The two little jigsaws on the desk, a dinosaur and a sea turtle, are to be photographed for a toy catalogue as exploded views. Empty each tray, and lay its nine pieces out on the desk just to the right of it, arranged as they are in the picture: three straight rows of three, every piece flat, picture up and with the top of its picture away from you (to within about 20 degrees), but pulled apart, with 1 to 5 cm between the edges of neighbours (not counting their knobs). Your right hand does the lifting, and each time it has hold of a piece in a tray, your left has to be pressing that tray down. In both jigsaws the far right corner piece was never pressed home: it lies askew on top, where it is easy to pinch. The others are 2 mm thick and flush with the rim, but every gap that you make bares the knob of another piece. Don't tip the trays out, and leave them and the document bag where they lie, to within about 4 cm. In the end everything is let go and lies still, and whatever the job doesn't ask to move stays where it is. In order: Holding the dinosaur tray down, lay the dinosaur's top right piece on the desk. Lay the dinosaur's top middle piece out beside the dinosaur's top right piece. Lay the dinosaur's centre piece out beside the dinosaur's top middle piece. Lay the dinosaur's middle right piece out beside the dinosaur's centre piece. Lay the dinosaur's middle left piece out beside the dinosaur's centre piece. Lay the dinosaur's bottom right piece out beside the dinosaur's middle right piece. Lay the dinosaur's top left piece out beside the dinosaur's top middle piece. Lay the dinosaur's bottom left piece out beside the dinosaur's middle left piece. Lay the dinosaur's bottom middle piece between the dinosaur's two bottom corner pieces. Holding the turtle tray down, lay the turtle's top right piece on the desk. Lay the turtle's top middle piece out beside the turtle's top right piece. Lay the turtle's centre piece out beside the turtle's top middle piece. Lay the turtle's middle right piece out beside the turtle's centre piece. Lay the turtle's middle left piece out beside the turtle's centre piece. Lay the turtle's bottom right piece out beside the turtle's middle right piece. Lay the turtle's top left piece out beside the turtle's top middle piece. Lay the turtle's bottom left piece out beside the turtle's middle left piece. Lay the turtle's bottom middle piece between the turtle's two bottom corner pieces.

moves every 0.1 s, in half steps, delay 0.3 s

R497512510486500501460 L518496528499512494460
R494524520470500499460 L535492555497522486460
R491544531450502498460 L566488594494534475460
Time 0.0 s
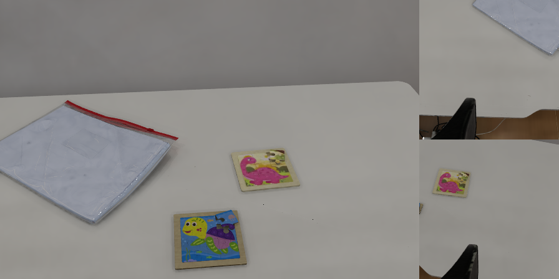C538 R577537323486565575597491525100 L423539305487570571599503515100

R487554541438504497462 L590486622495542467460
R482556551434504494475 L603490631495538461460
R477554556436504495491 L607492630497534462465
R470552570440506493500 L610496628497522462480
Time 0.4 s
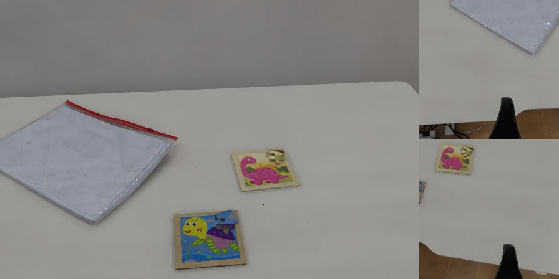C538 R576543326488579560597496526044 L429539314501574567600496503045

R471554584443508487500 L611502630497514462500
R464556593453506488500 L611512630497506464500
R460556599463506489500 L611522630497500468500
R460556599475504490500 L608532624498496474500
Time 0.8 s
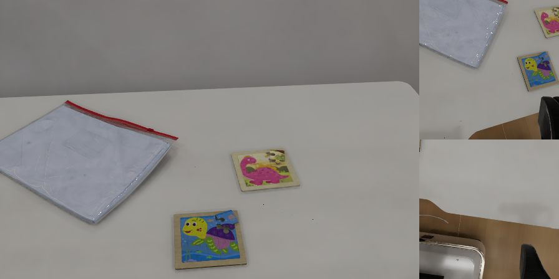C538 R572553334492597523597503523028 L446540334529575560596476484000

R460556595481504490500 L604542619500492478500
R458556595487502493500 L601556613501486484500
R456558595491502493500 L599564611503484488500
R454562594495502494500 L600576605504480494500
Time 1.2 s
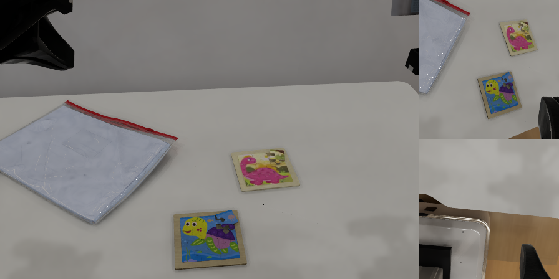C538 R565564348498600498598502519028 L465547354542573554590459485000

R454564594497502494500 L598584599506478497500
R454564590 L593592586510476501500
R454564588 L588596578512476505500
R453564586504500498500 L585606567513474507500
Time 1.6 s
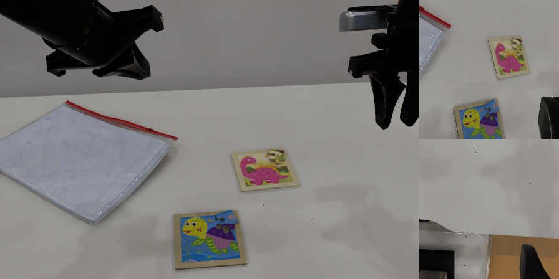C538 R558574363501600490599500517028 L481561371541571557589455492000

R451566586 L583612559517474511500
R449568586508502501500 L581622543521472516500
R449570586508502501500 L578626531525472518500
R451564580510500501500 L565618516527472518500
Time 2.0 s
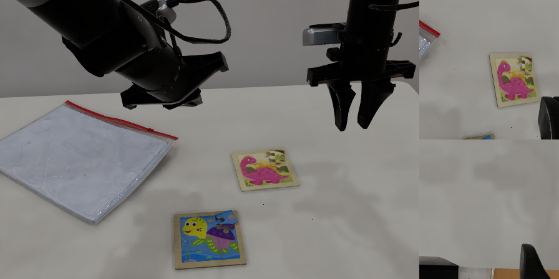C538 R550586377503599489599499516028 L497579382531570564591458501000

R454558572510500501500 L556608503527474518500
R463548559510500501500 L539586495525478514500
R468538549510500501500 L529570488523480512500
R479526536508500501500 L517542491517486509500
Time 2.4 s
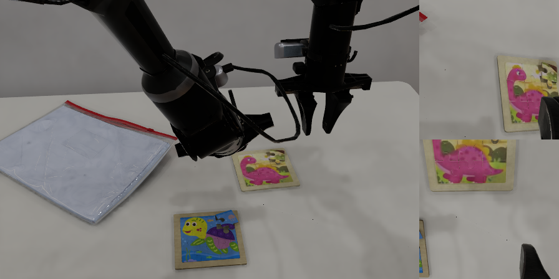C538 R542598389502600492599499515028 L510602386515565575594467510000

R486516527 L508522495513490507500
R493506517 L504506498508494503500
R497502512 L502498502506496501500
R497500508 L500496502
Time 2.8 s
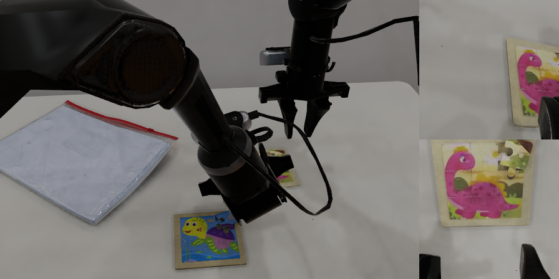C538 R537604396501600495599500514028 L514615384503557582595472516000

R497500508 L500494500
R499500508 L502496500
R499500508 L502496500
R499500506
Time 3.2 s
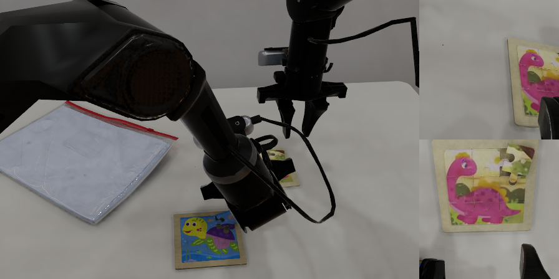C538 R537605397501600496599500513028 L514616384502556583595472516000

hold
hold
hold
hold
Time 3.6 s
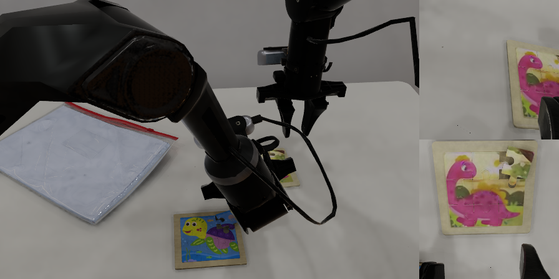C538 R537605397501600497599499514028 L515615384501555584595472516000

hold
R494528528500512500507 L503508506
R487556557500526500507 L509514513
R486576573498536500500 L511526517
R490584571496540498500 L508536519
R501570540494528498500 L503542514
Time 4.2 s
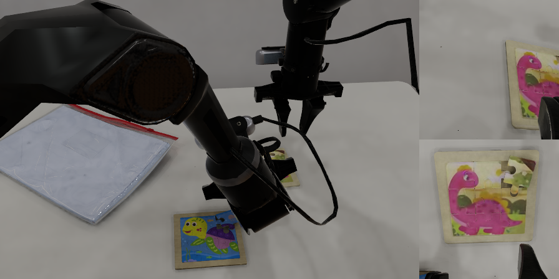C538 R535607401500600499599500511032 L515615385501554584594472517000

R505556508494516498500 L497546510
R507540493494506498500 L496540506
R505530492 L498534504
R504518494 L499522506
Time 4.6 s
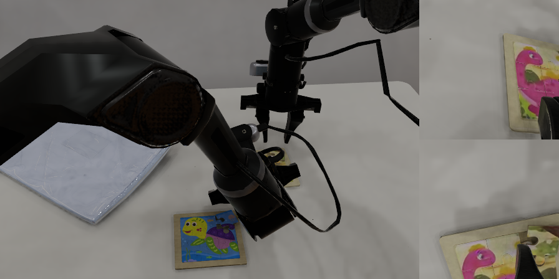C538 R531621412500600499600500494034 L517621387501554584594471517000

R502512496 L499516506
R502504498 L499508506
R504502498 L499504506
R504500500 L499502506
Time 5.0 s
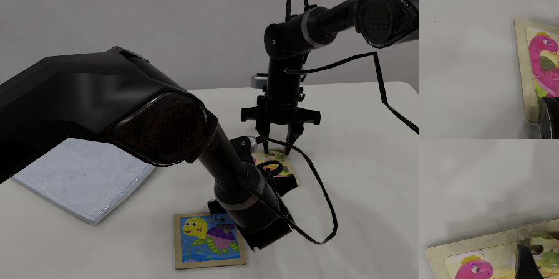C538 R532626410501600497600499492034 L517626387500554584595473517000

L501502506
L501502506
L502502504
hold
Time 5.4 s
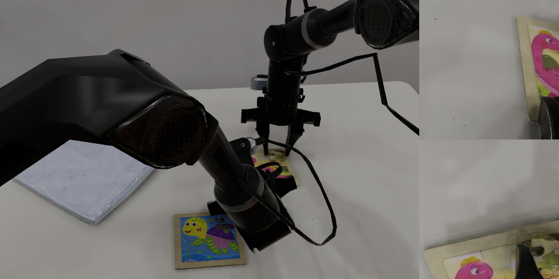C538 R532627410501600497600498492034 L517627387500554584595473517000

hold
hold
hold
hold
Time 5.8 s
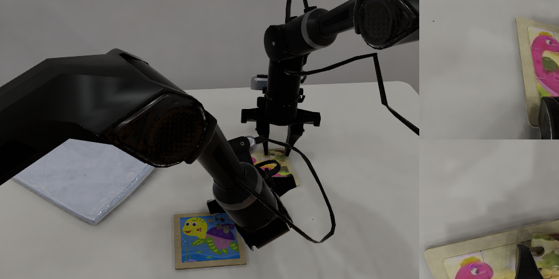C538 R532627410501600497600498492034 L517627388501554584595473517000

R504502494 L496502498500498500509
R509504491 L494506496
R506506495 L494510496
R504506502 L494512496
R501504508 L494512496
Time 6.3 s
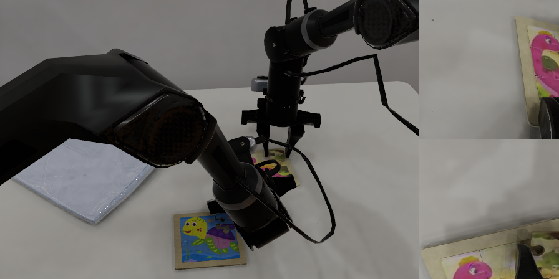C538 R533628409502600496600498492034 L517627387501555584595472517000

R501504508 L494514496
R501504506 L495514494
R501504506 L495514494
R501504506 L493514493
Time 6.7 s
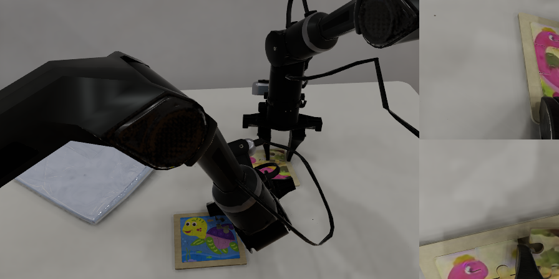C538 R533628408502600496600498492034 L516628387501555584594472517000

R501502506 L493514493
R502502504502502500495 L493514493
R502502504502502500495 L493514493
R502502504502502500495 L495512494
R504502500500500500495 L495512494
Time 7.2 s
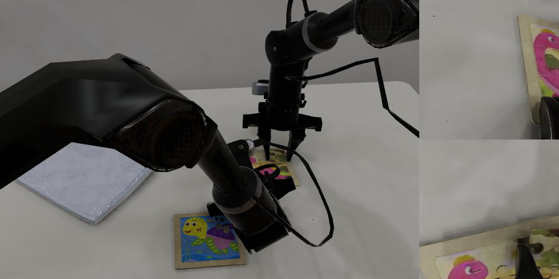C538 R533628408502600496600498492033 L517628388501554584594471517000

R504502500500500500495 L495512494
R504502498500500500495 L495512494
R502502498498500500495 L495510494
R502502498498500500495 L495510494
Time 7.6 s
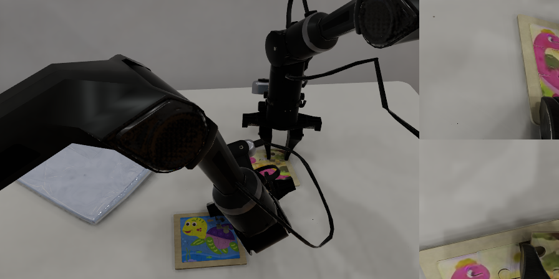C538 R533628409501600497600499492027 L517628388501553585594471517000

R502496498500500500509 L495510494
R502490498 L495510494
R500486498 L496508496
R500482498 L496508496
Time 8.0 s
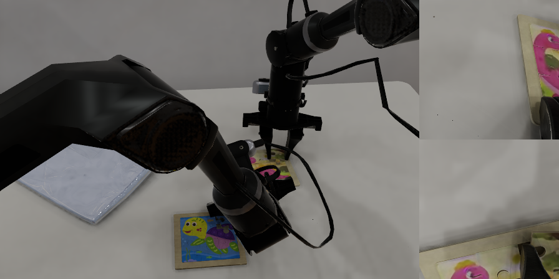C538 R533628409501600497600499492027 L517628388501553585594471517000

R500482498 L496508496
R498482498 L496508496
R496482500 L496508496
R494482499 L498506496
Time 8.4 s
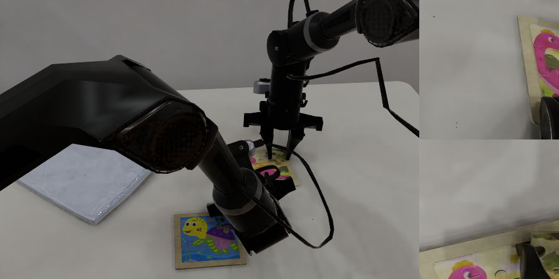C538 R534628409501600497600499491027 L517628388501553585594471517000

R494484499 L500504498
R494482501 L500504498
R494486501 L500504498
R496490500 L498504498
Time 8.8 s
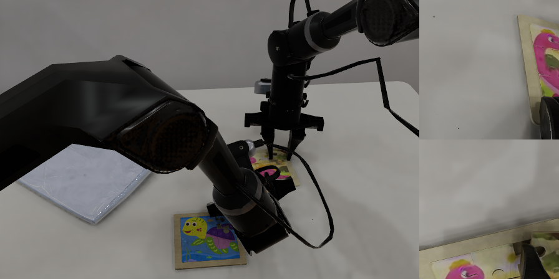C538 R534628409501600497600498491027 L517628388501553585594471517000

R496496498 L498504498
R496498496
R498500496
hold
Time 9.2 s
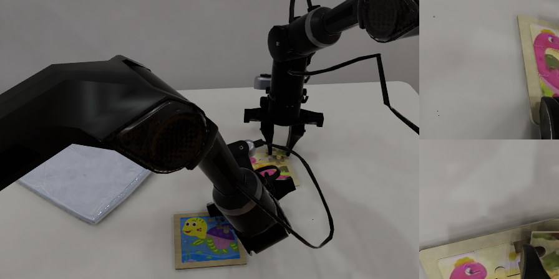C538 R533626410501600498600499491027 L517628388501553585594471517000

R520500506498498500500
R539496513498496500500
R570496524498492500500
R599496534500490500500
R616498534500490500500
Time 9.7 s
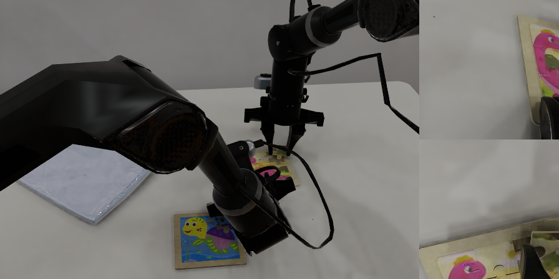C538 R534626410501600498600499492027 L516628388501553585594471517000

R620500530500488502500
R616502526500488502500
R614504524502488502500
R595508518502488502500
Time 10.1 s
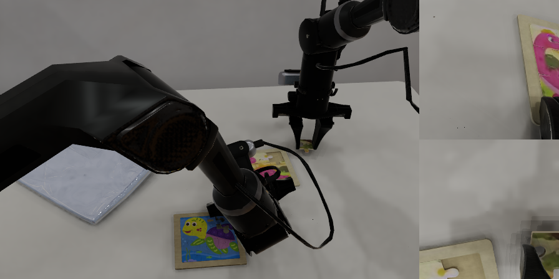C538 R550626414502600497600498497027 L516628388501553585594471517000

R577512513502488504500
R549514512504490504500
R531520509504492504500
R516522505
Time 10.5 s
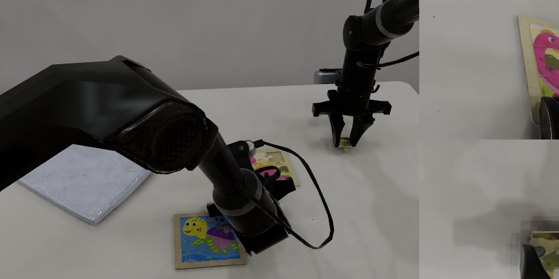C538 R569626417502600495600498504027 L516628388501553585594471517000

R508524503
R504522500
R502516502
R502512504
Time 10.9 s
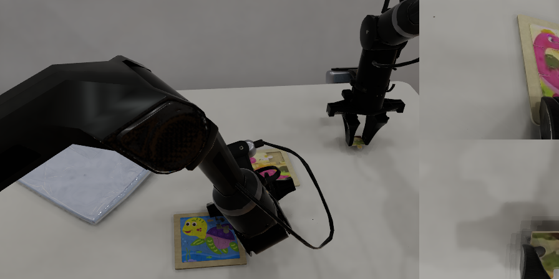C538 R574627418502600497600499509027 L516628388501553585594471517000

R500512504
R500512504
R500512504
R500510502
R500508502
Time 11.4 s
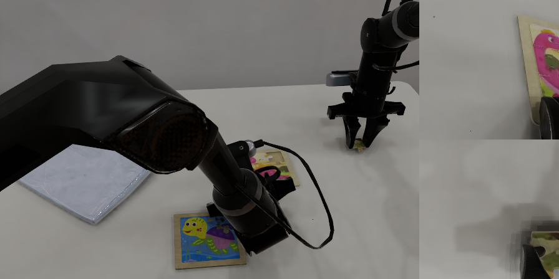C538 R574628418502600496600499510027 L516628388501553585594472517000

hold
hold
hold
R500498504
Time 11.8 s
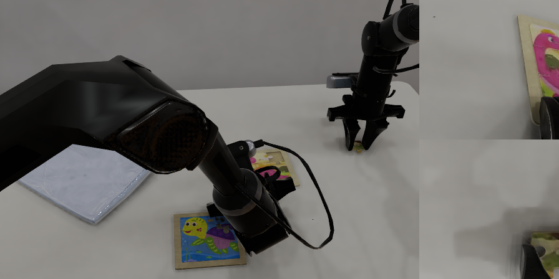C538 R574629418500600496600500509027 L516628388501553585594472517000

hold
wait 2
R500498500500500500514
R500498500500500500508
hold
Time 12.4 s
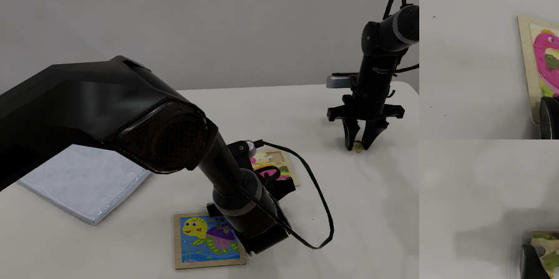C538 R574629418500600497600500509027 L516628388501553585594472517000

hold
hold
hold
hold
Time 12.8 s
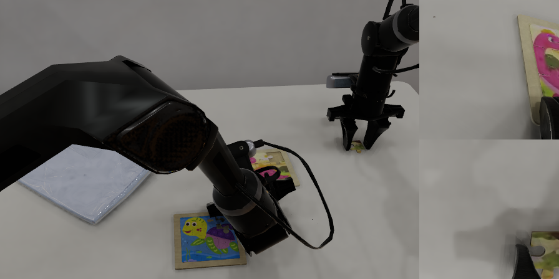C538 R574629418500600497600500509036 L516628388501553585594472517000

R500486498
R500474498
R490464497498478500495
R480458498498454500495
R434470494498422500495
R391482489498402500495
R357488484498388500495
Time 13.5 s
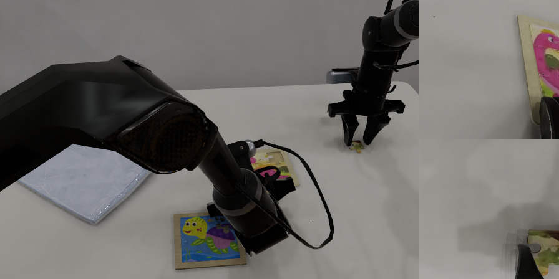C538 R574626419500600498599500514033 L516628387501553585594472517000

R347490479498384500495
R352496469498384498495
R359502460496384498495
R391508459496384498495
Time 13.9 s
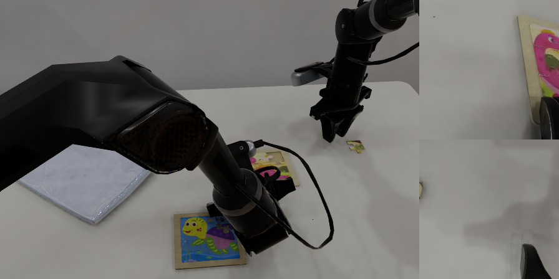C538 R558623419500600499578501563026 L516628387501553585594472517000

R421510461496384496495
R453516468498406496495
R476518476498430496495
R489520483498462498500
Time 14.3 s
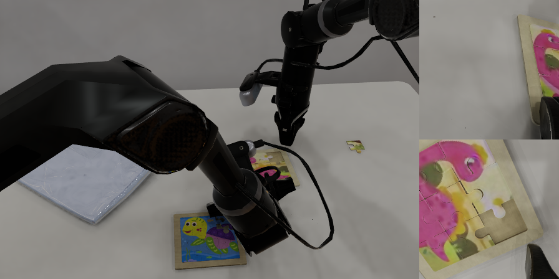C538 R536623414499600499523501597019 L516628387501553585594472517000

R497524484496480496500
R499520484496492496500
R501514488
R499508492
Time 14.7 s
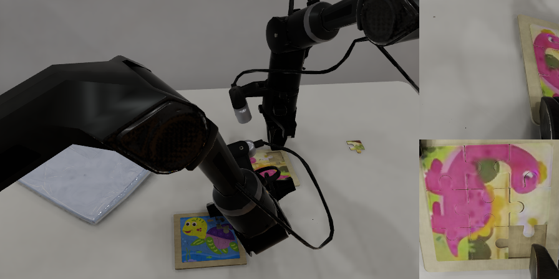C538 R531624412500600498487502599014 L516628387501553585594472517000

R499506492
R499506492
R499506492
R501506494
R501506494
R502504496
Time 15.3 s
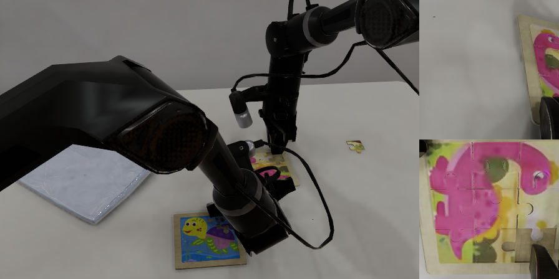C538 R531626411500600497486503599014 L516628387501553585594472517000

R502502496
hold
hold
hold
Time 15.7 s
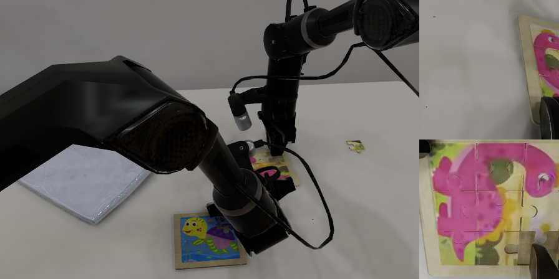C538 R531626410501600497485503599014 L516628387501553585594472517000

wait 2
R498508498
R497518492
R497518494
R498518496
R498512500
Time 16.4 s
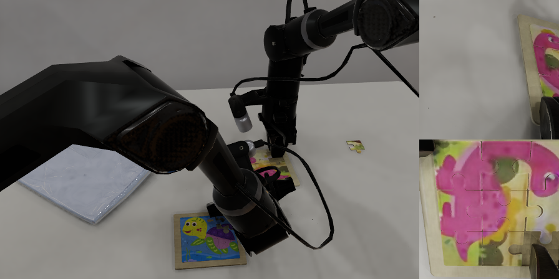C538 R532627409501600497485504599014 L516628387501553585594472517000

R500506500
R500504500
R500506500
R500504500
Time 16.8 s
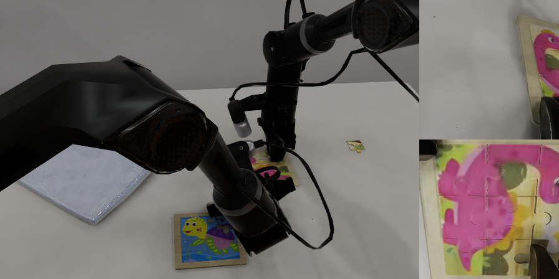C538 R531629409501600497484503599014 L516628387501553585594472517000

R500504498
R500504498500500500495
R500504498500500500495
R500504496500500500495
R502502494498500500495
R500502496498500500495
R500502496500500500495
R500502496500500500495
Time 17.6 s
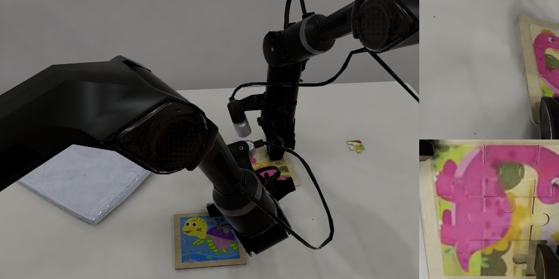C538 R531629409501600497485503599006 L516628387501553585594472517000

R500494498500500500509
R500488500
R500484500
R500478500
R500480502
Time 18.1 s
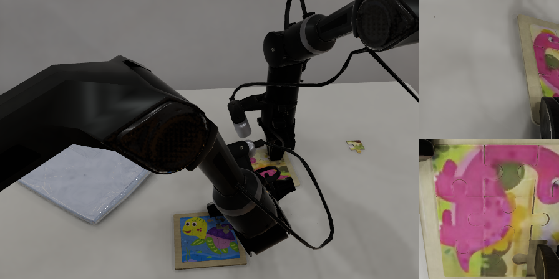C538 R531629409501600498485502599006 L516628387501553585594472517000

R498480504
R498480506
R498480506
R498480506
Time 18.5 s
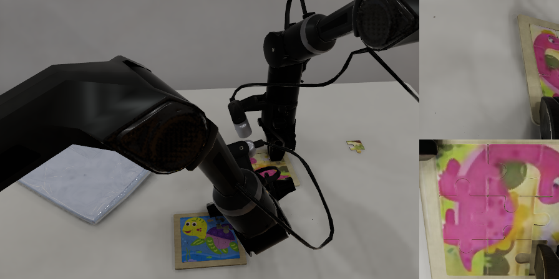C538 R531629409501600497485503599006 L516628387501553585594472517000

R498480506
R498482504
R498484504
R500490504
R500498500
hold
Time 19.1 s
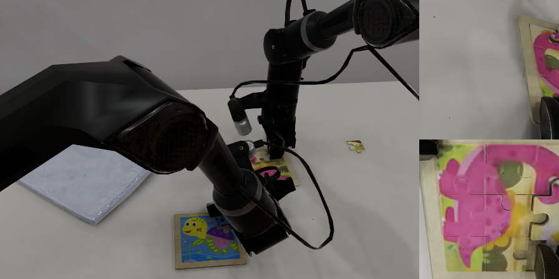C538 R531628409501600498485502599006 L516628387501553585594472517000

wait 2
R517498509
R537496517500502500500
R580496531500504500500
R621496544500506500500
R649500547500508502500
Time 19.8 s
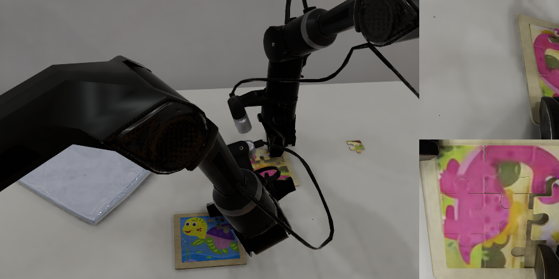C538 R532627409501600498485502599006 L516628387501553585594472517000

R655502541500508502500
R624508529500506502500
R589510520500506502500
R553514513
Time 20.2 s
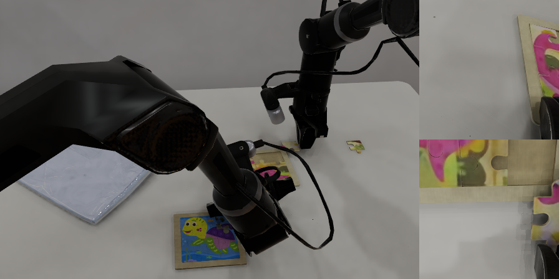C538 R550626416501600498488502599006 L516628387501553585594472517000

R532518507
R516518503
R512518503
R508514505
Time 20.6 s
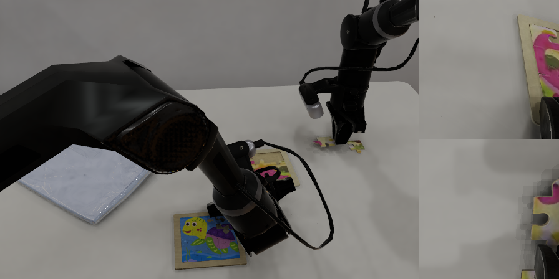C538 R565627419502600498491502600006 L516628387501553585594472517000

R506512504
R504510504
R504510504
R504510504
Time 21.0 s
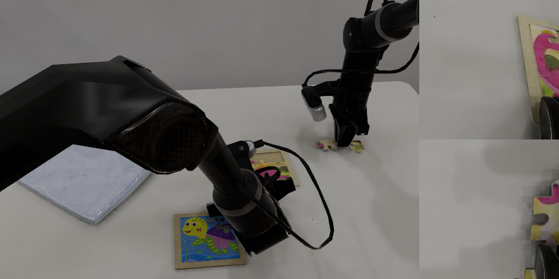C538 R567628419502600497490503599006 L516628387501553585594472517000

R504510504
R502508504
R502504504
R500502504
hold
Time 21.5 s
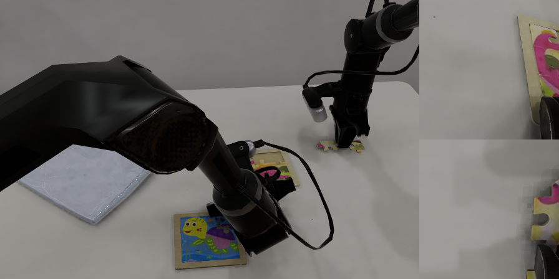C538 R567629418501600497491503600006 L516628387501553585594472516000

hold
hold
hold
R500500500500502500514
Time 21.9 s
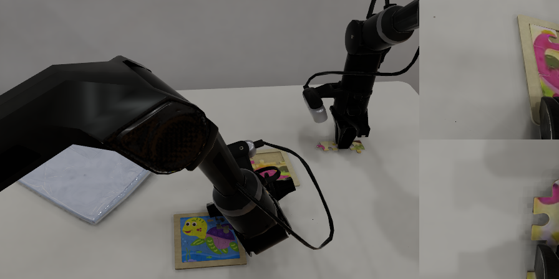C538 R567629419500600497491503600006 L516628387501553585594472516000

R500500500500502500508
hold
hold
hold
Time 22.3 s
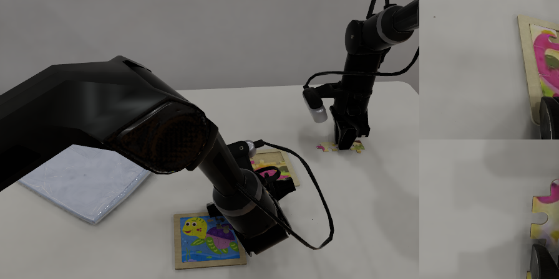C538 R567629419500600497491503600015 L516628387501553585594472516000

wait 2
R500486500
R500474498
R490466497500520500500
R480458498500542500500
R435468490500570500500
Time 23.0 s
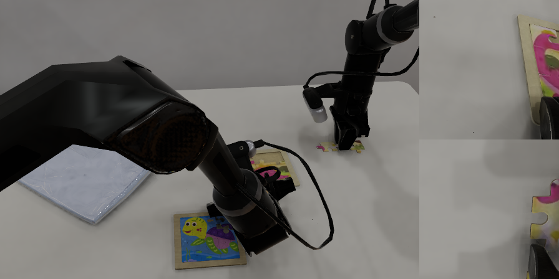C538 R567629419500600497492503600015 L516628387501553585594472516000

R394480477498588500500
R361490462496598500500
R353492454496600500500
R362492448496602498500
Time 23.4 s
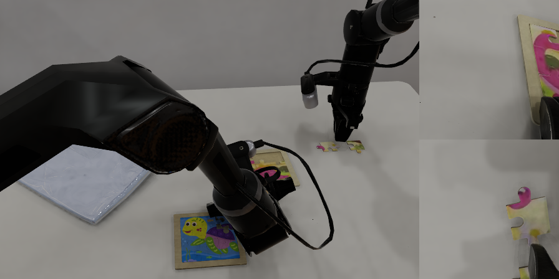C538 R563625420500600499519501598015 L516628387501553585594472516000

R370492445496604498500
R400496451498604498500
R427498462498604496500
R456504472500582496500
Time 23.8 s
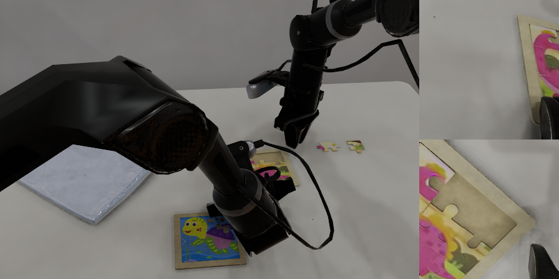C538 R539624413499600498570502571015 L516628387501553585594472516000

R480510480498562496500
R493516487500532496500
R501518488498514496500
R503514492
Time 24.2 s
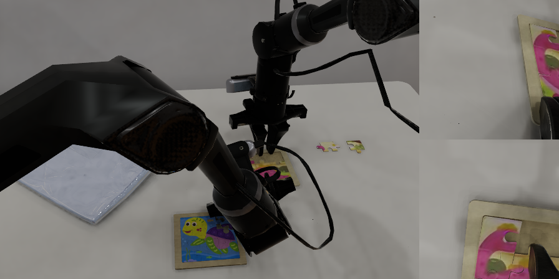C538 R525624407499600497597501524015 L516628387501553585594472516000

R503510492
R502506494
R501504494
R500502496
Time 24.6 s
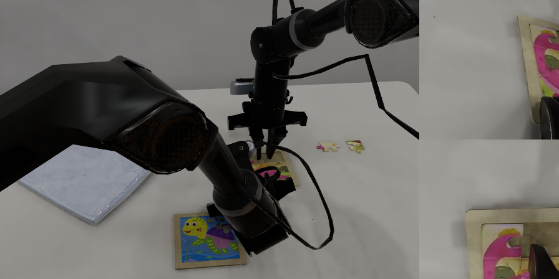C538 R525626406500600497599501513015 L516628387501553585594472516000

R501502494500496496500
R502502494
R502502496
hold
hold
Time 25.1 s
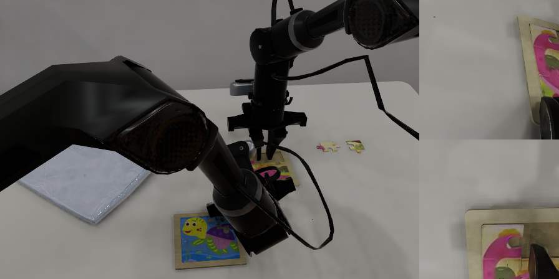C538 R525627406500600497599500514015 L516628387501553585594472516000

hold
R498508498
R496518496
R496520496
R498518498
R498510500
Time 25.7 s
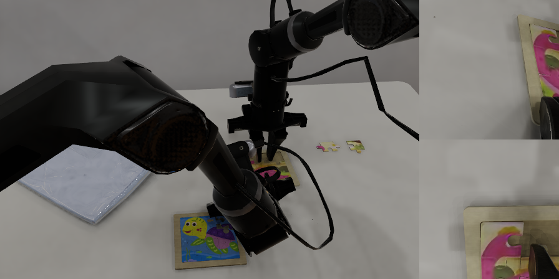C538 R526627406501600497599499514015 L516628387501553585594472516000

R498504502
R500504502
R498504502
R500504500
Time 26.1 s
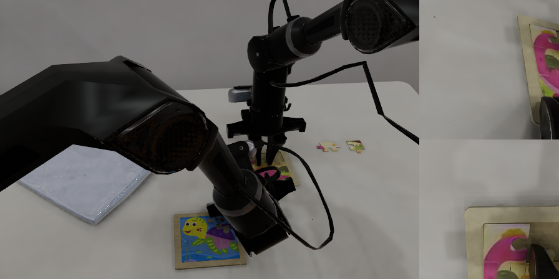C538 R525629405501600496599499515015 L516628387501553585594472516000

R500504498
R500504498500498500495
R500504498500498500495
R502504498500498500495
R504504498500500500495
R504502498500500500495
R504504496500500500495
R504502496500500500495
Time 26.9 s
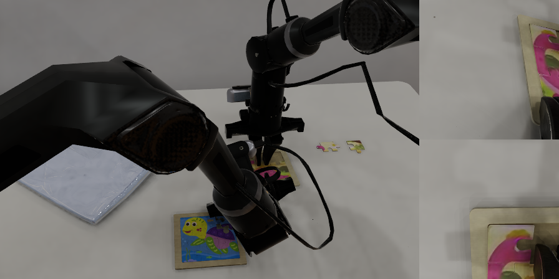C538 R525629405501600497599499515008 L516628387501553585594472516000

R504502496498500500495
R502496498498500500509
R502488500
R502484498
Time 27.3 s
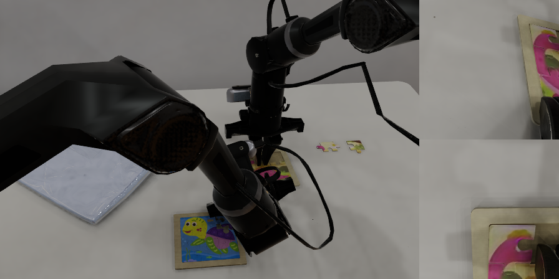C538 R524629405501600498599500515006 L516628387501553585594472516000

R502480498
R502482500
R500482502
R500482502
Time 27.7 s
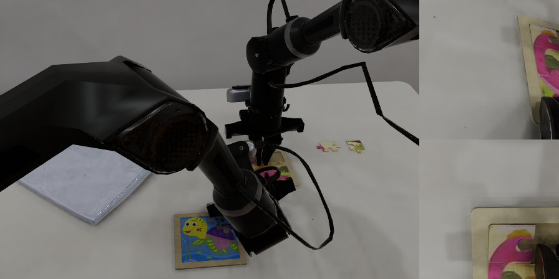C538 R524629405501600498599500515007 L516628387501553585594472516000

R500482502
R500482502
R500482502
R500484502
R500488502
R500494502
R500496502
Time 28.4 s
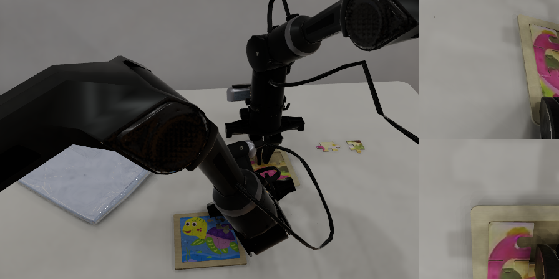C538 R525628405501600498599500515007 L516628387501553585594472516000

hold
hold
hold
hold
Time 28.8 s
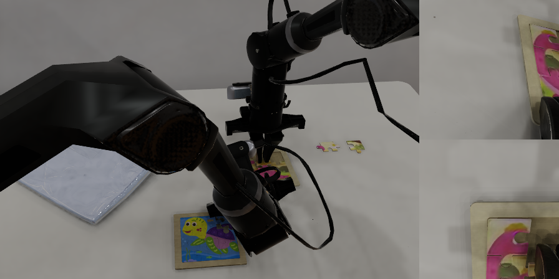C538 R525627405501600497599499515007 L516628387501553585594472516000

hold
R520498506
R541496510500502500500
R585498517502504500500
R619500520502506500500
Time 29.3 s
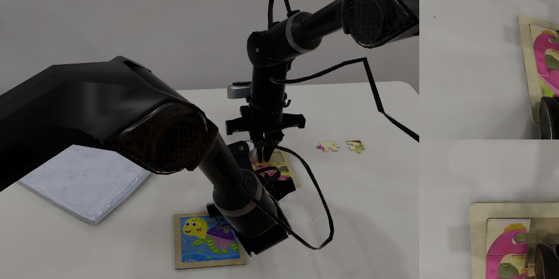C538 R525627405501600497599499516007 L516628387501553585594472516000

R637502520504506500500
R641504516504506502500
R609508515504506502500
R579512519504504502500
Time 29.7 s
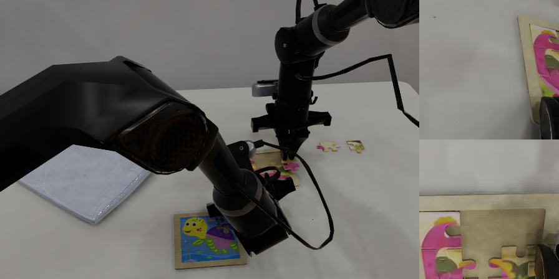C538 R540626406502600495599498513007 L516628387501553585594472516000

R545514516
R525516512
R509518507
R506518504
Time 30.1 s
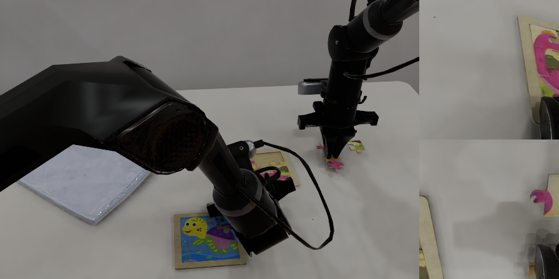C538 R559627408502600495600499509007 L516628387501553585594472516000

R502518502
R500516502
R498514504
R498514504
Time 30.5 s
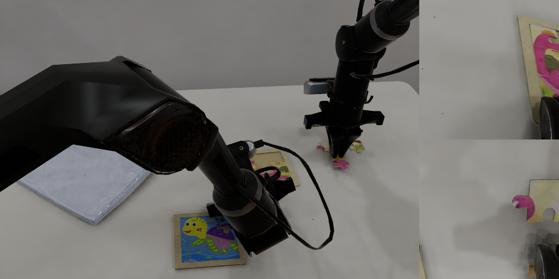C538 R562627409501600496599499510007 L516628387501553585594472516000

R498514502
R498512502
R498510504
R498506504
hold
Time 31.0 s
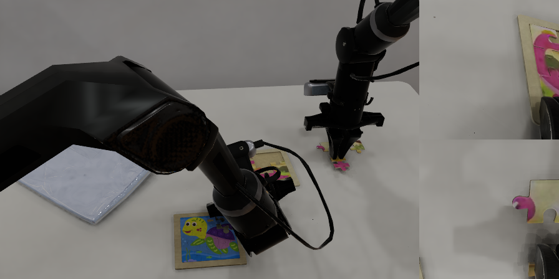C538 R562628409501600496599499510007 L516628387501553585594472516000

hold
hold
hold
hold
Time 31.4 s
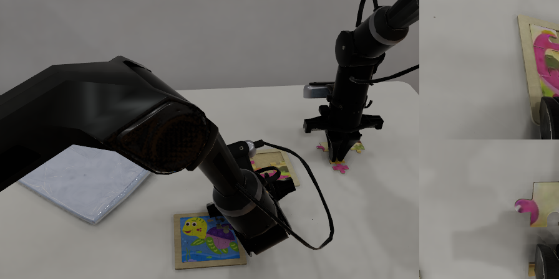C538 R561629409501600496600500510007 L516628387501553585594472516000

hold
R500500500500502500514
R500498500500502500507
hold
hold
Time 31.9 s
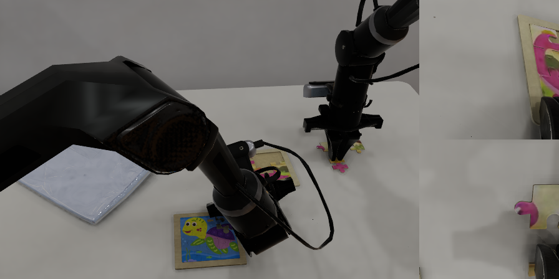C538 R561629409501600497600500510010 L516628387501553585594472516000

hold
hold
hold
R500486498
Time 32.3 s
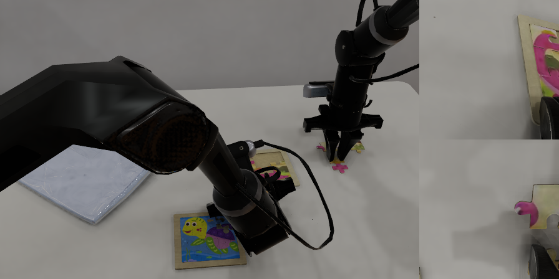C538 R561629409501600497600500510014 L516628387501553585594472516000

R500474498
R490466497502472502500
R480462496502444502500
R431474488502402504500
R385486478502376504500
R350492467503358506500
R339494462505354508500
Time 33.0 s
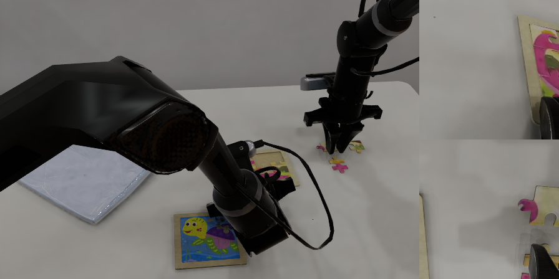C538 R560625410499600499597501526014 L516628387501553585594472516000

R375502459503354508500
R413508459503354506500
R453516466502384504500
R476520472500412502500
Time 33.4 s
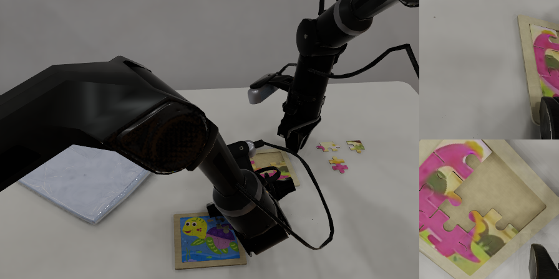C538 R537623407494600501552502586014 L516628387501553585594472516000

R488520479498450500500
R492520481496474500500
R493512485496490500500
R493506487496494500500
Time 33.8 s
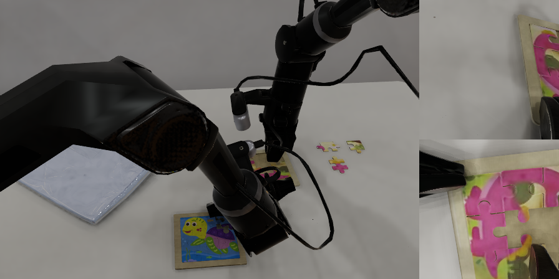C538 R529625404490600499493501600014 L516628387501553585594472516000

R495504490
R495504490
R495504490
R497504488
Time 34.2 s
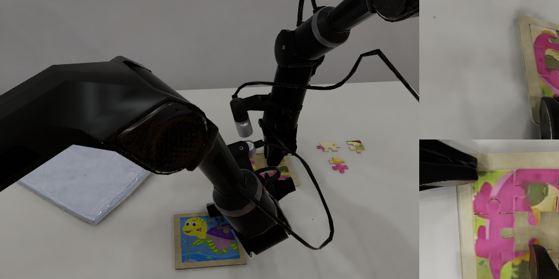C538 R529626403490599498487501599014 L516628387501553585594472516000

R497504490
R499502492
R501502494
hold
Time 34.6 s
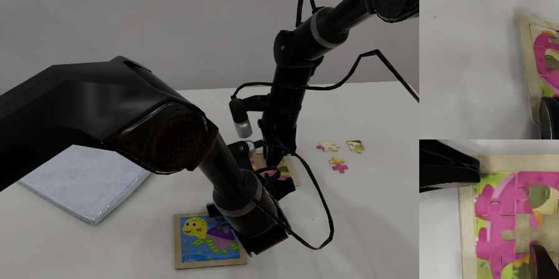C538 R528627403490599497486501599014 L516628387501553585594472516000

hold
hold
R499504494
R497506488
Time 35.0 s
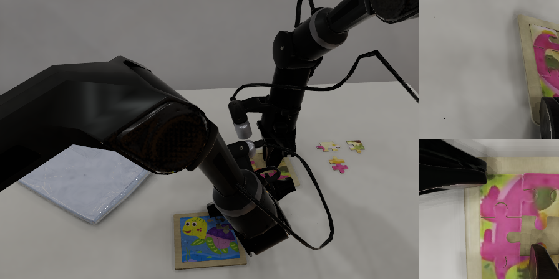C538 R528627402491599496485502599014 L516628387501553585594472516000

R497512490
R499516494
R500514500
R500514502
R500508504
R500508504
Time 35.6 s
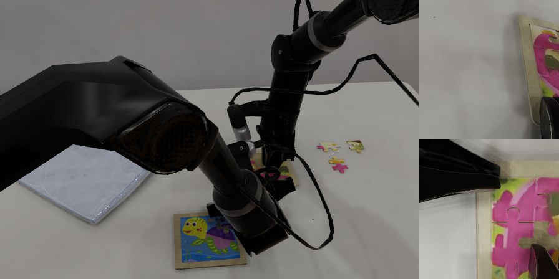C538 R528628400491599494484504599014 L516628387501553585594472516000

R500508504
R500506504
R500506504
R500506502
R500506502504500500495
R502506502502500500495
R502506498502500500495
R502504496500500500495
R502504494498500498495
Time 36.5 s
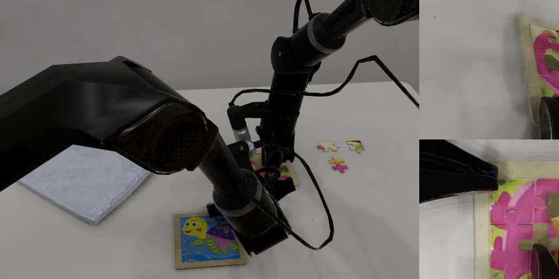C538 R528629400491599495485503599011 L516628387501553585594472516000

R505504492
R503504492
R503504492
R503504492
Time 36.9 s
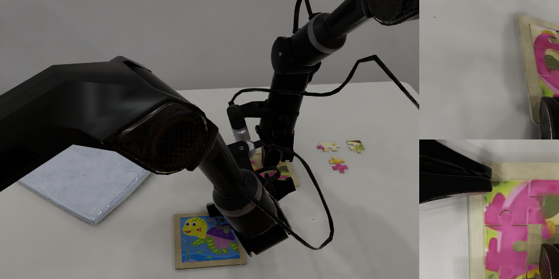C538 R527629401490599497485502599000 L516628387501553585594472516000

R502496494
R502490496
R500486498
R500480498
R500482498
R500482498
R500484502
R500484502
R500482504
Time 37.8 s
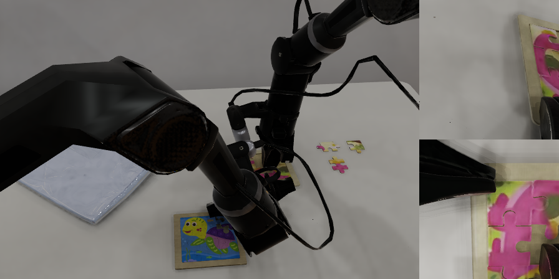C538 R527629400490599496485502599000 L516628387501553585594472516000

R500482504
R500484504
R499486508
R497486510
R497488512
R499492508
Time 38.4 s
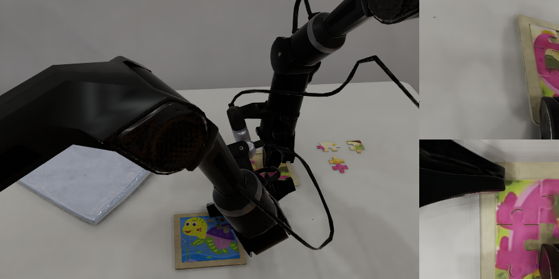C538 R528628399491599494485504599000 L516628387501553585594472516000

R499498506
R500498504
hold
hold
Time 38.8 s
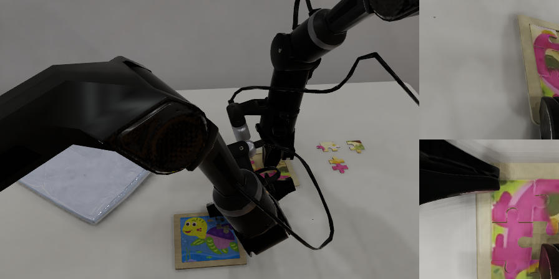C538 R527627400491599495485503599000 L516628387501553585594472516000

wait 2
R509490511502500502514
R521480518502500502514
R530472521500500500509
R538470521
R527480514
R515490509
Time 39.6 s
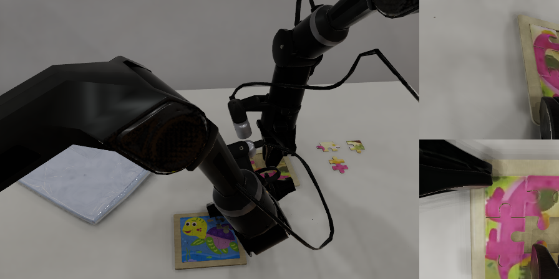C538 R528625401491599497485502599013 L516628387501553585594472516000

R506496504
hold
hold
R502498502
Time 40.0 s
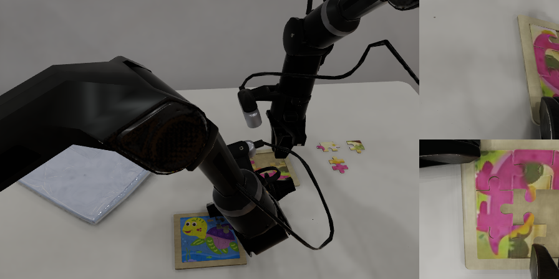C538 R532622403491599496486503599013 L516628387501553585594472516000

hold
hold
hold
hold
hold
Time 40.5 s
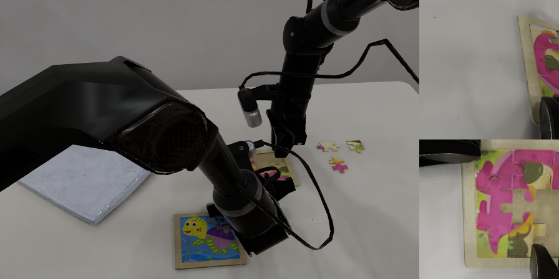C538 R532622404491599496485503599013 L516628387501553585594472516000

hold
R496508500
R492514497
R484514495500498500500
R477514488
R477516486500496500500
R473518484
R479524484
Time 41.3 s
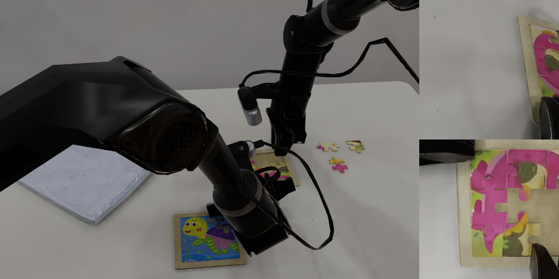C538 R532622404490599496485502599013 L516628387501553585594472516000

R487530485
R493532485
R495532488
R495528488
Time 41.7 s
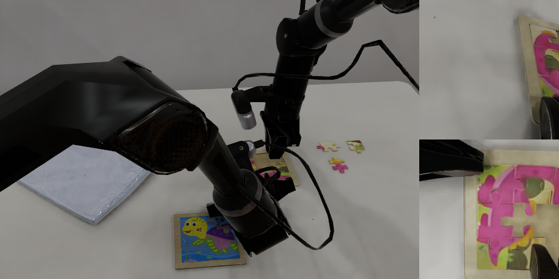C538 R529622403490599496482502598013 L516628387501553585594472516000

R495524486
R495520488
R495518488
R495518488
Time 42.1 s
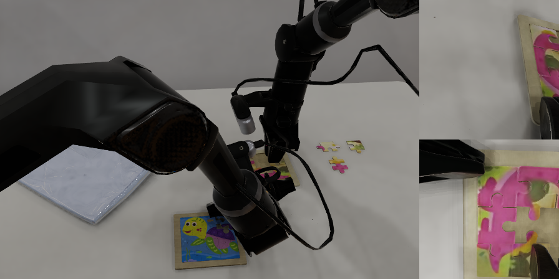C538 R529624403491599496482502598013 L516628387501553585594472516000

R495518488
R495514488
R497508492
R498504496
hold
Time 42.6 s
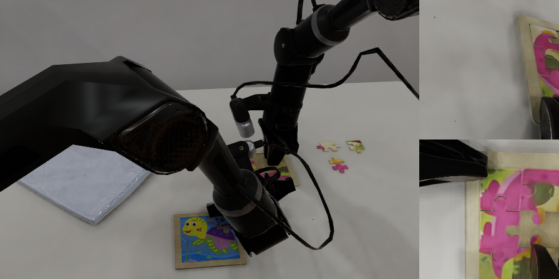C538 R529626402491599496482502598013 L516628387501553585594472516000

hold
R496502496
R493506491
R495510494
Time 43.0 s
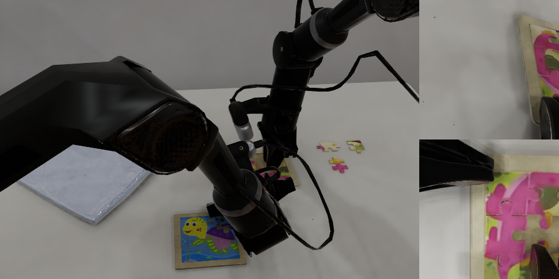C538 R528627401491600496482503598013 L516628387501553585594472516000

R496514496
R498514500
R500512500
R498506502
R498506502
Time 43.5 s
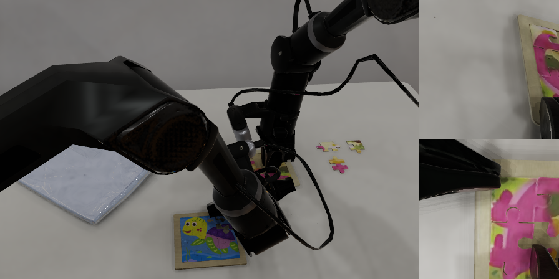C538 R528629400491600496482503598013 L516628387501553585594472516000

R498506504
R498504504
R498504502
R498504502
R498504504
R498504502
R500504500
R502504496
R502504496498500500495
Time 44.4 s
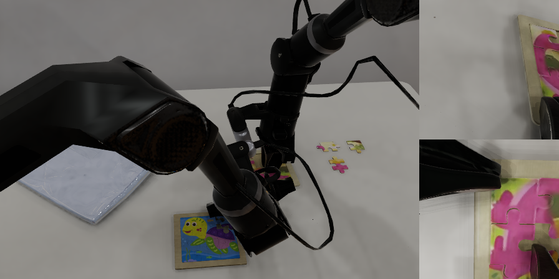C538 R528629400491600496482502598013 L516628387501553585594472516000

R502502496498500500495
R502502494498500500495
R503502492498500500495
R503504490496500500495
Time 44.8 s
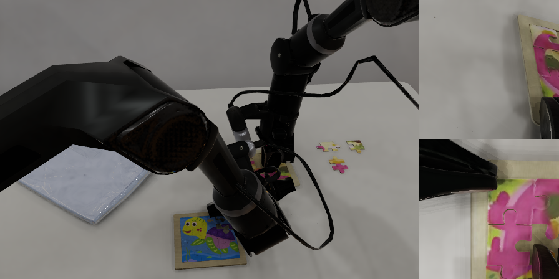C538 R527629401491600497482502598010 L516628387501553585594472516000

R503502492496500500495
R503502492498500500495
R502494496498500500509
R500488498
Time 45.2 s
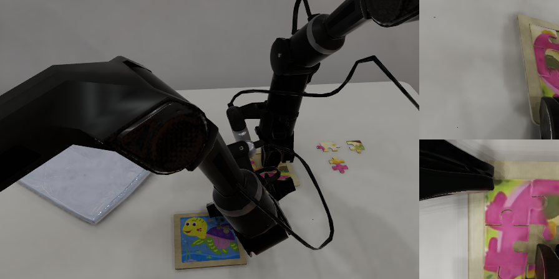C538 R527629401491600497482501598006 L516628387501553585594472516000

R500484496
R500478498
R500480498
R500480500
R500480500
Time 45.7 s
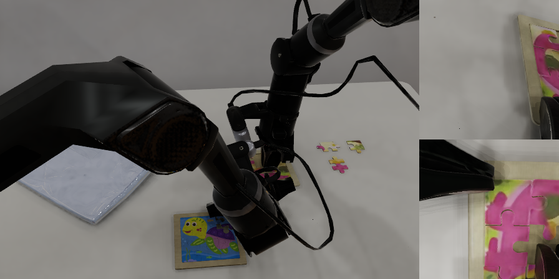C538 R527629401490599497483501598007 L516628387501553585594472516000

R500480500
R500482500
R500480502
R500482502
R500484504
R500490504
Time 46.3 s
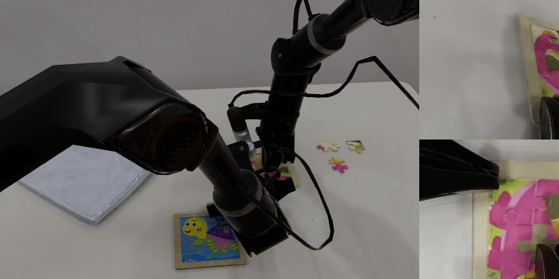C538 R528629400491599496483502598007 L516628387501553585594472516000

R498496504
R499498506
R499498506
R498498506
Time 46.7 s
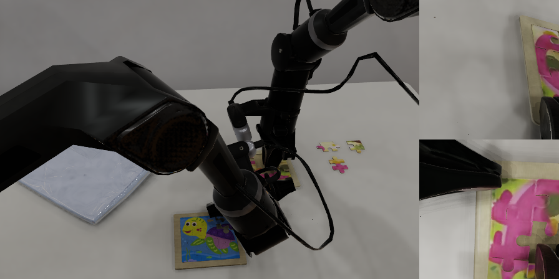C538 R528627400491599495482503598007 L516628387501553585594472516000

R498498506
R498498506
R499498506
R498498506
R498498504
R498498504
R519496510
R539494515502502500500
R577496519502504500500
R611502519500506500500
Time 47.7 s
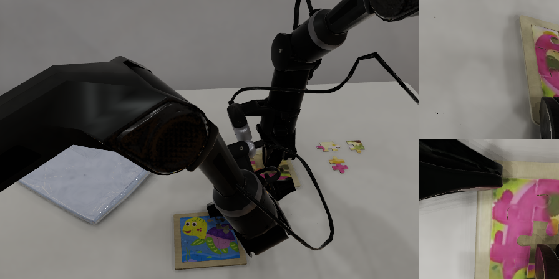C538 R528627400491599495482503598007 L516628387501553585594472516000

R627506515498506500500
R630506511498506500500
R624504502500506500500
R623506498500506502500
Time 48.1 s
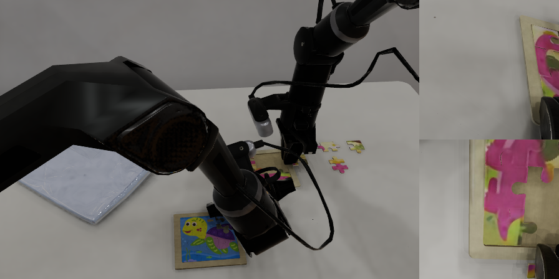C538 R539626403491599496484503599007 L516628387501553585594472516000

R600510500
R580514503500506502500
R552516500
R534518497
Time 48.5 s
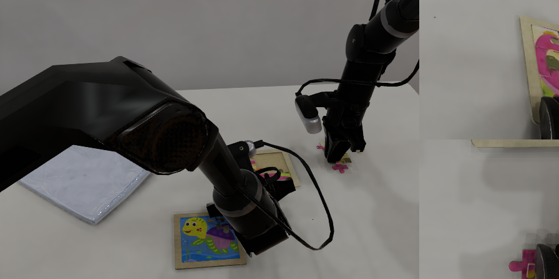C538 R560626404490599496488503599007 L516628387501553585594472516000

R521520494
R513522491
R507522491
R505518492
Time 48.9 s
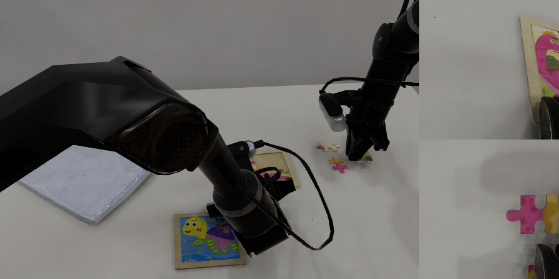C538 R569626406490599497490502600007 L516628387501553585594472516000

R505516492
R504514494
R504514494
R502512494
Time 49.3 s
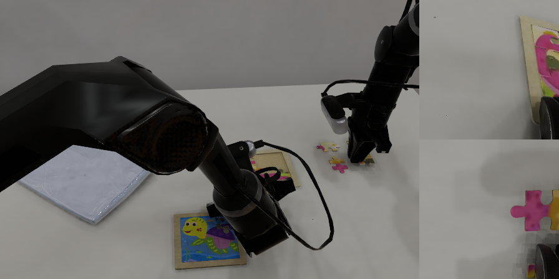C538 R569627405490599497490502599007 L516628387501553585594472516000

R502506496
hold
hold
hold
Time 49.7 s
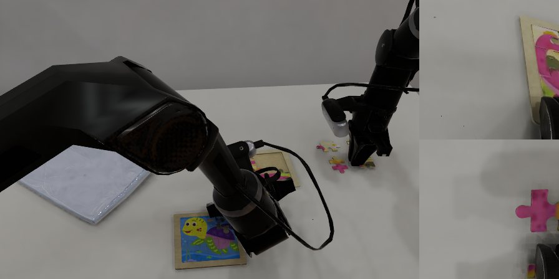C538 R570628405490599496491503600007 L516628387501553585594472516000

R500500498500500500514
R500500498500500500507
hold
hold
hold
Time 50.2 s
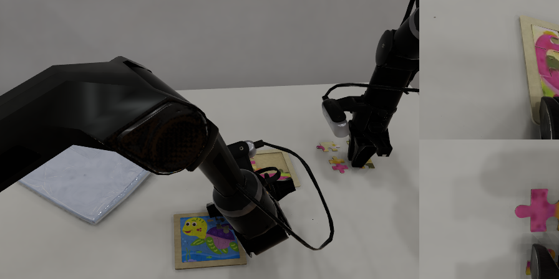C538 R570629405489599496491503600015 L516628387501553585594472516000

hold
hold
R500486500
R500474500
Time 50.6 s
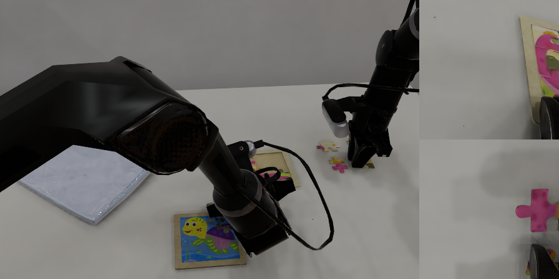C538 R570629405489599496491503600014 L516628387501553585594472516000

R490464503500500498500
R481458510
R433468508501500494500
R389480509501498492500
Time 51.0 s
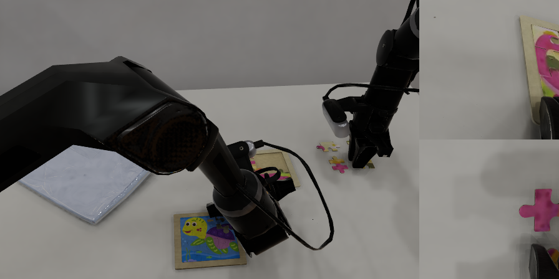C538 R570628404489599496491503600014 L516628387501553585594472516000

R355486508501498490500
R345490503501498490500
R348498489499498490500
R353500480497500490500
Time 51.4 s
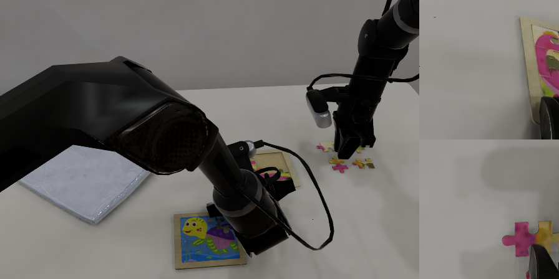C538 R559624406491600498492501600014 L516628387501553585594472516000

R388502474499500490500
R420504471499500490500
R456508476499500490500
R477514484501500492500
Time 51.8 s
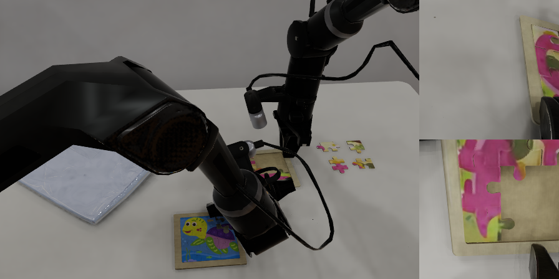C538 R534624405495600498491502600014 L516628387501553585594472516000

R491514491501500494500
R494514496
R496510498
R494504499
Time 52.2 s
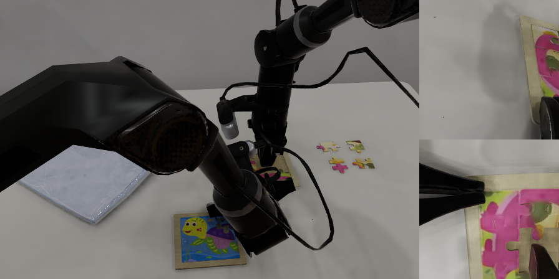C538 R526625401499600497491503600014 L516628387501553585594472516000

R494500501
R496500502
R496500502
R496498502
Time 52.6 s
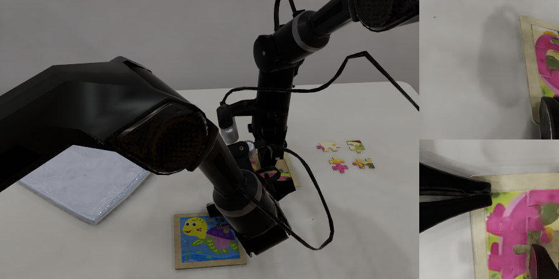C538 R526627400500600496491504600014 L516628387501553585594472516000

R496498504
R498498504
hold
hold
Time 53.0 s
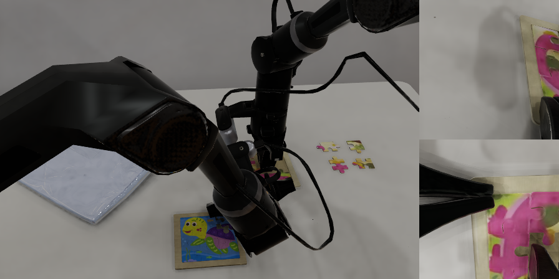C538 R526627400501600497491503599014 L516628387501553585594472516000

hold
R500508498
R500516496
R500518496
R500516496
R500510498
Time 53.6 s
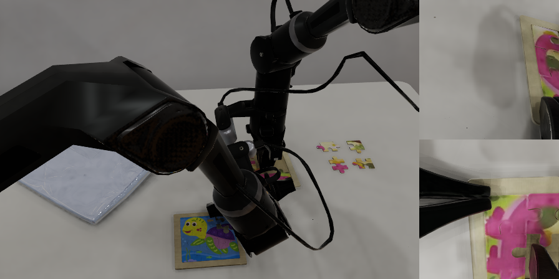C538 R525627400501600497490503600014 L516628387501553585594472516000

R498506500
R498504500
R500504498
R500504496
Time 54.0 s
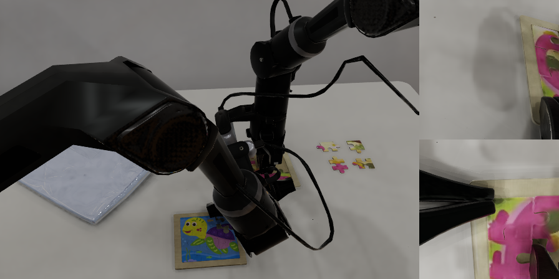C538 R525629400501600497491503600014 L516628387501553585594472516000

R501504494
R502504494500500500495
R502504494500500500495
R503504492498500500495
R503504490498500500495
R505504490496500498495
R503504490496500498495
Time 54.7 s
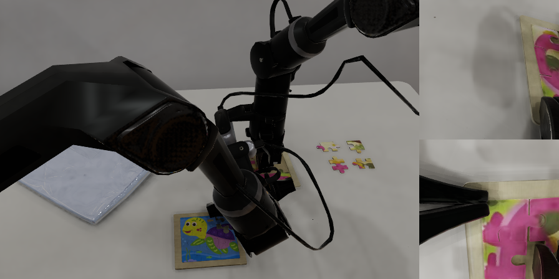C538 R525629401501600499491502600008 L516628387501553585594472516000

R503504492498500500495
R501496494498500500509
R500488496
R500484498
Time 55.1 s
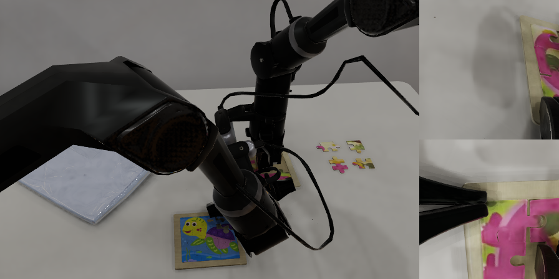C538 R525629401500600499491501600006 L516628387501553585594472516000

R500480500
R500482502
R500482502
R500484502
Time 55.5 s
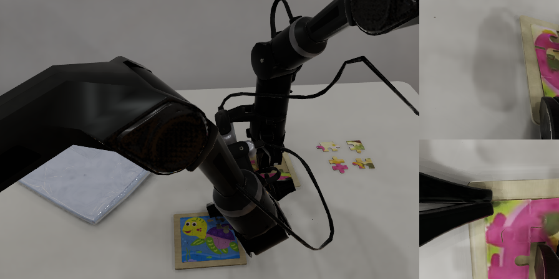C538 R525629400501600499491501600006 L516628387501553585594472516000

R500484502
R500486502
R500486502
R500488502
R500492502
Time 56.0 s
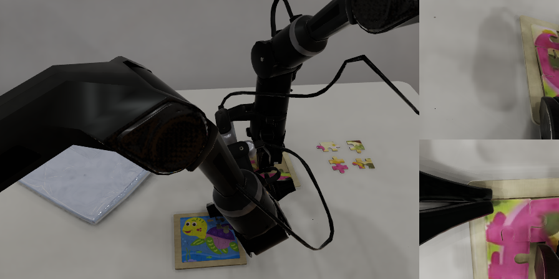C538 R525628400501600499491502600006 L516628387501553585594472516000

R498494506
R495496508
R498498506
R498498506
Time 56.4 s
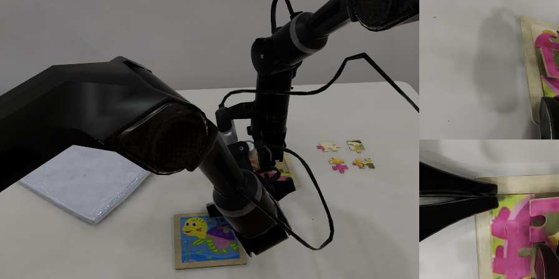C538 R526627399501600497491503600006 L516628387501553585594472516000

R498498506
R498498504
R498500504
R498500504
R498498504
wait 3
R520498506500502500500
R542496508500504500500
R572498508500506500500
R598502508498508500500
R610506505498510500500
R610508501498510500500
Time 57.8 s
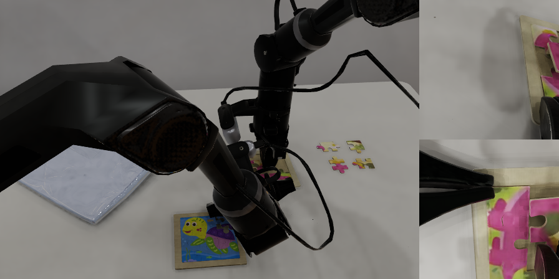C538 R528626400501600498491502600006 L516628387501553585594472516000

R592512504500510500500
R576514508500508500500
R552516506500506500500
R536518503
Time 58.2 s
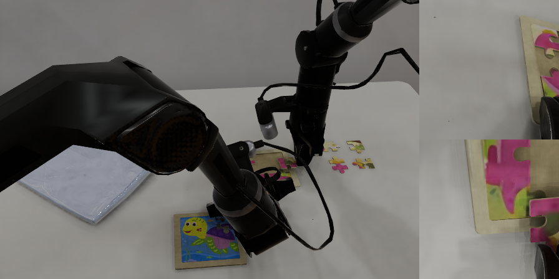C538 R545626402501600497496503600006 L516628387501553585594472516000

R522518496
R515520491
R511520489
R509520487494502499500
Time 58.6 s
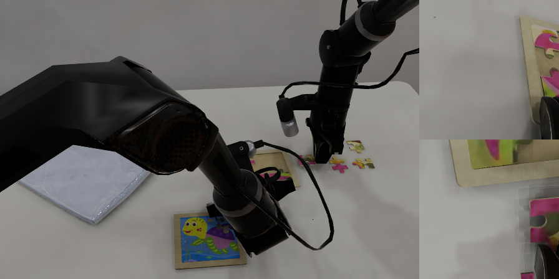C538 R553626404500600499499501600006 L516628387501553585594472516000

R509518487494502499500
R509518489
R509516489
R507516491
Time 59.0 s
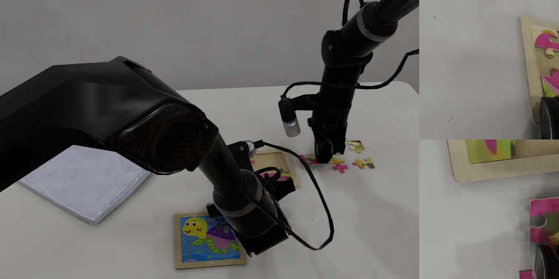C538 R553627404500600499499501600006 L516628387501553585594472516000

R505512492
R504508494
hold
hold
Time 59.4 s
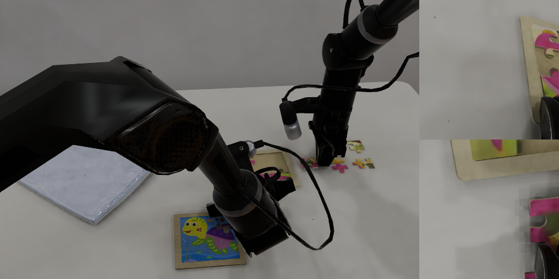C538 R554628404500600498499502600006 L516628387501553585594472516000

hold
hold
R500500500500500500514
R498500500500500500508
hold
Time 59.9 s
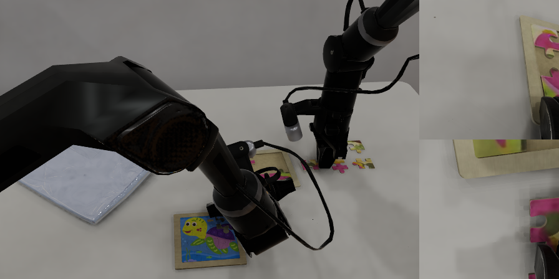C538 R554629403500600497500503600006 L516628387501553585594472516000

hold
hold
hold
hold
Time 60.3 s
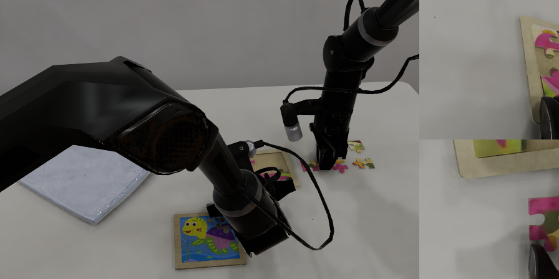C538 R554629403500600497500503600015 L516628387501553585594472516000

R500488498
R500474498
R490466499500526500500
R478460502502550500500
R456468500500586500500
R436478499498608500500
R422484497498622498500
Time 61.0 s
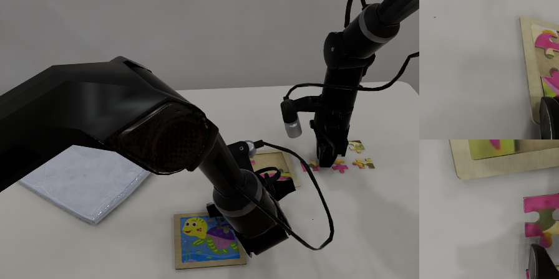C538 R554627404500600498507502600015 L516628387501553585594472516000

R418490497500626498500
R429500486498626498500
R442504477498626498500
R462508479498600498500
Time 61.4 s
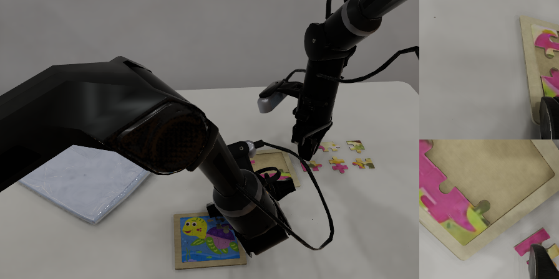C538 R544624404499600498562502578015 L516628387501553585594472516000

R477512484498576498500
R489514489500540496500
R495516494500518496500
R498508498
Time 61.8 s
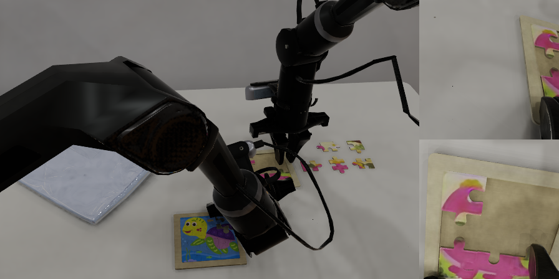C538 R534625401499600497597501524015 L516628387501553585594472516000

hold
R498498504
R498498504
R498498504
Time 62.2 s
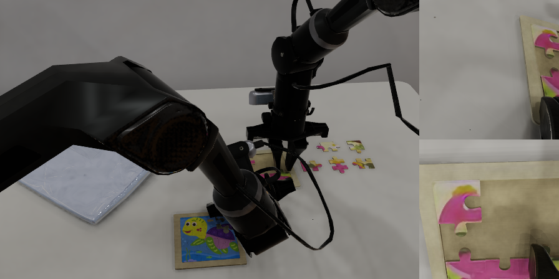C538 R534627399501600496599500510015 L516628387501553585594472516000

R498498504
R500498504
R500498504
R500498504
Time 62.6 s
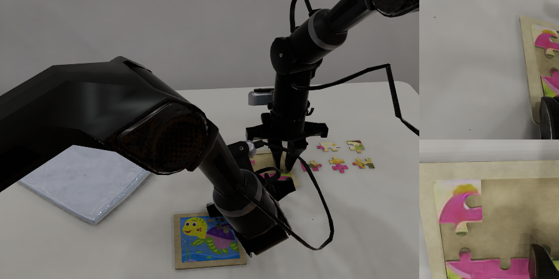C538 R534627399501600496599499511015 L516628387501553585594472516000

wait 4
R500508498
R498516496
R498518496
R501518494
R500512496
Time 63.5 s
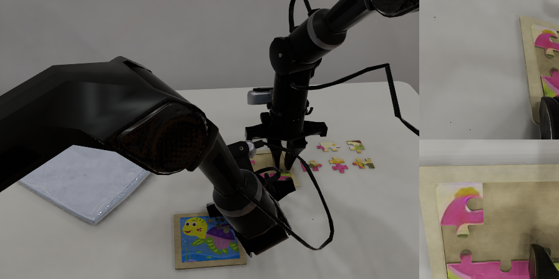C538 R533627400501600497599499511015 L516628387501553585594472516000

R500506498
R500504498
R500504496
R501504494
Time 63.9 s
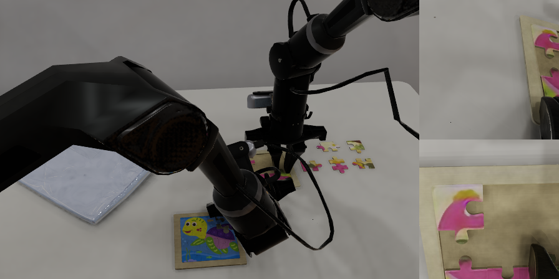C538 R533629399501600497599499511015 L516628387501553585594472516000

R502504494
R502504494500498500495
R502504494500498500495
R503504492498498500495
R505502492498500500495
R507502491498500500495
R505504490496498498495
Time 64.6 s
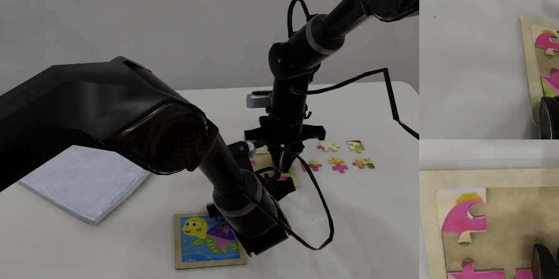C538 R533629400501600498599499511010 L516628387501553585594472516000

R505502490496498498495
R505502492496500498495
R502496496498500500509
R502488496
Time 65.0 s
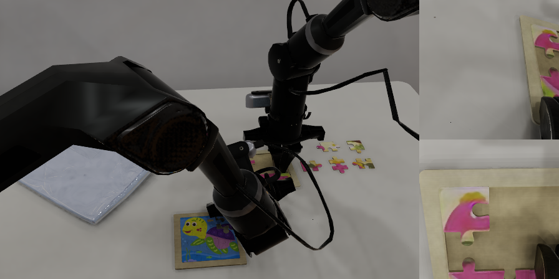C538 R533629400500600499599500512006 L516628387501553585594472516000

R502484496
R502480496
R500482498
R500484500
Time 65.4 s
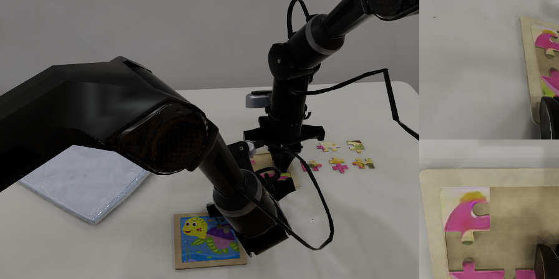C538 R533629400500600499599500512007 L516628387501553585594472516000

R500486504
R497484508
R497484508
R495486508
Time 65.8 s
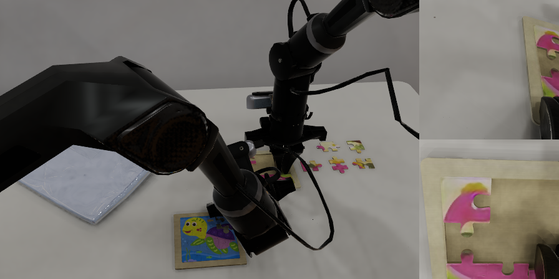C538 R533629398501600497599499513007 L516628387501553585594472516000

R497490508
R498494506
R498496506
R498498506
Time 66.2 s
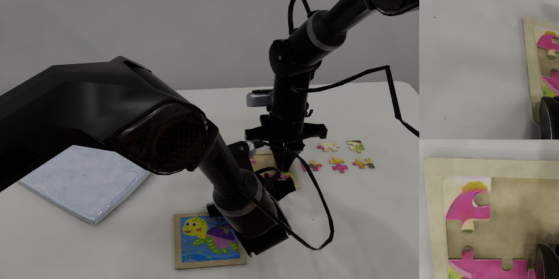C538 R533627398501600497599499513007 L516628387501553585594472516000

R498498504
hold
hold
hold
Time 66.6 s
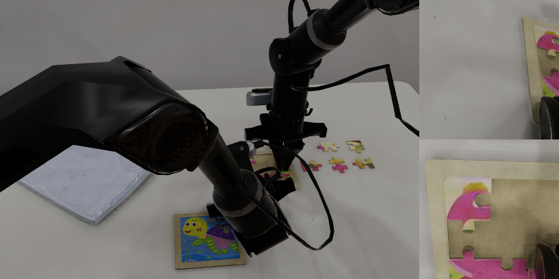C538 R533627399501600497599499513007 L516628387501553585594472516000

R522498504
R544496506
R582498503
R611504495498502500500
R625506491
R625506489
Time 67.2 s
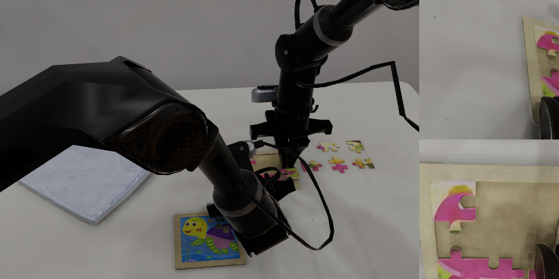C538 R537626400501600497599499512007 L516628387501553585594472516000

R620506482502500500500
R616508476
R594512484
R575516492502500500500
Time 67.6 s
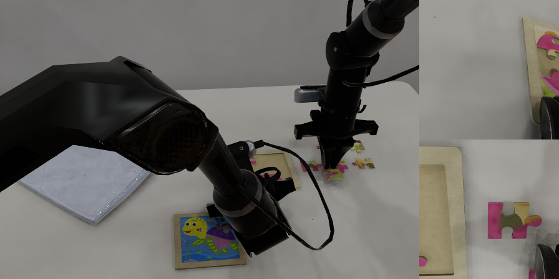C538 R558625398501600496600499510007 L516628387501553585594472516000

R546516498
R528518496
R515520493
R509522491
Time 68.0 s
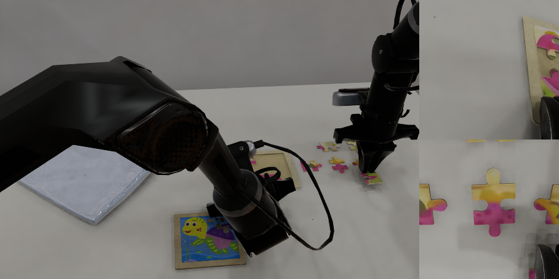C538 R573626397501600497600499509007 L516628387501553585594472516000

R505522488
R501520488
R501518490
R499516490
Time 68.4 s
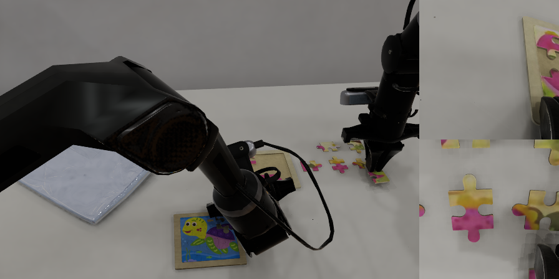C538 R576626398501600498600499509007 L516628387501553585594472516000

R501514490
R501508492
R501506494
R500502496
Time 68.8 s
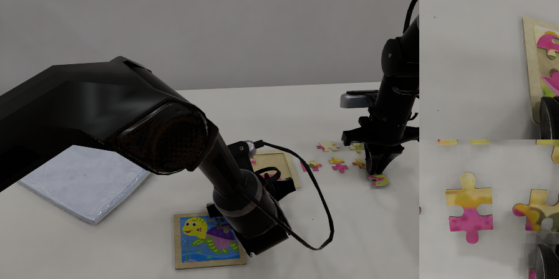C538 R576628397501600498600500509007 L516628387501553585594472516000

hold
hold
hold
R500500500500500500514
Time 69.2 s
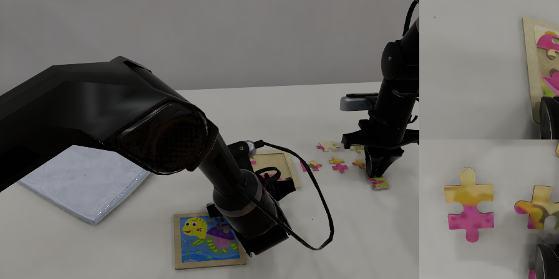C538 R576629397501600497600500509007 L516628387501553585594472516000

R500500500500500500507
hold
hold
hold
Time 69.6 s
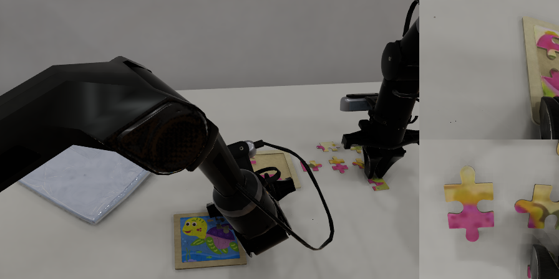C538 R576629397501600497600500509015 L516628387501553585594472516000

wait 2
R500486500
R500474498
R492462503498500500500
R483452513
R438462527496502500500
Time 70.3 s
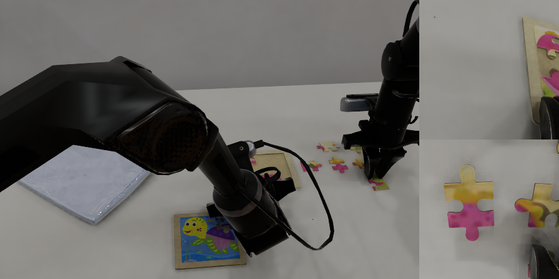C538 R576628396501600497600500509014 L516628387501553585594472516000

R394474543496500500500
R360482546496500500500
R351492534492500499500
R350496517490500499500
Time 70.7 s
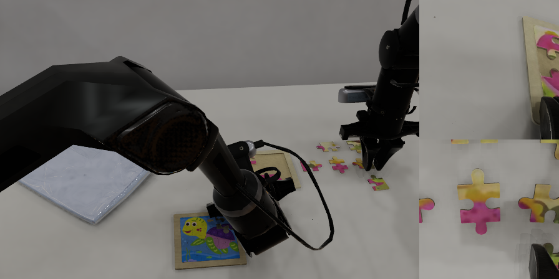C538 R572624399500600496600500508014 L516628387501553585594472516000

R349496509490502497500
R343496501490502497500
R340494493490502497500
R375496477490502497500
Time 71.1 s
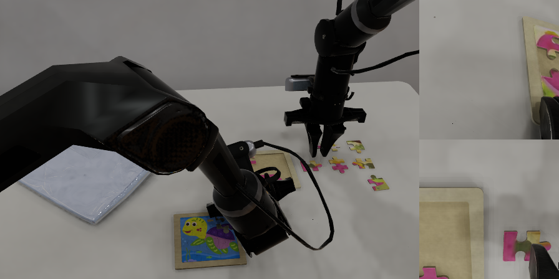C538 R548623406500600494600500510014 L516628387501553585594472516000

R413498465490502497500
R451504468492502497500
R476510478494502498500
R487510487
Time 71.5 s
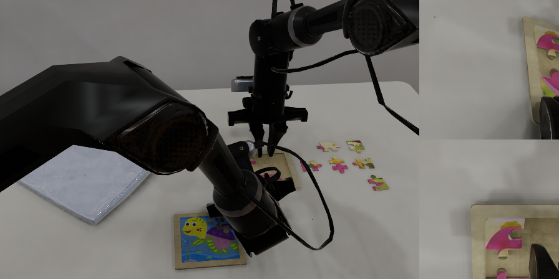C538 R524624405501600490599500511014 L516628387501553585594472516000

R489508491
R490502495
R490496497
R490492499
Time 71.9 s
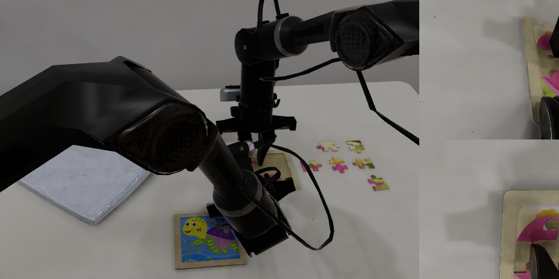C538 R521627402502599487600499510014 L516628387501553585594472516000

R490492499
R490492499
R490492499
R490492499
R494492501
R498494502
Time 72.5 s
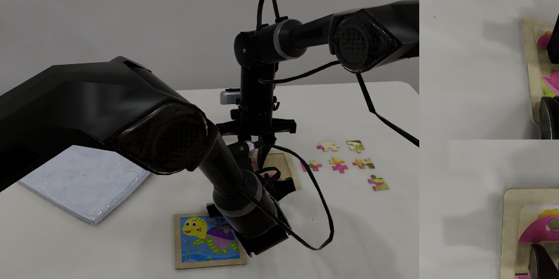C538 R521628401503599487600499510014 L516628387501553585594472516000

hold
hold
hold
hold
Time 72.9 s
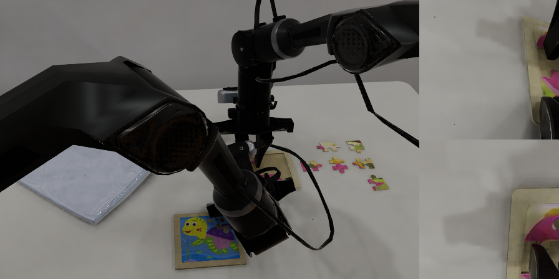C538 R519627401502599487600499510014 L516628387501553585594472516000

hold
R499502494
R499506488
R499508488
R497506494
R494508501
R496508504
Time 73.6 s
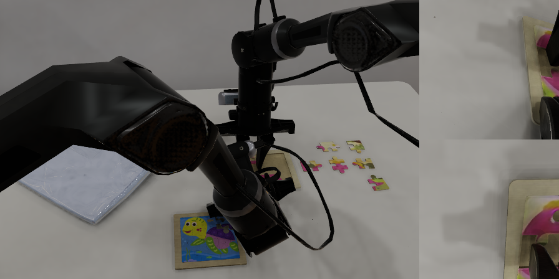C538 R520627399504599485600498509014 L516628387501553585594472516000

R496512504
R496514504
R496514504
R496512502
R496512502
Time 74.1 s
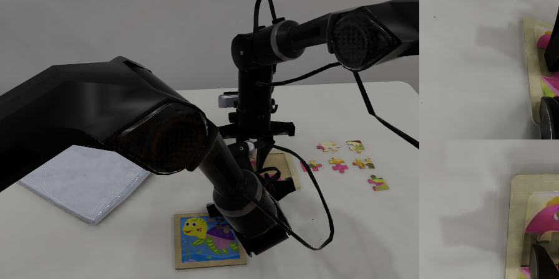C538 R520628399504599485600498509014 L516628387501553585594472516000

R496512502
R498510500
R498510498
R500508498502502500495
R500508498502502500495
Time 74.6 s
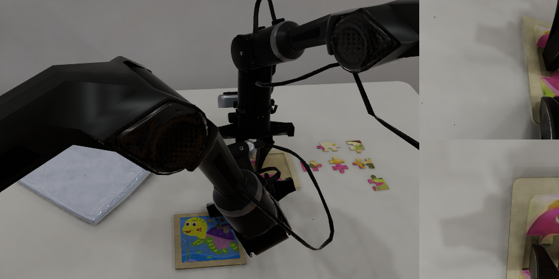C538 R520628399503599486600498509014 L516628387501553585594472516000

R500508498502502500495
R504508498500500500495
R506508499500500500495
R506508499
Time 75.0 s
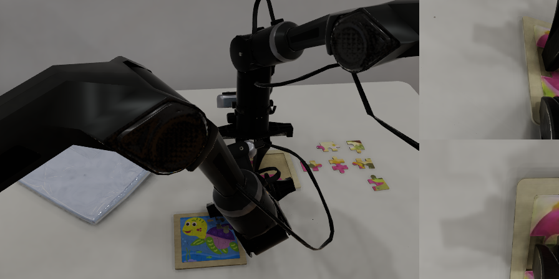C538 R519628399503599486600498509008 L516628387501553585594472516000

R504508496
R504508496
R504506496
R502498498
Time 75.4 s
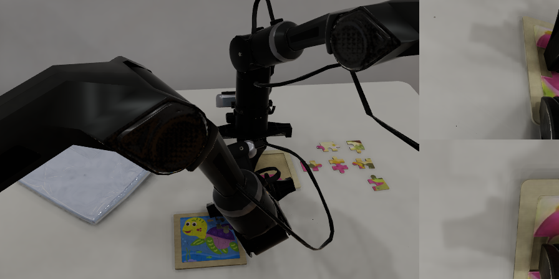C538 R518628399502599487600499509000 L516628387501553585594472516000

R502492498
R502486498
R502482498
R502484498
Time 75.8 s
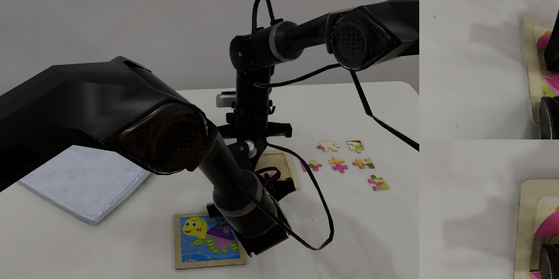C538 R518628399502599487600499509000 L516628387501553585594472516000

R502484500
R500486502
R500486502
R500484502
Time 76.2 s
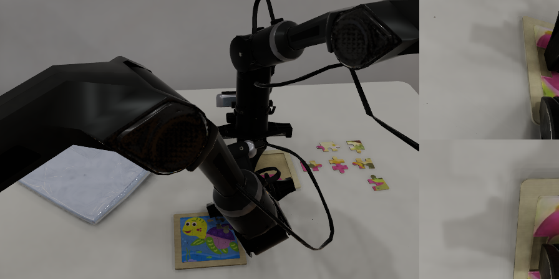C538 R518628399502599488600499509000 L516628387501553585594472516000

R500486502
R500486502
R500488504
R498490506
R497490508
R498494506
R498496504
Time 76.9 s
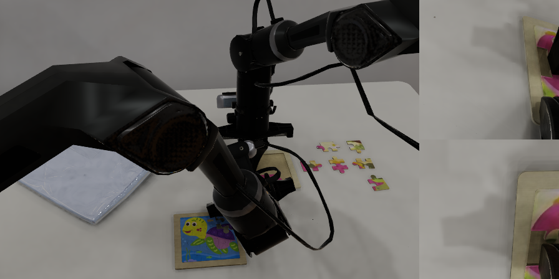C538 R519628398503599486600498509000 L516628387501553585594472516000

hold
hold
R510490505500500500514
R522478506500500500514
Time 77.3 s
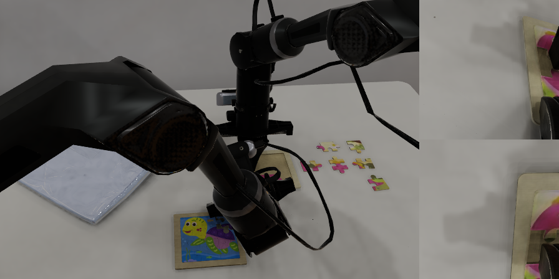C538 R519627399502599487600499509000 L516628387501553585594472516000

R532472507500500500509
R538472503
R526486498
R512498495
R504506494
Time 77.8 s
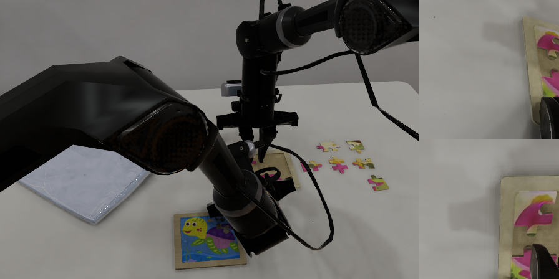C538 R521622401502599487600499508013 L516628387501553585594472516000

R503510492
R501510494
R500508496
R498504498
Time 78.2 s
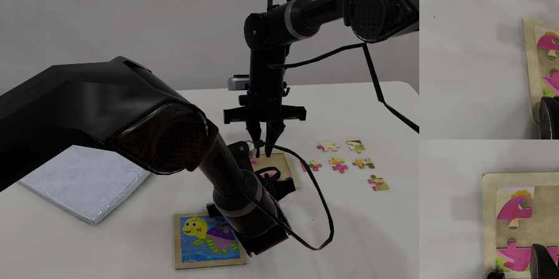C538 R524620401502599487600499508013 L516628387501553585594472516000

R498504498
R498504498
hold
hold
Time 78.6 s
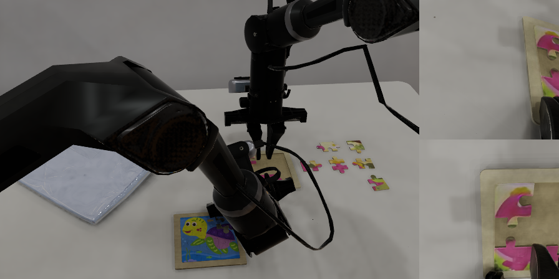C538 R524621400502599486600499508013 L516628387501553585594472516000

R496510504
R490518505
R479516510
R471512512
R472508502
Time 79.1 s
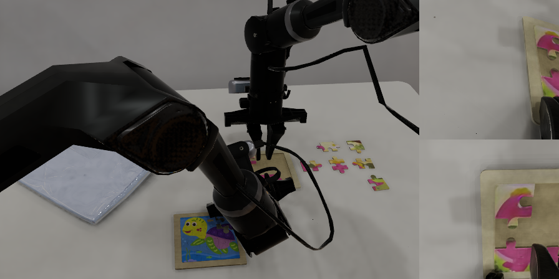C538 R524622401502599487600499508013 L516628387501553585594472516000

R479508490
R489514485496500498500
R495520486
R499520488
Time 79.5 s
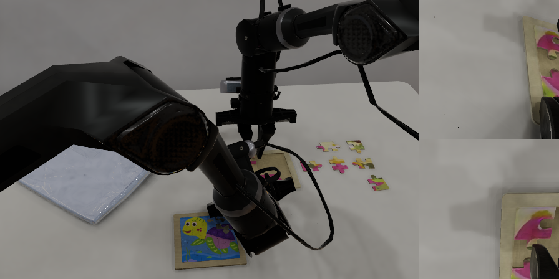C538 R520623403501599489600500509013 L516628387501553585594472516000

R501522490
R501518490
R501514490
R501512492
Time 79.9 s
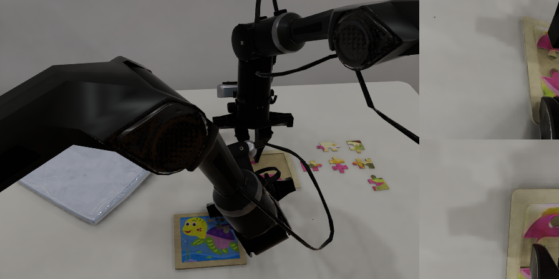C538 R519625402502599488600500510013 L516628387501553585594472516000

R501510492
R499510492
R499510492
R501508494
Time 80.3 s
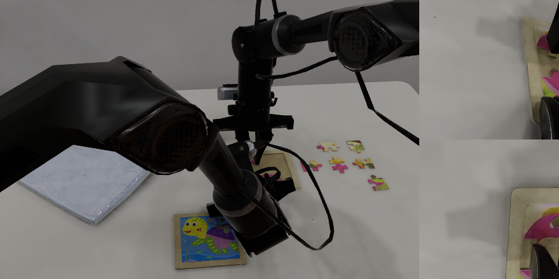C538 R519626401502599487600499510013 L516628387501553585594472516000

R500506496
hold
hold
hold
hold
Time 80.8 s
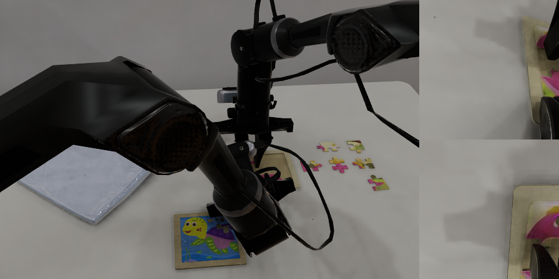C538 R519627401502599487600499509013 L516628387501553585594472516000

R500506496
R499514490
R499516492
R498512498
R498508502
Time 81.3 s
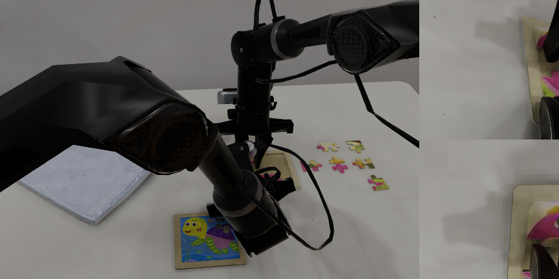C538 R519628400503599486600499509013 L516628387501553585594472516000

R498506502
R498506502
R498506502
R498506502
R498506502
R498506500
R498504500
R500504498
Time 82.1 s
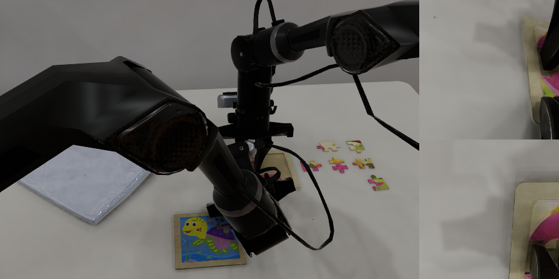C538 R519629400503599486600499509013 L516628387501553585594472516000

R500504496
R500504496500500500495
R500504496500500500495
R502504496500502500495
R504504496500502500495
R504504496500500500495
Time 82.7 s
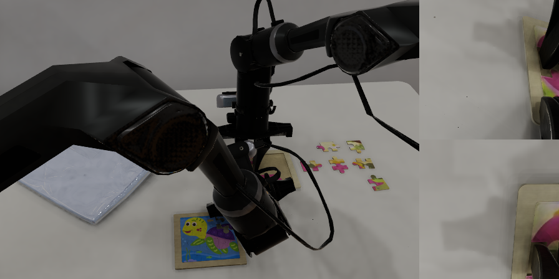C538 R519629400502599487600499509010 L516628387501553585594472516000

R504504496498500500495
R504504496498500498495
R504494498498500498509
R502486500
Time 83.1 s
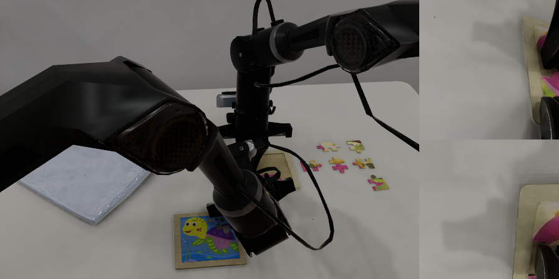C538 R519629400502599488600499509006 L516628387501553585594472516000

R502482500
R502480500
R502480502
R502480502
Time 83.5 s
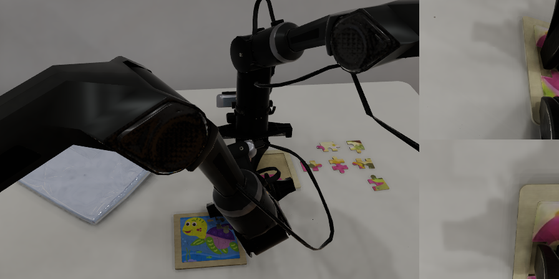C538 R519629400502599488600499509006 L516628387501553585594472516000

R502480502
R502480502
R500480502
R502482500
R500484502
R498486506
R498490506
R498492506
R498494506
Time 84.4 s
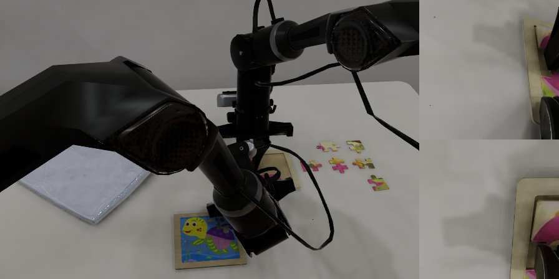C538 R519628399503599486600499509007 L516628387501553585594472516000

R498496506
R498498504
hold
hold
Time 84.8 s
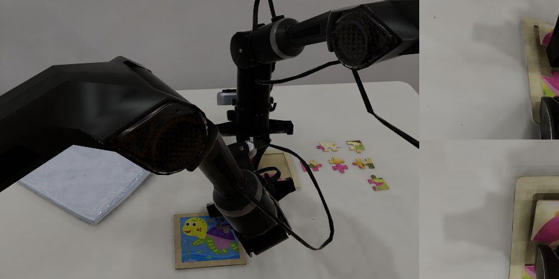C538 R519627399503599486600499509007 L516628387501553585594472516000

hold
R517498509
R537496519
R566498530
R593502538500498500500
R609508539
R613510536500496500500
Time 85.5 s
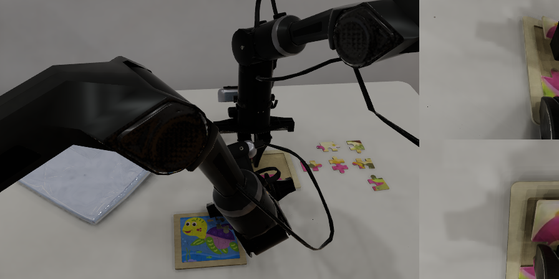C538 R521626401502599487600499509007 L516628387501553585594472516000

R596512530
R578516525500494500500
R553518517
R537520509
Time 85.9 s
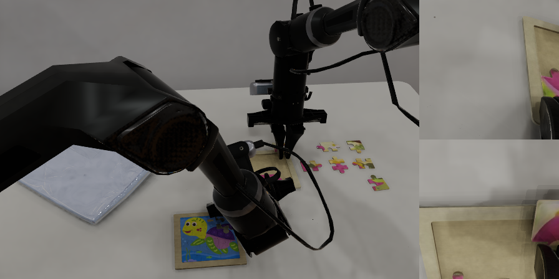C538 R537626407502599486600499509007 L516628387501553585594472516000

R524522504
R516524501
R510522501
R508518501
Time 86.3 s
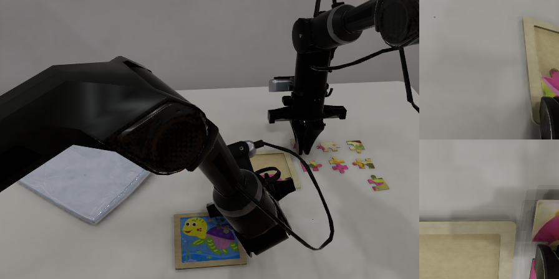C538 R545626410502599487599499511007 L516628387501553585594472516000

R508516501
R508514501
R508514499
R506512499
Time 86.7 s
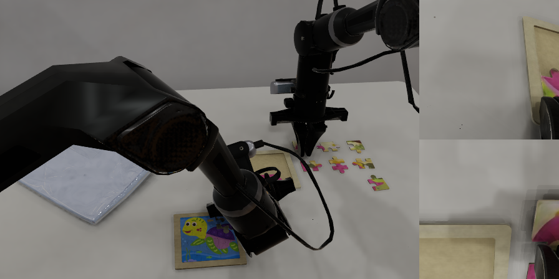C538 R546627410502599486599499511007 L516628387501553585594472516000

R504508498
R502506498
R500504498
hold
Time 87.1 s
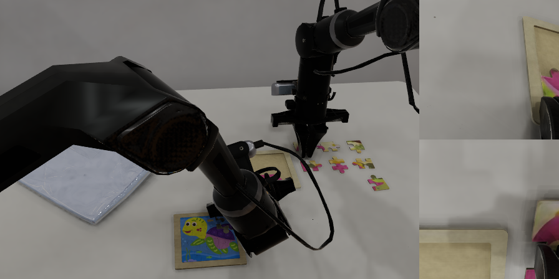C538 R547629410502599487599499511007 L516628387501553585594472516000

hold
hold
R500500498500500500514
R500500498500500500507
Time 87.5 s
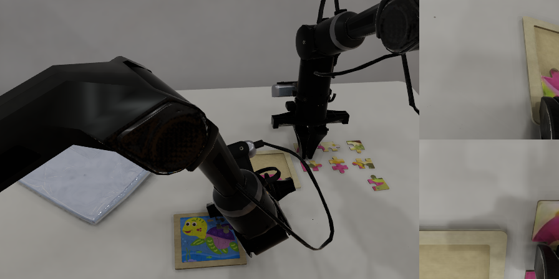C538 R547629410502599486599499511007 L516628387501553585594472516000

hold
hold
hold
hold
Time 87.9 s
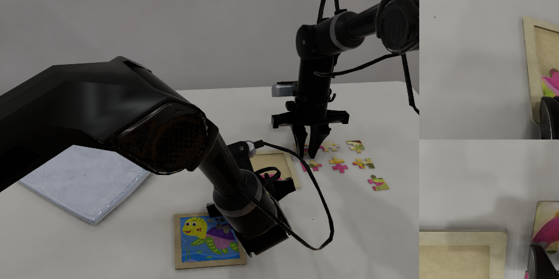C538 R547629410502599487599499511015 L516628387501553585594472516000

hold
R500486498
R500474496
R490466495
R478462500506500502500
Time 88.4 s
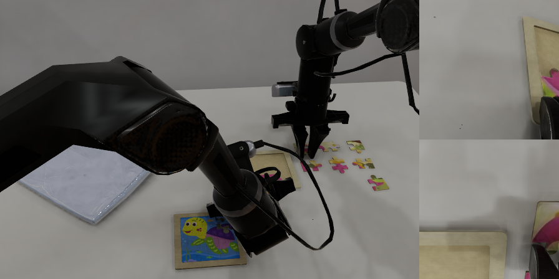C538 R547629410502599487599499511014 L516628387501553585594472516000

R437468491510500503500
R400480475510500503500
R371486461512502503500
R366490453512502501500
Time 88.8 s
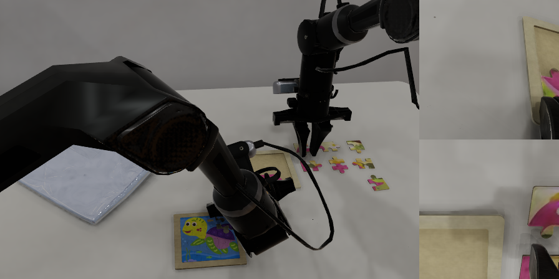C538 R547626409502599486599499511014 L516628387501553585594472516000

R393492459512502501500
R420494471514504503500
R451498484512504503500
R470502493510504503500
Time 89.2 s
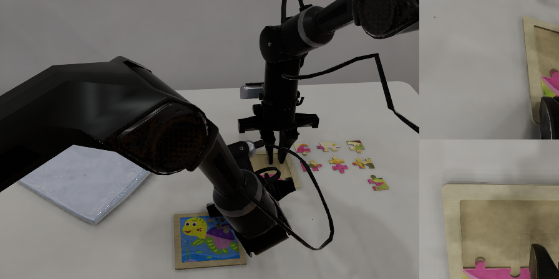C538 R528625401503600491599499512014 L516628387501553585594472516000

R482504498506502502500
R486504501
R488500503
R490498501
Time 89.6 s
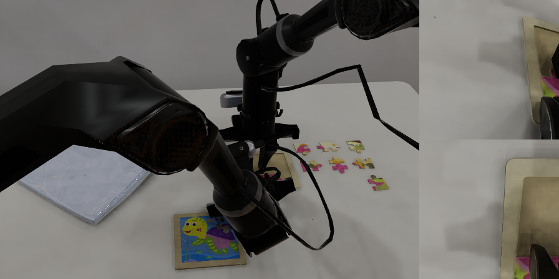C538 R521627397502600495599498511014 L516628387501553585594472516000

R492498499
R492498499
R492498499
R492496501
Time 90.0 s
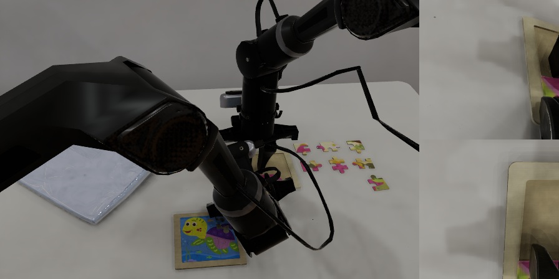C538 R521627397502600496599499511014 L516628387501553585594472516000

R492498501
R496498502
R496498504
R498498504
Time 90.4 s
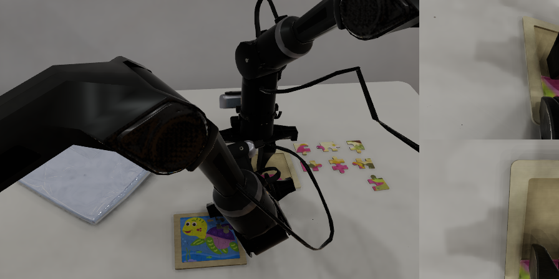C538 R520628397502600496599499511014 L516628387501553585594472516000

R498498504
R498498504
hold
hold
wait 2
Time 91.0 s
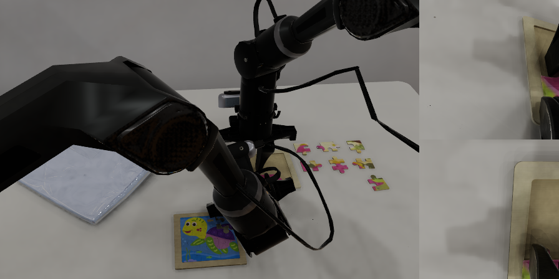C538 R520627397501600497599499510014 L516628387501553585594472516000

hold
R500508496500502498500
R501516494
R499518494
R500516498
R500510500
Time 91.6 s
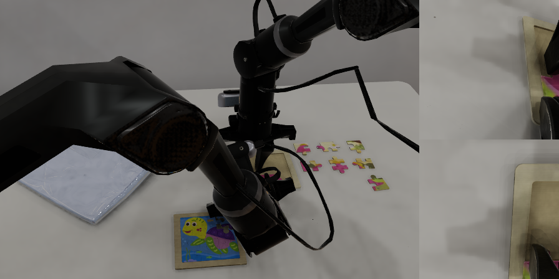C538 R519627397502600497599499510014 L516628387501553585594472516000

R500504502
R500506500
R500506500
R502504500
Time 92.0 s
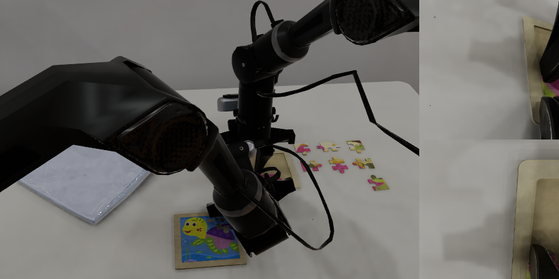C538 R519629397502600497600498510014 L516628387501553585594472516000

R502504498
R502504498500500500495
R502504496500500500495
R504504496498500500495
R506504495498502500495
R504502494498500500495
R503502492498500500495
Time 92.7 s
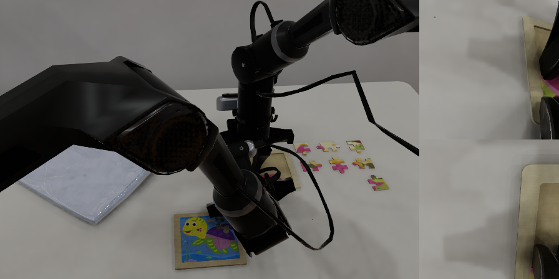C538 R519629397501600498600499510008 L516628387501553585594472516000

R503502492498500500495
R502502494498502500509
R502496494
R500488496
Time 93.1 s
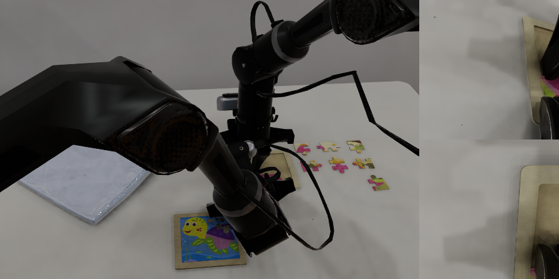C538 R519629397501600498600499510006 L516628387501553585594472516000

R500484496
R500480498
R500480498
R500482498
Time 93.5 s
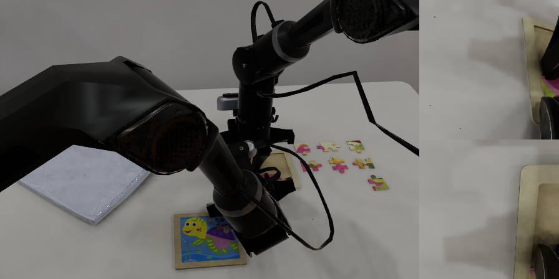C538 R519629397501600499600499510007 L516628387501553585594472516000

R500482500
R500482500
R500482500
R500482498
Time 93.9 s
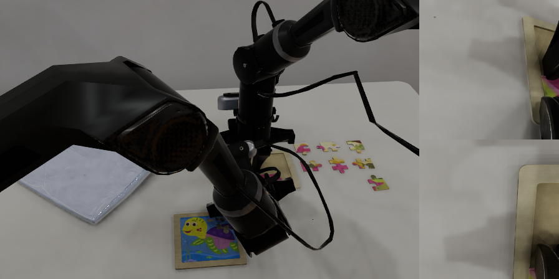C538 R519629397501600499600499509007 L516628387501553585594472516000

R500484498
R498488502
R498490502
R498492502
R498496504
R498498504
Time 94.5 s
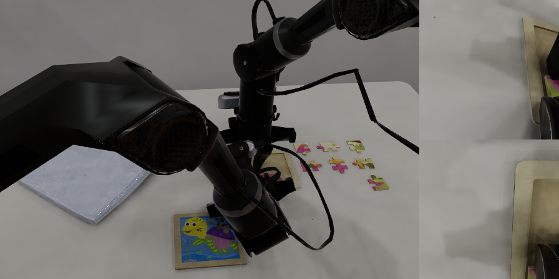C538 R519628397501600498600499509007 L516628387501553585594472516000

R498500504
R498500504
R498500504
R498500504
R498500502
R498500502
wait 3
R520498500
R542496498
R577496490
R608502483
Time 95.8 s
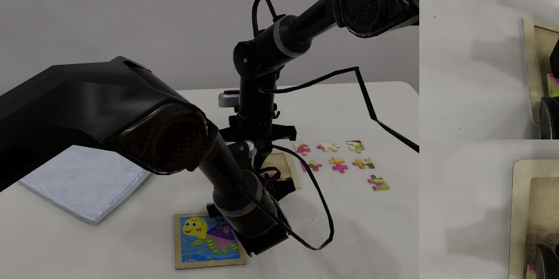C538 R520627397502600498600499509007 L516628387501553585594472516000

R616508482
R614508482
R589510495
R567514510
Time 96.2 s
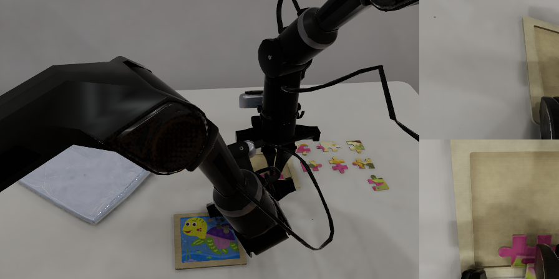C538 R532625394502600495600498509007 L516628387501553585594472516000

R543516516
R529518512
R520520504
R512520501
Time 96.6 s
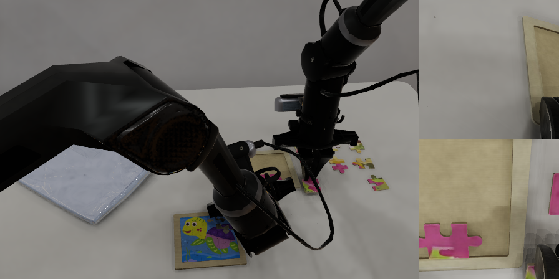C538 R546626393501600496600499508007 L516628387501553585594472516000

R510520497
R508518497
R506516499
R506516499
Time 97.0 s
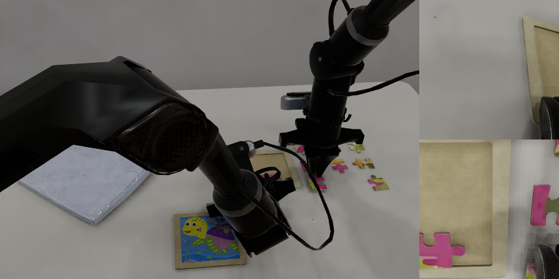C538 R548627394501600497600499509007 L516628387501553585594472516000

R506514499
R506512499
R504506498
R502506496
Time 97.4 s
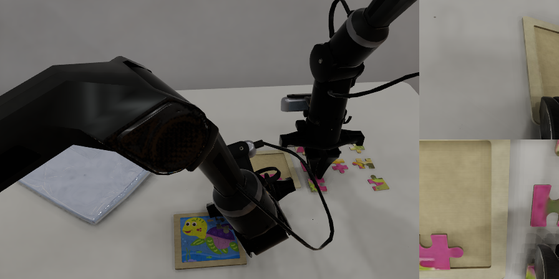C538 R548628394501600497600499509007 L516628387501553585594472516000

R502504496
R502504494
R502504496
R502502496
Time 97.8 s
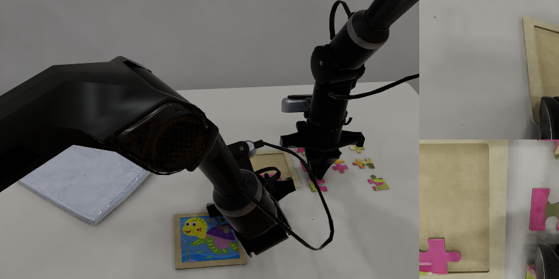C538 R549628395501600498600500509007 L516628387501553585594472516000

R502502496
R502502496
R502502496
R500502496
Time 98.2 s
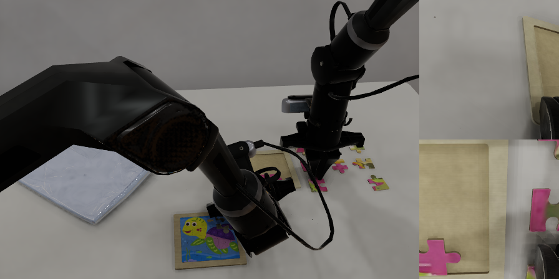C538 R549629395501600498600500509007 L516628387501553585594472516000

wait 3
R500502498498500500514
R500500498498500500507
hold
R498494504
R498496504
R498496504
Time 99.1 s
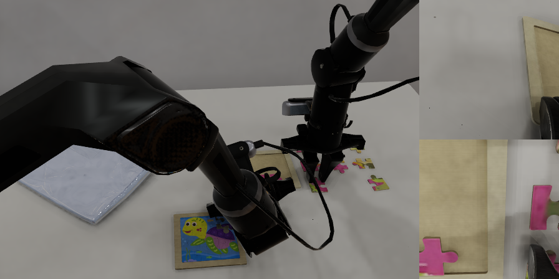C538 R549629394501600497600499509016 L516628387501553585594472516000

R498496504
R500482504
R500470502
R488462503502500500540
R477460508502500500540
R421470511502500500527
R368480515502500500507
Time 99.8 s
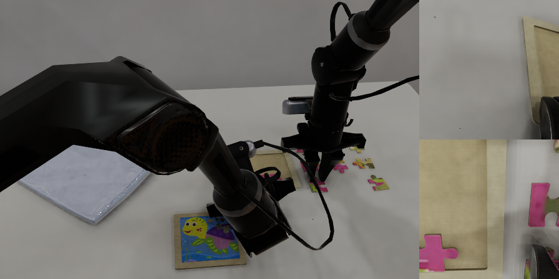C538 R549628394501600497600499509022 L516628387501553585594472516000

R369488503
R403500482
R450510478
R477516486
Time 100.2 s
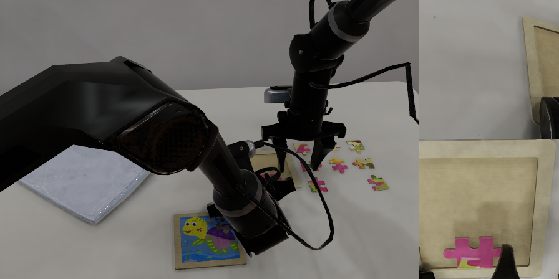C538 R536624396500600498600500509055 L516628387501553585594472516000

R488514495
R490512499
R492506503
R492502503
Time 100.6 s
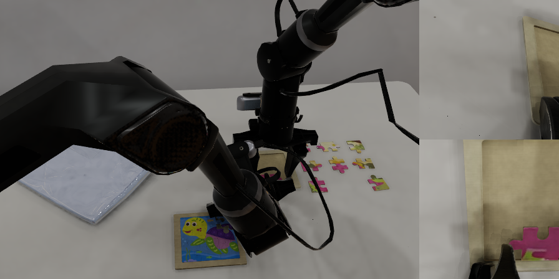C538 R528626392501600497600500509055 L516628387501553585594472516000

R493500507
R493500507
R493498507
R491498507
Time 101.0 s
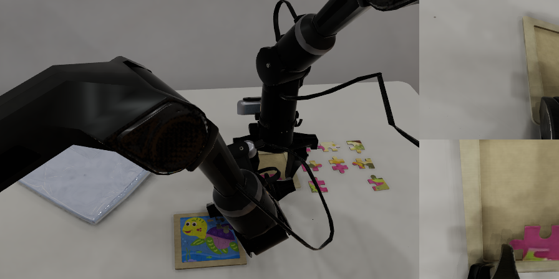C538 R528627391501600496600499508055 L516628387501553585594472516000

R493498507
R493498507
R496500504
R498500502
hold
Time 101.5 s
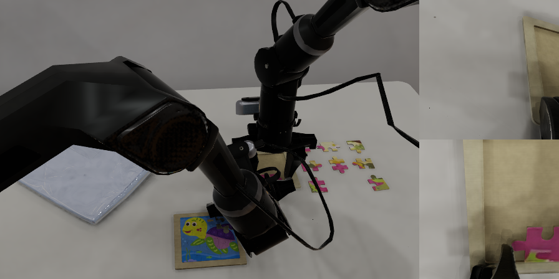C538 R527627391502600497600499509055 L516628387501553585594472516000

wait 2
R502506500
R502514498
R502514500
R502512500
R502506500
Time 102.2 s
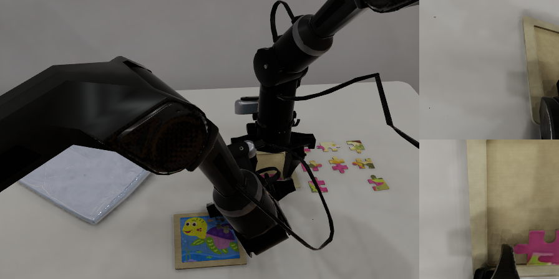C538 R527628392501600497600499509055 L516628387501553585594472516000

R502504500
R502504500
R502504500
R504504498
R504502496
R504502496500500500495
R504502496498500500495
R504504494498500500495
R505502492498500498495
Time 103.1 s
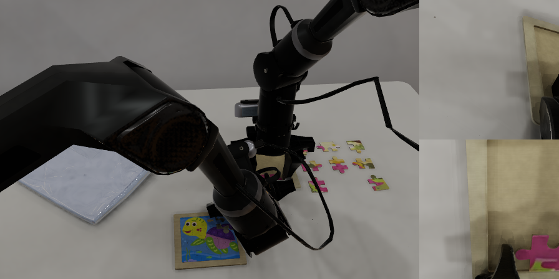C538 R527629392501600498600499509054 L516628387501553585594472516000

R505502492498500498495
R505502492498500498495
R507502493498500498495
R506502495498500498495
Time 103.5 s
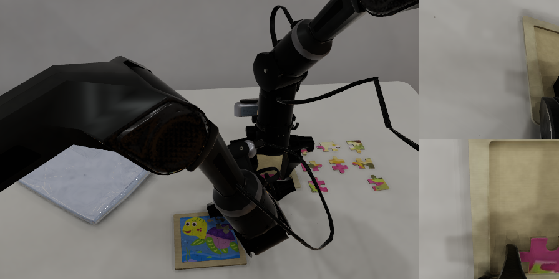C538 R527629392501600498600499509049 L516628387501553585594472516000

R504496494498500498509
R502488496
R502484496
R502480500
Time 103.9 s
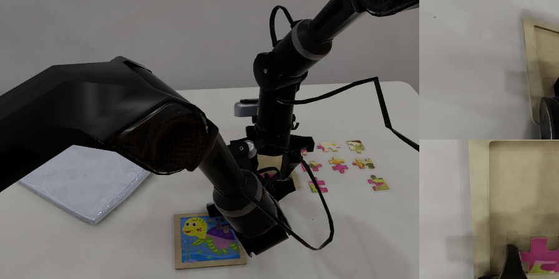C538 R527629392501600499600499509048 L516628387501553585594472516000

R500482500
R500484500
R500484500
R500484500
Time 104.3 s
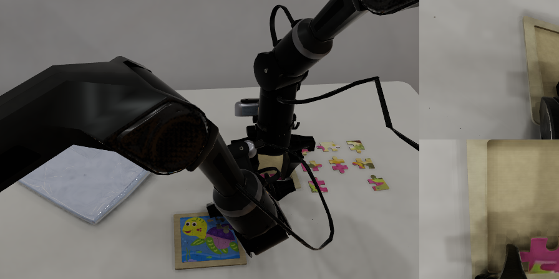C538 R527629392501600499600499509048 L516628387501553585594472516000

R498484500
R496484504
R496486506
R496490506
R496494506
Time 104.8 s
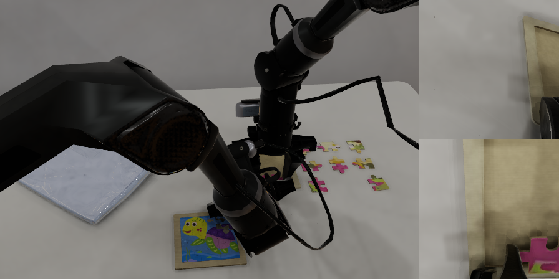C538 R528628391502600497600498509048 L516628387501553585594472516000

R496498504
R498498504
R498498504
R498498504
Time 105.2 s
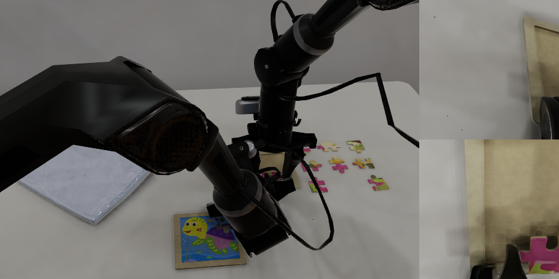C538 R527627392502600498600498509048 L516628387501553585594472516000

R498498502
R498498502
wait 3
R520498502
R542496504
R591498498
R631504491498502500500
R650508483
R649510476
R613514488
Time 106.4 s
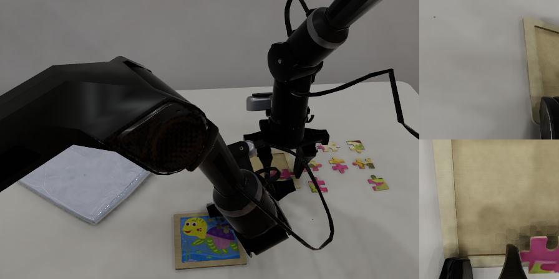C538 R535625391502600497600498509048 L516628387501553585594472516000

R580516499502500502500
R548516506
R530518503
R520520496
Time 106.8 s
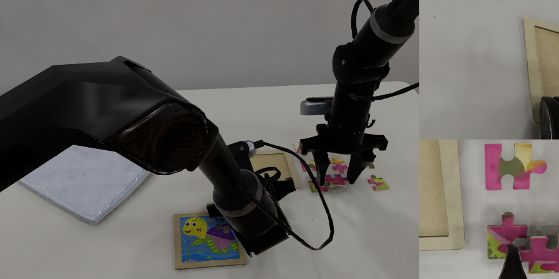C538 R558626389502600496600498508048 L516628387501553585594472516000

R515522493
R509520491
R507518489
R505516490
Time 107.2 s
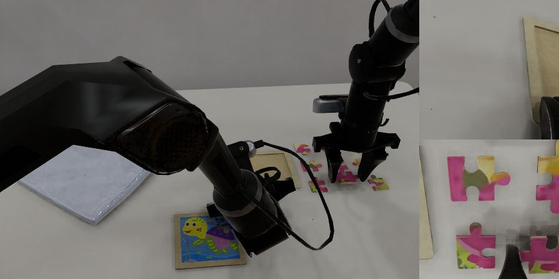C538 R562626391501600498600499508048 L516628387501553585594472516000

R505516490
R505516490
R505514490
R505510492
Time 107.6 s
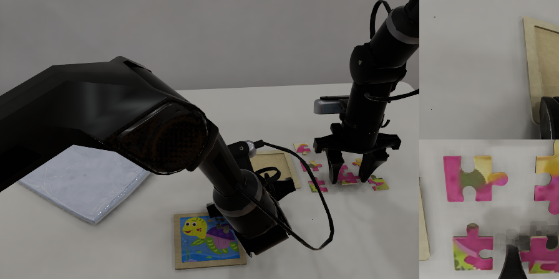C538 R563627391501600498600499508048 L516628387501553585594472516000

R503506492
R500502496
hold
hold
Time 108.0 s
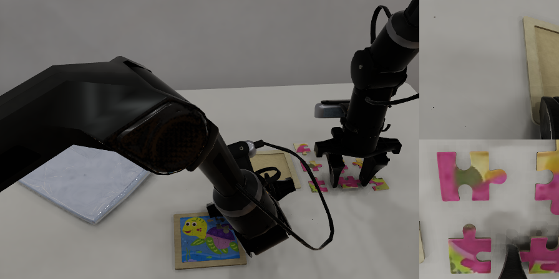C538 R563628390501600498600499508048 L516628387501553585594472516000

hold
R500500500500500500514
R500500500500500500508
hold
hold
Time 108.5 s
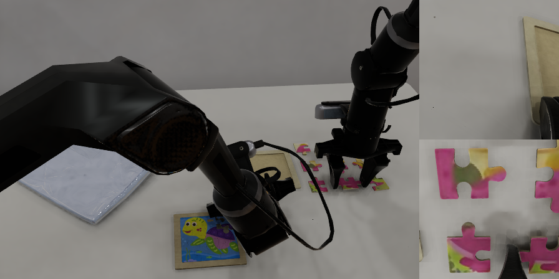C538 R563629390501600497600499508051 L516628387501553585594472516000

hold
hold
hold
R500486500 L500486500
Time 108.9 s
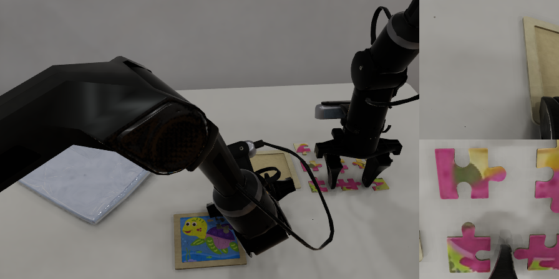C538 R563629390501600497600499508057 L516628387501553585594472516000

R500472500 L500472500
R500454498 L500454500
R500438504 L502436504
R470442497500500500495 L495432492504498494500
R441456489498500500495 L488430479507496491500
R398460471498500500495 L477418464514492481500
R369458459498498500495 L474412448514492473500
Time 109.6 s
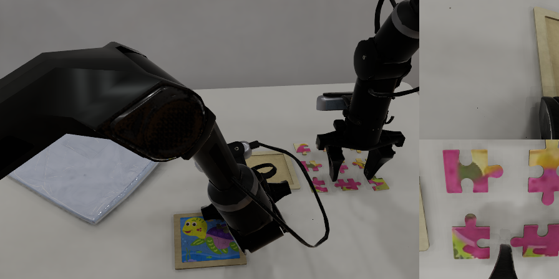C538 R563623391500600498600500508056 L513628384500559581595475518000

R358450450500498500495 L473412443517492467500
R360448444500498500495 L472414445519494465500
R367446439502498498495 L474422450519494463500
R371446433502498498495 L478428452517496461500
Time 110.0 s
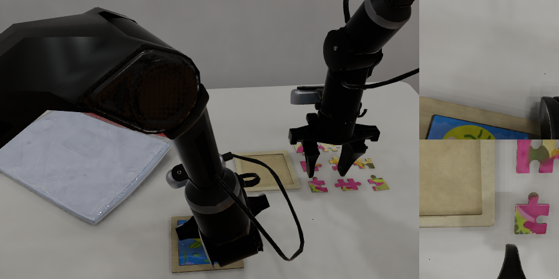C538 R547618386500600497600500508049 L502628371497564576593473526000

R385448432504498498495 L485434459515498461500
R395448433504500500495 L493442465515500461500
R419454443504500500495 L506440478515502463500
R436460454504500500495 L519434490517504467500
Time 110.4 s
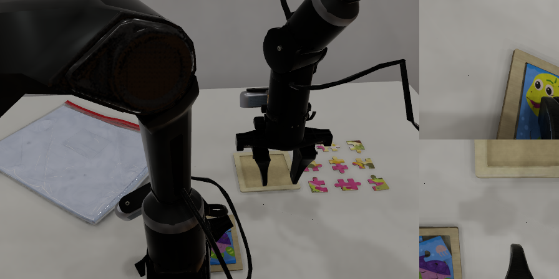C538 R525612374501600496600499509042 L489626356499567574587464534000

R456468472504500498495 L534432505518506471500
R469472483504498498495 L545434514520508474500
R482478496504498500495 L552440524520508478500
R488480503504498500495 L556444529522510480500
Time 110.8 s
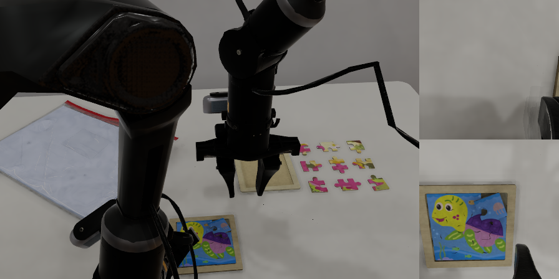C538 R512607363501600496600499509035 L480625347502570571581457540000

R491482507 L558444531522510482500
R491482507 L558446531522510482500
R491482507 L558446531521510484500
R491482507 L558446531521510484500
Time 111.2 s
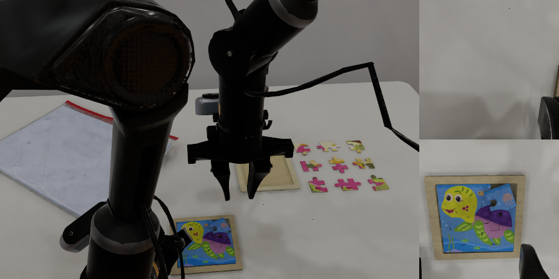C538 R511606361502600496600498509028 L479624346503570571579455541000

R494486505 L548454526517508485500
R496490504 L534470521513506489500
R500496502 L521484514508504495500
L509492507
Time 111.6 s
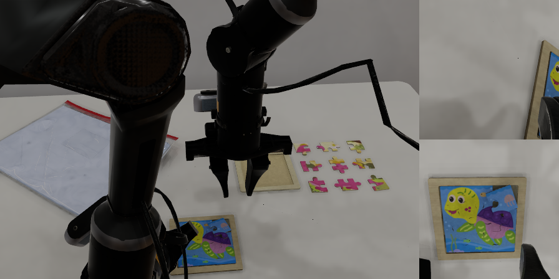C538 R510605362502600497600499509028 L483620347507566574578450537000

L504498502
hold
hold
hold
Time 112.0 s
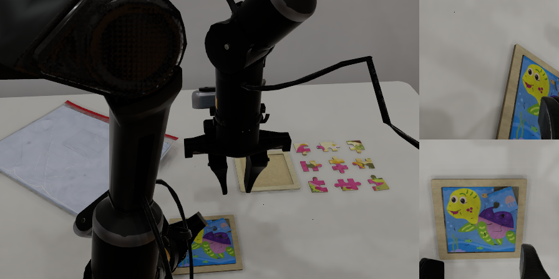C538 R509604362502600498600498510028 L486617349511563577577446533000

hold
R489530507500480500507 L501506490494502499500
R479562514500462500507 L504512480490504497500
R470588520500446500500 L506522472488506497500
R468600517500440500500 L507532468484506495500
R475586508500458500500 L498540472486504499500
R484572499502476502500 L490548477488502501500
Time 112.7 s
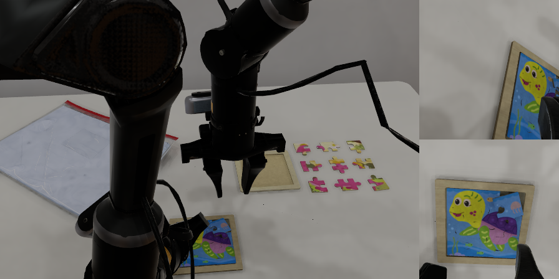C538 R508609364502600498598498521034 L487618349513563577577445532000

R493554493502492502500 L487544483492500503500
R495544494 L491536489494500501500
R496534496 L495526494
R499528494 L496520496
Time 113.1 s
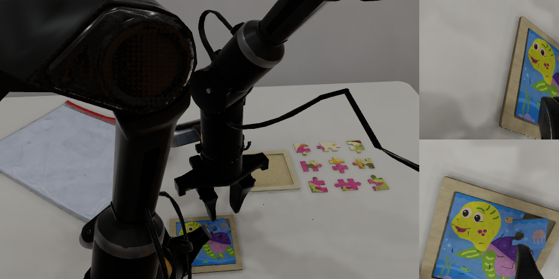C538 R505621365503600497591498541034 L488622345517566573577445532000

R498520496 L494514498
R498516498 L494510499
R498514498 L494508499
R498514498 L492508499
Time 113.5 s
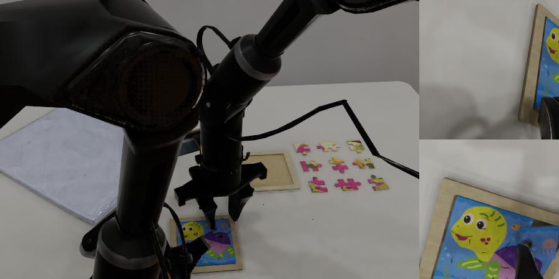C538 R505625364502600498591499542034 L488625344517568572577446533000

R498514498 L492508499
R498510498 L492506499
R498506500 L494504499
hold
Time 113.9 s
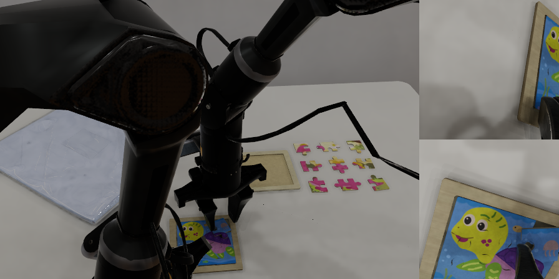C538 R505625364502600498591499542034 L488626345517567572577445533000

hold
hold
hold
R500502498 L496502498
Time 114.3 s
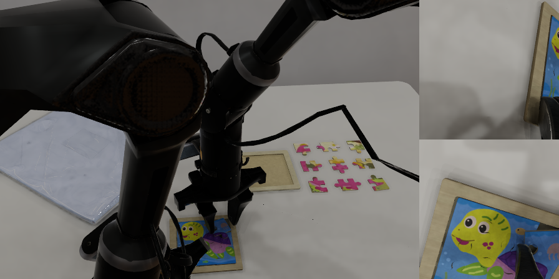C538 R504626364502600498591499542034 L488627344517568572577446533000

R499504494 L494506496
R501510494 L492510495
R500514496 L494510496
R502514496 L496512496
R502510498 L494514496
R500504500 L494514496
L495514494
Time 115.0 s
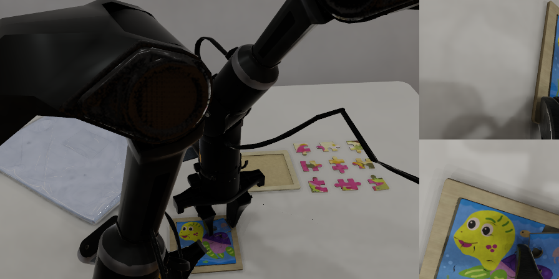C538 R504628363502600498591499542034 L487628344517567572577445533000

R502502498 L497514494
R504502498 L495514494496500504500
R504502498498500500495 L495514492496500504500
R504502496498500498495 L495514492494500503500
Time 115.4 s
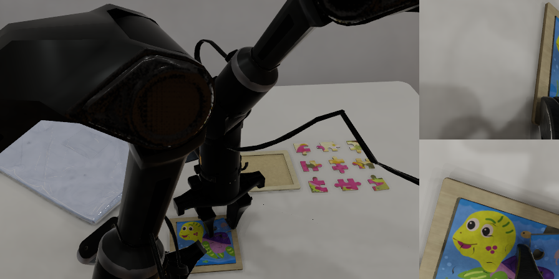C538 R504628363502600498591499542034 L487628345518566573576444532000

R504502496498500498495 L495512492494500503500
R504502496498500498495 L495512492494498503500
R506502497498500498495 L495510494
R506502497498500498495 L495510494
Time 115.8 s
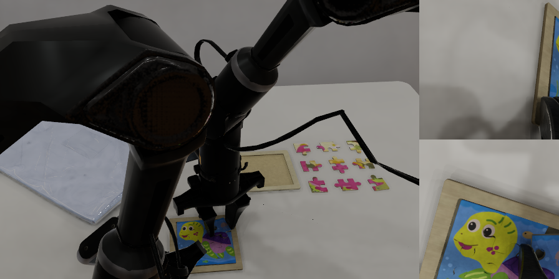C538 R504628363502600498591499542029 L487628345518566573576444532000

R504502498500500500495 L495510494
R504502498500500500509 L495510494
R502496498 L495510494
R504490498 L495510494
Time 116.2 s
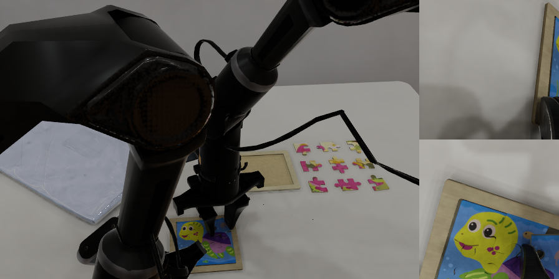C538 R504628363502600499591499542028 L487628345518566573576444532000

R504486498 L495510494
R502482498 L495510494
R502482500 L495510494
R500482500 L495510494
R500484500 L495510494
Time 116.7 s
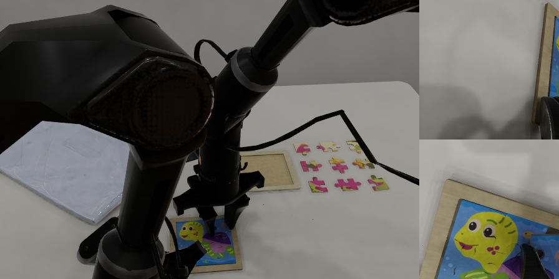C538 R504628363502600498591499542028 L487628345518566573576444532000

R500486500 L495510494
R500486500 L495510494
R500486500 L495510494
R500488502 L495510494
R500492500 L495510494
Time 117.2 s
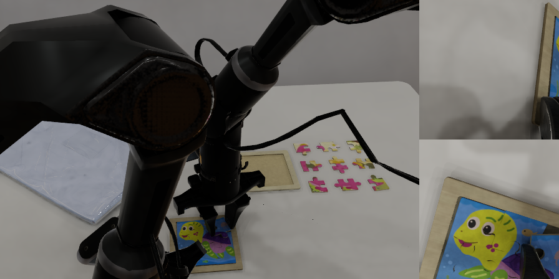C538 R504628363502600498591499542028 L487628345518566573576444532000

R500498500 L495510494
L495510494
L495510494
L495510494
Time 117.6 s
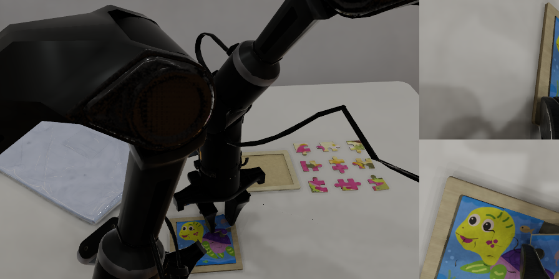C538 R504626363501600499591499542028 L487628345518566573576444532000

L495510494
R521498508500506500500 L495510494
R543496514500510500500 L495510494
R580496523500516500500 L495510494
R610498533502522502500 L495510494
R622498534504524502500 L495510494
R624500529504524504500 L495510494
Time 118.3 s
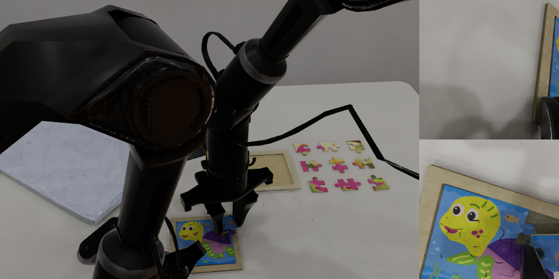C538 R509626363503600497592498540028 L487628345518566573576444532000

R619500518504522504500 L495510494
R617502512504520504500 L495510494
R589508518506522504500 L495510494
R562514525506524502500 L495510494
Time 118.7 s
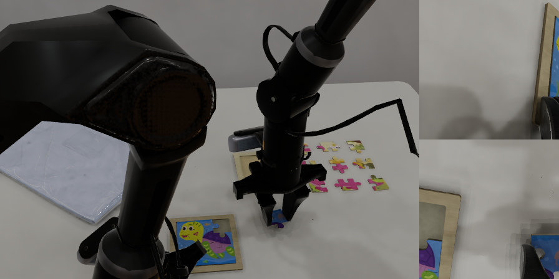C538 R530625366504600496596498527028 L487628345518566573576444532000

R534516527506520502500 L495510494
R520518522504516502500 L495510494
R513520513502510502500 L495510494
R507520509502506502500 L495510494
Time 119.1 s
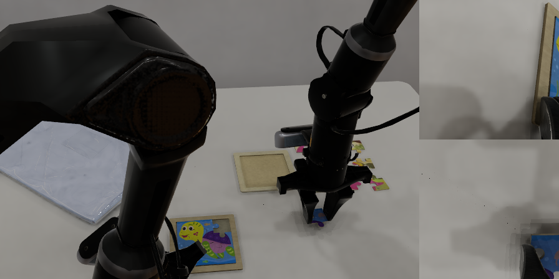C538 R545626368502600496599498516028 L487628345518566573576444532000

R501516510 L495510494
R499512510 L495510494
R497510510 L495510494
R497508510 L495510494
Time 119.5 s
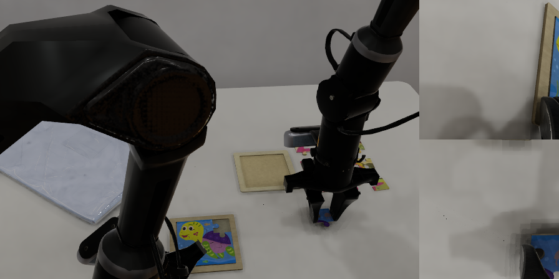C538 R547627369502600496599498512028 L487628345518566573576444532000

R497508510 L495510494
R497508510 L495510494
R497506508 L495510494
R498504506 L495510494
R498500504 L495510494
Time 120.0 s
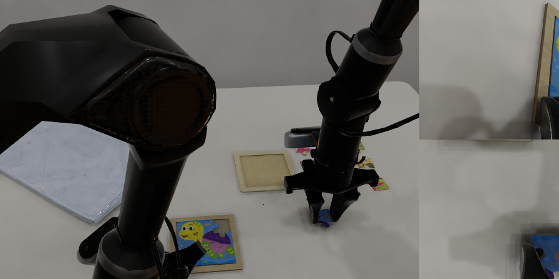C538 R547628369502600497599498511028 L487628345518566573576444532000

L495510494
L495510494
L495510494
L495510494
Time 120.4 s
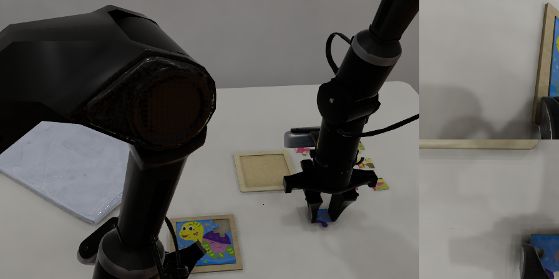C538 R547629370501600498599499510028 L487628345518566573576444532000

R500500500500500500514 L495510494
R500500500500500500507 L495510494
L495510494
L495510494
L495510494
L495510494
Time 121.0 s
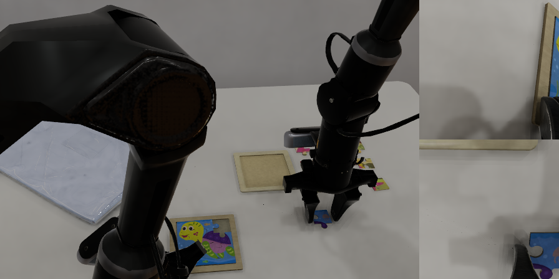C538 R547629370501600498599499510037 L487628345518566573576444532000

L495510494
R500488498 L495510494
R502474498 L495510494
R492464501500478500495 L495510494
R482458502500456500495 L495510494
R440470501498426498495 L495510494
R395482505498406498495 L495510494
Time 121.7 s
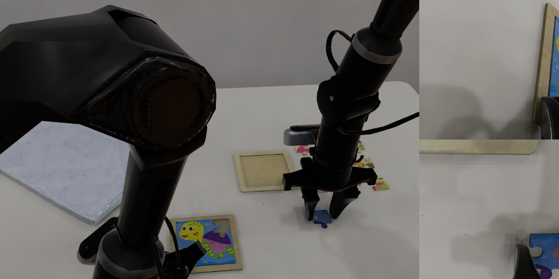C538 R546627371500600499599500511034 L487628345518566573576444532000

R361488502498394498495 L495510494
R354496490496390496495 L495510494
R356502474496390496495 L495510494
R356502466496390496495 L495510494
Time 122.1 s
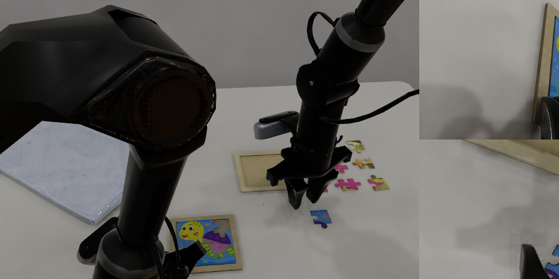C538 R535623374500600500587500549027 L487628345518566573576444532000

R393504455496390496495 L495510494
R432506448497390494495 L495510494
R470512453497410494495 L495510494
R487518465496432496495 L495510494
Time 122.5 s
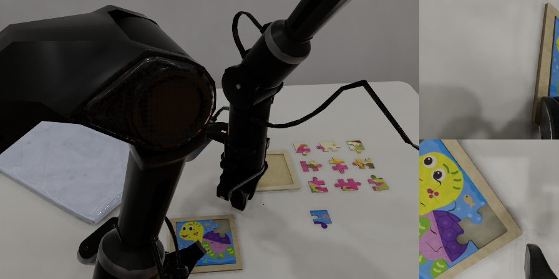C538 R510623373499600500542500591020 L487628345518566573576444532000

R496518478498462496500 L495510494
R497516484498482498500 L495510494
R497510488500492498500 L495510494
R499504492 L495510494
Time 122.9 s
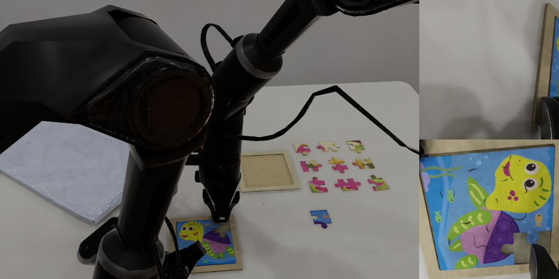C538 R504625367501600499496501600014 L487628345518566573576444532000

R497500494 L495510494
R497500494 L495510494
R499500494 L495510494
R499500494 L495510494
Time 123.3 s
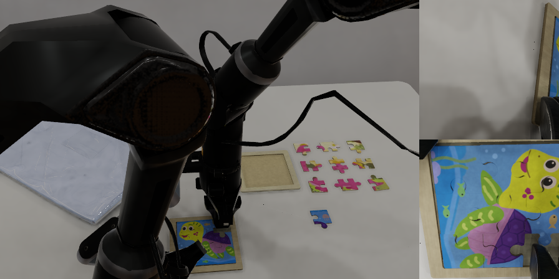C538 R504627365502600498492502600013 L487628345518566573576444532000

R498500496 L495510494
L495510494
L495510494
L495510494
L495510494
L495510494
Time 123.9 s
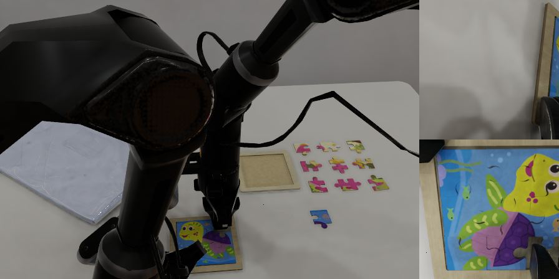C538 R504627365502600498491502600013 L487628345518566573576444532000

L495510494
R502508498 L495510494
R504514498 L495510494
R504518498 L495510494
R504518498 L495510494
R504512500 L495510494
R502506500 L495510494
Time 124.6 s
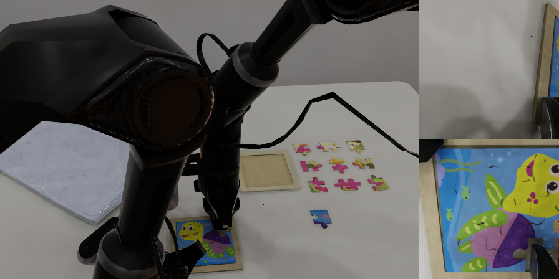C538 R504628365502600498491502600013 L487628345518566573576444532000

R502506500 L495510494
R502504502 L495510494
R504504500 L495510494
R504504498 L495510494
R504504498500500500495 L495510494
R504504498500500500495 L495510494
R504504496498502500495 L495510494
R504504496498502500495 L495510494
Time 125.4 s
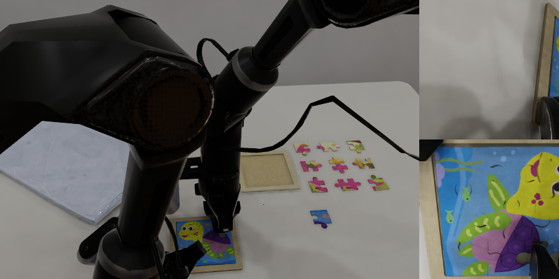C538 R504629365502600499490502600011 L487628345518566573576444532000

R504504496498502500495 L495510494
R504504496498500500495 L495510494
R504502496498500500495 L495510494
R502494498498500500509 L495510494
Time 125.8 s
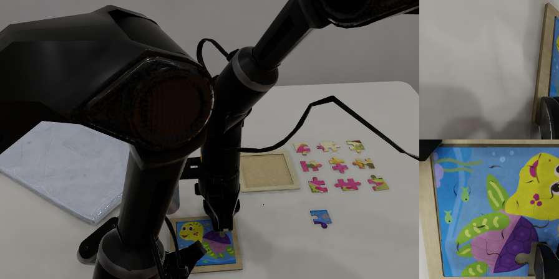C538 R504629365502600499490501599007 L487628345518566573576444532000

R500486498 L495510494
R500482498 L495510494
R502478498 L495510494
R500480500 L495510494
R496480504 L495510494
R496480504 L495510494
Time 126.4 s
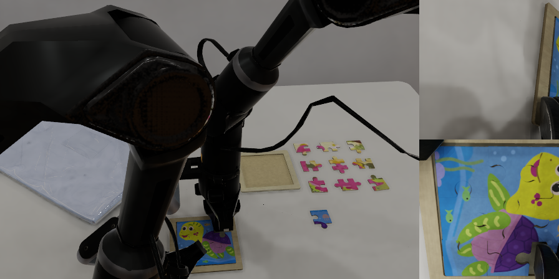C538 R504629364502600498490502599007 L487628345518566573576444532000

R498482504 L495510494
R496480504 L495510494
R496480504 L495510494
R496484504 L495510494
R498490504 L495510494
R498494502 L495510494
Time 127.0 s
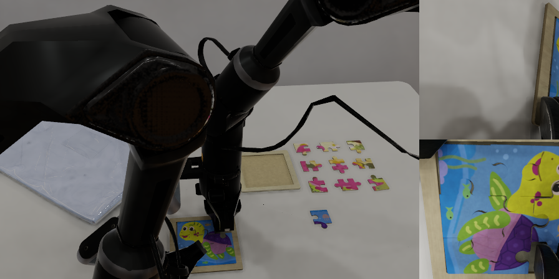C538 R504628364502600498490502599007 L487628345518566573576444532000

R498496502 L495510494
R498498504 L495510494
L495510494
L495510494
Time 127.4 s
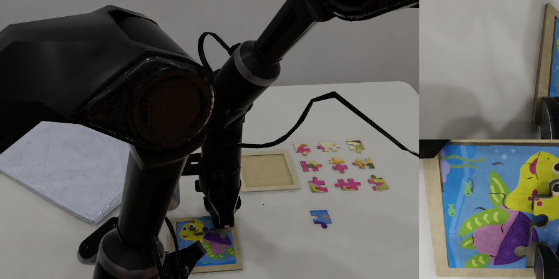C538 R504627364502600498490502599007 L487628345518566573576444532000

L495510494
R521498508 L495510494
R543494512 L495510494
R589496516 L495510494
R625502517 L495510494
R641506512 L495510494
R644508504 L495510494
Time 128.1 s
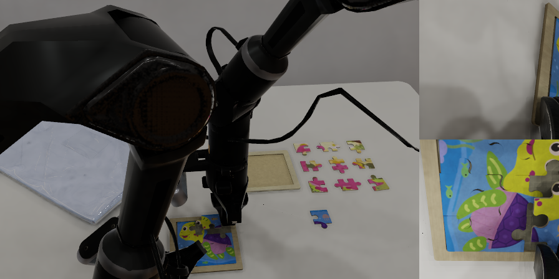C538 R509625365503600497490503599007 L487628345518566573576444532000

R606510509 L495510494
R569514518 L495510494
R536514521 L495510494
R521516514 L495510494
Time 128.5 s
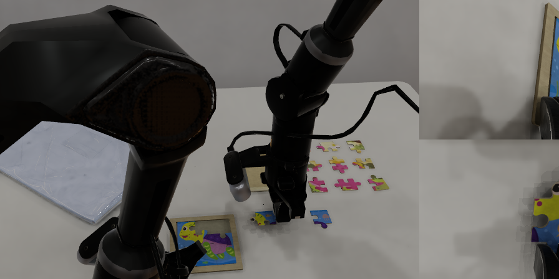C538 R532625367503600496491504600007 L487628345518566573576444532000

R514518505 L495510494
R510520499 L495510494
R506518497 L495510494
R502514496 L495510494
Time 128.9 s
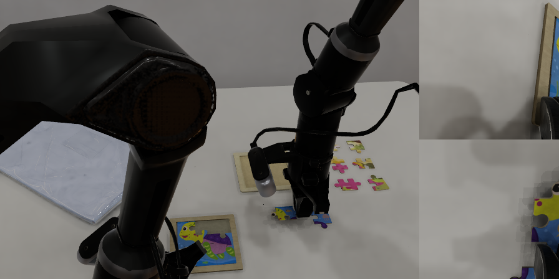C538 R538626370501600498490503599007 L487628345518566573576444532000

R502512496 L495510494
R502512496 L495510494
R502512496 L493510493
R502510496 L495510494
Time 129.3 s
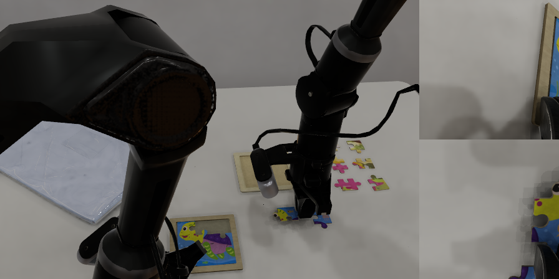C538 R539627370501600498490503599007 L487628345518566573576444532000

R502506496 L495510494
L493510493
L495510494
L495510494
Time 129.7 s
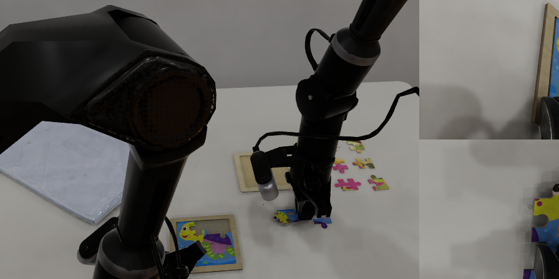C538 R539628370501600498490502599007 L487628345518566573576444532000

R502502496 L495510494
L495510494
L495510494
L495510494
L495510494
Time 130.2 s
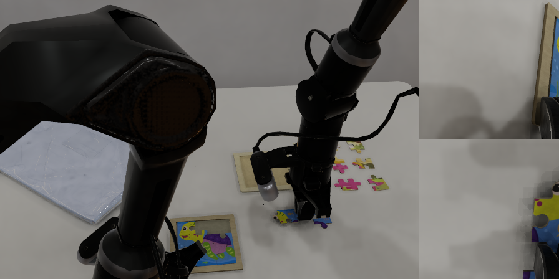C538 R539628370501600498490502599007 L487628345518566573576444532000

L495510494
R500500500500502500514 L495510494
R500500500500502500507 L495510494
L495510494
L495510494
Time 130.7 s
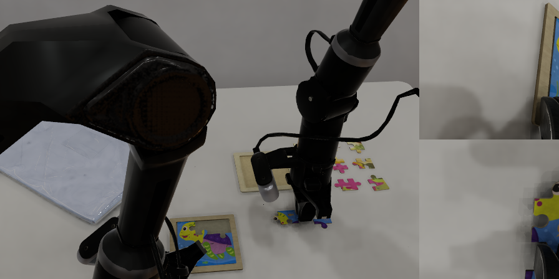C538 R539628370501600498490503599010 L487628345518566573576444532000

L495510494
L495510494
L495510494
R500486500 L495510494
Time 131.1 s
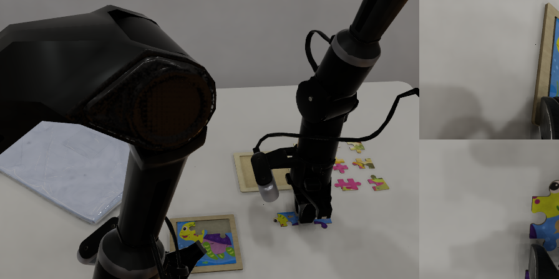C538 R539628370501600497490503599015 L487628345518566573576444532000

R500474498 L495510494
R490462501500522500500 L495510494
R477454508502544500500 L495510494
R433464508502574500500 L495510494
R393476511502592500500 L495510494
R361482508502602500500 L493510493
R356492498500604498500 L495510494
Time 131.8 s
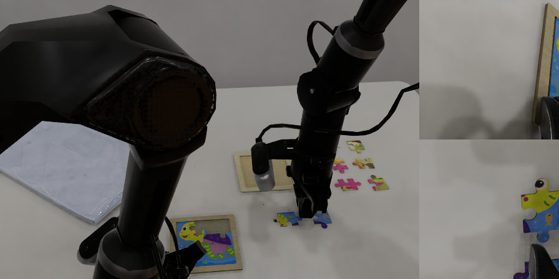C538 R538625370501600497507502600015 L487628345518566573576444532000

R357496482498606498500 L495510494
R358496472498608498500 L495510494
R393496463500608498500 L495510494
R431498458500608496500 L495510494
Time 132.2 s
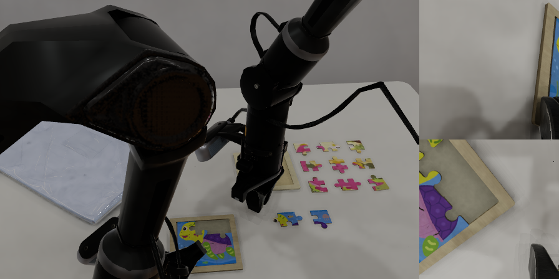C538 R516623371500600498561501579015 L487628345518566573576444532000

R465504467500586496500 L493510493
R482510478500564496500 L495510494
R489510491502532498500 L495510494
R492508497502512498500 L495510494
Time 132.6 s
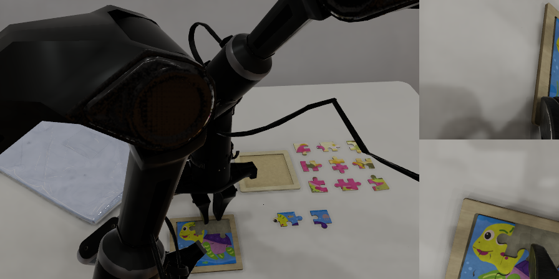C538 R500624364500600498596500529015 L487628345518566573576444532000

R490502501 L495510494
R490496503 L495510494
R490494505 L493510493
R488492505504496500500 L495510494
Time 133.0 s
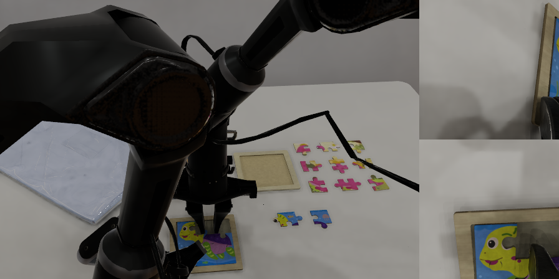C538 R500627362502600496600498506015 L487628345518566573576444532000

R488492505504496502500 L495510494
R490492505504496500500 L495510494
R492494505 L493510493
R494494503 L493510493
R496496502 L495510494
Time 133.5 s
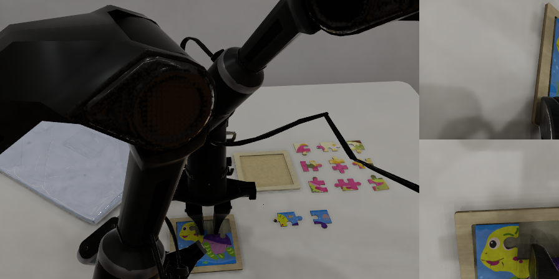C538 R499627362503600497600498507015 L487628345518566573576444532000

L495510494
L495510494
L495510494
L495510494
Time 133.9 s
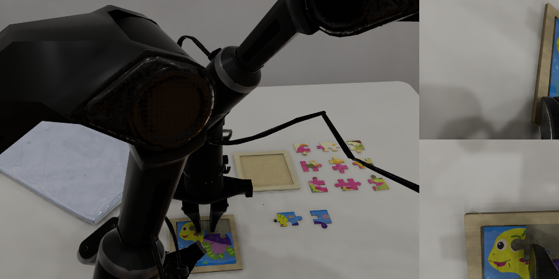C538 R498627362502600498600498508015 L487628345518566573576444532000

R502508496500498500500 L495510494
R501518490 L495510494
R501518492 L495510494
R503520492 L495510494
R502514496 L495510494
R502510498 L495510494
R500508500 L495510494
R500506500 L495510494
R502506500 L493510493
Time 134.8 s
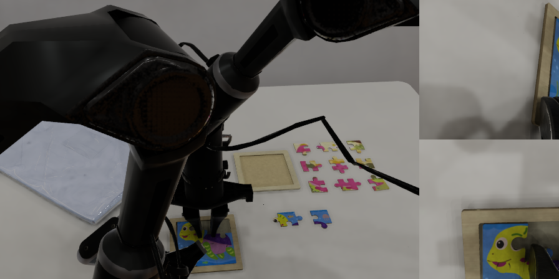C538 R498628361503600498600497509015 L487628345518566573576444532000

R502506498 L493510493
R502506498500498502495 L495510494
R504506496500498500495 L495510494
R506504497498500500495 L495510494
R506504497498500498495 L495510494
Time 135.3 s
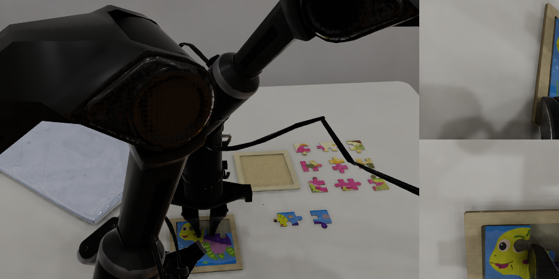C538 R498629361502600498600498509014 L487628345518566573576444532000

R506504497498500498495 L495510492
R506504497498500498495 L495510494
R506504497498500500495 L495510494
R504502496498500500495 L493510493
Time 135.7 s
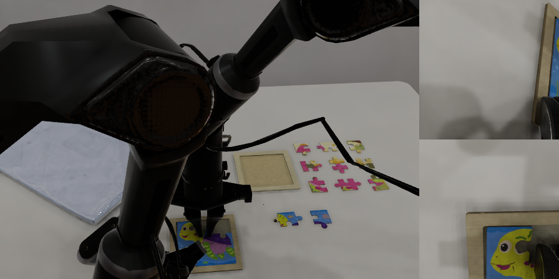C538 R498629362502600499600498509007 L487628345518566573576444532000

R504496496498500498509 L495510494
R502490496 L495510494
R502484498 L495510494
R502480500 L495510494
R502482500 L495510494
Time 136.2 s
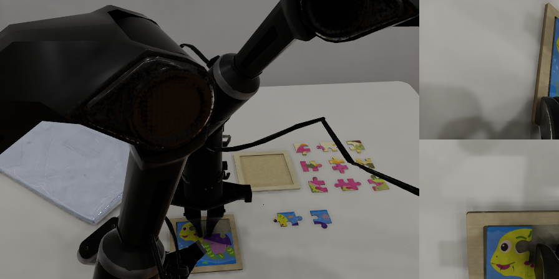C538 R498629362502600499600499510007 L487628345518566573576444532000

R500482500 L493510493
R500484500 L493510491
R500484500 L493510491
R500486500 L495510494
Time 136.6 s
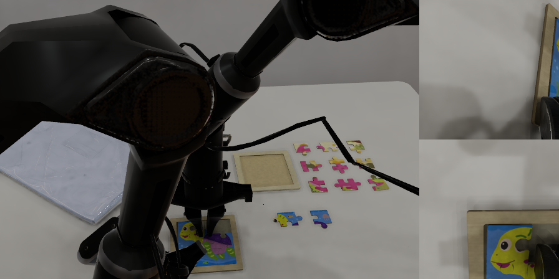C538 R498628361502600499600498510007 L487628345518566573576444532000

R500486500 L495510494
R500488500 L495510494
R500492500 L493510491
L493510491
R496498504 L493510493
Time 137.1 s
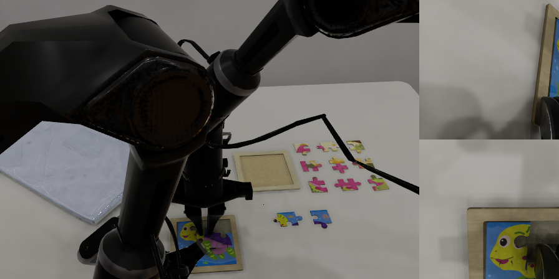C538 R498627361502600498600498509007 L487628345518566573576444532000

R494498505 L495510494
R494498505 L495510494
R494498503 L493510493
R494498503 L493510491
R494498505 L493510491
R496498504 L495510494
R496498504 L495510494
R496500502 L495510494
R522498504 L493510491
R546496504 L493510491
R598498498 L493510491
R639502496 L495510494
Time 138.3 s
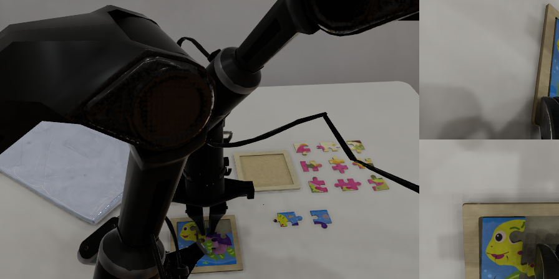C538 R499627361503600498600497509007 L487628345518566573576444532000

R658506485 L495510494
R658508479 L495510494
R613512491 L493510491
R569514510 L493510491
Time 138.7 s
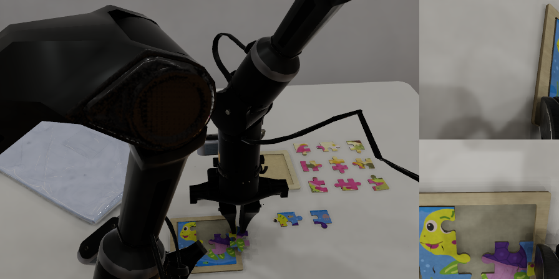C538 R514625360503600497600498508007 L487628345518566573576444532000

R533516517 L495510494
R521518512 L495510494
R516518501 L495510492
R514520497 L493510491
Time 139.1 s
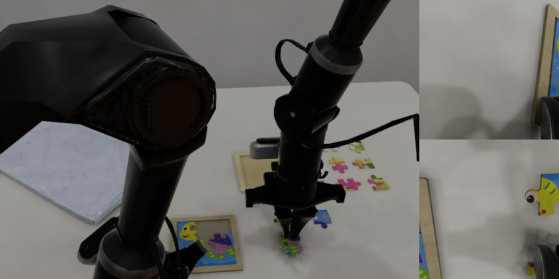C538 R532626360502600497600498507007 L487628345518566573576444532000

R512518495 L493510491
R513516493 L493510491
R510512495 L495510494
R508512495 L495510494
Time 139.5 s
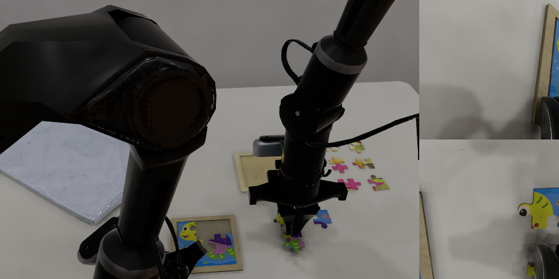C538 R533627361501600498600499507007 L487628345518566573576444532000

R509512493 L495510494
R511512493 L493510491
R508510495 L493510491
R506506497 L493510493
R504504496 L495510494
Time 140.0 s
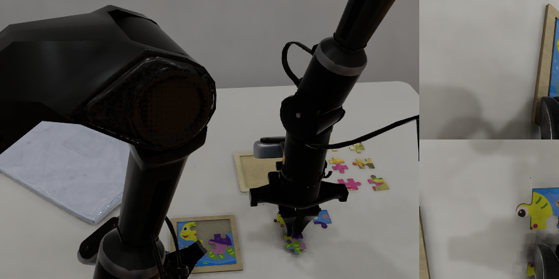C538 R533628361501600498600499508007 L487628345518566573576444532000

R502502496 L495510494
L495510494
L493510491
L493510491
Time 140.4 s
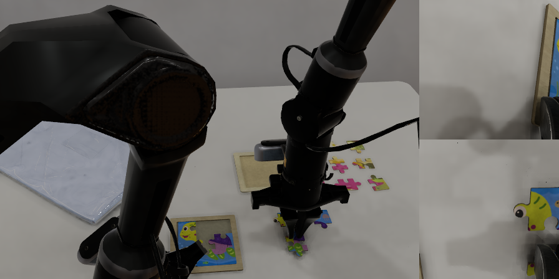C538 R534628361502600498600498509007 L487628345518566573576444532000

R500500498500502500514 L493510493
R500500498500502500507 L495510494
L495510494
L495510494
L493510491
L493510491
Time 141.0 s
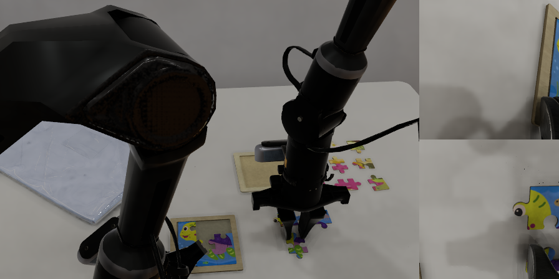C538 R534629361502600498600498509016 L487628345518566573576444532000

L493510493
R500486500 L495510494
R500474498 L495510494
R490462503502472502500 L495510494
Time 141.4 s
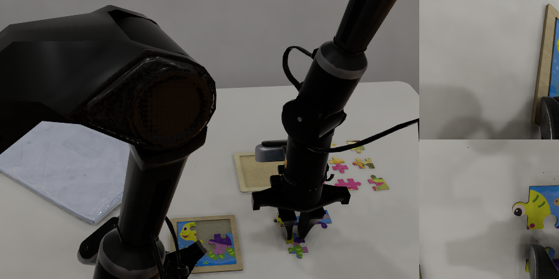C538 R534629361502600498600498509015 L487628345518566573576444532000

R475454510504446504500 L493510491
R423466514503408506500 L493510491
R372478513503382506500 L495510494
R331486510505368508500 L495510494
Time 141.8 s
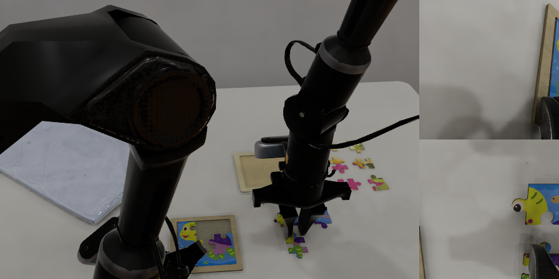C538 R534626361501600499599499516015 L487628345518566573576444532000

R320492497505364508500 L493510491
R370498475503364506500 L493510491
R421502461503364506500 L493510491
R463508463502390504500 L495510494
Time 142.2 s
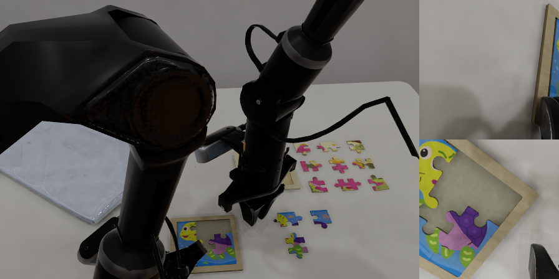C538 R514623364496600502569501573015 L487628345518566573576444532000

R480512472502416504500 L495510494
R487512485502454504500 L495510494
R489512489500478502500 L493510491
R491508493500494502500 L493510491
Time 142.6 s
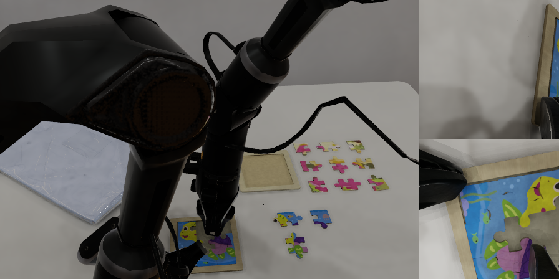C538 R501625359493600499505502600015 L487628345518566573576444532000

R490502495 L495510494
R490498497 L495510494
R490496499 L495510494
R490498497 L493510491
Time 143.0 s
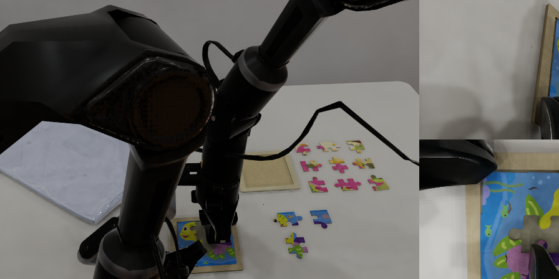C538 R501627358493600497490502600015 L487628345518566573576444532000

R492498497 L493510491
R492498497 L493510493
R494498499 L495510494
R496498502 L495510494
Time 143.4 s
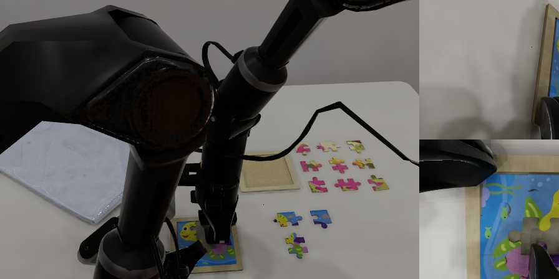C538 R501627358493600498490502600015 L487628345518566573576444532000

R496498502 L495510492
R498498502 L493510491
L493510491
L495510492
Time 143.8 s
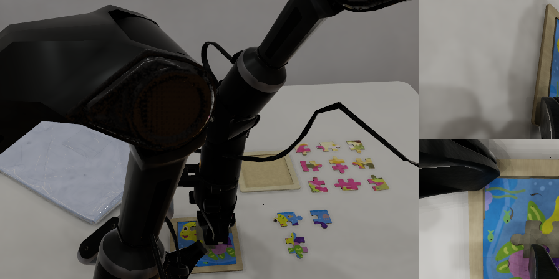C538 R500627357492600497490502600015 L487628345518566573576444532000

L495510494
L495510494
L493510491
R500506498 L493510491
R501514494500504500500 L495510492
R501516494 L495510494
R503516492 L495510494
R504512494 L493510491
R504508496 L493510491
R504506496 L493510493
R502504496 L495510494
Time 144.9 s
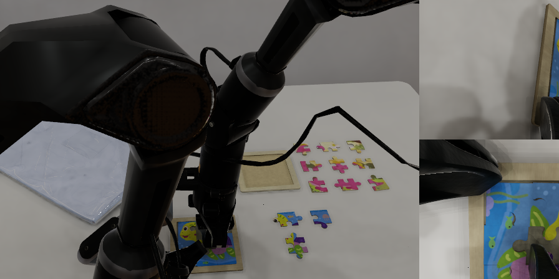C538 R500628357492600498491501600015 L487628345518566573576444532000

R504504496 L495510494
R506504495 L495510494
R506502497498500500495 L493510491
R504502496498500500495 L493510491
R506502495498500498495 L493510491
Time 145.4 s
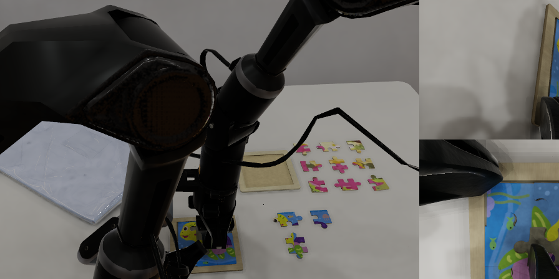C538 R500629357492600498491501600015 L487628345518566573576444532000

R508502497500498498495 L495510494
R508502497500498498495 L495510494
R506502497500498498495 L495510494
R508504497 L493510491
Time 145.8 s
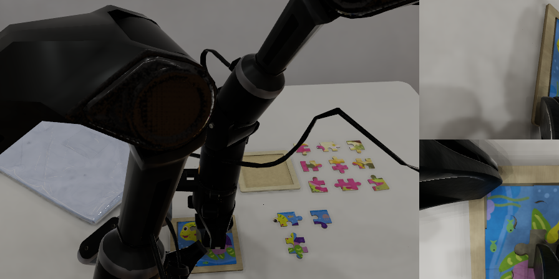C538 R499629357491600498492502600007 L487628345518566573576444532000

R508502497 L493510491
R506502497 L495510492
R506496497 L495510494
R504488498 L495510494
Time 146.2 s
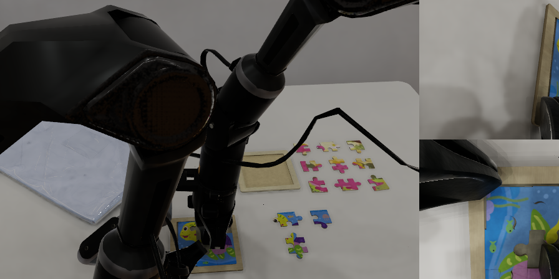C538 R499628357491600498492501600000 L487628345518566573576444532000

R502484500 L493510491
R500480502 L493510491
R498480502 L493510493
R494482505 L495510494
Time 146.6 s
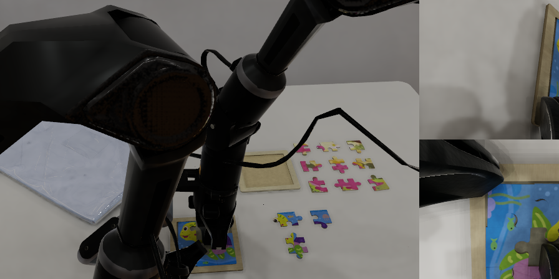C538 R500628356491600498492501600000 L487628345518566573576444532000

R489484507 L495510494
R489484507 L495510492
R489484507 L493510491
R489484507 L493510491
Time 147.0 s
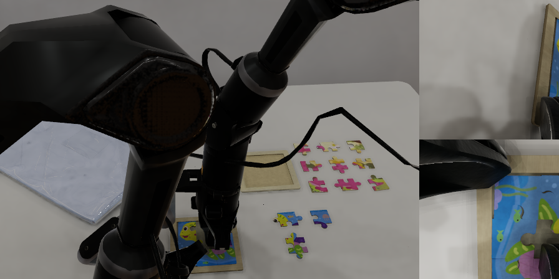C538 R501628356493600497491502600000 L487628345518566573576444532000

R491488507 L495510494
R492492505 L495510494
R494494505 L495510494
R494496503 L493510491
R494496503 L493510491
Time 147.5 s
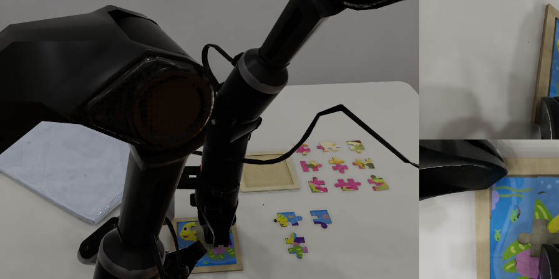C538 R501627356492600497492502600000 L487628345518566573576444532000

R496498504 L493510493
L495510494
L495510494
L495510494
R505490512500500500514 L493510491
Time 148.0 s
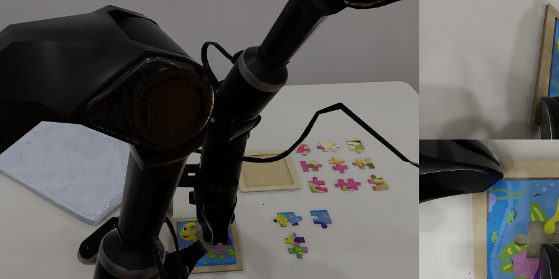C538 R500626356492600498492501600000 L487628345518566573576444532000

R512480523500500500514 L493510491
R517472532500500500509 L493510493
R523470538 L495510494
R518482528 L495510494
R513492515 L495510492
R508498505 L493510491
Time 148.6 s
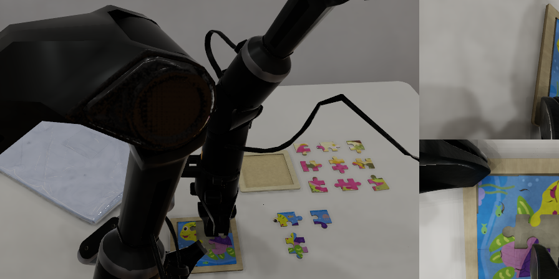C538 R501623359491600498492501600013 L487628345518566573576444532000

R506500502 L493510491
R506500502 L493510491
R506502502 L495510494
R504502502 L495510494
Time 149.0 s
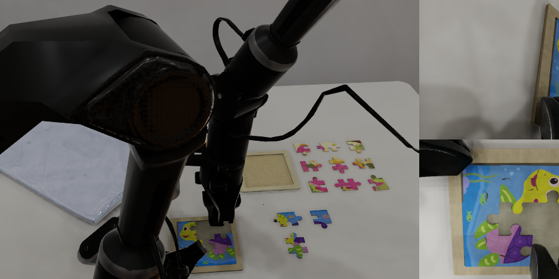C538 R502621361491600498492501600013 L487628345518566573576444532000

L495510494
L495510492
L493510491
L493510491
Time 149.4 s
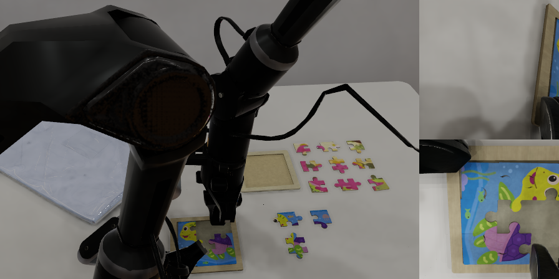C538 R503621362491600498491501600013 L487628345518566573576444532000

L493510493
L495510494
R498508496 L495510494
R495518494 L495510494
R489516487 L493510491
R486514481 L493510491
R484514477 L495510492
R484514477500502500500 L495510494
R488520481 L495510494
R493524485 L493510491
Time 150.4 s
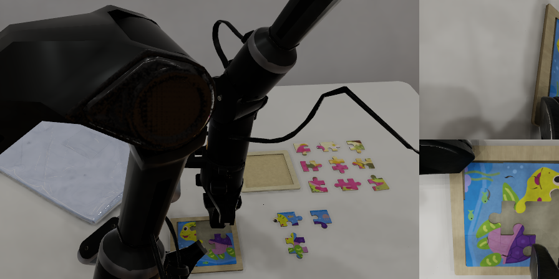C538 R502622361492600497491502600013 L487628345518566573576444532000

R495526490 L493510491
R497526490 L495510492
R497520490 L495510494
R497516492 L495510494
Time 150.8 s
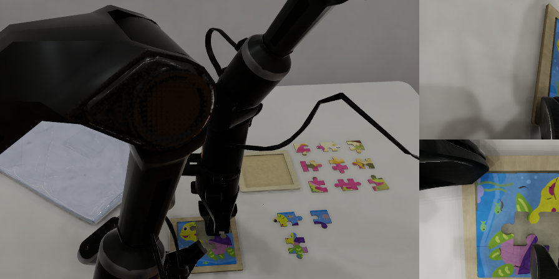C538 R501624358492600497492502600013 L487628345518566573576444532000

R499512492 L493510491
R499510492 L493510491
R499510492 L495510492
R499512492 L495510494
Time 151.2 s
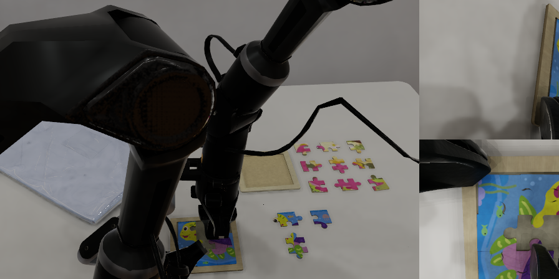C538 R501625358492600497492502600013 L487628345518566573576444532000

R501510492 L495510494
R502508494 L493510491
R502504496 L493510491
L493510491
L495510494
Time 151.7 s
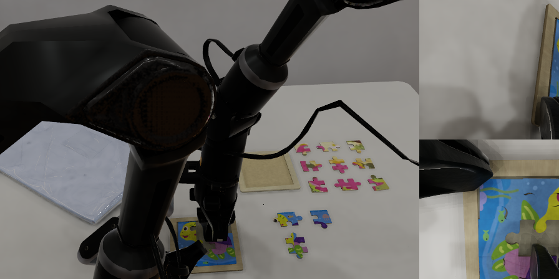C538 R500626358492600498492501600013 L487628345518566573576444532000

L495510494
L495510494
R500502496 L493510491
R499504490 L493510491
R499508492 L495510492
R498512496 L495510494
R500514500 L495510494
R498512502 L495510492
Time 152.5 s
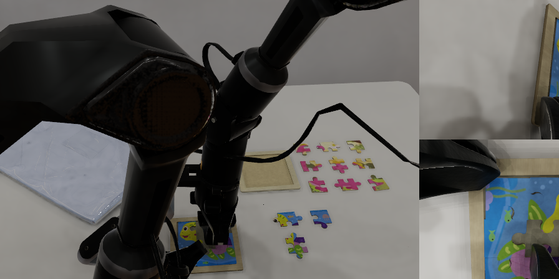C538 R501627357492600498492502600013 L487628345518566573576444532000

R498506504 L493510491
R498504504 L493510491
R496504504 L495510494
R496504504 L495510494
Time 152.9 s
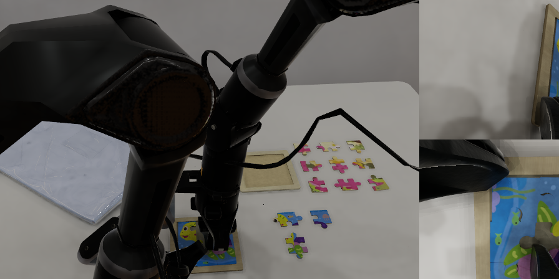C538 R501629356492600498492502600013 L487628345518566573576444532000

R498502504 L495510492
R498502504 L493510491
R498502504 L493510491
R498502504 L493510491
R498502502 L495510494
R500502500 L495510494
R502502500500500502495 L495510494
R502502500500500502495 L493510491
R502502498500500500495 L493510491
R502502496498500500495 L495510494
R502502494498500500495 L495510494
R502502494 L495510494
R504502494 L493510491
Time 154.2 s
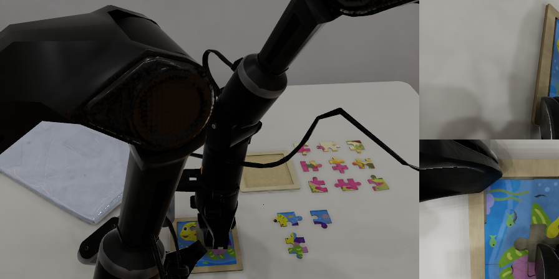C538 R500629357491600498492501600004 L487628345518566573576444532000

R504502494 L493510491
R504502494 L493510491
R502494496 L495510494
R500488498 L495510494
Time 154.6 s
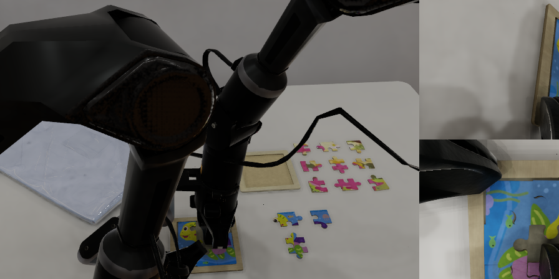C538 R500629357491600498492501600000 L487628345518566573576444532000

R502484496 L495510494
R502478496 L493510491
R502480496 L493510491
R502482496 L495510492
R500480498 L495510494
R500480498 L495510494
R500482498 L493510491
R500480500 L493510491
R498482500 L495510492
R496486502 L495510494
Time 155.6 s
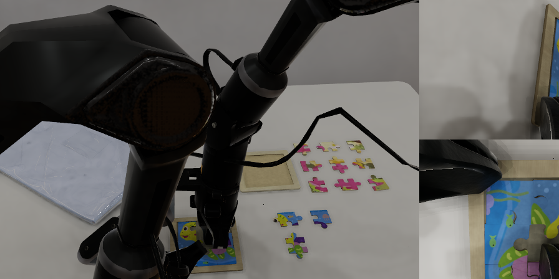C538 R500628357491600498492501600000 L487628345518566573576444532000

R498492502 L495510494
L495510492
L493510491
L493510491
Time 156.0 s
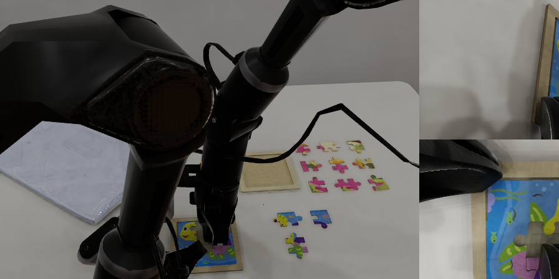C538 R500626356491600498492502600000 L487628345518566573576444532000

L495510492
R505490512500500500514 L495510494
R512480525500500500514 L495510494
R517472534500500500509 L493510491
R521470542 L493510491
R513478533 L495510492
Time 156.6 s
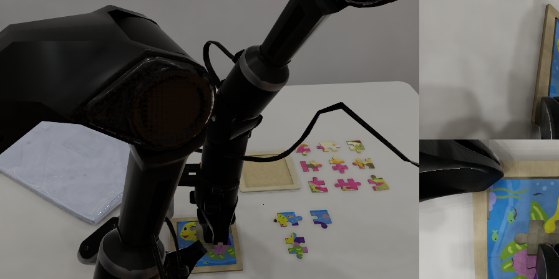C538 R500625356491600497492502600009 L487628345518566573576444532000

R504488522 L495510494
R499494514 L495510494
R497496510 L493510491
R497498510 L493510491
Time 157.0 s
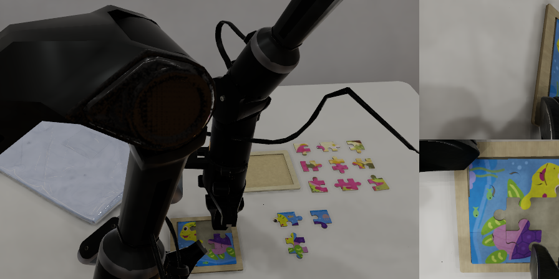C538 R503622360492600497493503600013 L487628345518566573576444532000

R497498510 L495510492
R497498510 L495510494
R497498508 L495510494
R498500504 L495510494
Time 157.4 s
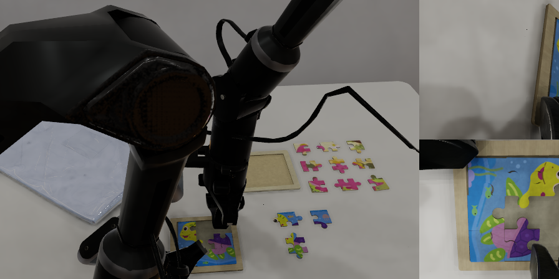C538 R503622361492600497492503600013 L487628345518566573576444532000

L493510491
L493510491
L495510492
L495510494
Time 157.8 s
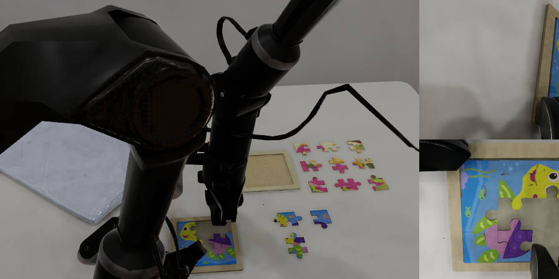C538 R503621362491600497492502600013 L487628345518566573576444532000

R498508496 L495510494
R495516494 L495510492
R487516487 L493510491
R483514483 L493510491
R484514477 L495510494
R484514475 L495510494
R490520479 L495510492
R493524483 L493510491
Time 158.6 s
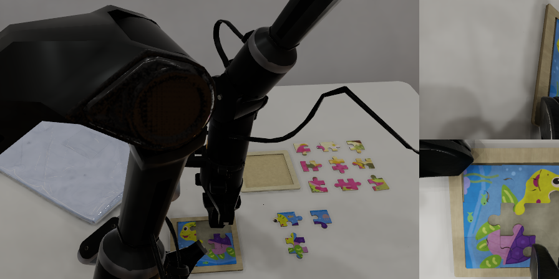C538 R502622361491600497492502600013 L487628345518566573576444532000

R497526488 L493510491
R499526492 L495510492
R499520492 L495510494
R499514492 L495510494
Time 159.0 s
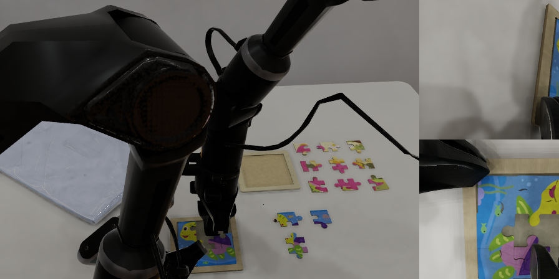C538 R500624358492600496492503600013 L487628345518566573576444532000

R499512494 L495510492
R499510494 L493510491
R499510494 L493510491
R499510492 L495510492
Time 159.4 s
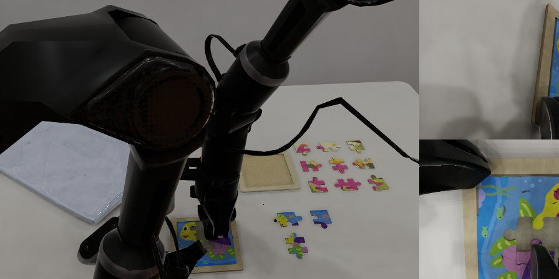C538 R500625358492600497492503600013 L487628345518566573576444532000

R499508494 L495510494
R500506496 L495510494
R502504496 L493510491
R502502498 L493510491
L495510494
L495510494
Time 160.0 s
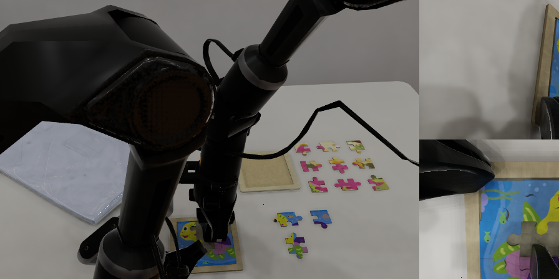C538 R500626358491600497492502600013 L487628345518566573576444532000

L495510494
L493510491
L493510491
L495510494
R502504494 L495510494
R501506488 L495510494
R501510492 L493510491
R498514496 L493510491
R498514500 L495510492
R498512502 L495510494
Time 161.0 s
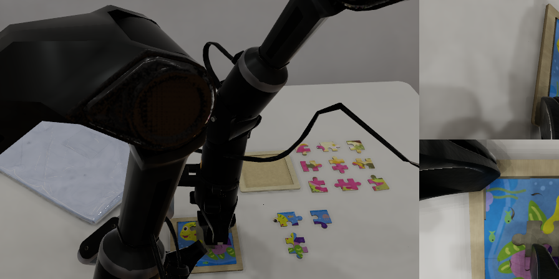C538 R500627357492600497492502600013 L487628345518566573576444532000

R496504504 L495510494
R496504504 L495510492
R496504504 L495510492
R496504504 L493510491
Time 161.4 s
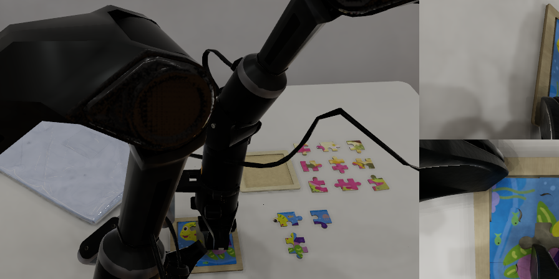C538 R501629356492600497492503600013 L487628345518566573576444532000

R496504504 L493510491
R496502504 L495510492
R496502504 L495510494
R496502504 L495510494
R498502502 L493510491
R500502500 L493510491
R500502500502500500495 L495510492
R500502500502500500495 L495510494
R502502498500500500495 L495510494
R504502496500500498495 L495510492
R504502496500498498495 L495510492
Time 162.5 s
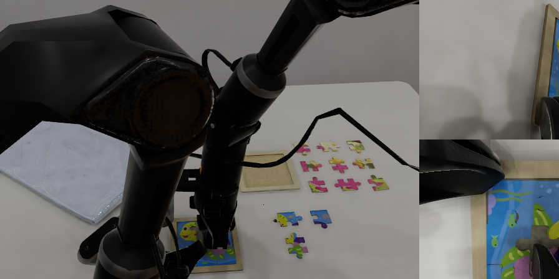C538 R500629356491600497492502600009 L487628345518566573576444532000

R504502494 L495510492
R504504494 L493510491
R504502496 L493510491
R504502496 L495510492
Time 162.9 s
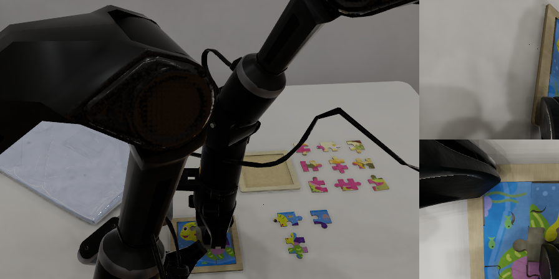C538 R500629357491600498493501600000 L487628345518566573576444532000

R504496496 L495510494
R502488498 L495510494
R502484498 L495510492
R502480496 L495510492
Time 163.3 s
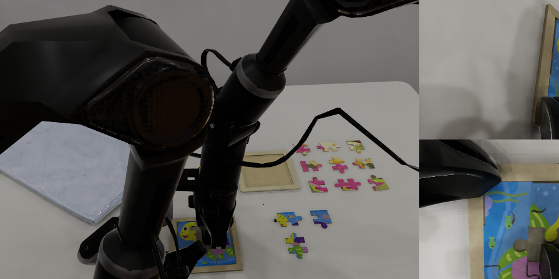C538 R500629357491600498492501600000 L487628345518566573576444532000

R502480498 L493510491
R502482498 L493510491
R500482500 L495510492
R500482500 L495510494
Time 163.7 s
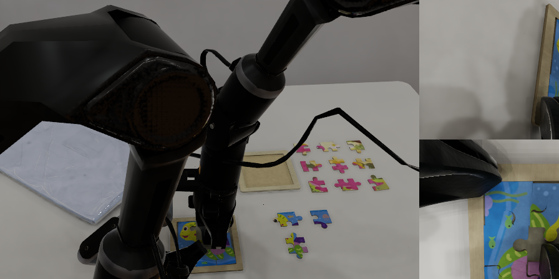C538 R500628357491600498492501600000 L487628345518566573576444532000

R500482500 L495510494
R500482500 L495510492
R500482500 L493510491
R498486504 L493510491
R498490504 L495510492
R498494504 L495510494
R498498502 L495510494
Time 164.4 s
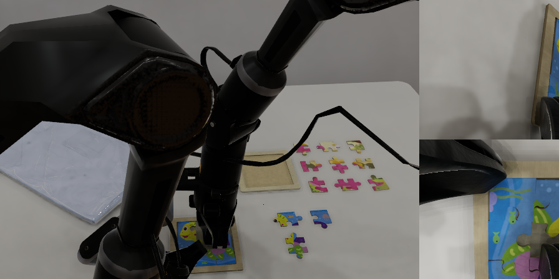C538 R500627356492600498492501600000 L487628345518566573576444532000

R500498502 L493510491
L495510492
R507490513500500502514 L495510492
R512480525500500500514 L495510494
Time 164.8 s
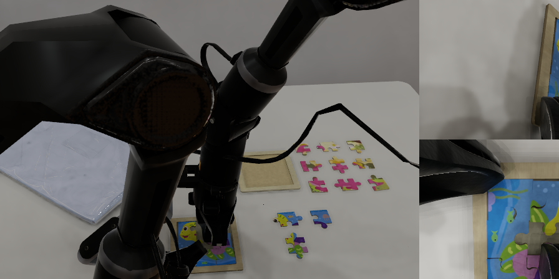C538 R500626356492600498492501600000 L487628345518566573576444532000

R519474532498500500509 L493510491
R523472536 L493510491
R514480529 L495510494
R502488518 L495510494
R495494510 L495510492
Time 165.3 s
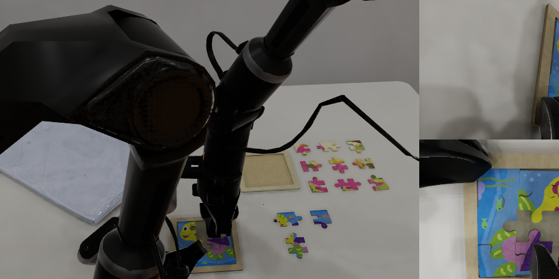C538 R502623359492600497491502600013 L487628345518566573576444532000

R493496507 L493510491
R493496507 L493510491
R491496507 L495510494
R494496505 L495510494
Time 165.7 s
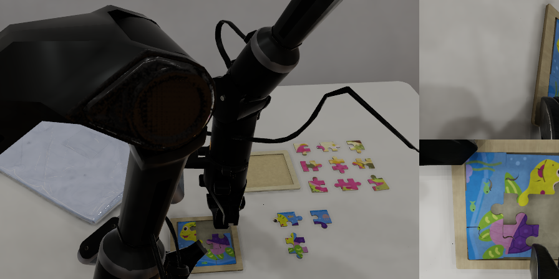C538 R504622361493600497491502600013 L487628345518566573576444532000

R496498506 L495510494
R500500502 L495510492
L495510492
L493510491
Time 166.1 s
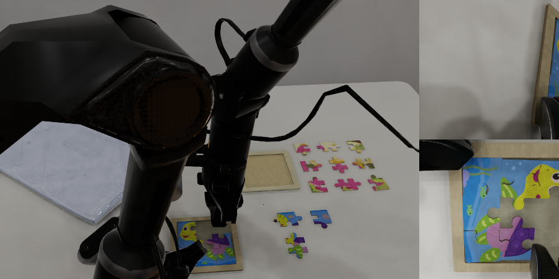C538 R503621362492600497491502600013 L487628345518566573576444532000

L493510491
L493510493
R496508496 L495510494
R493514493 L495510494
R485512489 L495510494
R479512482 L495510494
R480516476 L495510492
R482518472 L493510491
R490522477 L493510491
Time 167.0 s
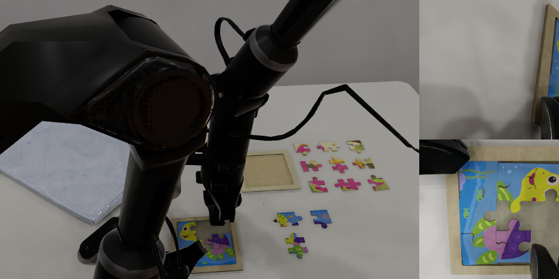C538 R502621362491600498492502600013 L487628345518566573576444532000

R496526482 L495510494
R499528488 L495510494
R501528490 L495510492
R501522492 L493510491
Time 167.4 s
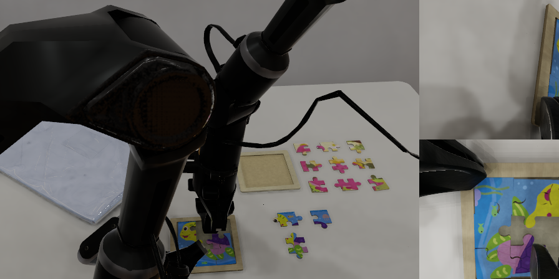C538 R500623359492600497492503600013 L487628345518566573576444532000

R499516492 L493510491
R501514492 L495510492
R501514492 L495510494
R501514492 L495510494
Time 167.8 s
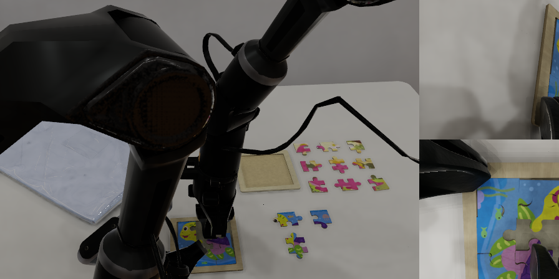C538 R500625358492600497492502600013 L487628345518566573576444532000

R501514492 L495510492
R501510492 L495510492
R501506494 L495510492
R502504496 L493510491
R504504498 L493510491
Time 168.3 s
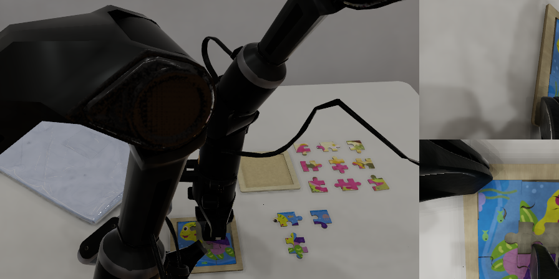C538 R500626358492600497492502600013 L487628345518566573576444532000

R504502498 L495510494
L495510494
L495510492
L493510491
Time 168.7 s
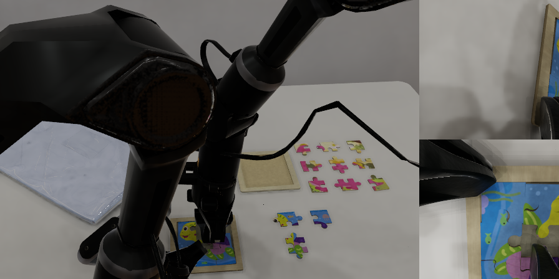C538 R499626357492600497492502600013 L487628345518566573576444532000

L495510492
R498508496 L495510494
R499516492 L495510494
R499518494 L495510492
R499516494 L493510491
R498510498 L493510491
R498504500 L495510494
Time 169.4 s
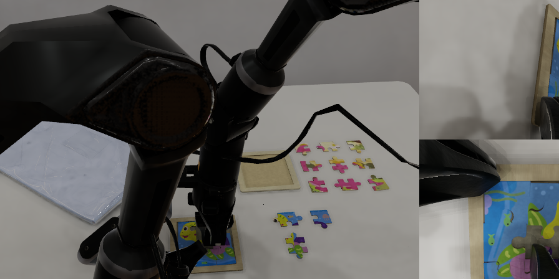C538 R500628357492600497492502600013 L487628345518566573576444532000

R498504500 L495510494
R498504500 L495510492
R498504500 L495510492
R498504500 L495510494
L495510492
L493510491
R500502498 L493510491
L495510492
R500502498502500500495 L495510494
R500502498502500500495 L495510494
R500502496500500500495 L495510492
R502502494500500500495 L495510492
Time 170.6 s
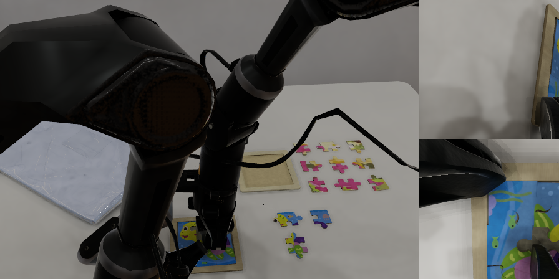C538 R500629356492600497492502600012 L487628345518566573576444532000

R502502494500498500495 L493510491
R502502494500498500495 L493510491
R502502494498498498495 L495510492
R502494494498500498509 L495510494
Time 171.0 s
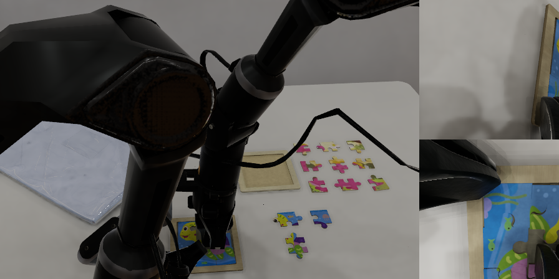C538 R500629357491600498492501600007 L487628345518566573576444532000

R500484496 L495510494
R502480496 L495510492
R502478494 L495510492
R501478494 L495510492
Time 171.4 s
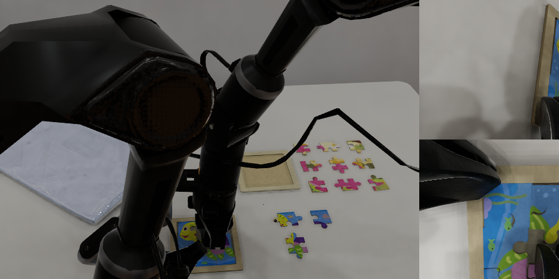C538 R499629357491600498493501600007 L487628345518566573576444532000

R502478496 L493510491
R500478500 L493510491
R500480500 L495510492
R500480500 L495510494
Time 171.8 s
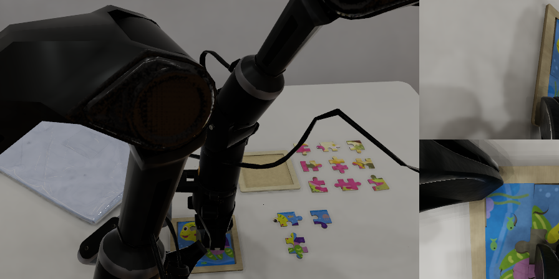C538 R499629356491600498493501600007 L487628345518566573576444532000

R500480500 L495510494
R500482500 L493510491
R500488500 L495510492
R502496500 L495510494
L495510494
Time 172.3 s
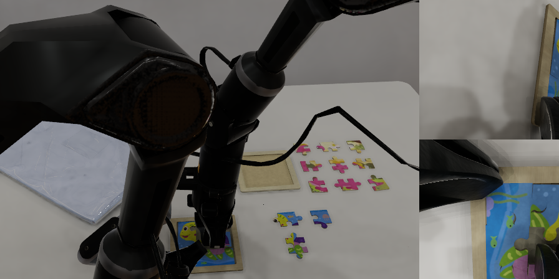C538 R499627356491600498493501600007 L487628345518566573576444532000

L495510492
L493510491
L493510491
R524498504 L495510492
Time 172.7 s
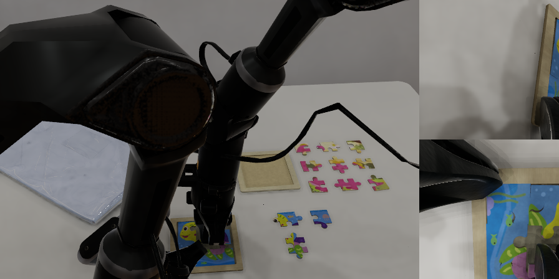C538 R499626356491600498493502600007 L487628345518566573576444532000

R547496508 L495510494
R587496511500498502500 L495510494
R617498518 L495510492
R627500513501502506500 L495510492
R628500507501502506500 L495510492
R623500496501502506500 L493510491
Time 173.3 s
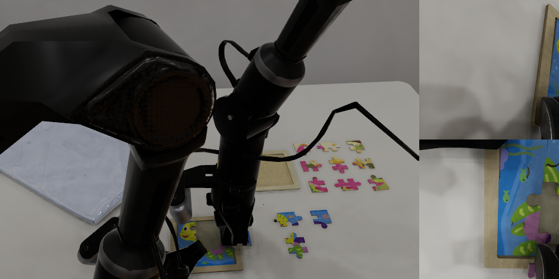C538 R510625355494600495491504599007 L487628345518566573576444532000

R621500490 L493510491
R590506504 L495510494
R560512521504500502500 L495510494
R532514529 L495510492
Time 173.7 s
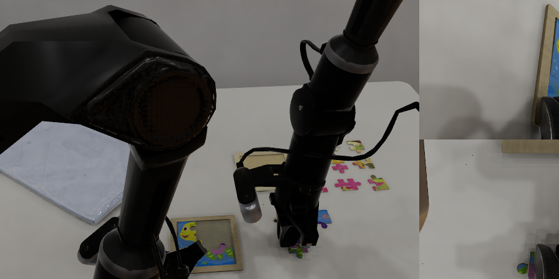C538 R532625353491599493491506599007 L487628345518566573576444532000

R522516522 L495510492
R513518515 L495510494
R509518513 L495510492
R505514512 L493510491
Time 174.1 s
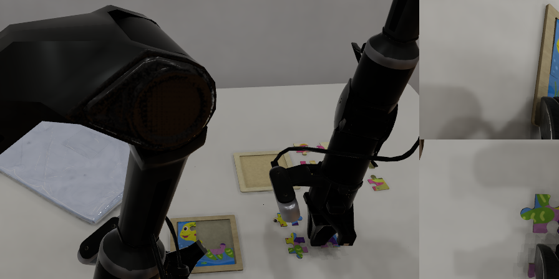C538 R541626355489599494490505599007 L487628345518566573576444532000

R505510512 L493510491
R503508512 L495510492
R503508512 L495510494
R503508512 L495510494
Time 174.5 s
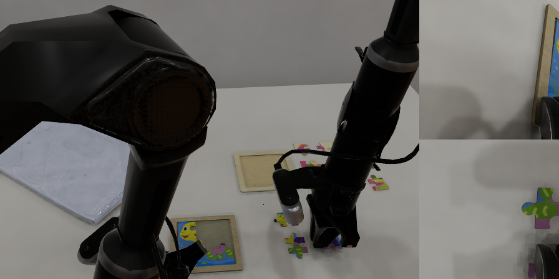C538 R542627355489599493490505599007 L487628345518566573576444532000

R503506510 L495510492
R503504506 L495510492
L495510492
L495510492
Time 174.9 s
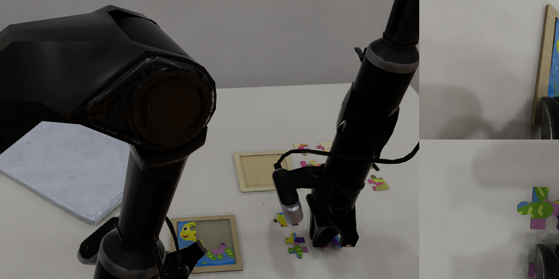C538 R542627356489599494490505599007 L487628345518566573576444532000

L493510491
L493510491
L495510492
L495510494
R500500498500500500514 L495510494
R500500498500500500507 L495510492
L495510492
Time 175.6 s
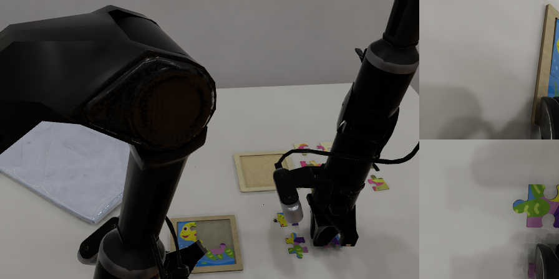C538 R543628357489599495491504600007 L487628345518566573576444532000

L495510492
L495510492
L495510492
L495510492
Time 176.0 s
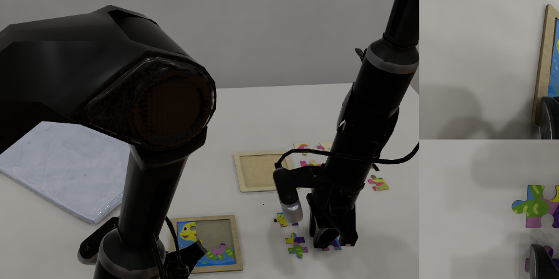C538 R543628357489599495491504600015 L487628345518566573576444532000

R500488498 L495510492
R500474496 L493510491
R490464501 L493510491
R477458506 L495510494
R431470512498500498500 L495510494
R386480522498500496500 L495510492
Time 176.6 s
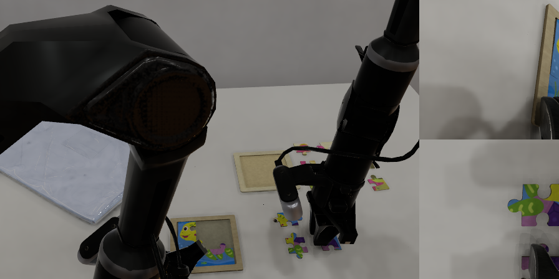C538 R543626358490599496492503600015 L487628345518566573576444532000

R351486526502500494500 L495510492
R344494515501502492500 L495510492
R344500497499502492500 L495510492
R343500487499504492500 L493510491
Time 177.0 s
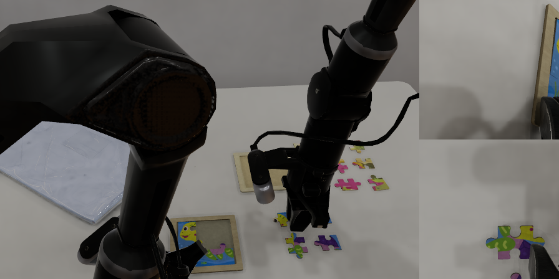C538 R530622362489599497493502600015 L487628345518566573576444532000

R388502472499504490500 L493510491
R435504460501504490500 L495510492
R477510464501502490500 L495510494
R492516475501502492500 L495510494
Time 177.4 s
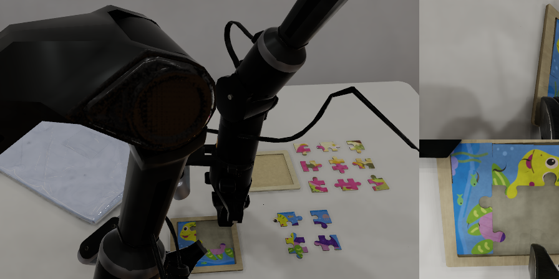C538 R503623362492600498494502600015 L487628345518566573576444532000

R497514488 L495510492
R499512494 L495510492
R496506496 L495510492
R494500499 L495510492
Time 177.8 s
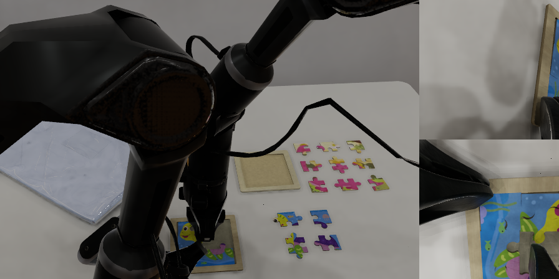C538 R497625357496600498496502600015 L487628345518566573576444532000

R496498502 L495510492
R496496502 L495510492
R496496502 L493510491
R496496502 L495510492
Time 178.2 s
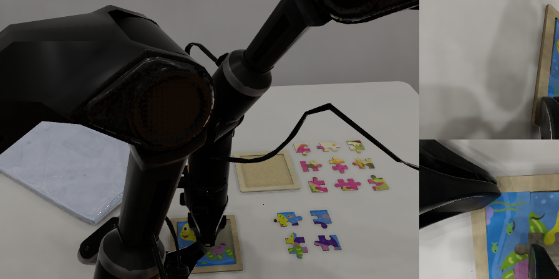C538 R498627356497600497497503600015 L487628345518566573576444532000

R496498502 L495510492
R496498502 L495510494
L495510492
L493510491
L493510491
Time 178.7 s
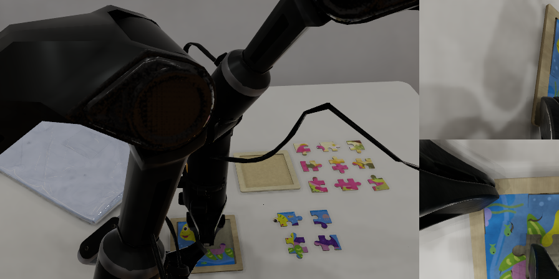C538 R497626356497600498496502600015 L487628345518566573576444532000

L495510492
L495510494
R502508496 L495510494
R502518494 L495510492
R502518494 L495510492
R502516496 L495510492
R500510500 L495510494
R498504502 L495510492
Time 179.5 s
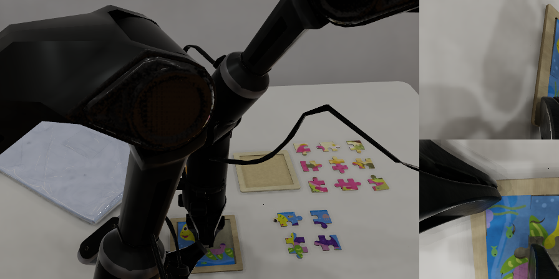C538 R498628356498600498496502600015 L487628345518566573576444532000

L495510492
L493510491
R500502500 L493510491
R502502500 L495510492
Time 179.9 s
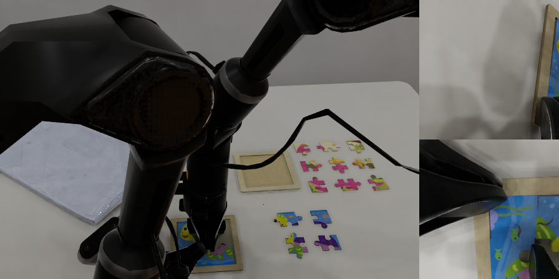C538 R498629355498600497496502600015 L487628345518566573576444532000

R502502500502500502495 L495510494
R502502500502500502495 L495510494
R502502498500500500495 L495510492
R504502496498500500495 L495510492
R506502495498500500495 L495510492
R506502495498500500495 L495510492
R506502497498500498495 L495510492
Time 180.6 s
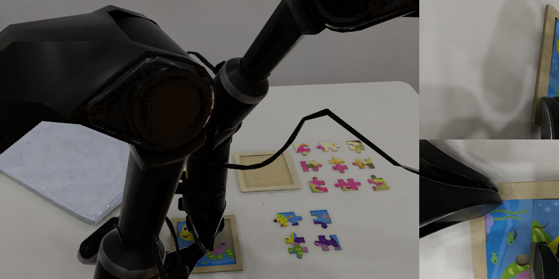C538 R497629356497600499496501600008 L487628345518566573576444532000

R506502497498500498495 L495510492
R504494496498500498509 L495510492
R502486498 L495510492
R502482498 L495510492
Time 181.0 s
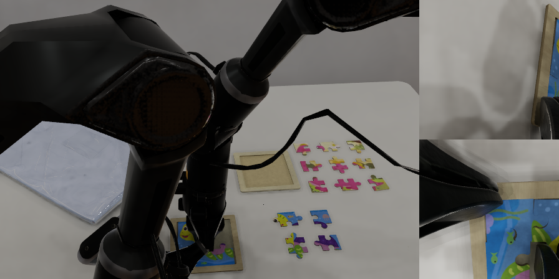C538 R497629356496600499495501600007 L487628345518566573576444532000

R500478500 L495510492
R500480502 L493510491
R498484502 L493510491
R496486502 L495510492
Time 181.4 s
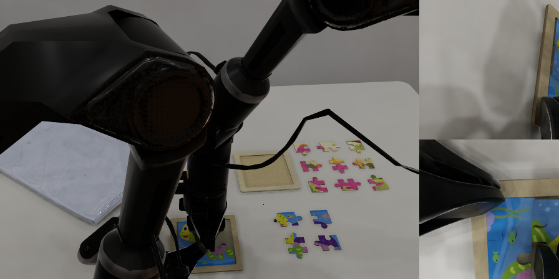C538 R498629356497600499495501600007 L487628345518566573576444532000

R496486504 L495510494
R496488504 L495510494
R496488504 L495510492
R496490504 L495510492
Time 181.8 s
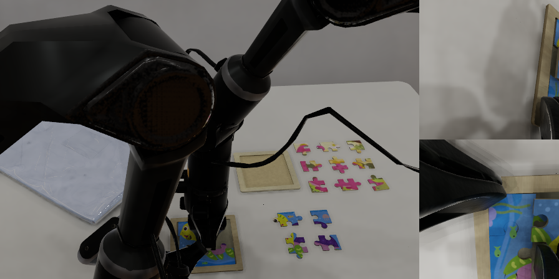C538 R498628355497600498495502600007 L487628345518566573576444532000

R496492502 L495510492
R498496502 L493510491
R498498502 L493510491
L495510492
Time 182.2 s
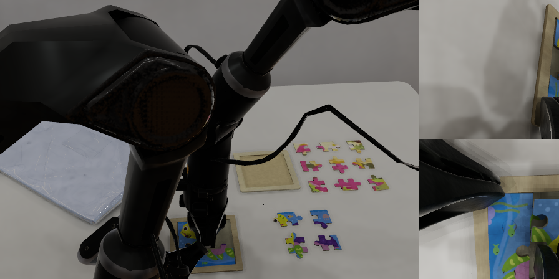C538 R498627356497600498495502600007 L487628345518566573576444532000

L495510494
L495510494
R522498502 L495510492
R548496500 L495510492
R583498495500496502500 L495510492
R607502495 L495510492
R615504492502496502500 L495510492
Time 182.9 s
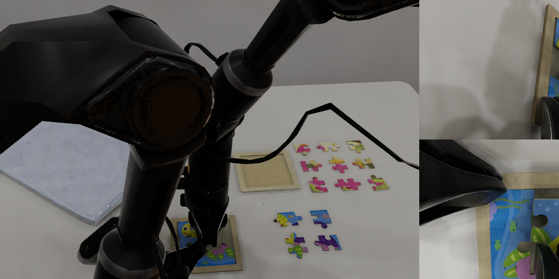C538 R500626355498600498494502600007 L487628345518566573576444532000

R616504486504496502500 L495510492
R582508501504494502500 L495510492
R551514516504494504500 L495510492
R524516524504496504500 L493510491
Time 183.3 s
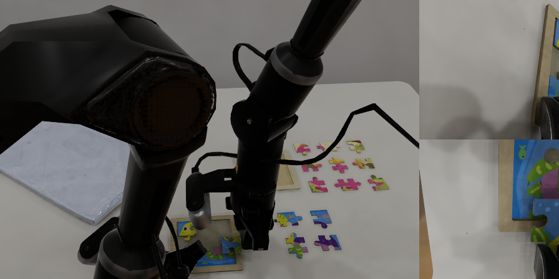C538 R517625352498600496492504600007 L487628345518566573576444532000

R514516519 L493510491
R513518509 L495510492
R512520503 L495510494
R508518501 L495510494
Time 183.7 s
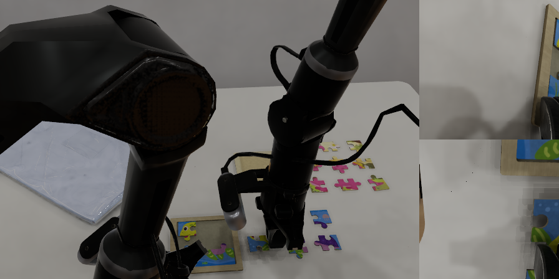C538 R525626354496600498489502599007 L487628345518566573576444532000

R506514501 L495510492
R506512501 L495510492
R506512501 L495510492
R506512501 L495510492
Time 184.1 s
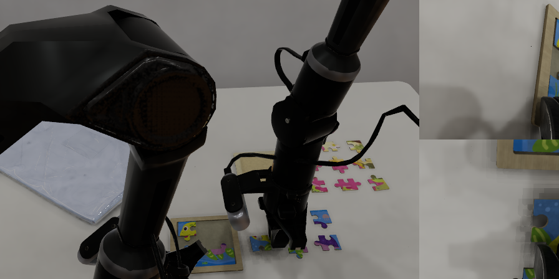C538 R526627355496600498488502599007 L487628345518566573576444532000

R504510500 L495510492
R502506500 L495510492
L495510492
L493510491
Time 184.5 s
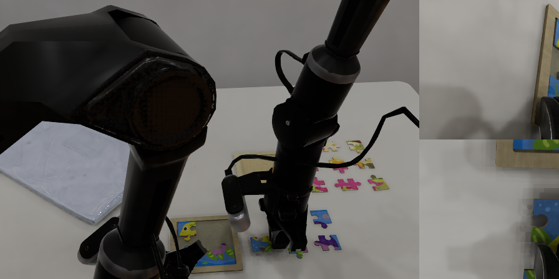C538 R527628355496600498489502599007 L487628345518566573576444532000

L493510491
L495510494
L495510494
L495510492
R500500500500500500514 L495510492
R500500500500500500507 L495510494
L495510492
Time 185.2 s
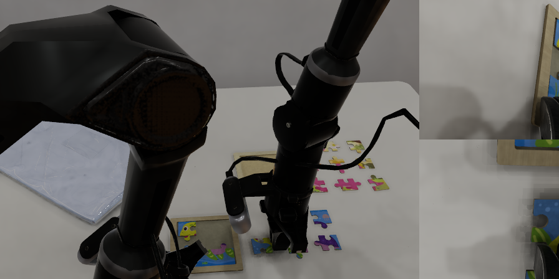C538 R527628355496600498489502599007 L487628345518566573576444532000

L495510492
L495510494
L493510491
L493510491
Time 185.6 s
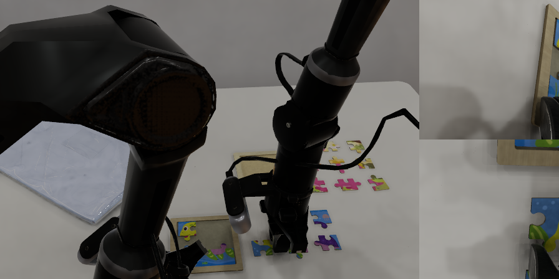C538 R527628355496600498489502599015 L487628345518566573576444532000

R500486500 L495510492
R502474498 L495510494
R488466503498528498500 L495510494
R475462506498554498500 L495510492
R449472510496592496500 L495510492
R420480517498616496500 L495510492
R404486518498632496500 L495510492
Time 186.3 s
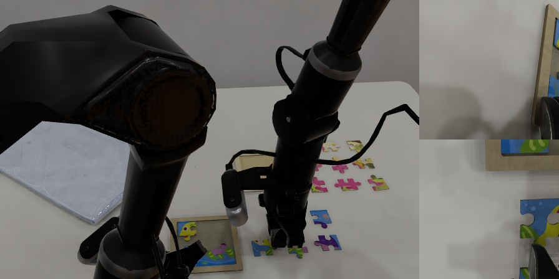C538 R526626356496600498499502600015 L487628345518566573576444532000

R405494512495638494500 L495510492
R435502488493638493500 L495510492
R460504471493640491500 L495510492
R483510466495612492500 L493510491
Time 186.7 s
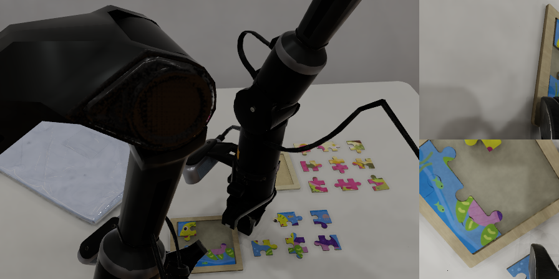C538 R512623360496600501560502580015 L487628345518566573576444532000

R492514473497584494500 L493510491
R499514484498542496500 L495510492
R501514490500518496500 L495510494
R499508494 L495510494
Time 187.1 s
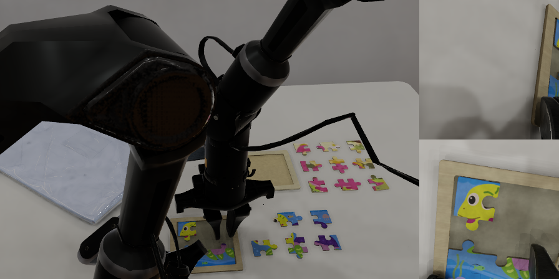C538 R505625357500600499598501518015 L487628345518566573576444532000

R498502496 L495510492
R496498498 L495510492
R496498498 L495510492
R496498498 L495510492
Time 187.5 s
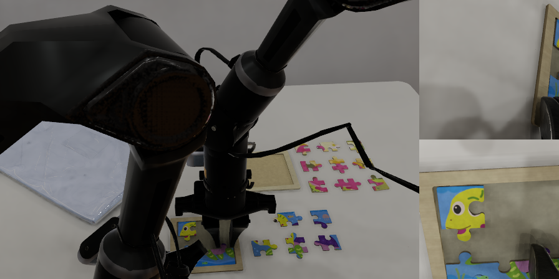C538 R506627355502600498600498504015 L487628345518566573576444532000

R496496498 L495510492
L495510492
L493510491
L493510491
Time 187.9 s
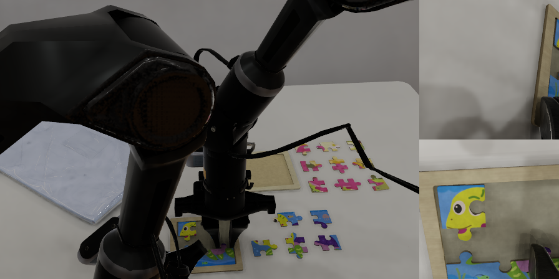C538 R506627355502600498600498504015 L487628345518566573576444532000

L495510494
L495510494
L495510492
L495510492
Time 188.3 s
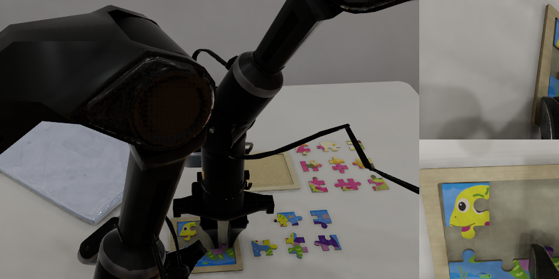C538 R505627355502600499600498505015 L487628345518566573576444532000

R502506500 L495510494
R504514496500504500500 L495510492
R502516498 L495510492
R504516496 L493510491
R502512496 L495510492
R500508500 L495510494
R500506500 L495510494
R500506500 L493510491
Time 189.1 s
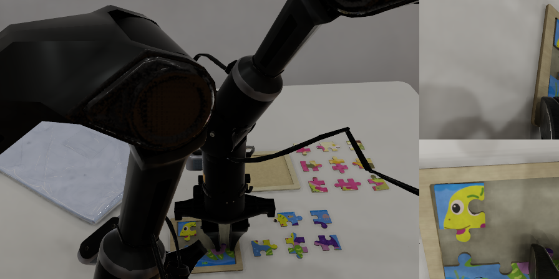C538 R506628354503600498600497504015 L487628345518566573576444532000

R502504498 L493510491
R504504498 L495510492
R504502498498500500495 L495510494
R504502496498500500495 L495510494
R506502497498500500495 L495510492
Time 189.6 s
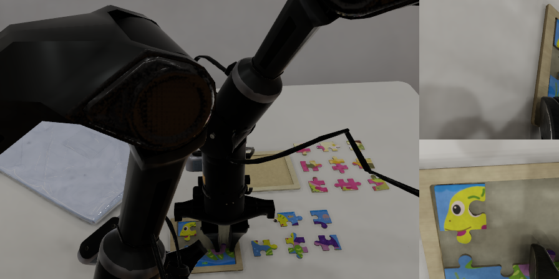C538 R506629355502600499600498504015 L487628345518566573576444532000

R506502497498500500495 L495510492
R506502497498500500495 L495510492
R506502497498500500495 L495510494
R504502496498502498495 L495510492
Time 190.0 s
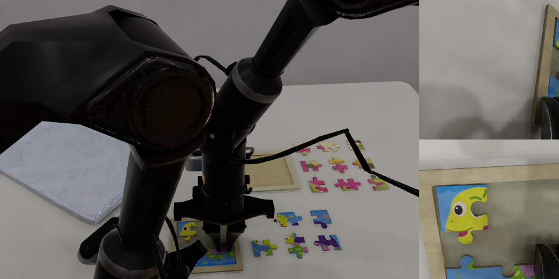C538 R505629355502600499600498504007 L487628345518566573576444532000

R504502496498502498495 L495510492
R502494496500502498509 L495510492
R502488498 L495510492
R502484500 L495510492
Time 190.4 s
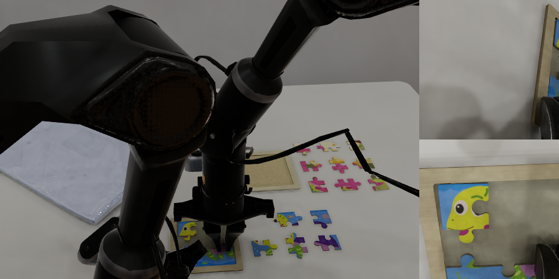C538 R505629355502600499600498505007 L487628345518566573576444532000

R502480500 L495510492
R500482500 L495510492
R500486502 L495510492
R500488502 L495510492
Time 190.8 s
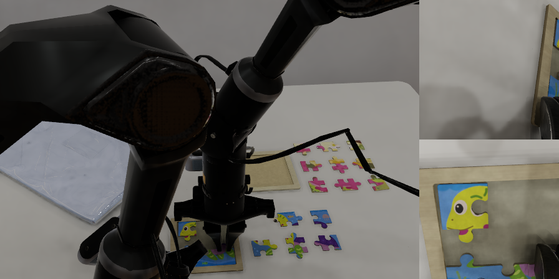C538 R505628355502600499600498504007 L487628345518566573576444532000

R500488502 L493510491
R500488502 L493510491
R500488502 L495510492
R498492502 L495510494
R498496500 L495510494
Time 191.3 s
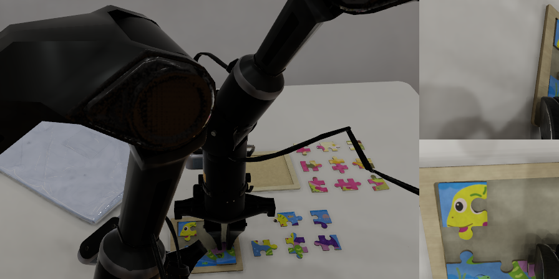C538 R506628355502600499600498504007 L487628345518566573576444532000

R498498500 L495510492
L495510494
L495510492
L495510492
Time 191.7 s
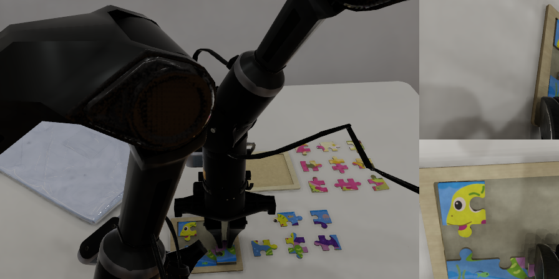C538 R506627355502600499600498503007 L487628345518566573576444532000

L495510492
R524496502498498500500 L495510492
R548494502 L495510492
R593498496496496500500 L495510492
R625502494 L495510492
R638504488498498500500 L493510491
R636504481498498500500 L493510491
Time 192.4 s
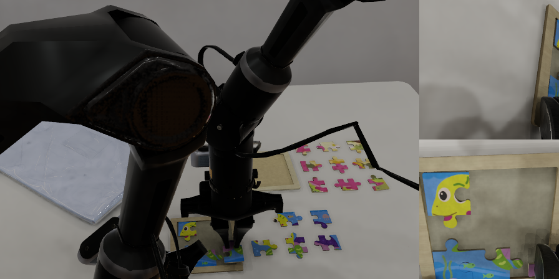C538 R511625353504600497600496505007 L487628345518566573576444532000

R629504471 L495510492
R625504464500494502500 L495510494
R590510483498494502500 L495510494
R554514505498494502500 L495510492
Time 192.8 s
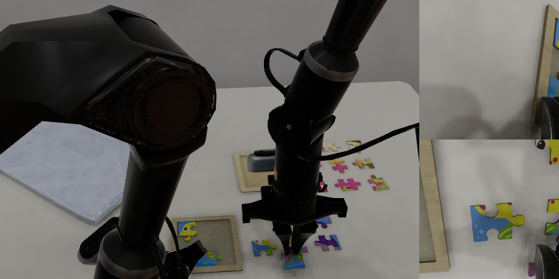C538 R533625350506600494600495505007 L487628345518566573576444532000

R525516516500494502500 L495510492
R515520511 L495510494
R509522507 L495510494
R505520506 L495510492
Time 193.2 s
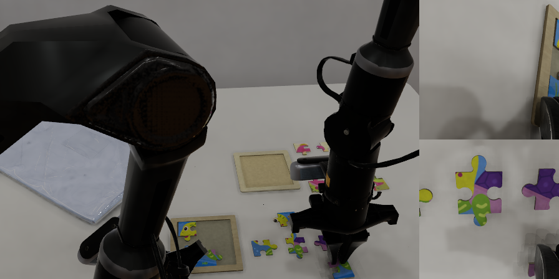C538 R547625347506600493600495508007 L487628345518566573576444532000

R501516508 L495510492
R501512506 L495510492
R501510506 L495510492
R501510506 L495510492
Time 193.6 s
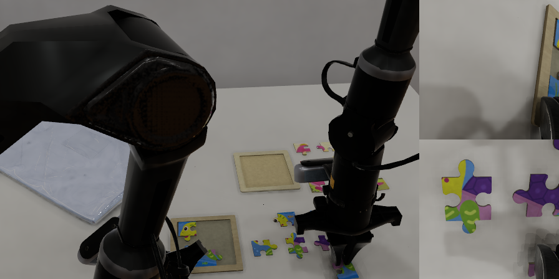C538 R549627347506599492599494509007 L487628345518566573576444532000

R502510504 L495510492
R500508504 L495510492
R500504502 L495510492
L495510492
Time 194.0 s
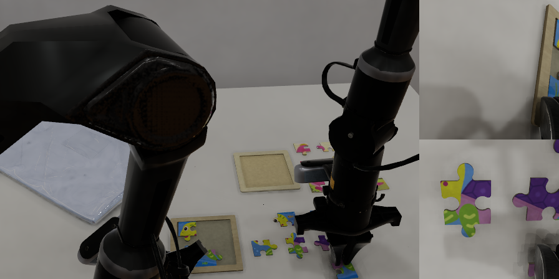C538 R549627348506600492599495509007 L487628345518566573576444532000

L495510492
L495510492
L493510491
L493510491
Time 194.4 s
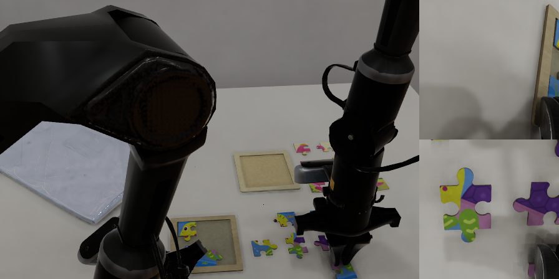C538 R549628348505600493600495508007 L487628345518566573576444532000

L495510494
L495510494
R500500500500500500514 L495510492
R500500500500500500507 L495510492
L495510494
L495510492
L495510492
L495510492
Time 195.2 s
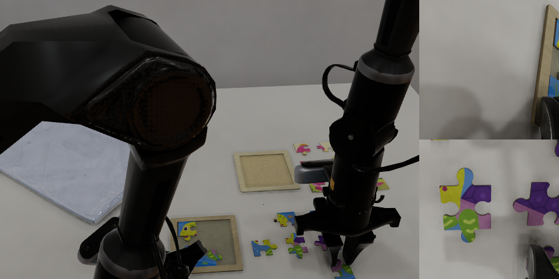C538 R549628348505600493600495508016 L487628345518566573576444532000

L495510492
R500488498 L495510492
R500474498 L495510492
R492460503 L495510492
R481450510 L495510492
R440462525494502499500 L495510492
R396478543494502499500 L495510492
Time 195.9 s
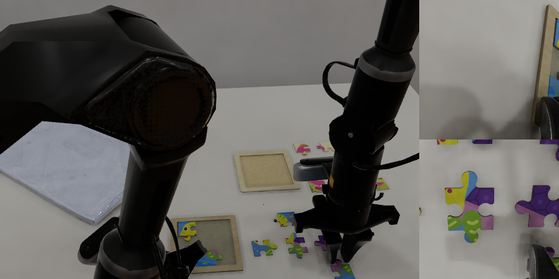C538 R548627349504600494599496509015 L487628345518565573576444532000

R357486550 L493510491
R348494539494502501500 L493510491
R346498521492504499500 L495510492
R343498511490506499500 L495510494
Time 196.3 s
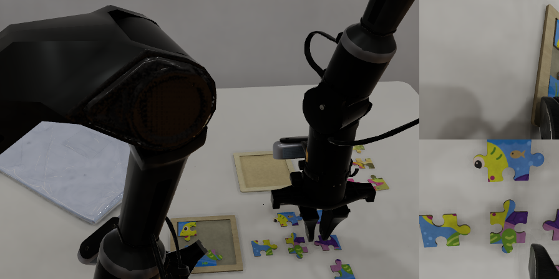C538 R537622356504600494600497509015 L487628345518565573576444532000

R336498498490506499500 L495510494
R330496488490506499500 L495510492
R380498468492506499500 L495510492
R432500452492506497500 L495510494
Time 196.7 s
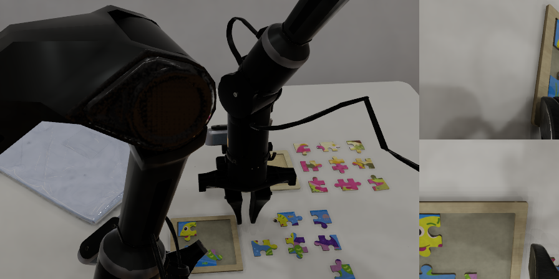C538 R511623364503600493600498509015 L487628345518565573576444532000

R474508454492504497500 L495510492
R489514465492504497500 L495510492
R494512475494504499500 L495510492
R496510482 L495510492
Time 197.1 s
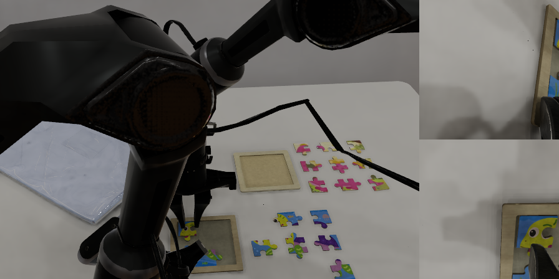C538 R492624361502600491600498508015 L487628345518565573576444532000

R491504485 L495510492
R493500485 L495510494
R493498485 L495510492
R493498487 L495510492
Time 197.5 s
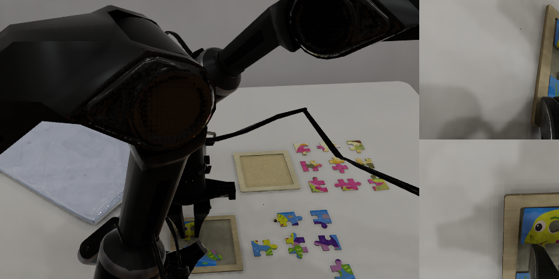C538 R492626359504599489600497506015 L487628345518565573576444532000

R493498487 L495510492
R493498487 L495510492
R495498490 L495510492
R497498494 L495510492
L495510492
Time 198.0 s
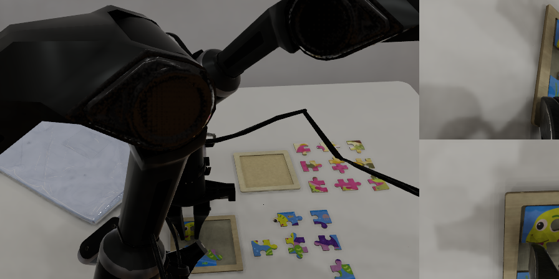C538 R492626358504599489600497506015 L487628345518565573576444532000

L495510492
L495510492
L495510492
L495510492
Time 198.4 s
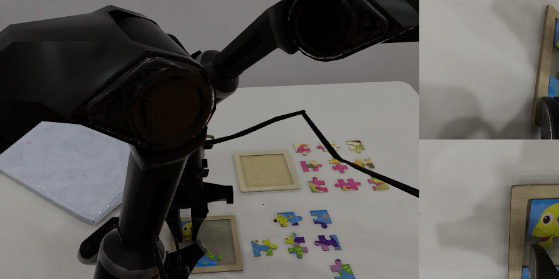C538 R491626357503599488600498505015 L487628345518565573576444532000

R500508496 L495510492
R501518494500502500500 L493510491
R502520494 L493510491
R502520494 L495510492
R504516496 L495510494
R502510498 L495510494
R502506498 L495510492
R502504498 L495510492
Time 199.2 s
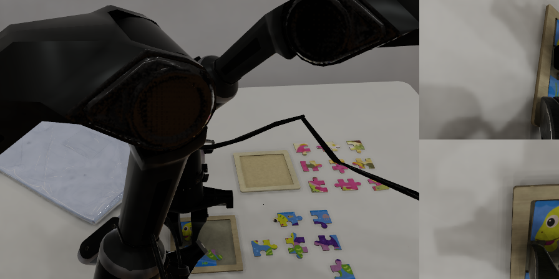C538 R491628356503599488600497505015 L487628345518565573576444532000

R502504498 L495510494
R504504496 L495510494
R504504496500500500495 L495510492
R504504496500500500495 L495510492
R506504497500500498495 L495510492
R508504497498500498495 L495510492
R508504497498500498495 L495510492
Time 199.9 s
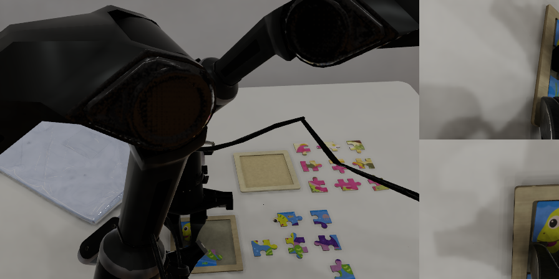C538 R491629356502599488600498504011 L487628345518565573576444532000

R510504499498500498495 L495510492
R508504499498500498495 L495510492
R508502497498500498495 L495510492
R504496498500500498509 L495510492
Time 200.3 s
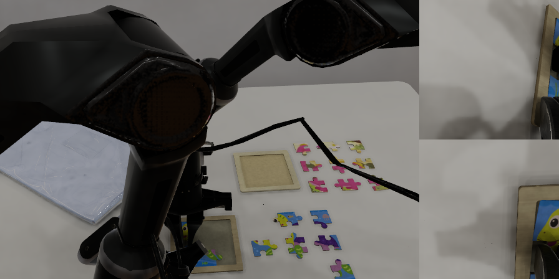C538 R490629356502599489600499504007 L487628345518565573576444532000

R502488500 L495510492
R502484500 L495510492
R502480500 L495510492
R500480502 L495510492
R498482504 L495510492
R496482506 L495510492
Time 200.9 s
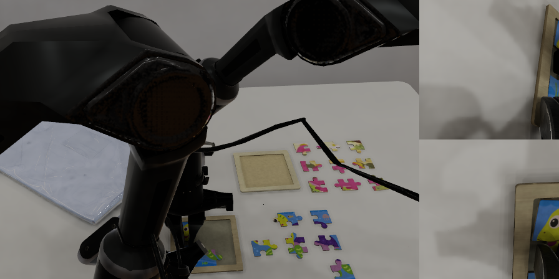C538 R491629356502599488600498504007 L487628345518565573576444532000

R495482508 L495510492
R493482507 L495510492
R493482507 L495510492
R493484507 L495510492
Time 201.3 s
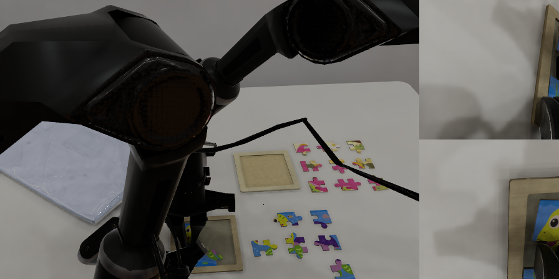C538 R492629355503599488600497504007 L487628345518565573576444532000

R493488507 L495510492
R494494505 L493510491
R496498506 L495510492
R496498504 L495510492
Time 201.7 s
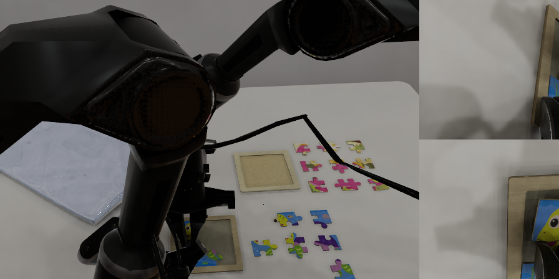C538 R492627355503599488600497504007 L487628345518565573576444532000

R498498504 L495510494
L495510492
L495510492
L495510492
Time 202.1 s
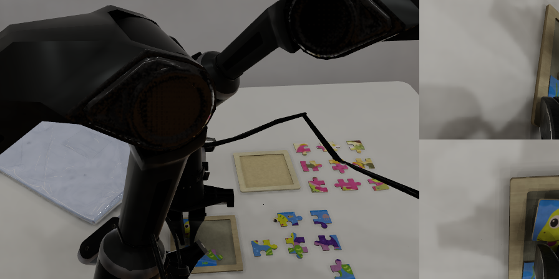C538 R491626356503599488600498504007 L487628345518565573576444532000

L495510492
L495510492
R522498504 L495510492
R545496510500498500500 L495510494
R581498511500494500500 L495510492
R605504515500492502500 L495510492
R615508512500490502500 L495510492
R616510506500490502500 L495510492
R585514513502492502500 L495510492
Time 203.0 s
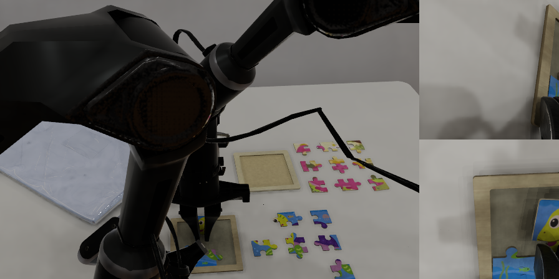C538 R499625356504599487600497505007 L487628345518565573576444532000

R556516523502492502500 L493510491
R530518523502492502500 L493510491
R521520516502492502500 L495510492
R513522507 L495510494
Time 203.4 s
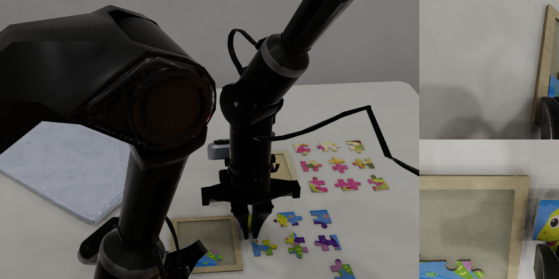C538 R517625359504599487599497510007 L487628345518565573576444532000

R512522501 L495510494
R510520497 L495510494
R508518497 L495510494
R506516497 L495510492
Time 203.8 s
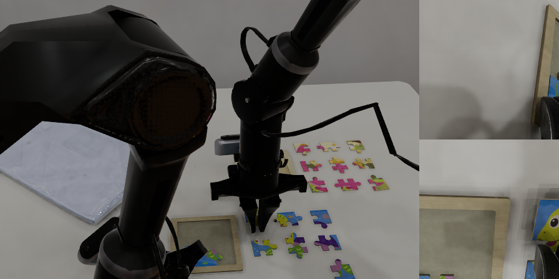C538 R519626362503599488599499513007 L487628345518565573576444532000

R506514497 L495510492
R506514497 L495510492
R506514497 L495510492
R506512497 L495510492
R504508496 L495510492
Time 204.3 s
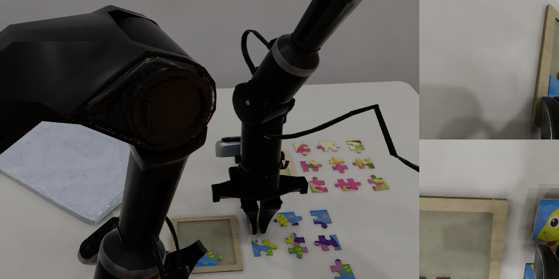C538 R519627362503599488599498513007 L487628345518565573576444532000

R504504496 L495510492
R504502496 L495510492
R502500496 L495510492
L495510492
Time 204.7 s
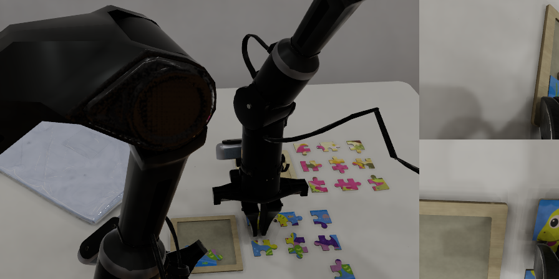C538 R520629362503599488599499513007 L487628345518565573576444532000

L495510492
L495510492
R500500498498500500514 L495510492
R500500500498500500507 L495510492
L495510492
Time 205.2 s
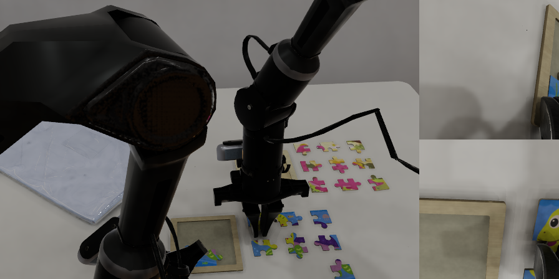C538 R520629362503599488599498513007 L487628345518565573576444532000

L495510492
L495510492
L495510492
L495510492
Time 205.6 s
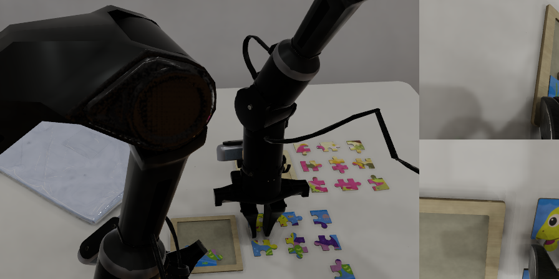C538 R520629362503599488599498514015 L487628345518565573576444532000

R498486502 L495510492
R498472500 L495510492
R488462501502504500500 L495510492
R476454502504506500500 L495510492
R434466498506510501500 L495510492
R392478495508510501500 L495510492
R360486488510510501500 L495510492
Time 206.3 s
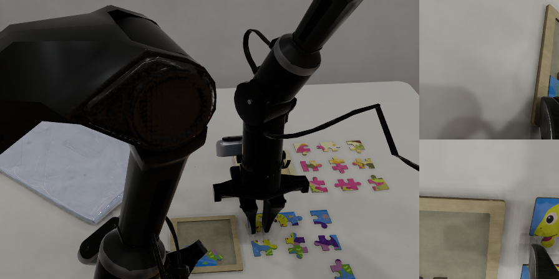C538 R519626362503599488599499513015 L487628345518565573576444532000

R358496476510510499500 L495510492
R403502462508510497500 L495510492
R444504455508510497500 L495510492
R477510462506510497500 L495510492
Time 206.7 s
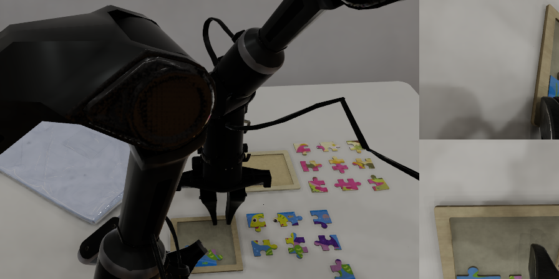C538 R501623363500600493600500507015 L487628345518565573576444532000

R490516475506508497500 L495510492
R499518484504504498500 L495510492
R501520488 L495510492
R501514490 L495510492
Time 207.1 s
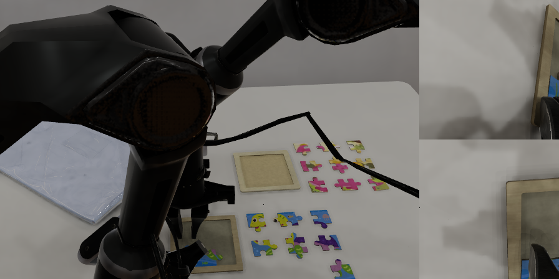C538 R491624356501600496600499501015 L487628345518565573576444532000

R501508492 L495510492
R501504494 L495510492
R501502494 L495510492
R502502494 L495510492
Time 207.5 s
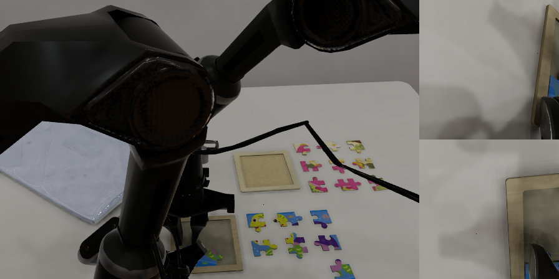C538 R491626355502600497600498499015 L487628345518565573576444532000

R502502494 L495510492
R500502496 L495510492
L495510492
L495510492
L495510492
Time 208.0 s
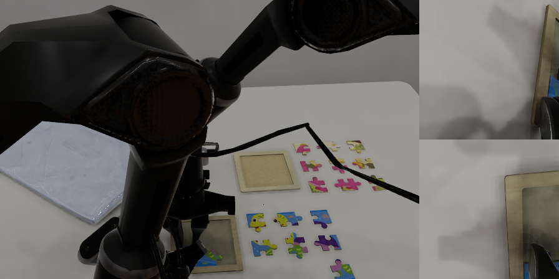C538 R491627355502600498600498500015 L487628345518565573576444532000

L495510492
L495510492
L495510492
R500506496 L495510492
R503514492 L495510492
R501516494 L495510492
R502516496 L495510492
R502510498 L495510494
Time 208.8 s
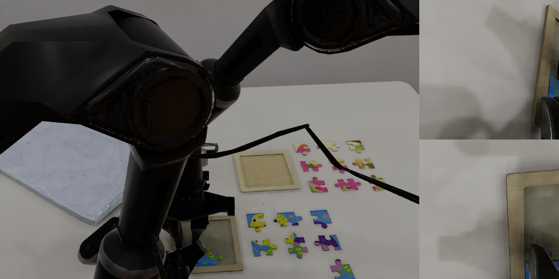C538 R491627354502600498600498500015 L487628345518565573576444532000

R500506500 L495510492
L495510492
L495510492
R500502500 L495510492
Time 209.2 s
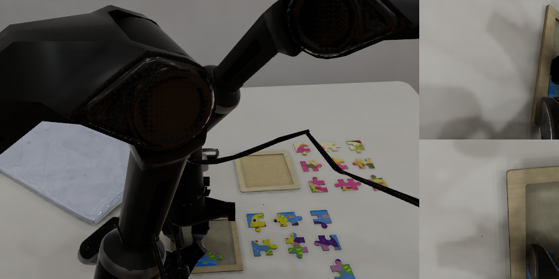C538 R491629354502600498600498500015 L487628345518565573576444532000

R502502498 L495510492
R502502498500500498495 L495510492
R502502500500500498495 L495510492
R504502500500500498495 L495510492
R502502500500500500495 L495510492
R502500500500500500495 L495510492
R504502500498500498495 L495510492
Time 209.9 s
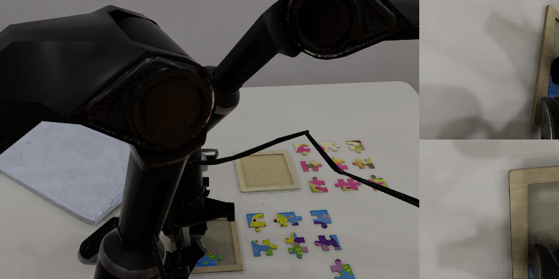C538 R491629354502600499600498500009 L487628345518565573576444532000

R504502498498500498495 L495510492
R502500500500500500495 L495510492
R500494502500500500509 L495510492
R500488502 L495510492
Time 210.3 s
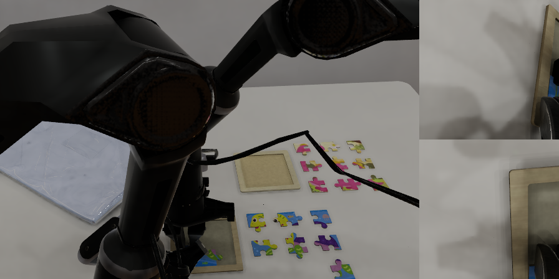C538 R491629354502600499600498500007 L487628345518565573576444532000

R500482502 L495510492
R500478502 L495510492
R500480502 L495510492
R500480502 L493510491
R500482502 L495510492
R500482502 L495510492
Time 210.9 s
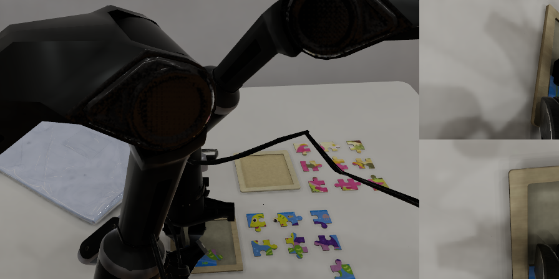C538 R491629354502600499600498500007 L487628345518565574576444532000

R500482502 L495510494
R500482502 L495510492
R498486502 L495510492
R498490500 L495510492
R498492500 L495510492
R498494500 L495510494
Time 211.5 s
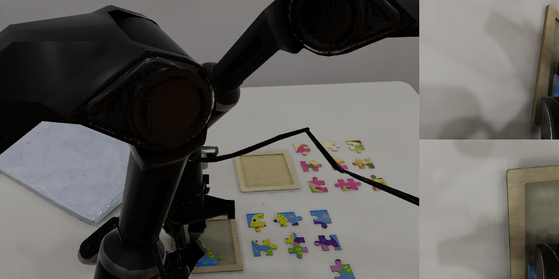C538 R491628354502600499600498500007 L487628345518565574576444532000

R498496500 L495510492
L495510492
R498504498 L495510492
R498504498 L495510492
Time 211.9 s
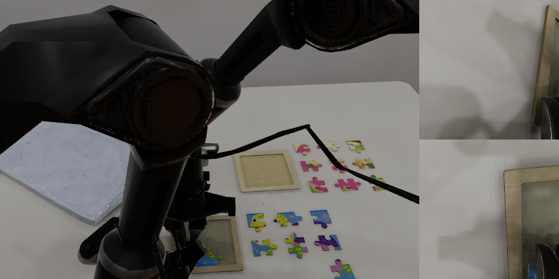C538 R491626354502600499600498500007 L487628345518565574576444532000

R498504498 L495510494
R498504498 L495510492
R498504498 L495510492
R500504500 L495510492
L495510492
L495510492
R525502494 L495510494
R551498486500498500500 L495510492
R590496476500496500500 L495510492
R611492473502494504500 L495510492
R625494472504494504500 L495510492
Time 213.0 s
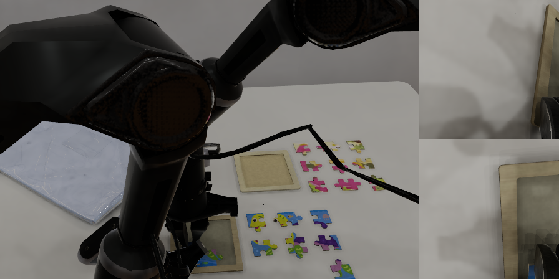C538 R494627352504600498600496501007 L487628345518565574576444532000

R627496471504492504500 L495510492
R583502489504492504500 L495510494
R541508510504492504500 L495510494
R510510521505494506500 L495510492
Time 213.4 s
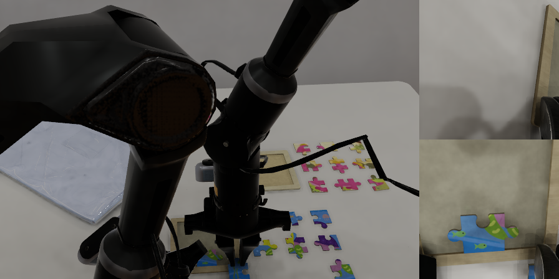C538 R513626345504600496600496504007 L487628345518565574576444532000

R504512518504494504500 L495510492
R507514511 L495510492
R510516505 L495510492
R508512505 L495510492
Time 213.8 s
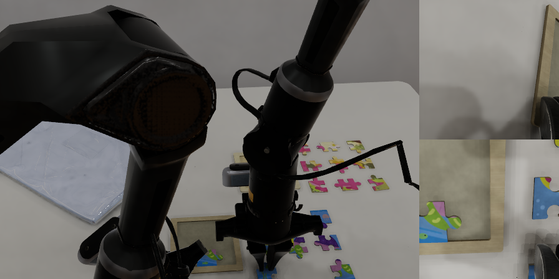C538 R520627345502600498600498507007 L487628345518565574576444532000

R503508506 L495510492
R503504506 L495510492
R503504508 L495510492
R501502508 L495510494
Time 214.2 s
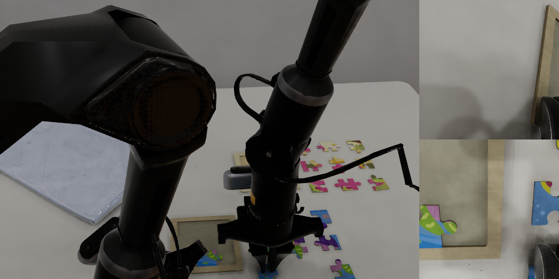C538 R521628345502600498600498509007 L487628345518565574576444532000

R501502506 L495510492
R501502506 L495510492
R500502504 L495510492
L495510492
L495510492
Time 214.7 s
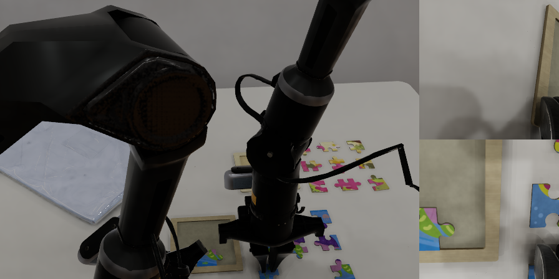C538 R522629345502600498600498509007 L487628345518565574576444532000

L495510492
L495510492
L495510494
R500500500500500500514 L495510494
R500500500500500500507 L495510492
L495510492
L495510492
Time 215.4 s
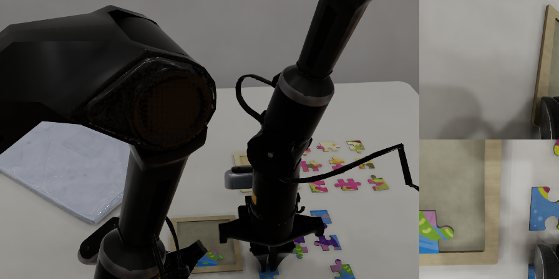C538 R522629346502600498600498509010 L487628345518565574576444532000

L495510492
L495510492
L495510492
R502486500 L495510492
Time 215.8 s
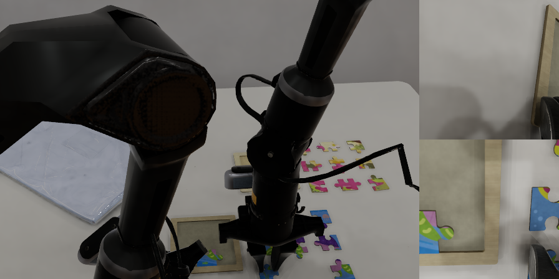C538 R522629346502600498600498509015 L487628345518565574576444532000

R502474498 L495510494
R490464503500502500540 L495510494
R477458508500504500540 L495510492
R406468522498506498526 L495510492
R334478538498506498507 L495510492
R358490514498506500500 L495510494
R428500478494508498500 L495510492
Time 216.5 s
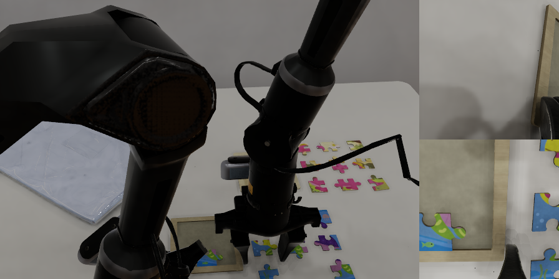C538 R518625349501600500600499509052 L487628345518565574576444532000

R487514463493508493500 L495510492
R505520466493508493500 L495510492
R506518478496506496500 L495510494
R502514482496504498500 L495510494
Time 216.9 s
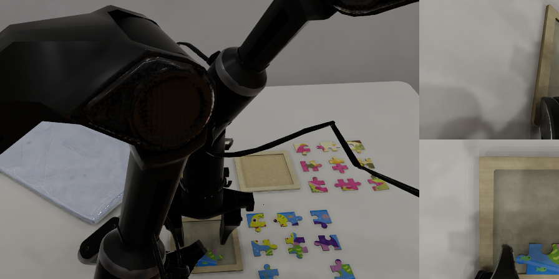C538 R497624353499600501600500508055 L487628345518565574576444532000

R499508486 L495510492
R499504486 L495510492
R499500488 L495510492
R497498490 L495510492
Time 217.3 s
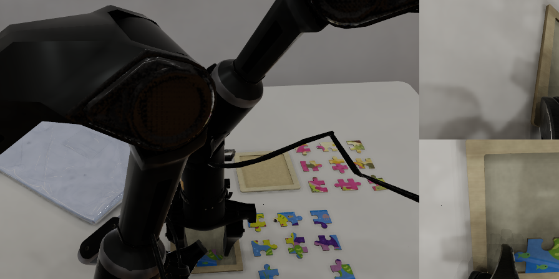C538 R499627350502600499600498506055 L487628345518565574576444532000

R497498490 L495510494
R497500490 L495510494
R497500492 L495510492
R499500494 L495510492
L495510492
L495510492
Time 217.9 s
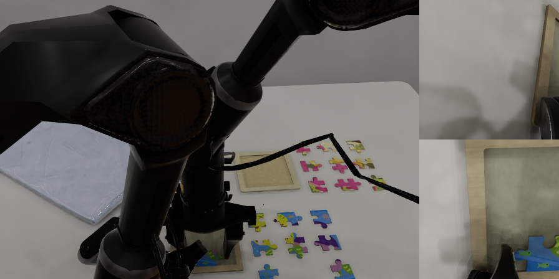C538 R498627349502600499600498505055 L487628345518565574576444532000

L495510492
L495510494
L495510494
R504500496 L495510492
R507502493 L495510492
R507506493 L495510492
R506510495 L495510494
R504512498 L495510492
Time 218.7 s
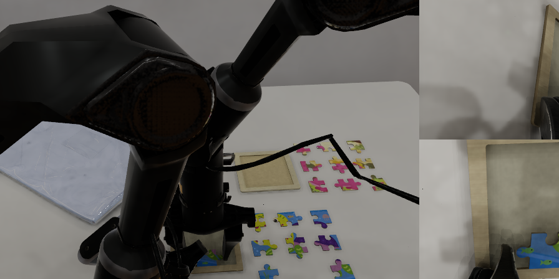C538 R498627349502600498600498505055 L487628345518565574576444532000

R504514498 L495510492
R504510498 L495510492
R502506500 L495510494
L495510492
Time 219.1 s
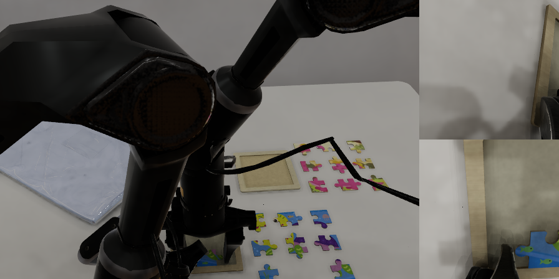C538 R499628348502600498600498504055 L487628345518565574576444532000

L495510492
R502502500 L495510492
R504502500 L495510492
R504502500502500500495 L495510494
R504502498502500500495 L495510494
R504502498500500498495 L495510494
R506502499500498498495 L495510492
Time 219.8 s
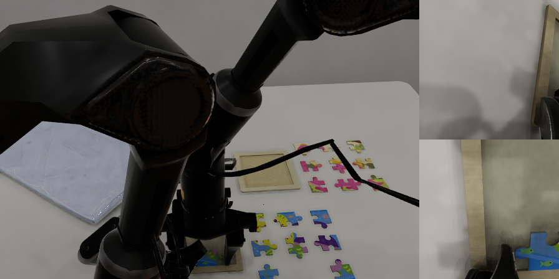C538 R499629348502600498600498504055 L487628345518565574576444532000

R508500499500498498495 L495510492
R508502499500498498495 L495510492
R508502499500498498495 L495510492
R508500499498498498495 L495510492
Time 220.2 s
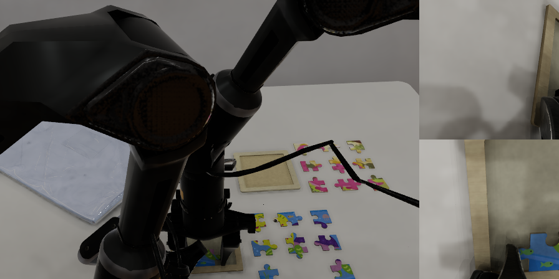C538 R498629348501600499600499503048 L487628345518565574576444532000

R506494499498500498509 L495510492
R504486500 L495510492
R502482500 L495510492
R500478500 L495510494
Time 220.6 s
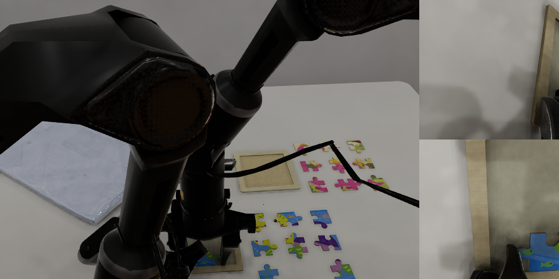C538 R498629348501600499600499504048 L487628345518565574576444532000

R500480500 L495510494
R498484502 L495510492
R494486503 L495510492
R492486505 L495510492
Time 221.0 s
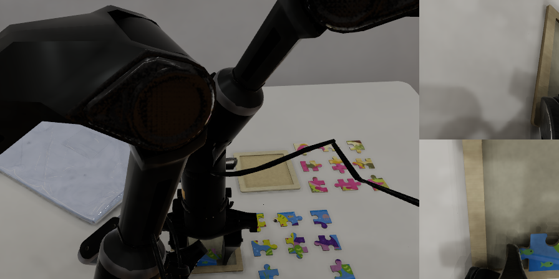C538 R499628348502600499600498504048 L487628345518565574576444532000

R492486505 L495510492
R492486505 L495510494
R492488505 L495510494
R494492503 L495510492
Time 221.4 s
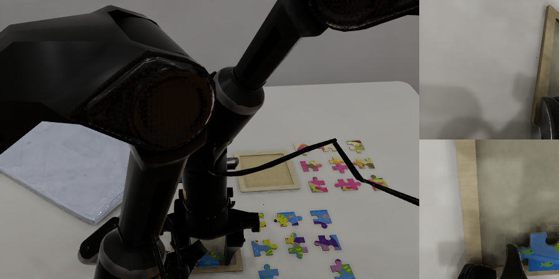C538 R500628347503600498600497504048 L487628345518565574576444532000

R494496503 L495510492
R494498503 L495510492
R496498502 L495510494
R496498502 L495510492
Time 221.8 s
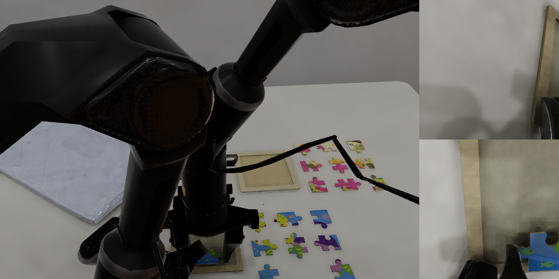C538 R499627348503600498600497504048 L487628345518565574576444532000

L495510492
L495510492
R522498498 L495510494
R549496496 L495510492
R606498483500500498500 L495510492
R649504474 L495510492
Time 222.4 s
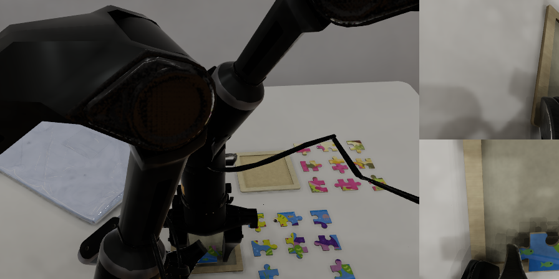C538 R499626348502600498600498504048 L487628345518565574576444532000

R670506462500498498500 L495510492
R675508453 L495510492
R615510474500496500500 L495510494
R559514495 L495510494
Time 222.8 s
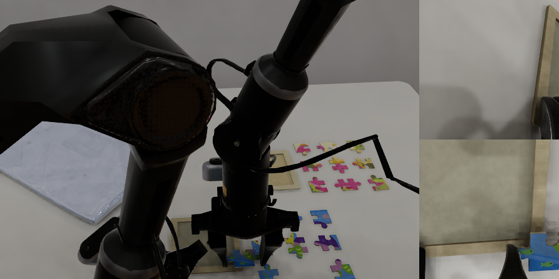C538 R517625344504600497600496503048 L487628345518565574576444532000

R517516509 L495510492
R511520507 L495510492
R510522501 L495510492
R510522495 L495510492
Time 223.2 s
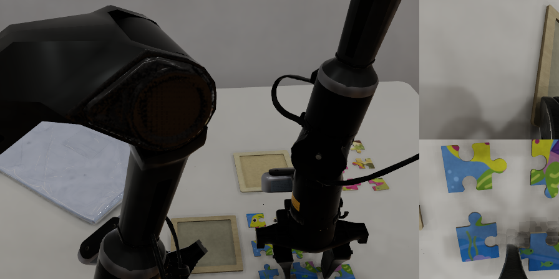C538 R535625341505600497600495503048 L487628345518565574576444532000

R506516495 L495510492
R504512494 L495510494
R504510494 L495510494
R504510494 L495510492
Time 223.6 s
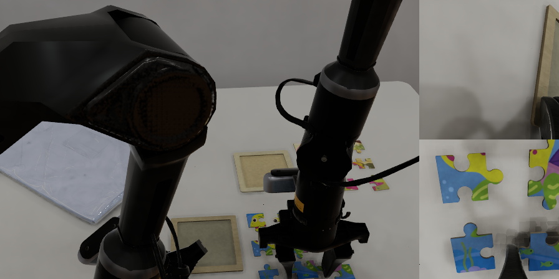C538 R536627342504600498600496504048 L487628345518565574576444532000

R504510494 L495510492
R504508496 L495510492
R504504496 L495510494
R502502498 L495510494
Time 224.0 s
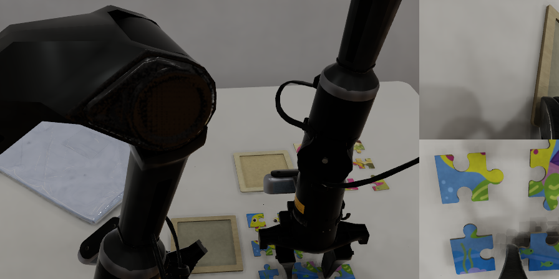C538 R536628342504600498600496505048 L487628345518565574576444532000

L495510492
L495510492
L495510492
L495510494
L495510494
R502500498500500498514 L495510492
R502500498500500498508 L495510492
L495510492
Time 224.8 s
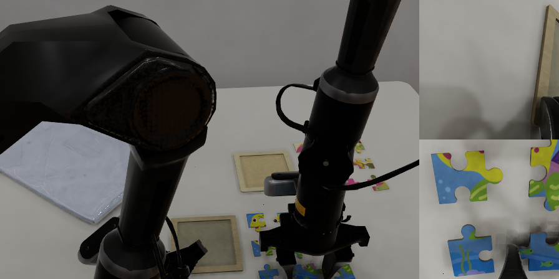C538 R536628342504600497600496505048 L487628345518565574576444532000

L495510492
L495510492
L495510492
L495510492
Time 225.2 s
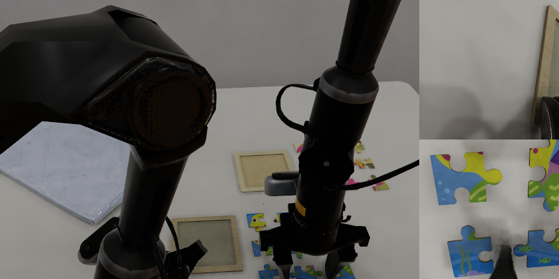C538 R536628342504600497600496504057 L487628345518565574576444532000

R500486500 L495496494
R500472500 L495482494
R498454502 L495464492
R500440500 L495444494
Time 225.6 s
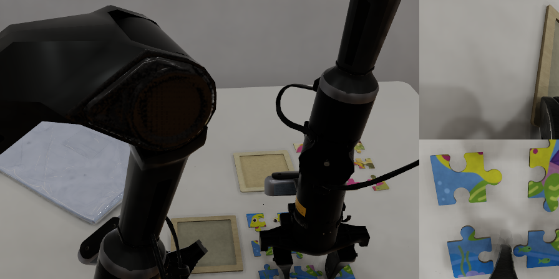C538 R536628342504600497600496504057 L487628345518565574576444532000

R510428519502504500500 L495444508500498500500
R519422538506506502500 L498448522502496496500
R539398563513512507500 L493454536501492494500
R556376579517516509500 L488454543499490494500
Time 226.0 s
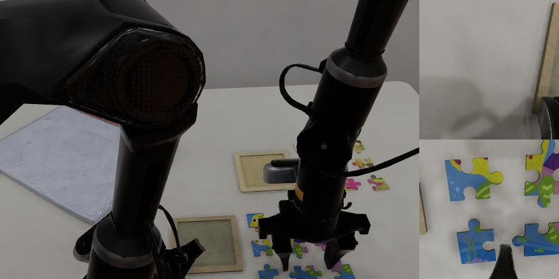C538 R535622343503600499600497505057 L486625343516570569577448536000

R574364576521518508500 L488452545499490492500
R583360567522516506500 L488450545499492492500
R586370549520516506500 L487450541499494492500
R587380533518514504500 L487452539501494494500
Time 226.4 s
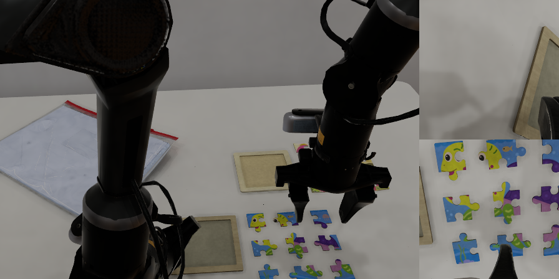C538 R541605354499600507600501499057 L484621347513573568574448543000

R575404516514512503500 L489458531502496494500
R564422505512510501500 L492462525
R544446498508506501500 L494466522504500496500
R530462497506504501500 L496470518
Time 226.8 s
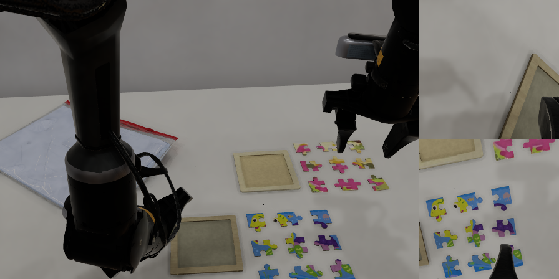C538 R554584364497598520599505490057 L482616353512575565569447549000

R516480495 L499474514506500499500
R506488495 L501474510508500499500
R502494494 L503474510508500497500
R502494496 L503474510508502497500
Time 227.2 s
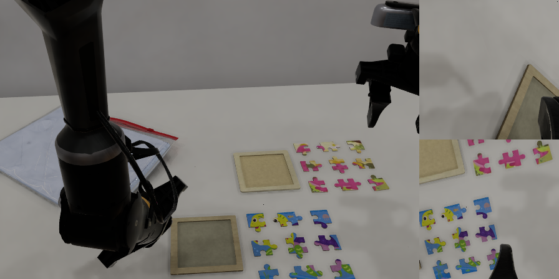C538 R562575364498597525599505487057 L481615355511576564568447551000

R502494496 L503474510508500497500
R500494496 L501480510508500499500
R500496498 L501486508506500499500
L501490506
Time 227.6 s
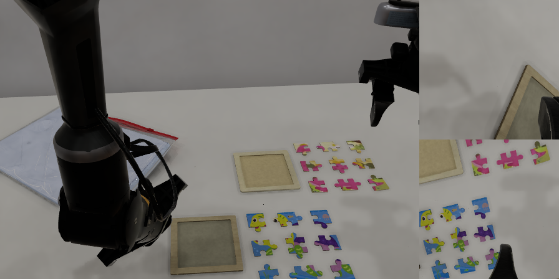C538 R562575364498597525599505487057 L481614355512576564568447550000

L500494502
hold
hold
hold
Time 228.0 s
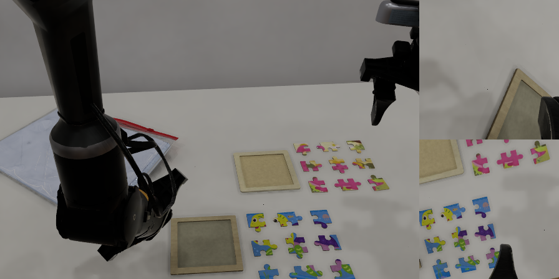C538 R562574364498597525599506487057 L481612356513574566568445549000

hold
hold
hold
hold
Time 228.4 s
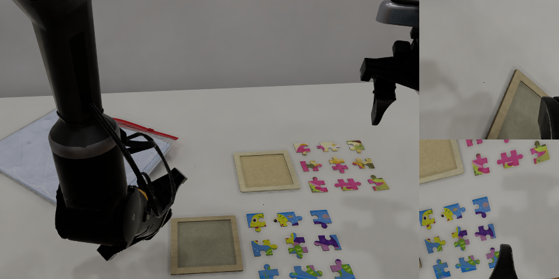C538 R562574364498597525599506486057 L481612356512574566568445549000

hold
hold
hold
hold
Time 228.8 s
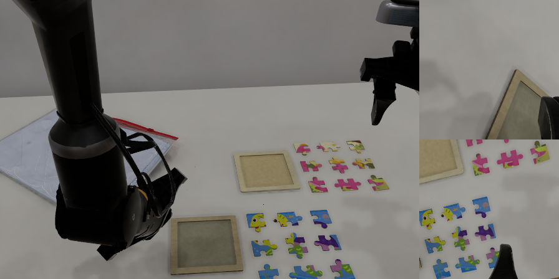C538 R562574364498597525599506486057 L481612356512574566568445549000

hold
hold
hold
hold
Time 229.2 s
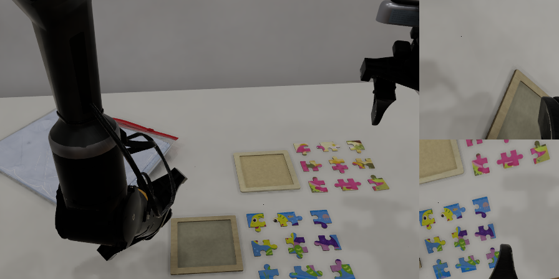C538 R562574364498597525599506486057 L481612356512574566568445549000

done
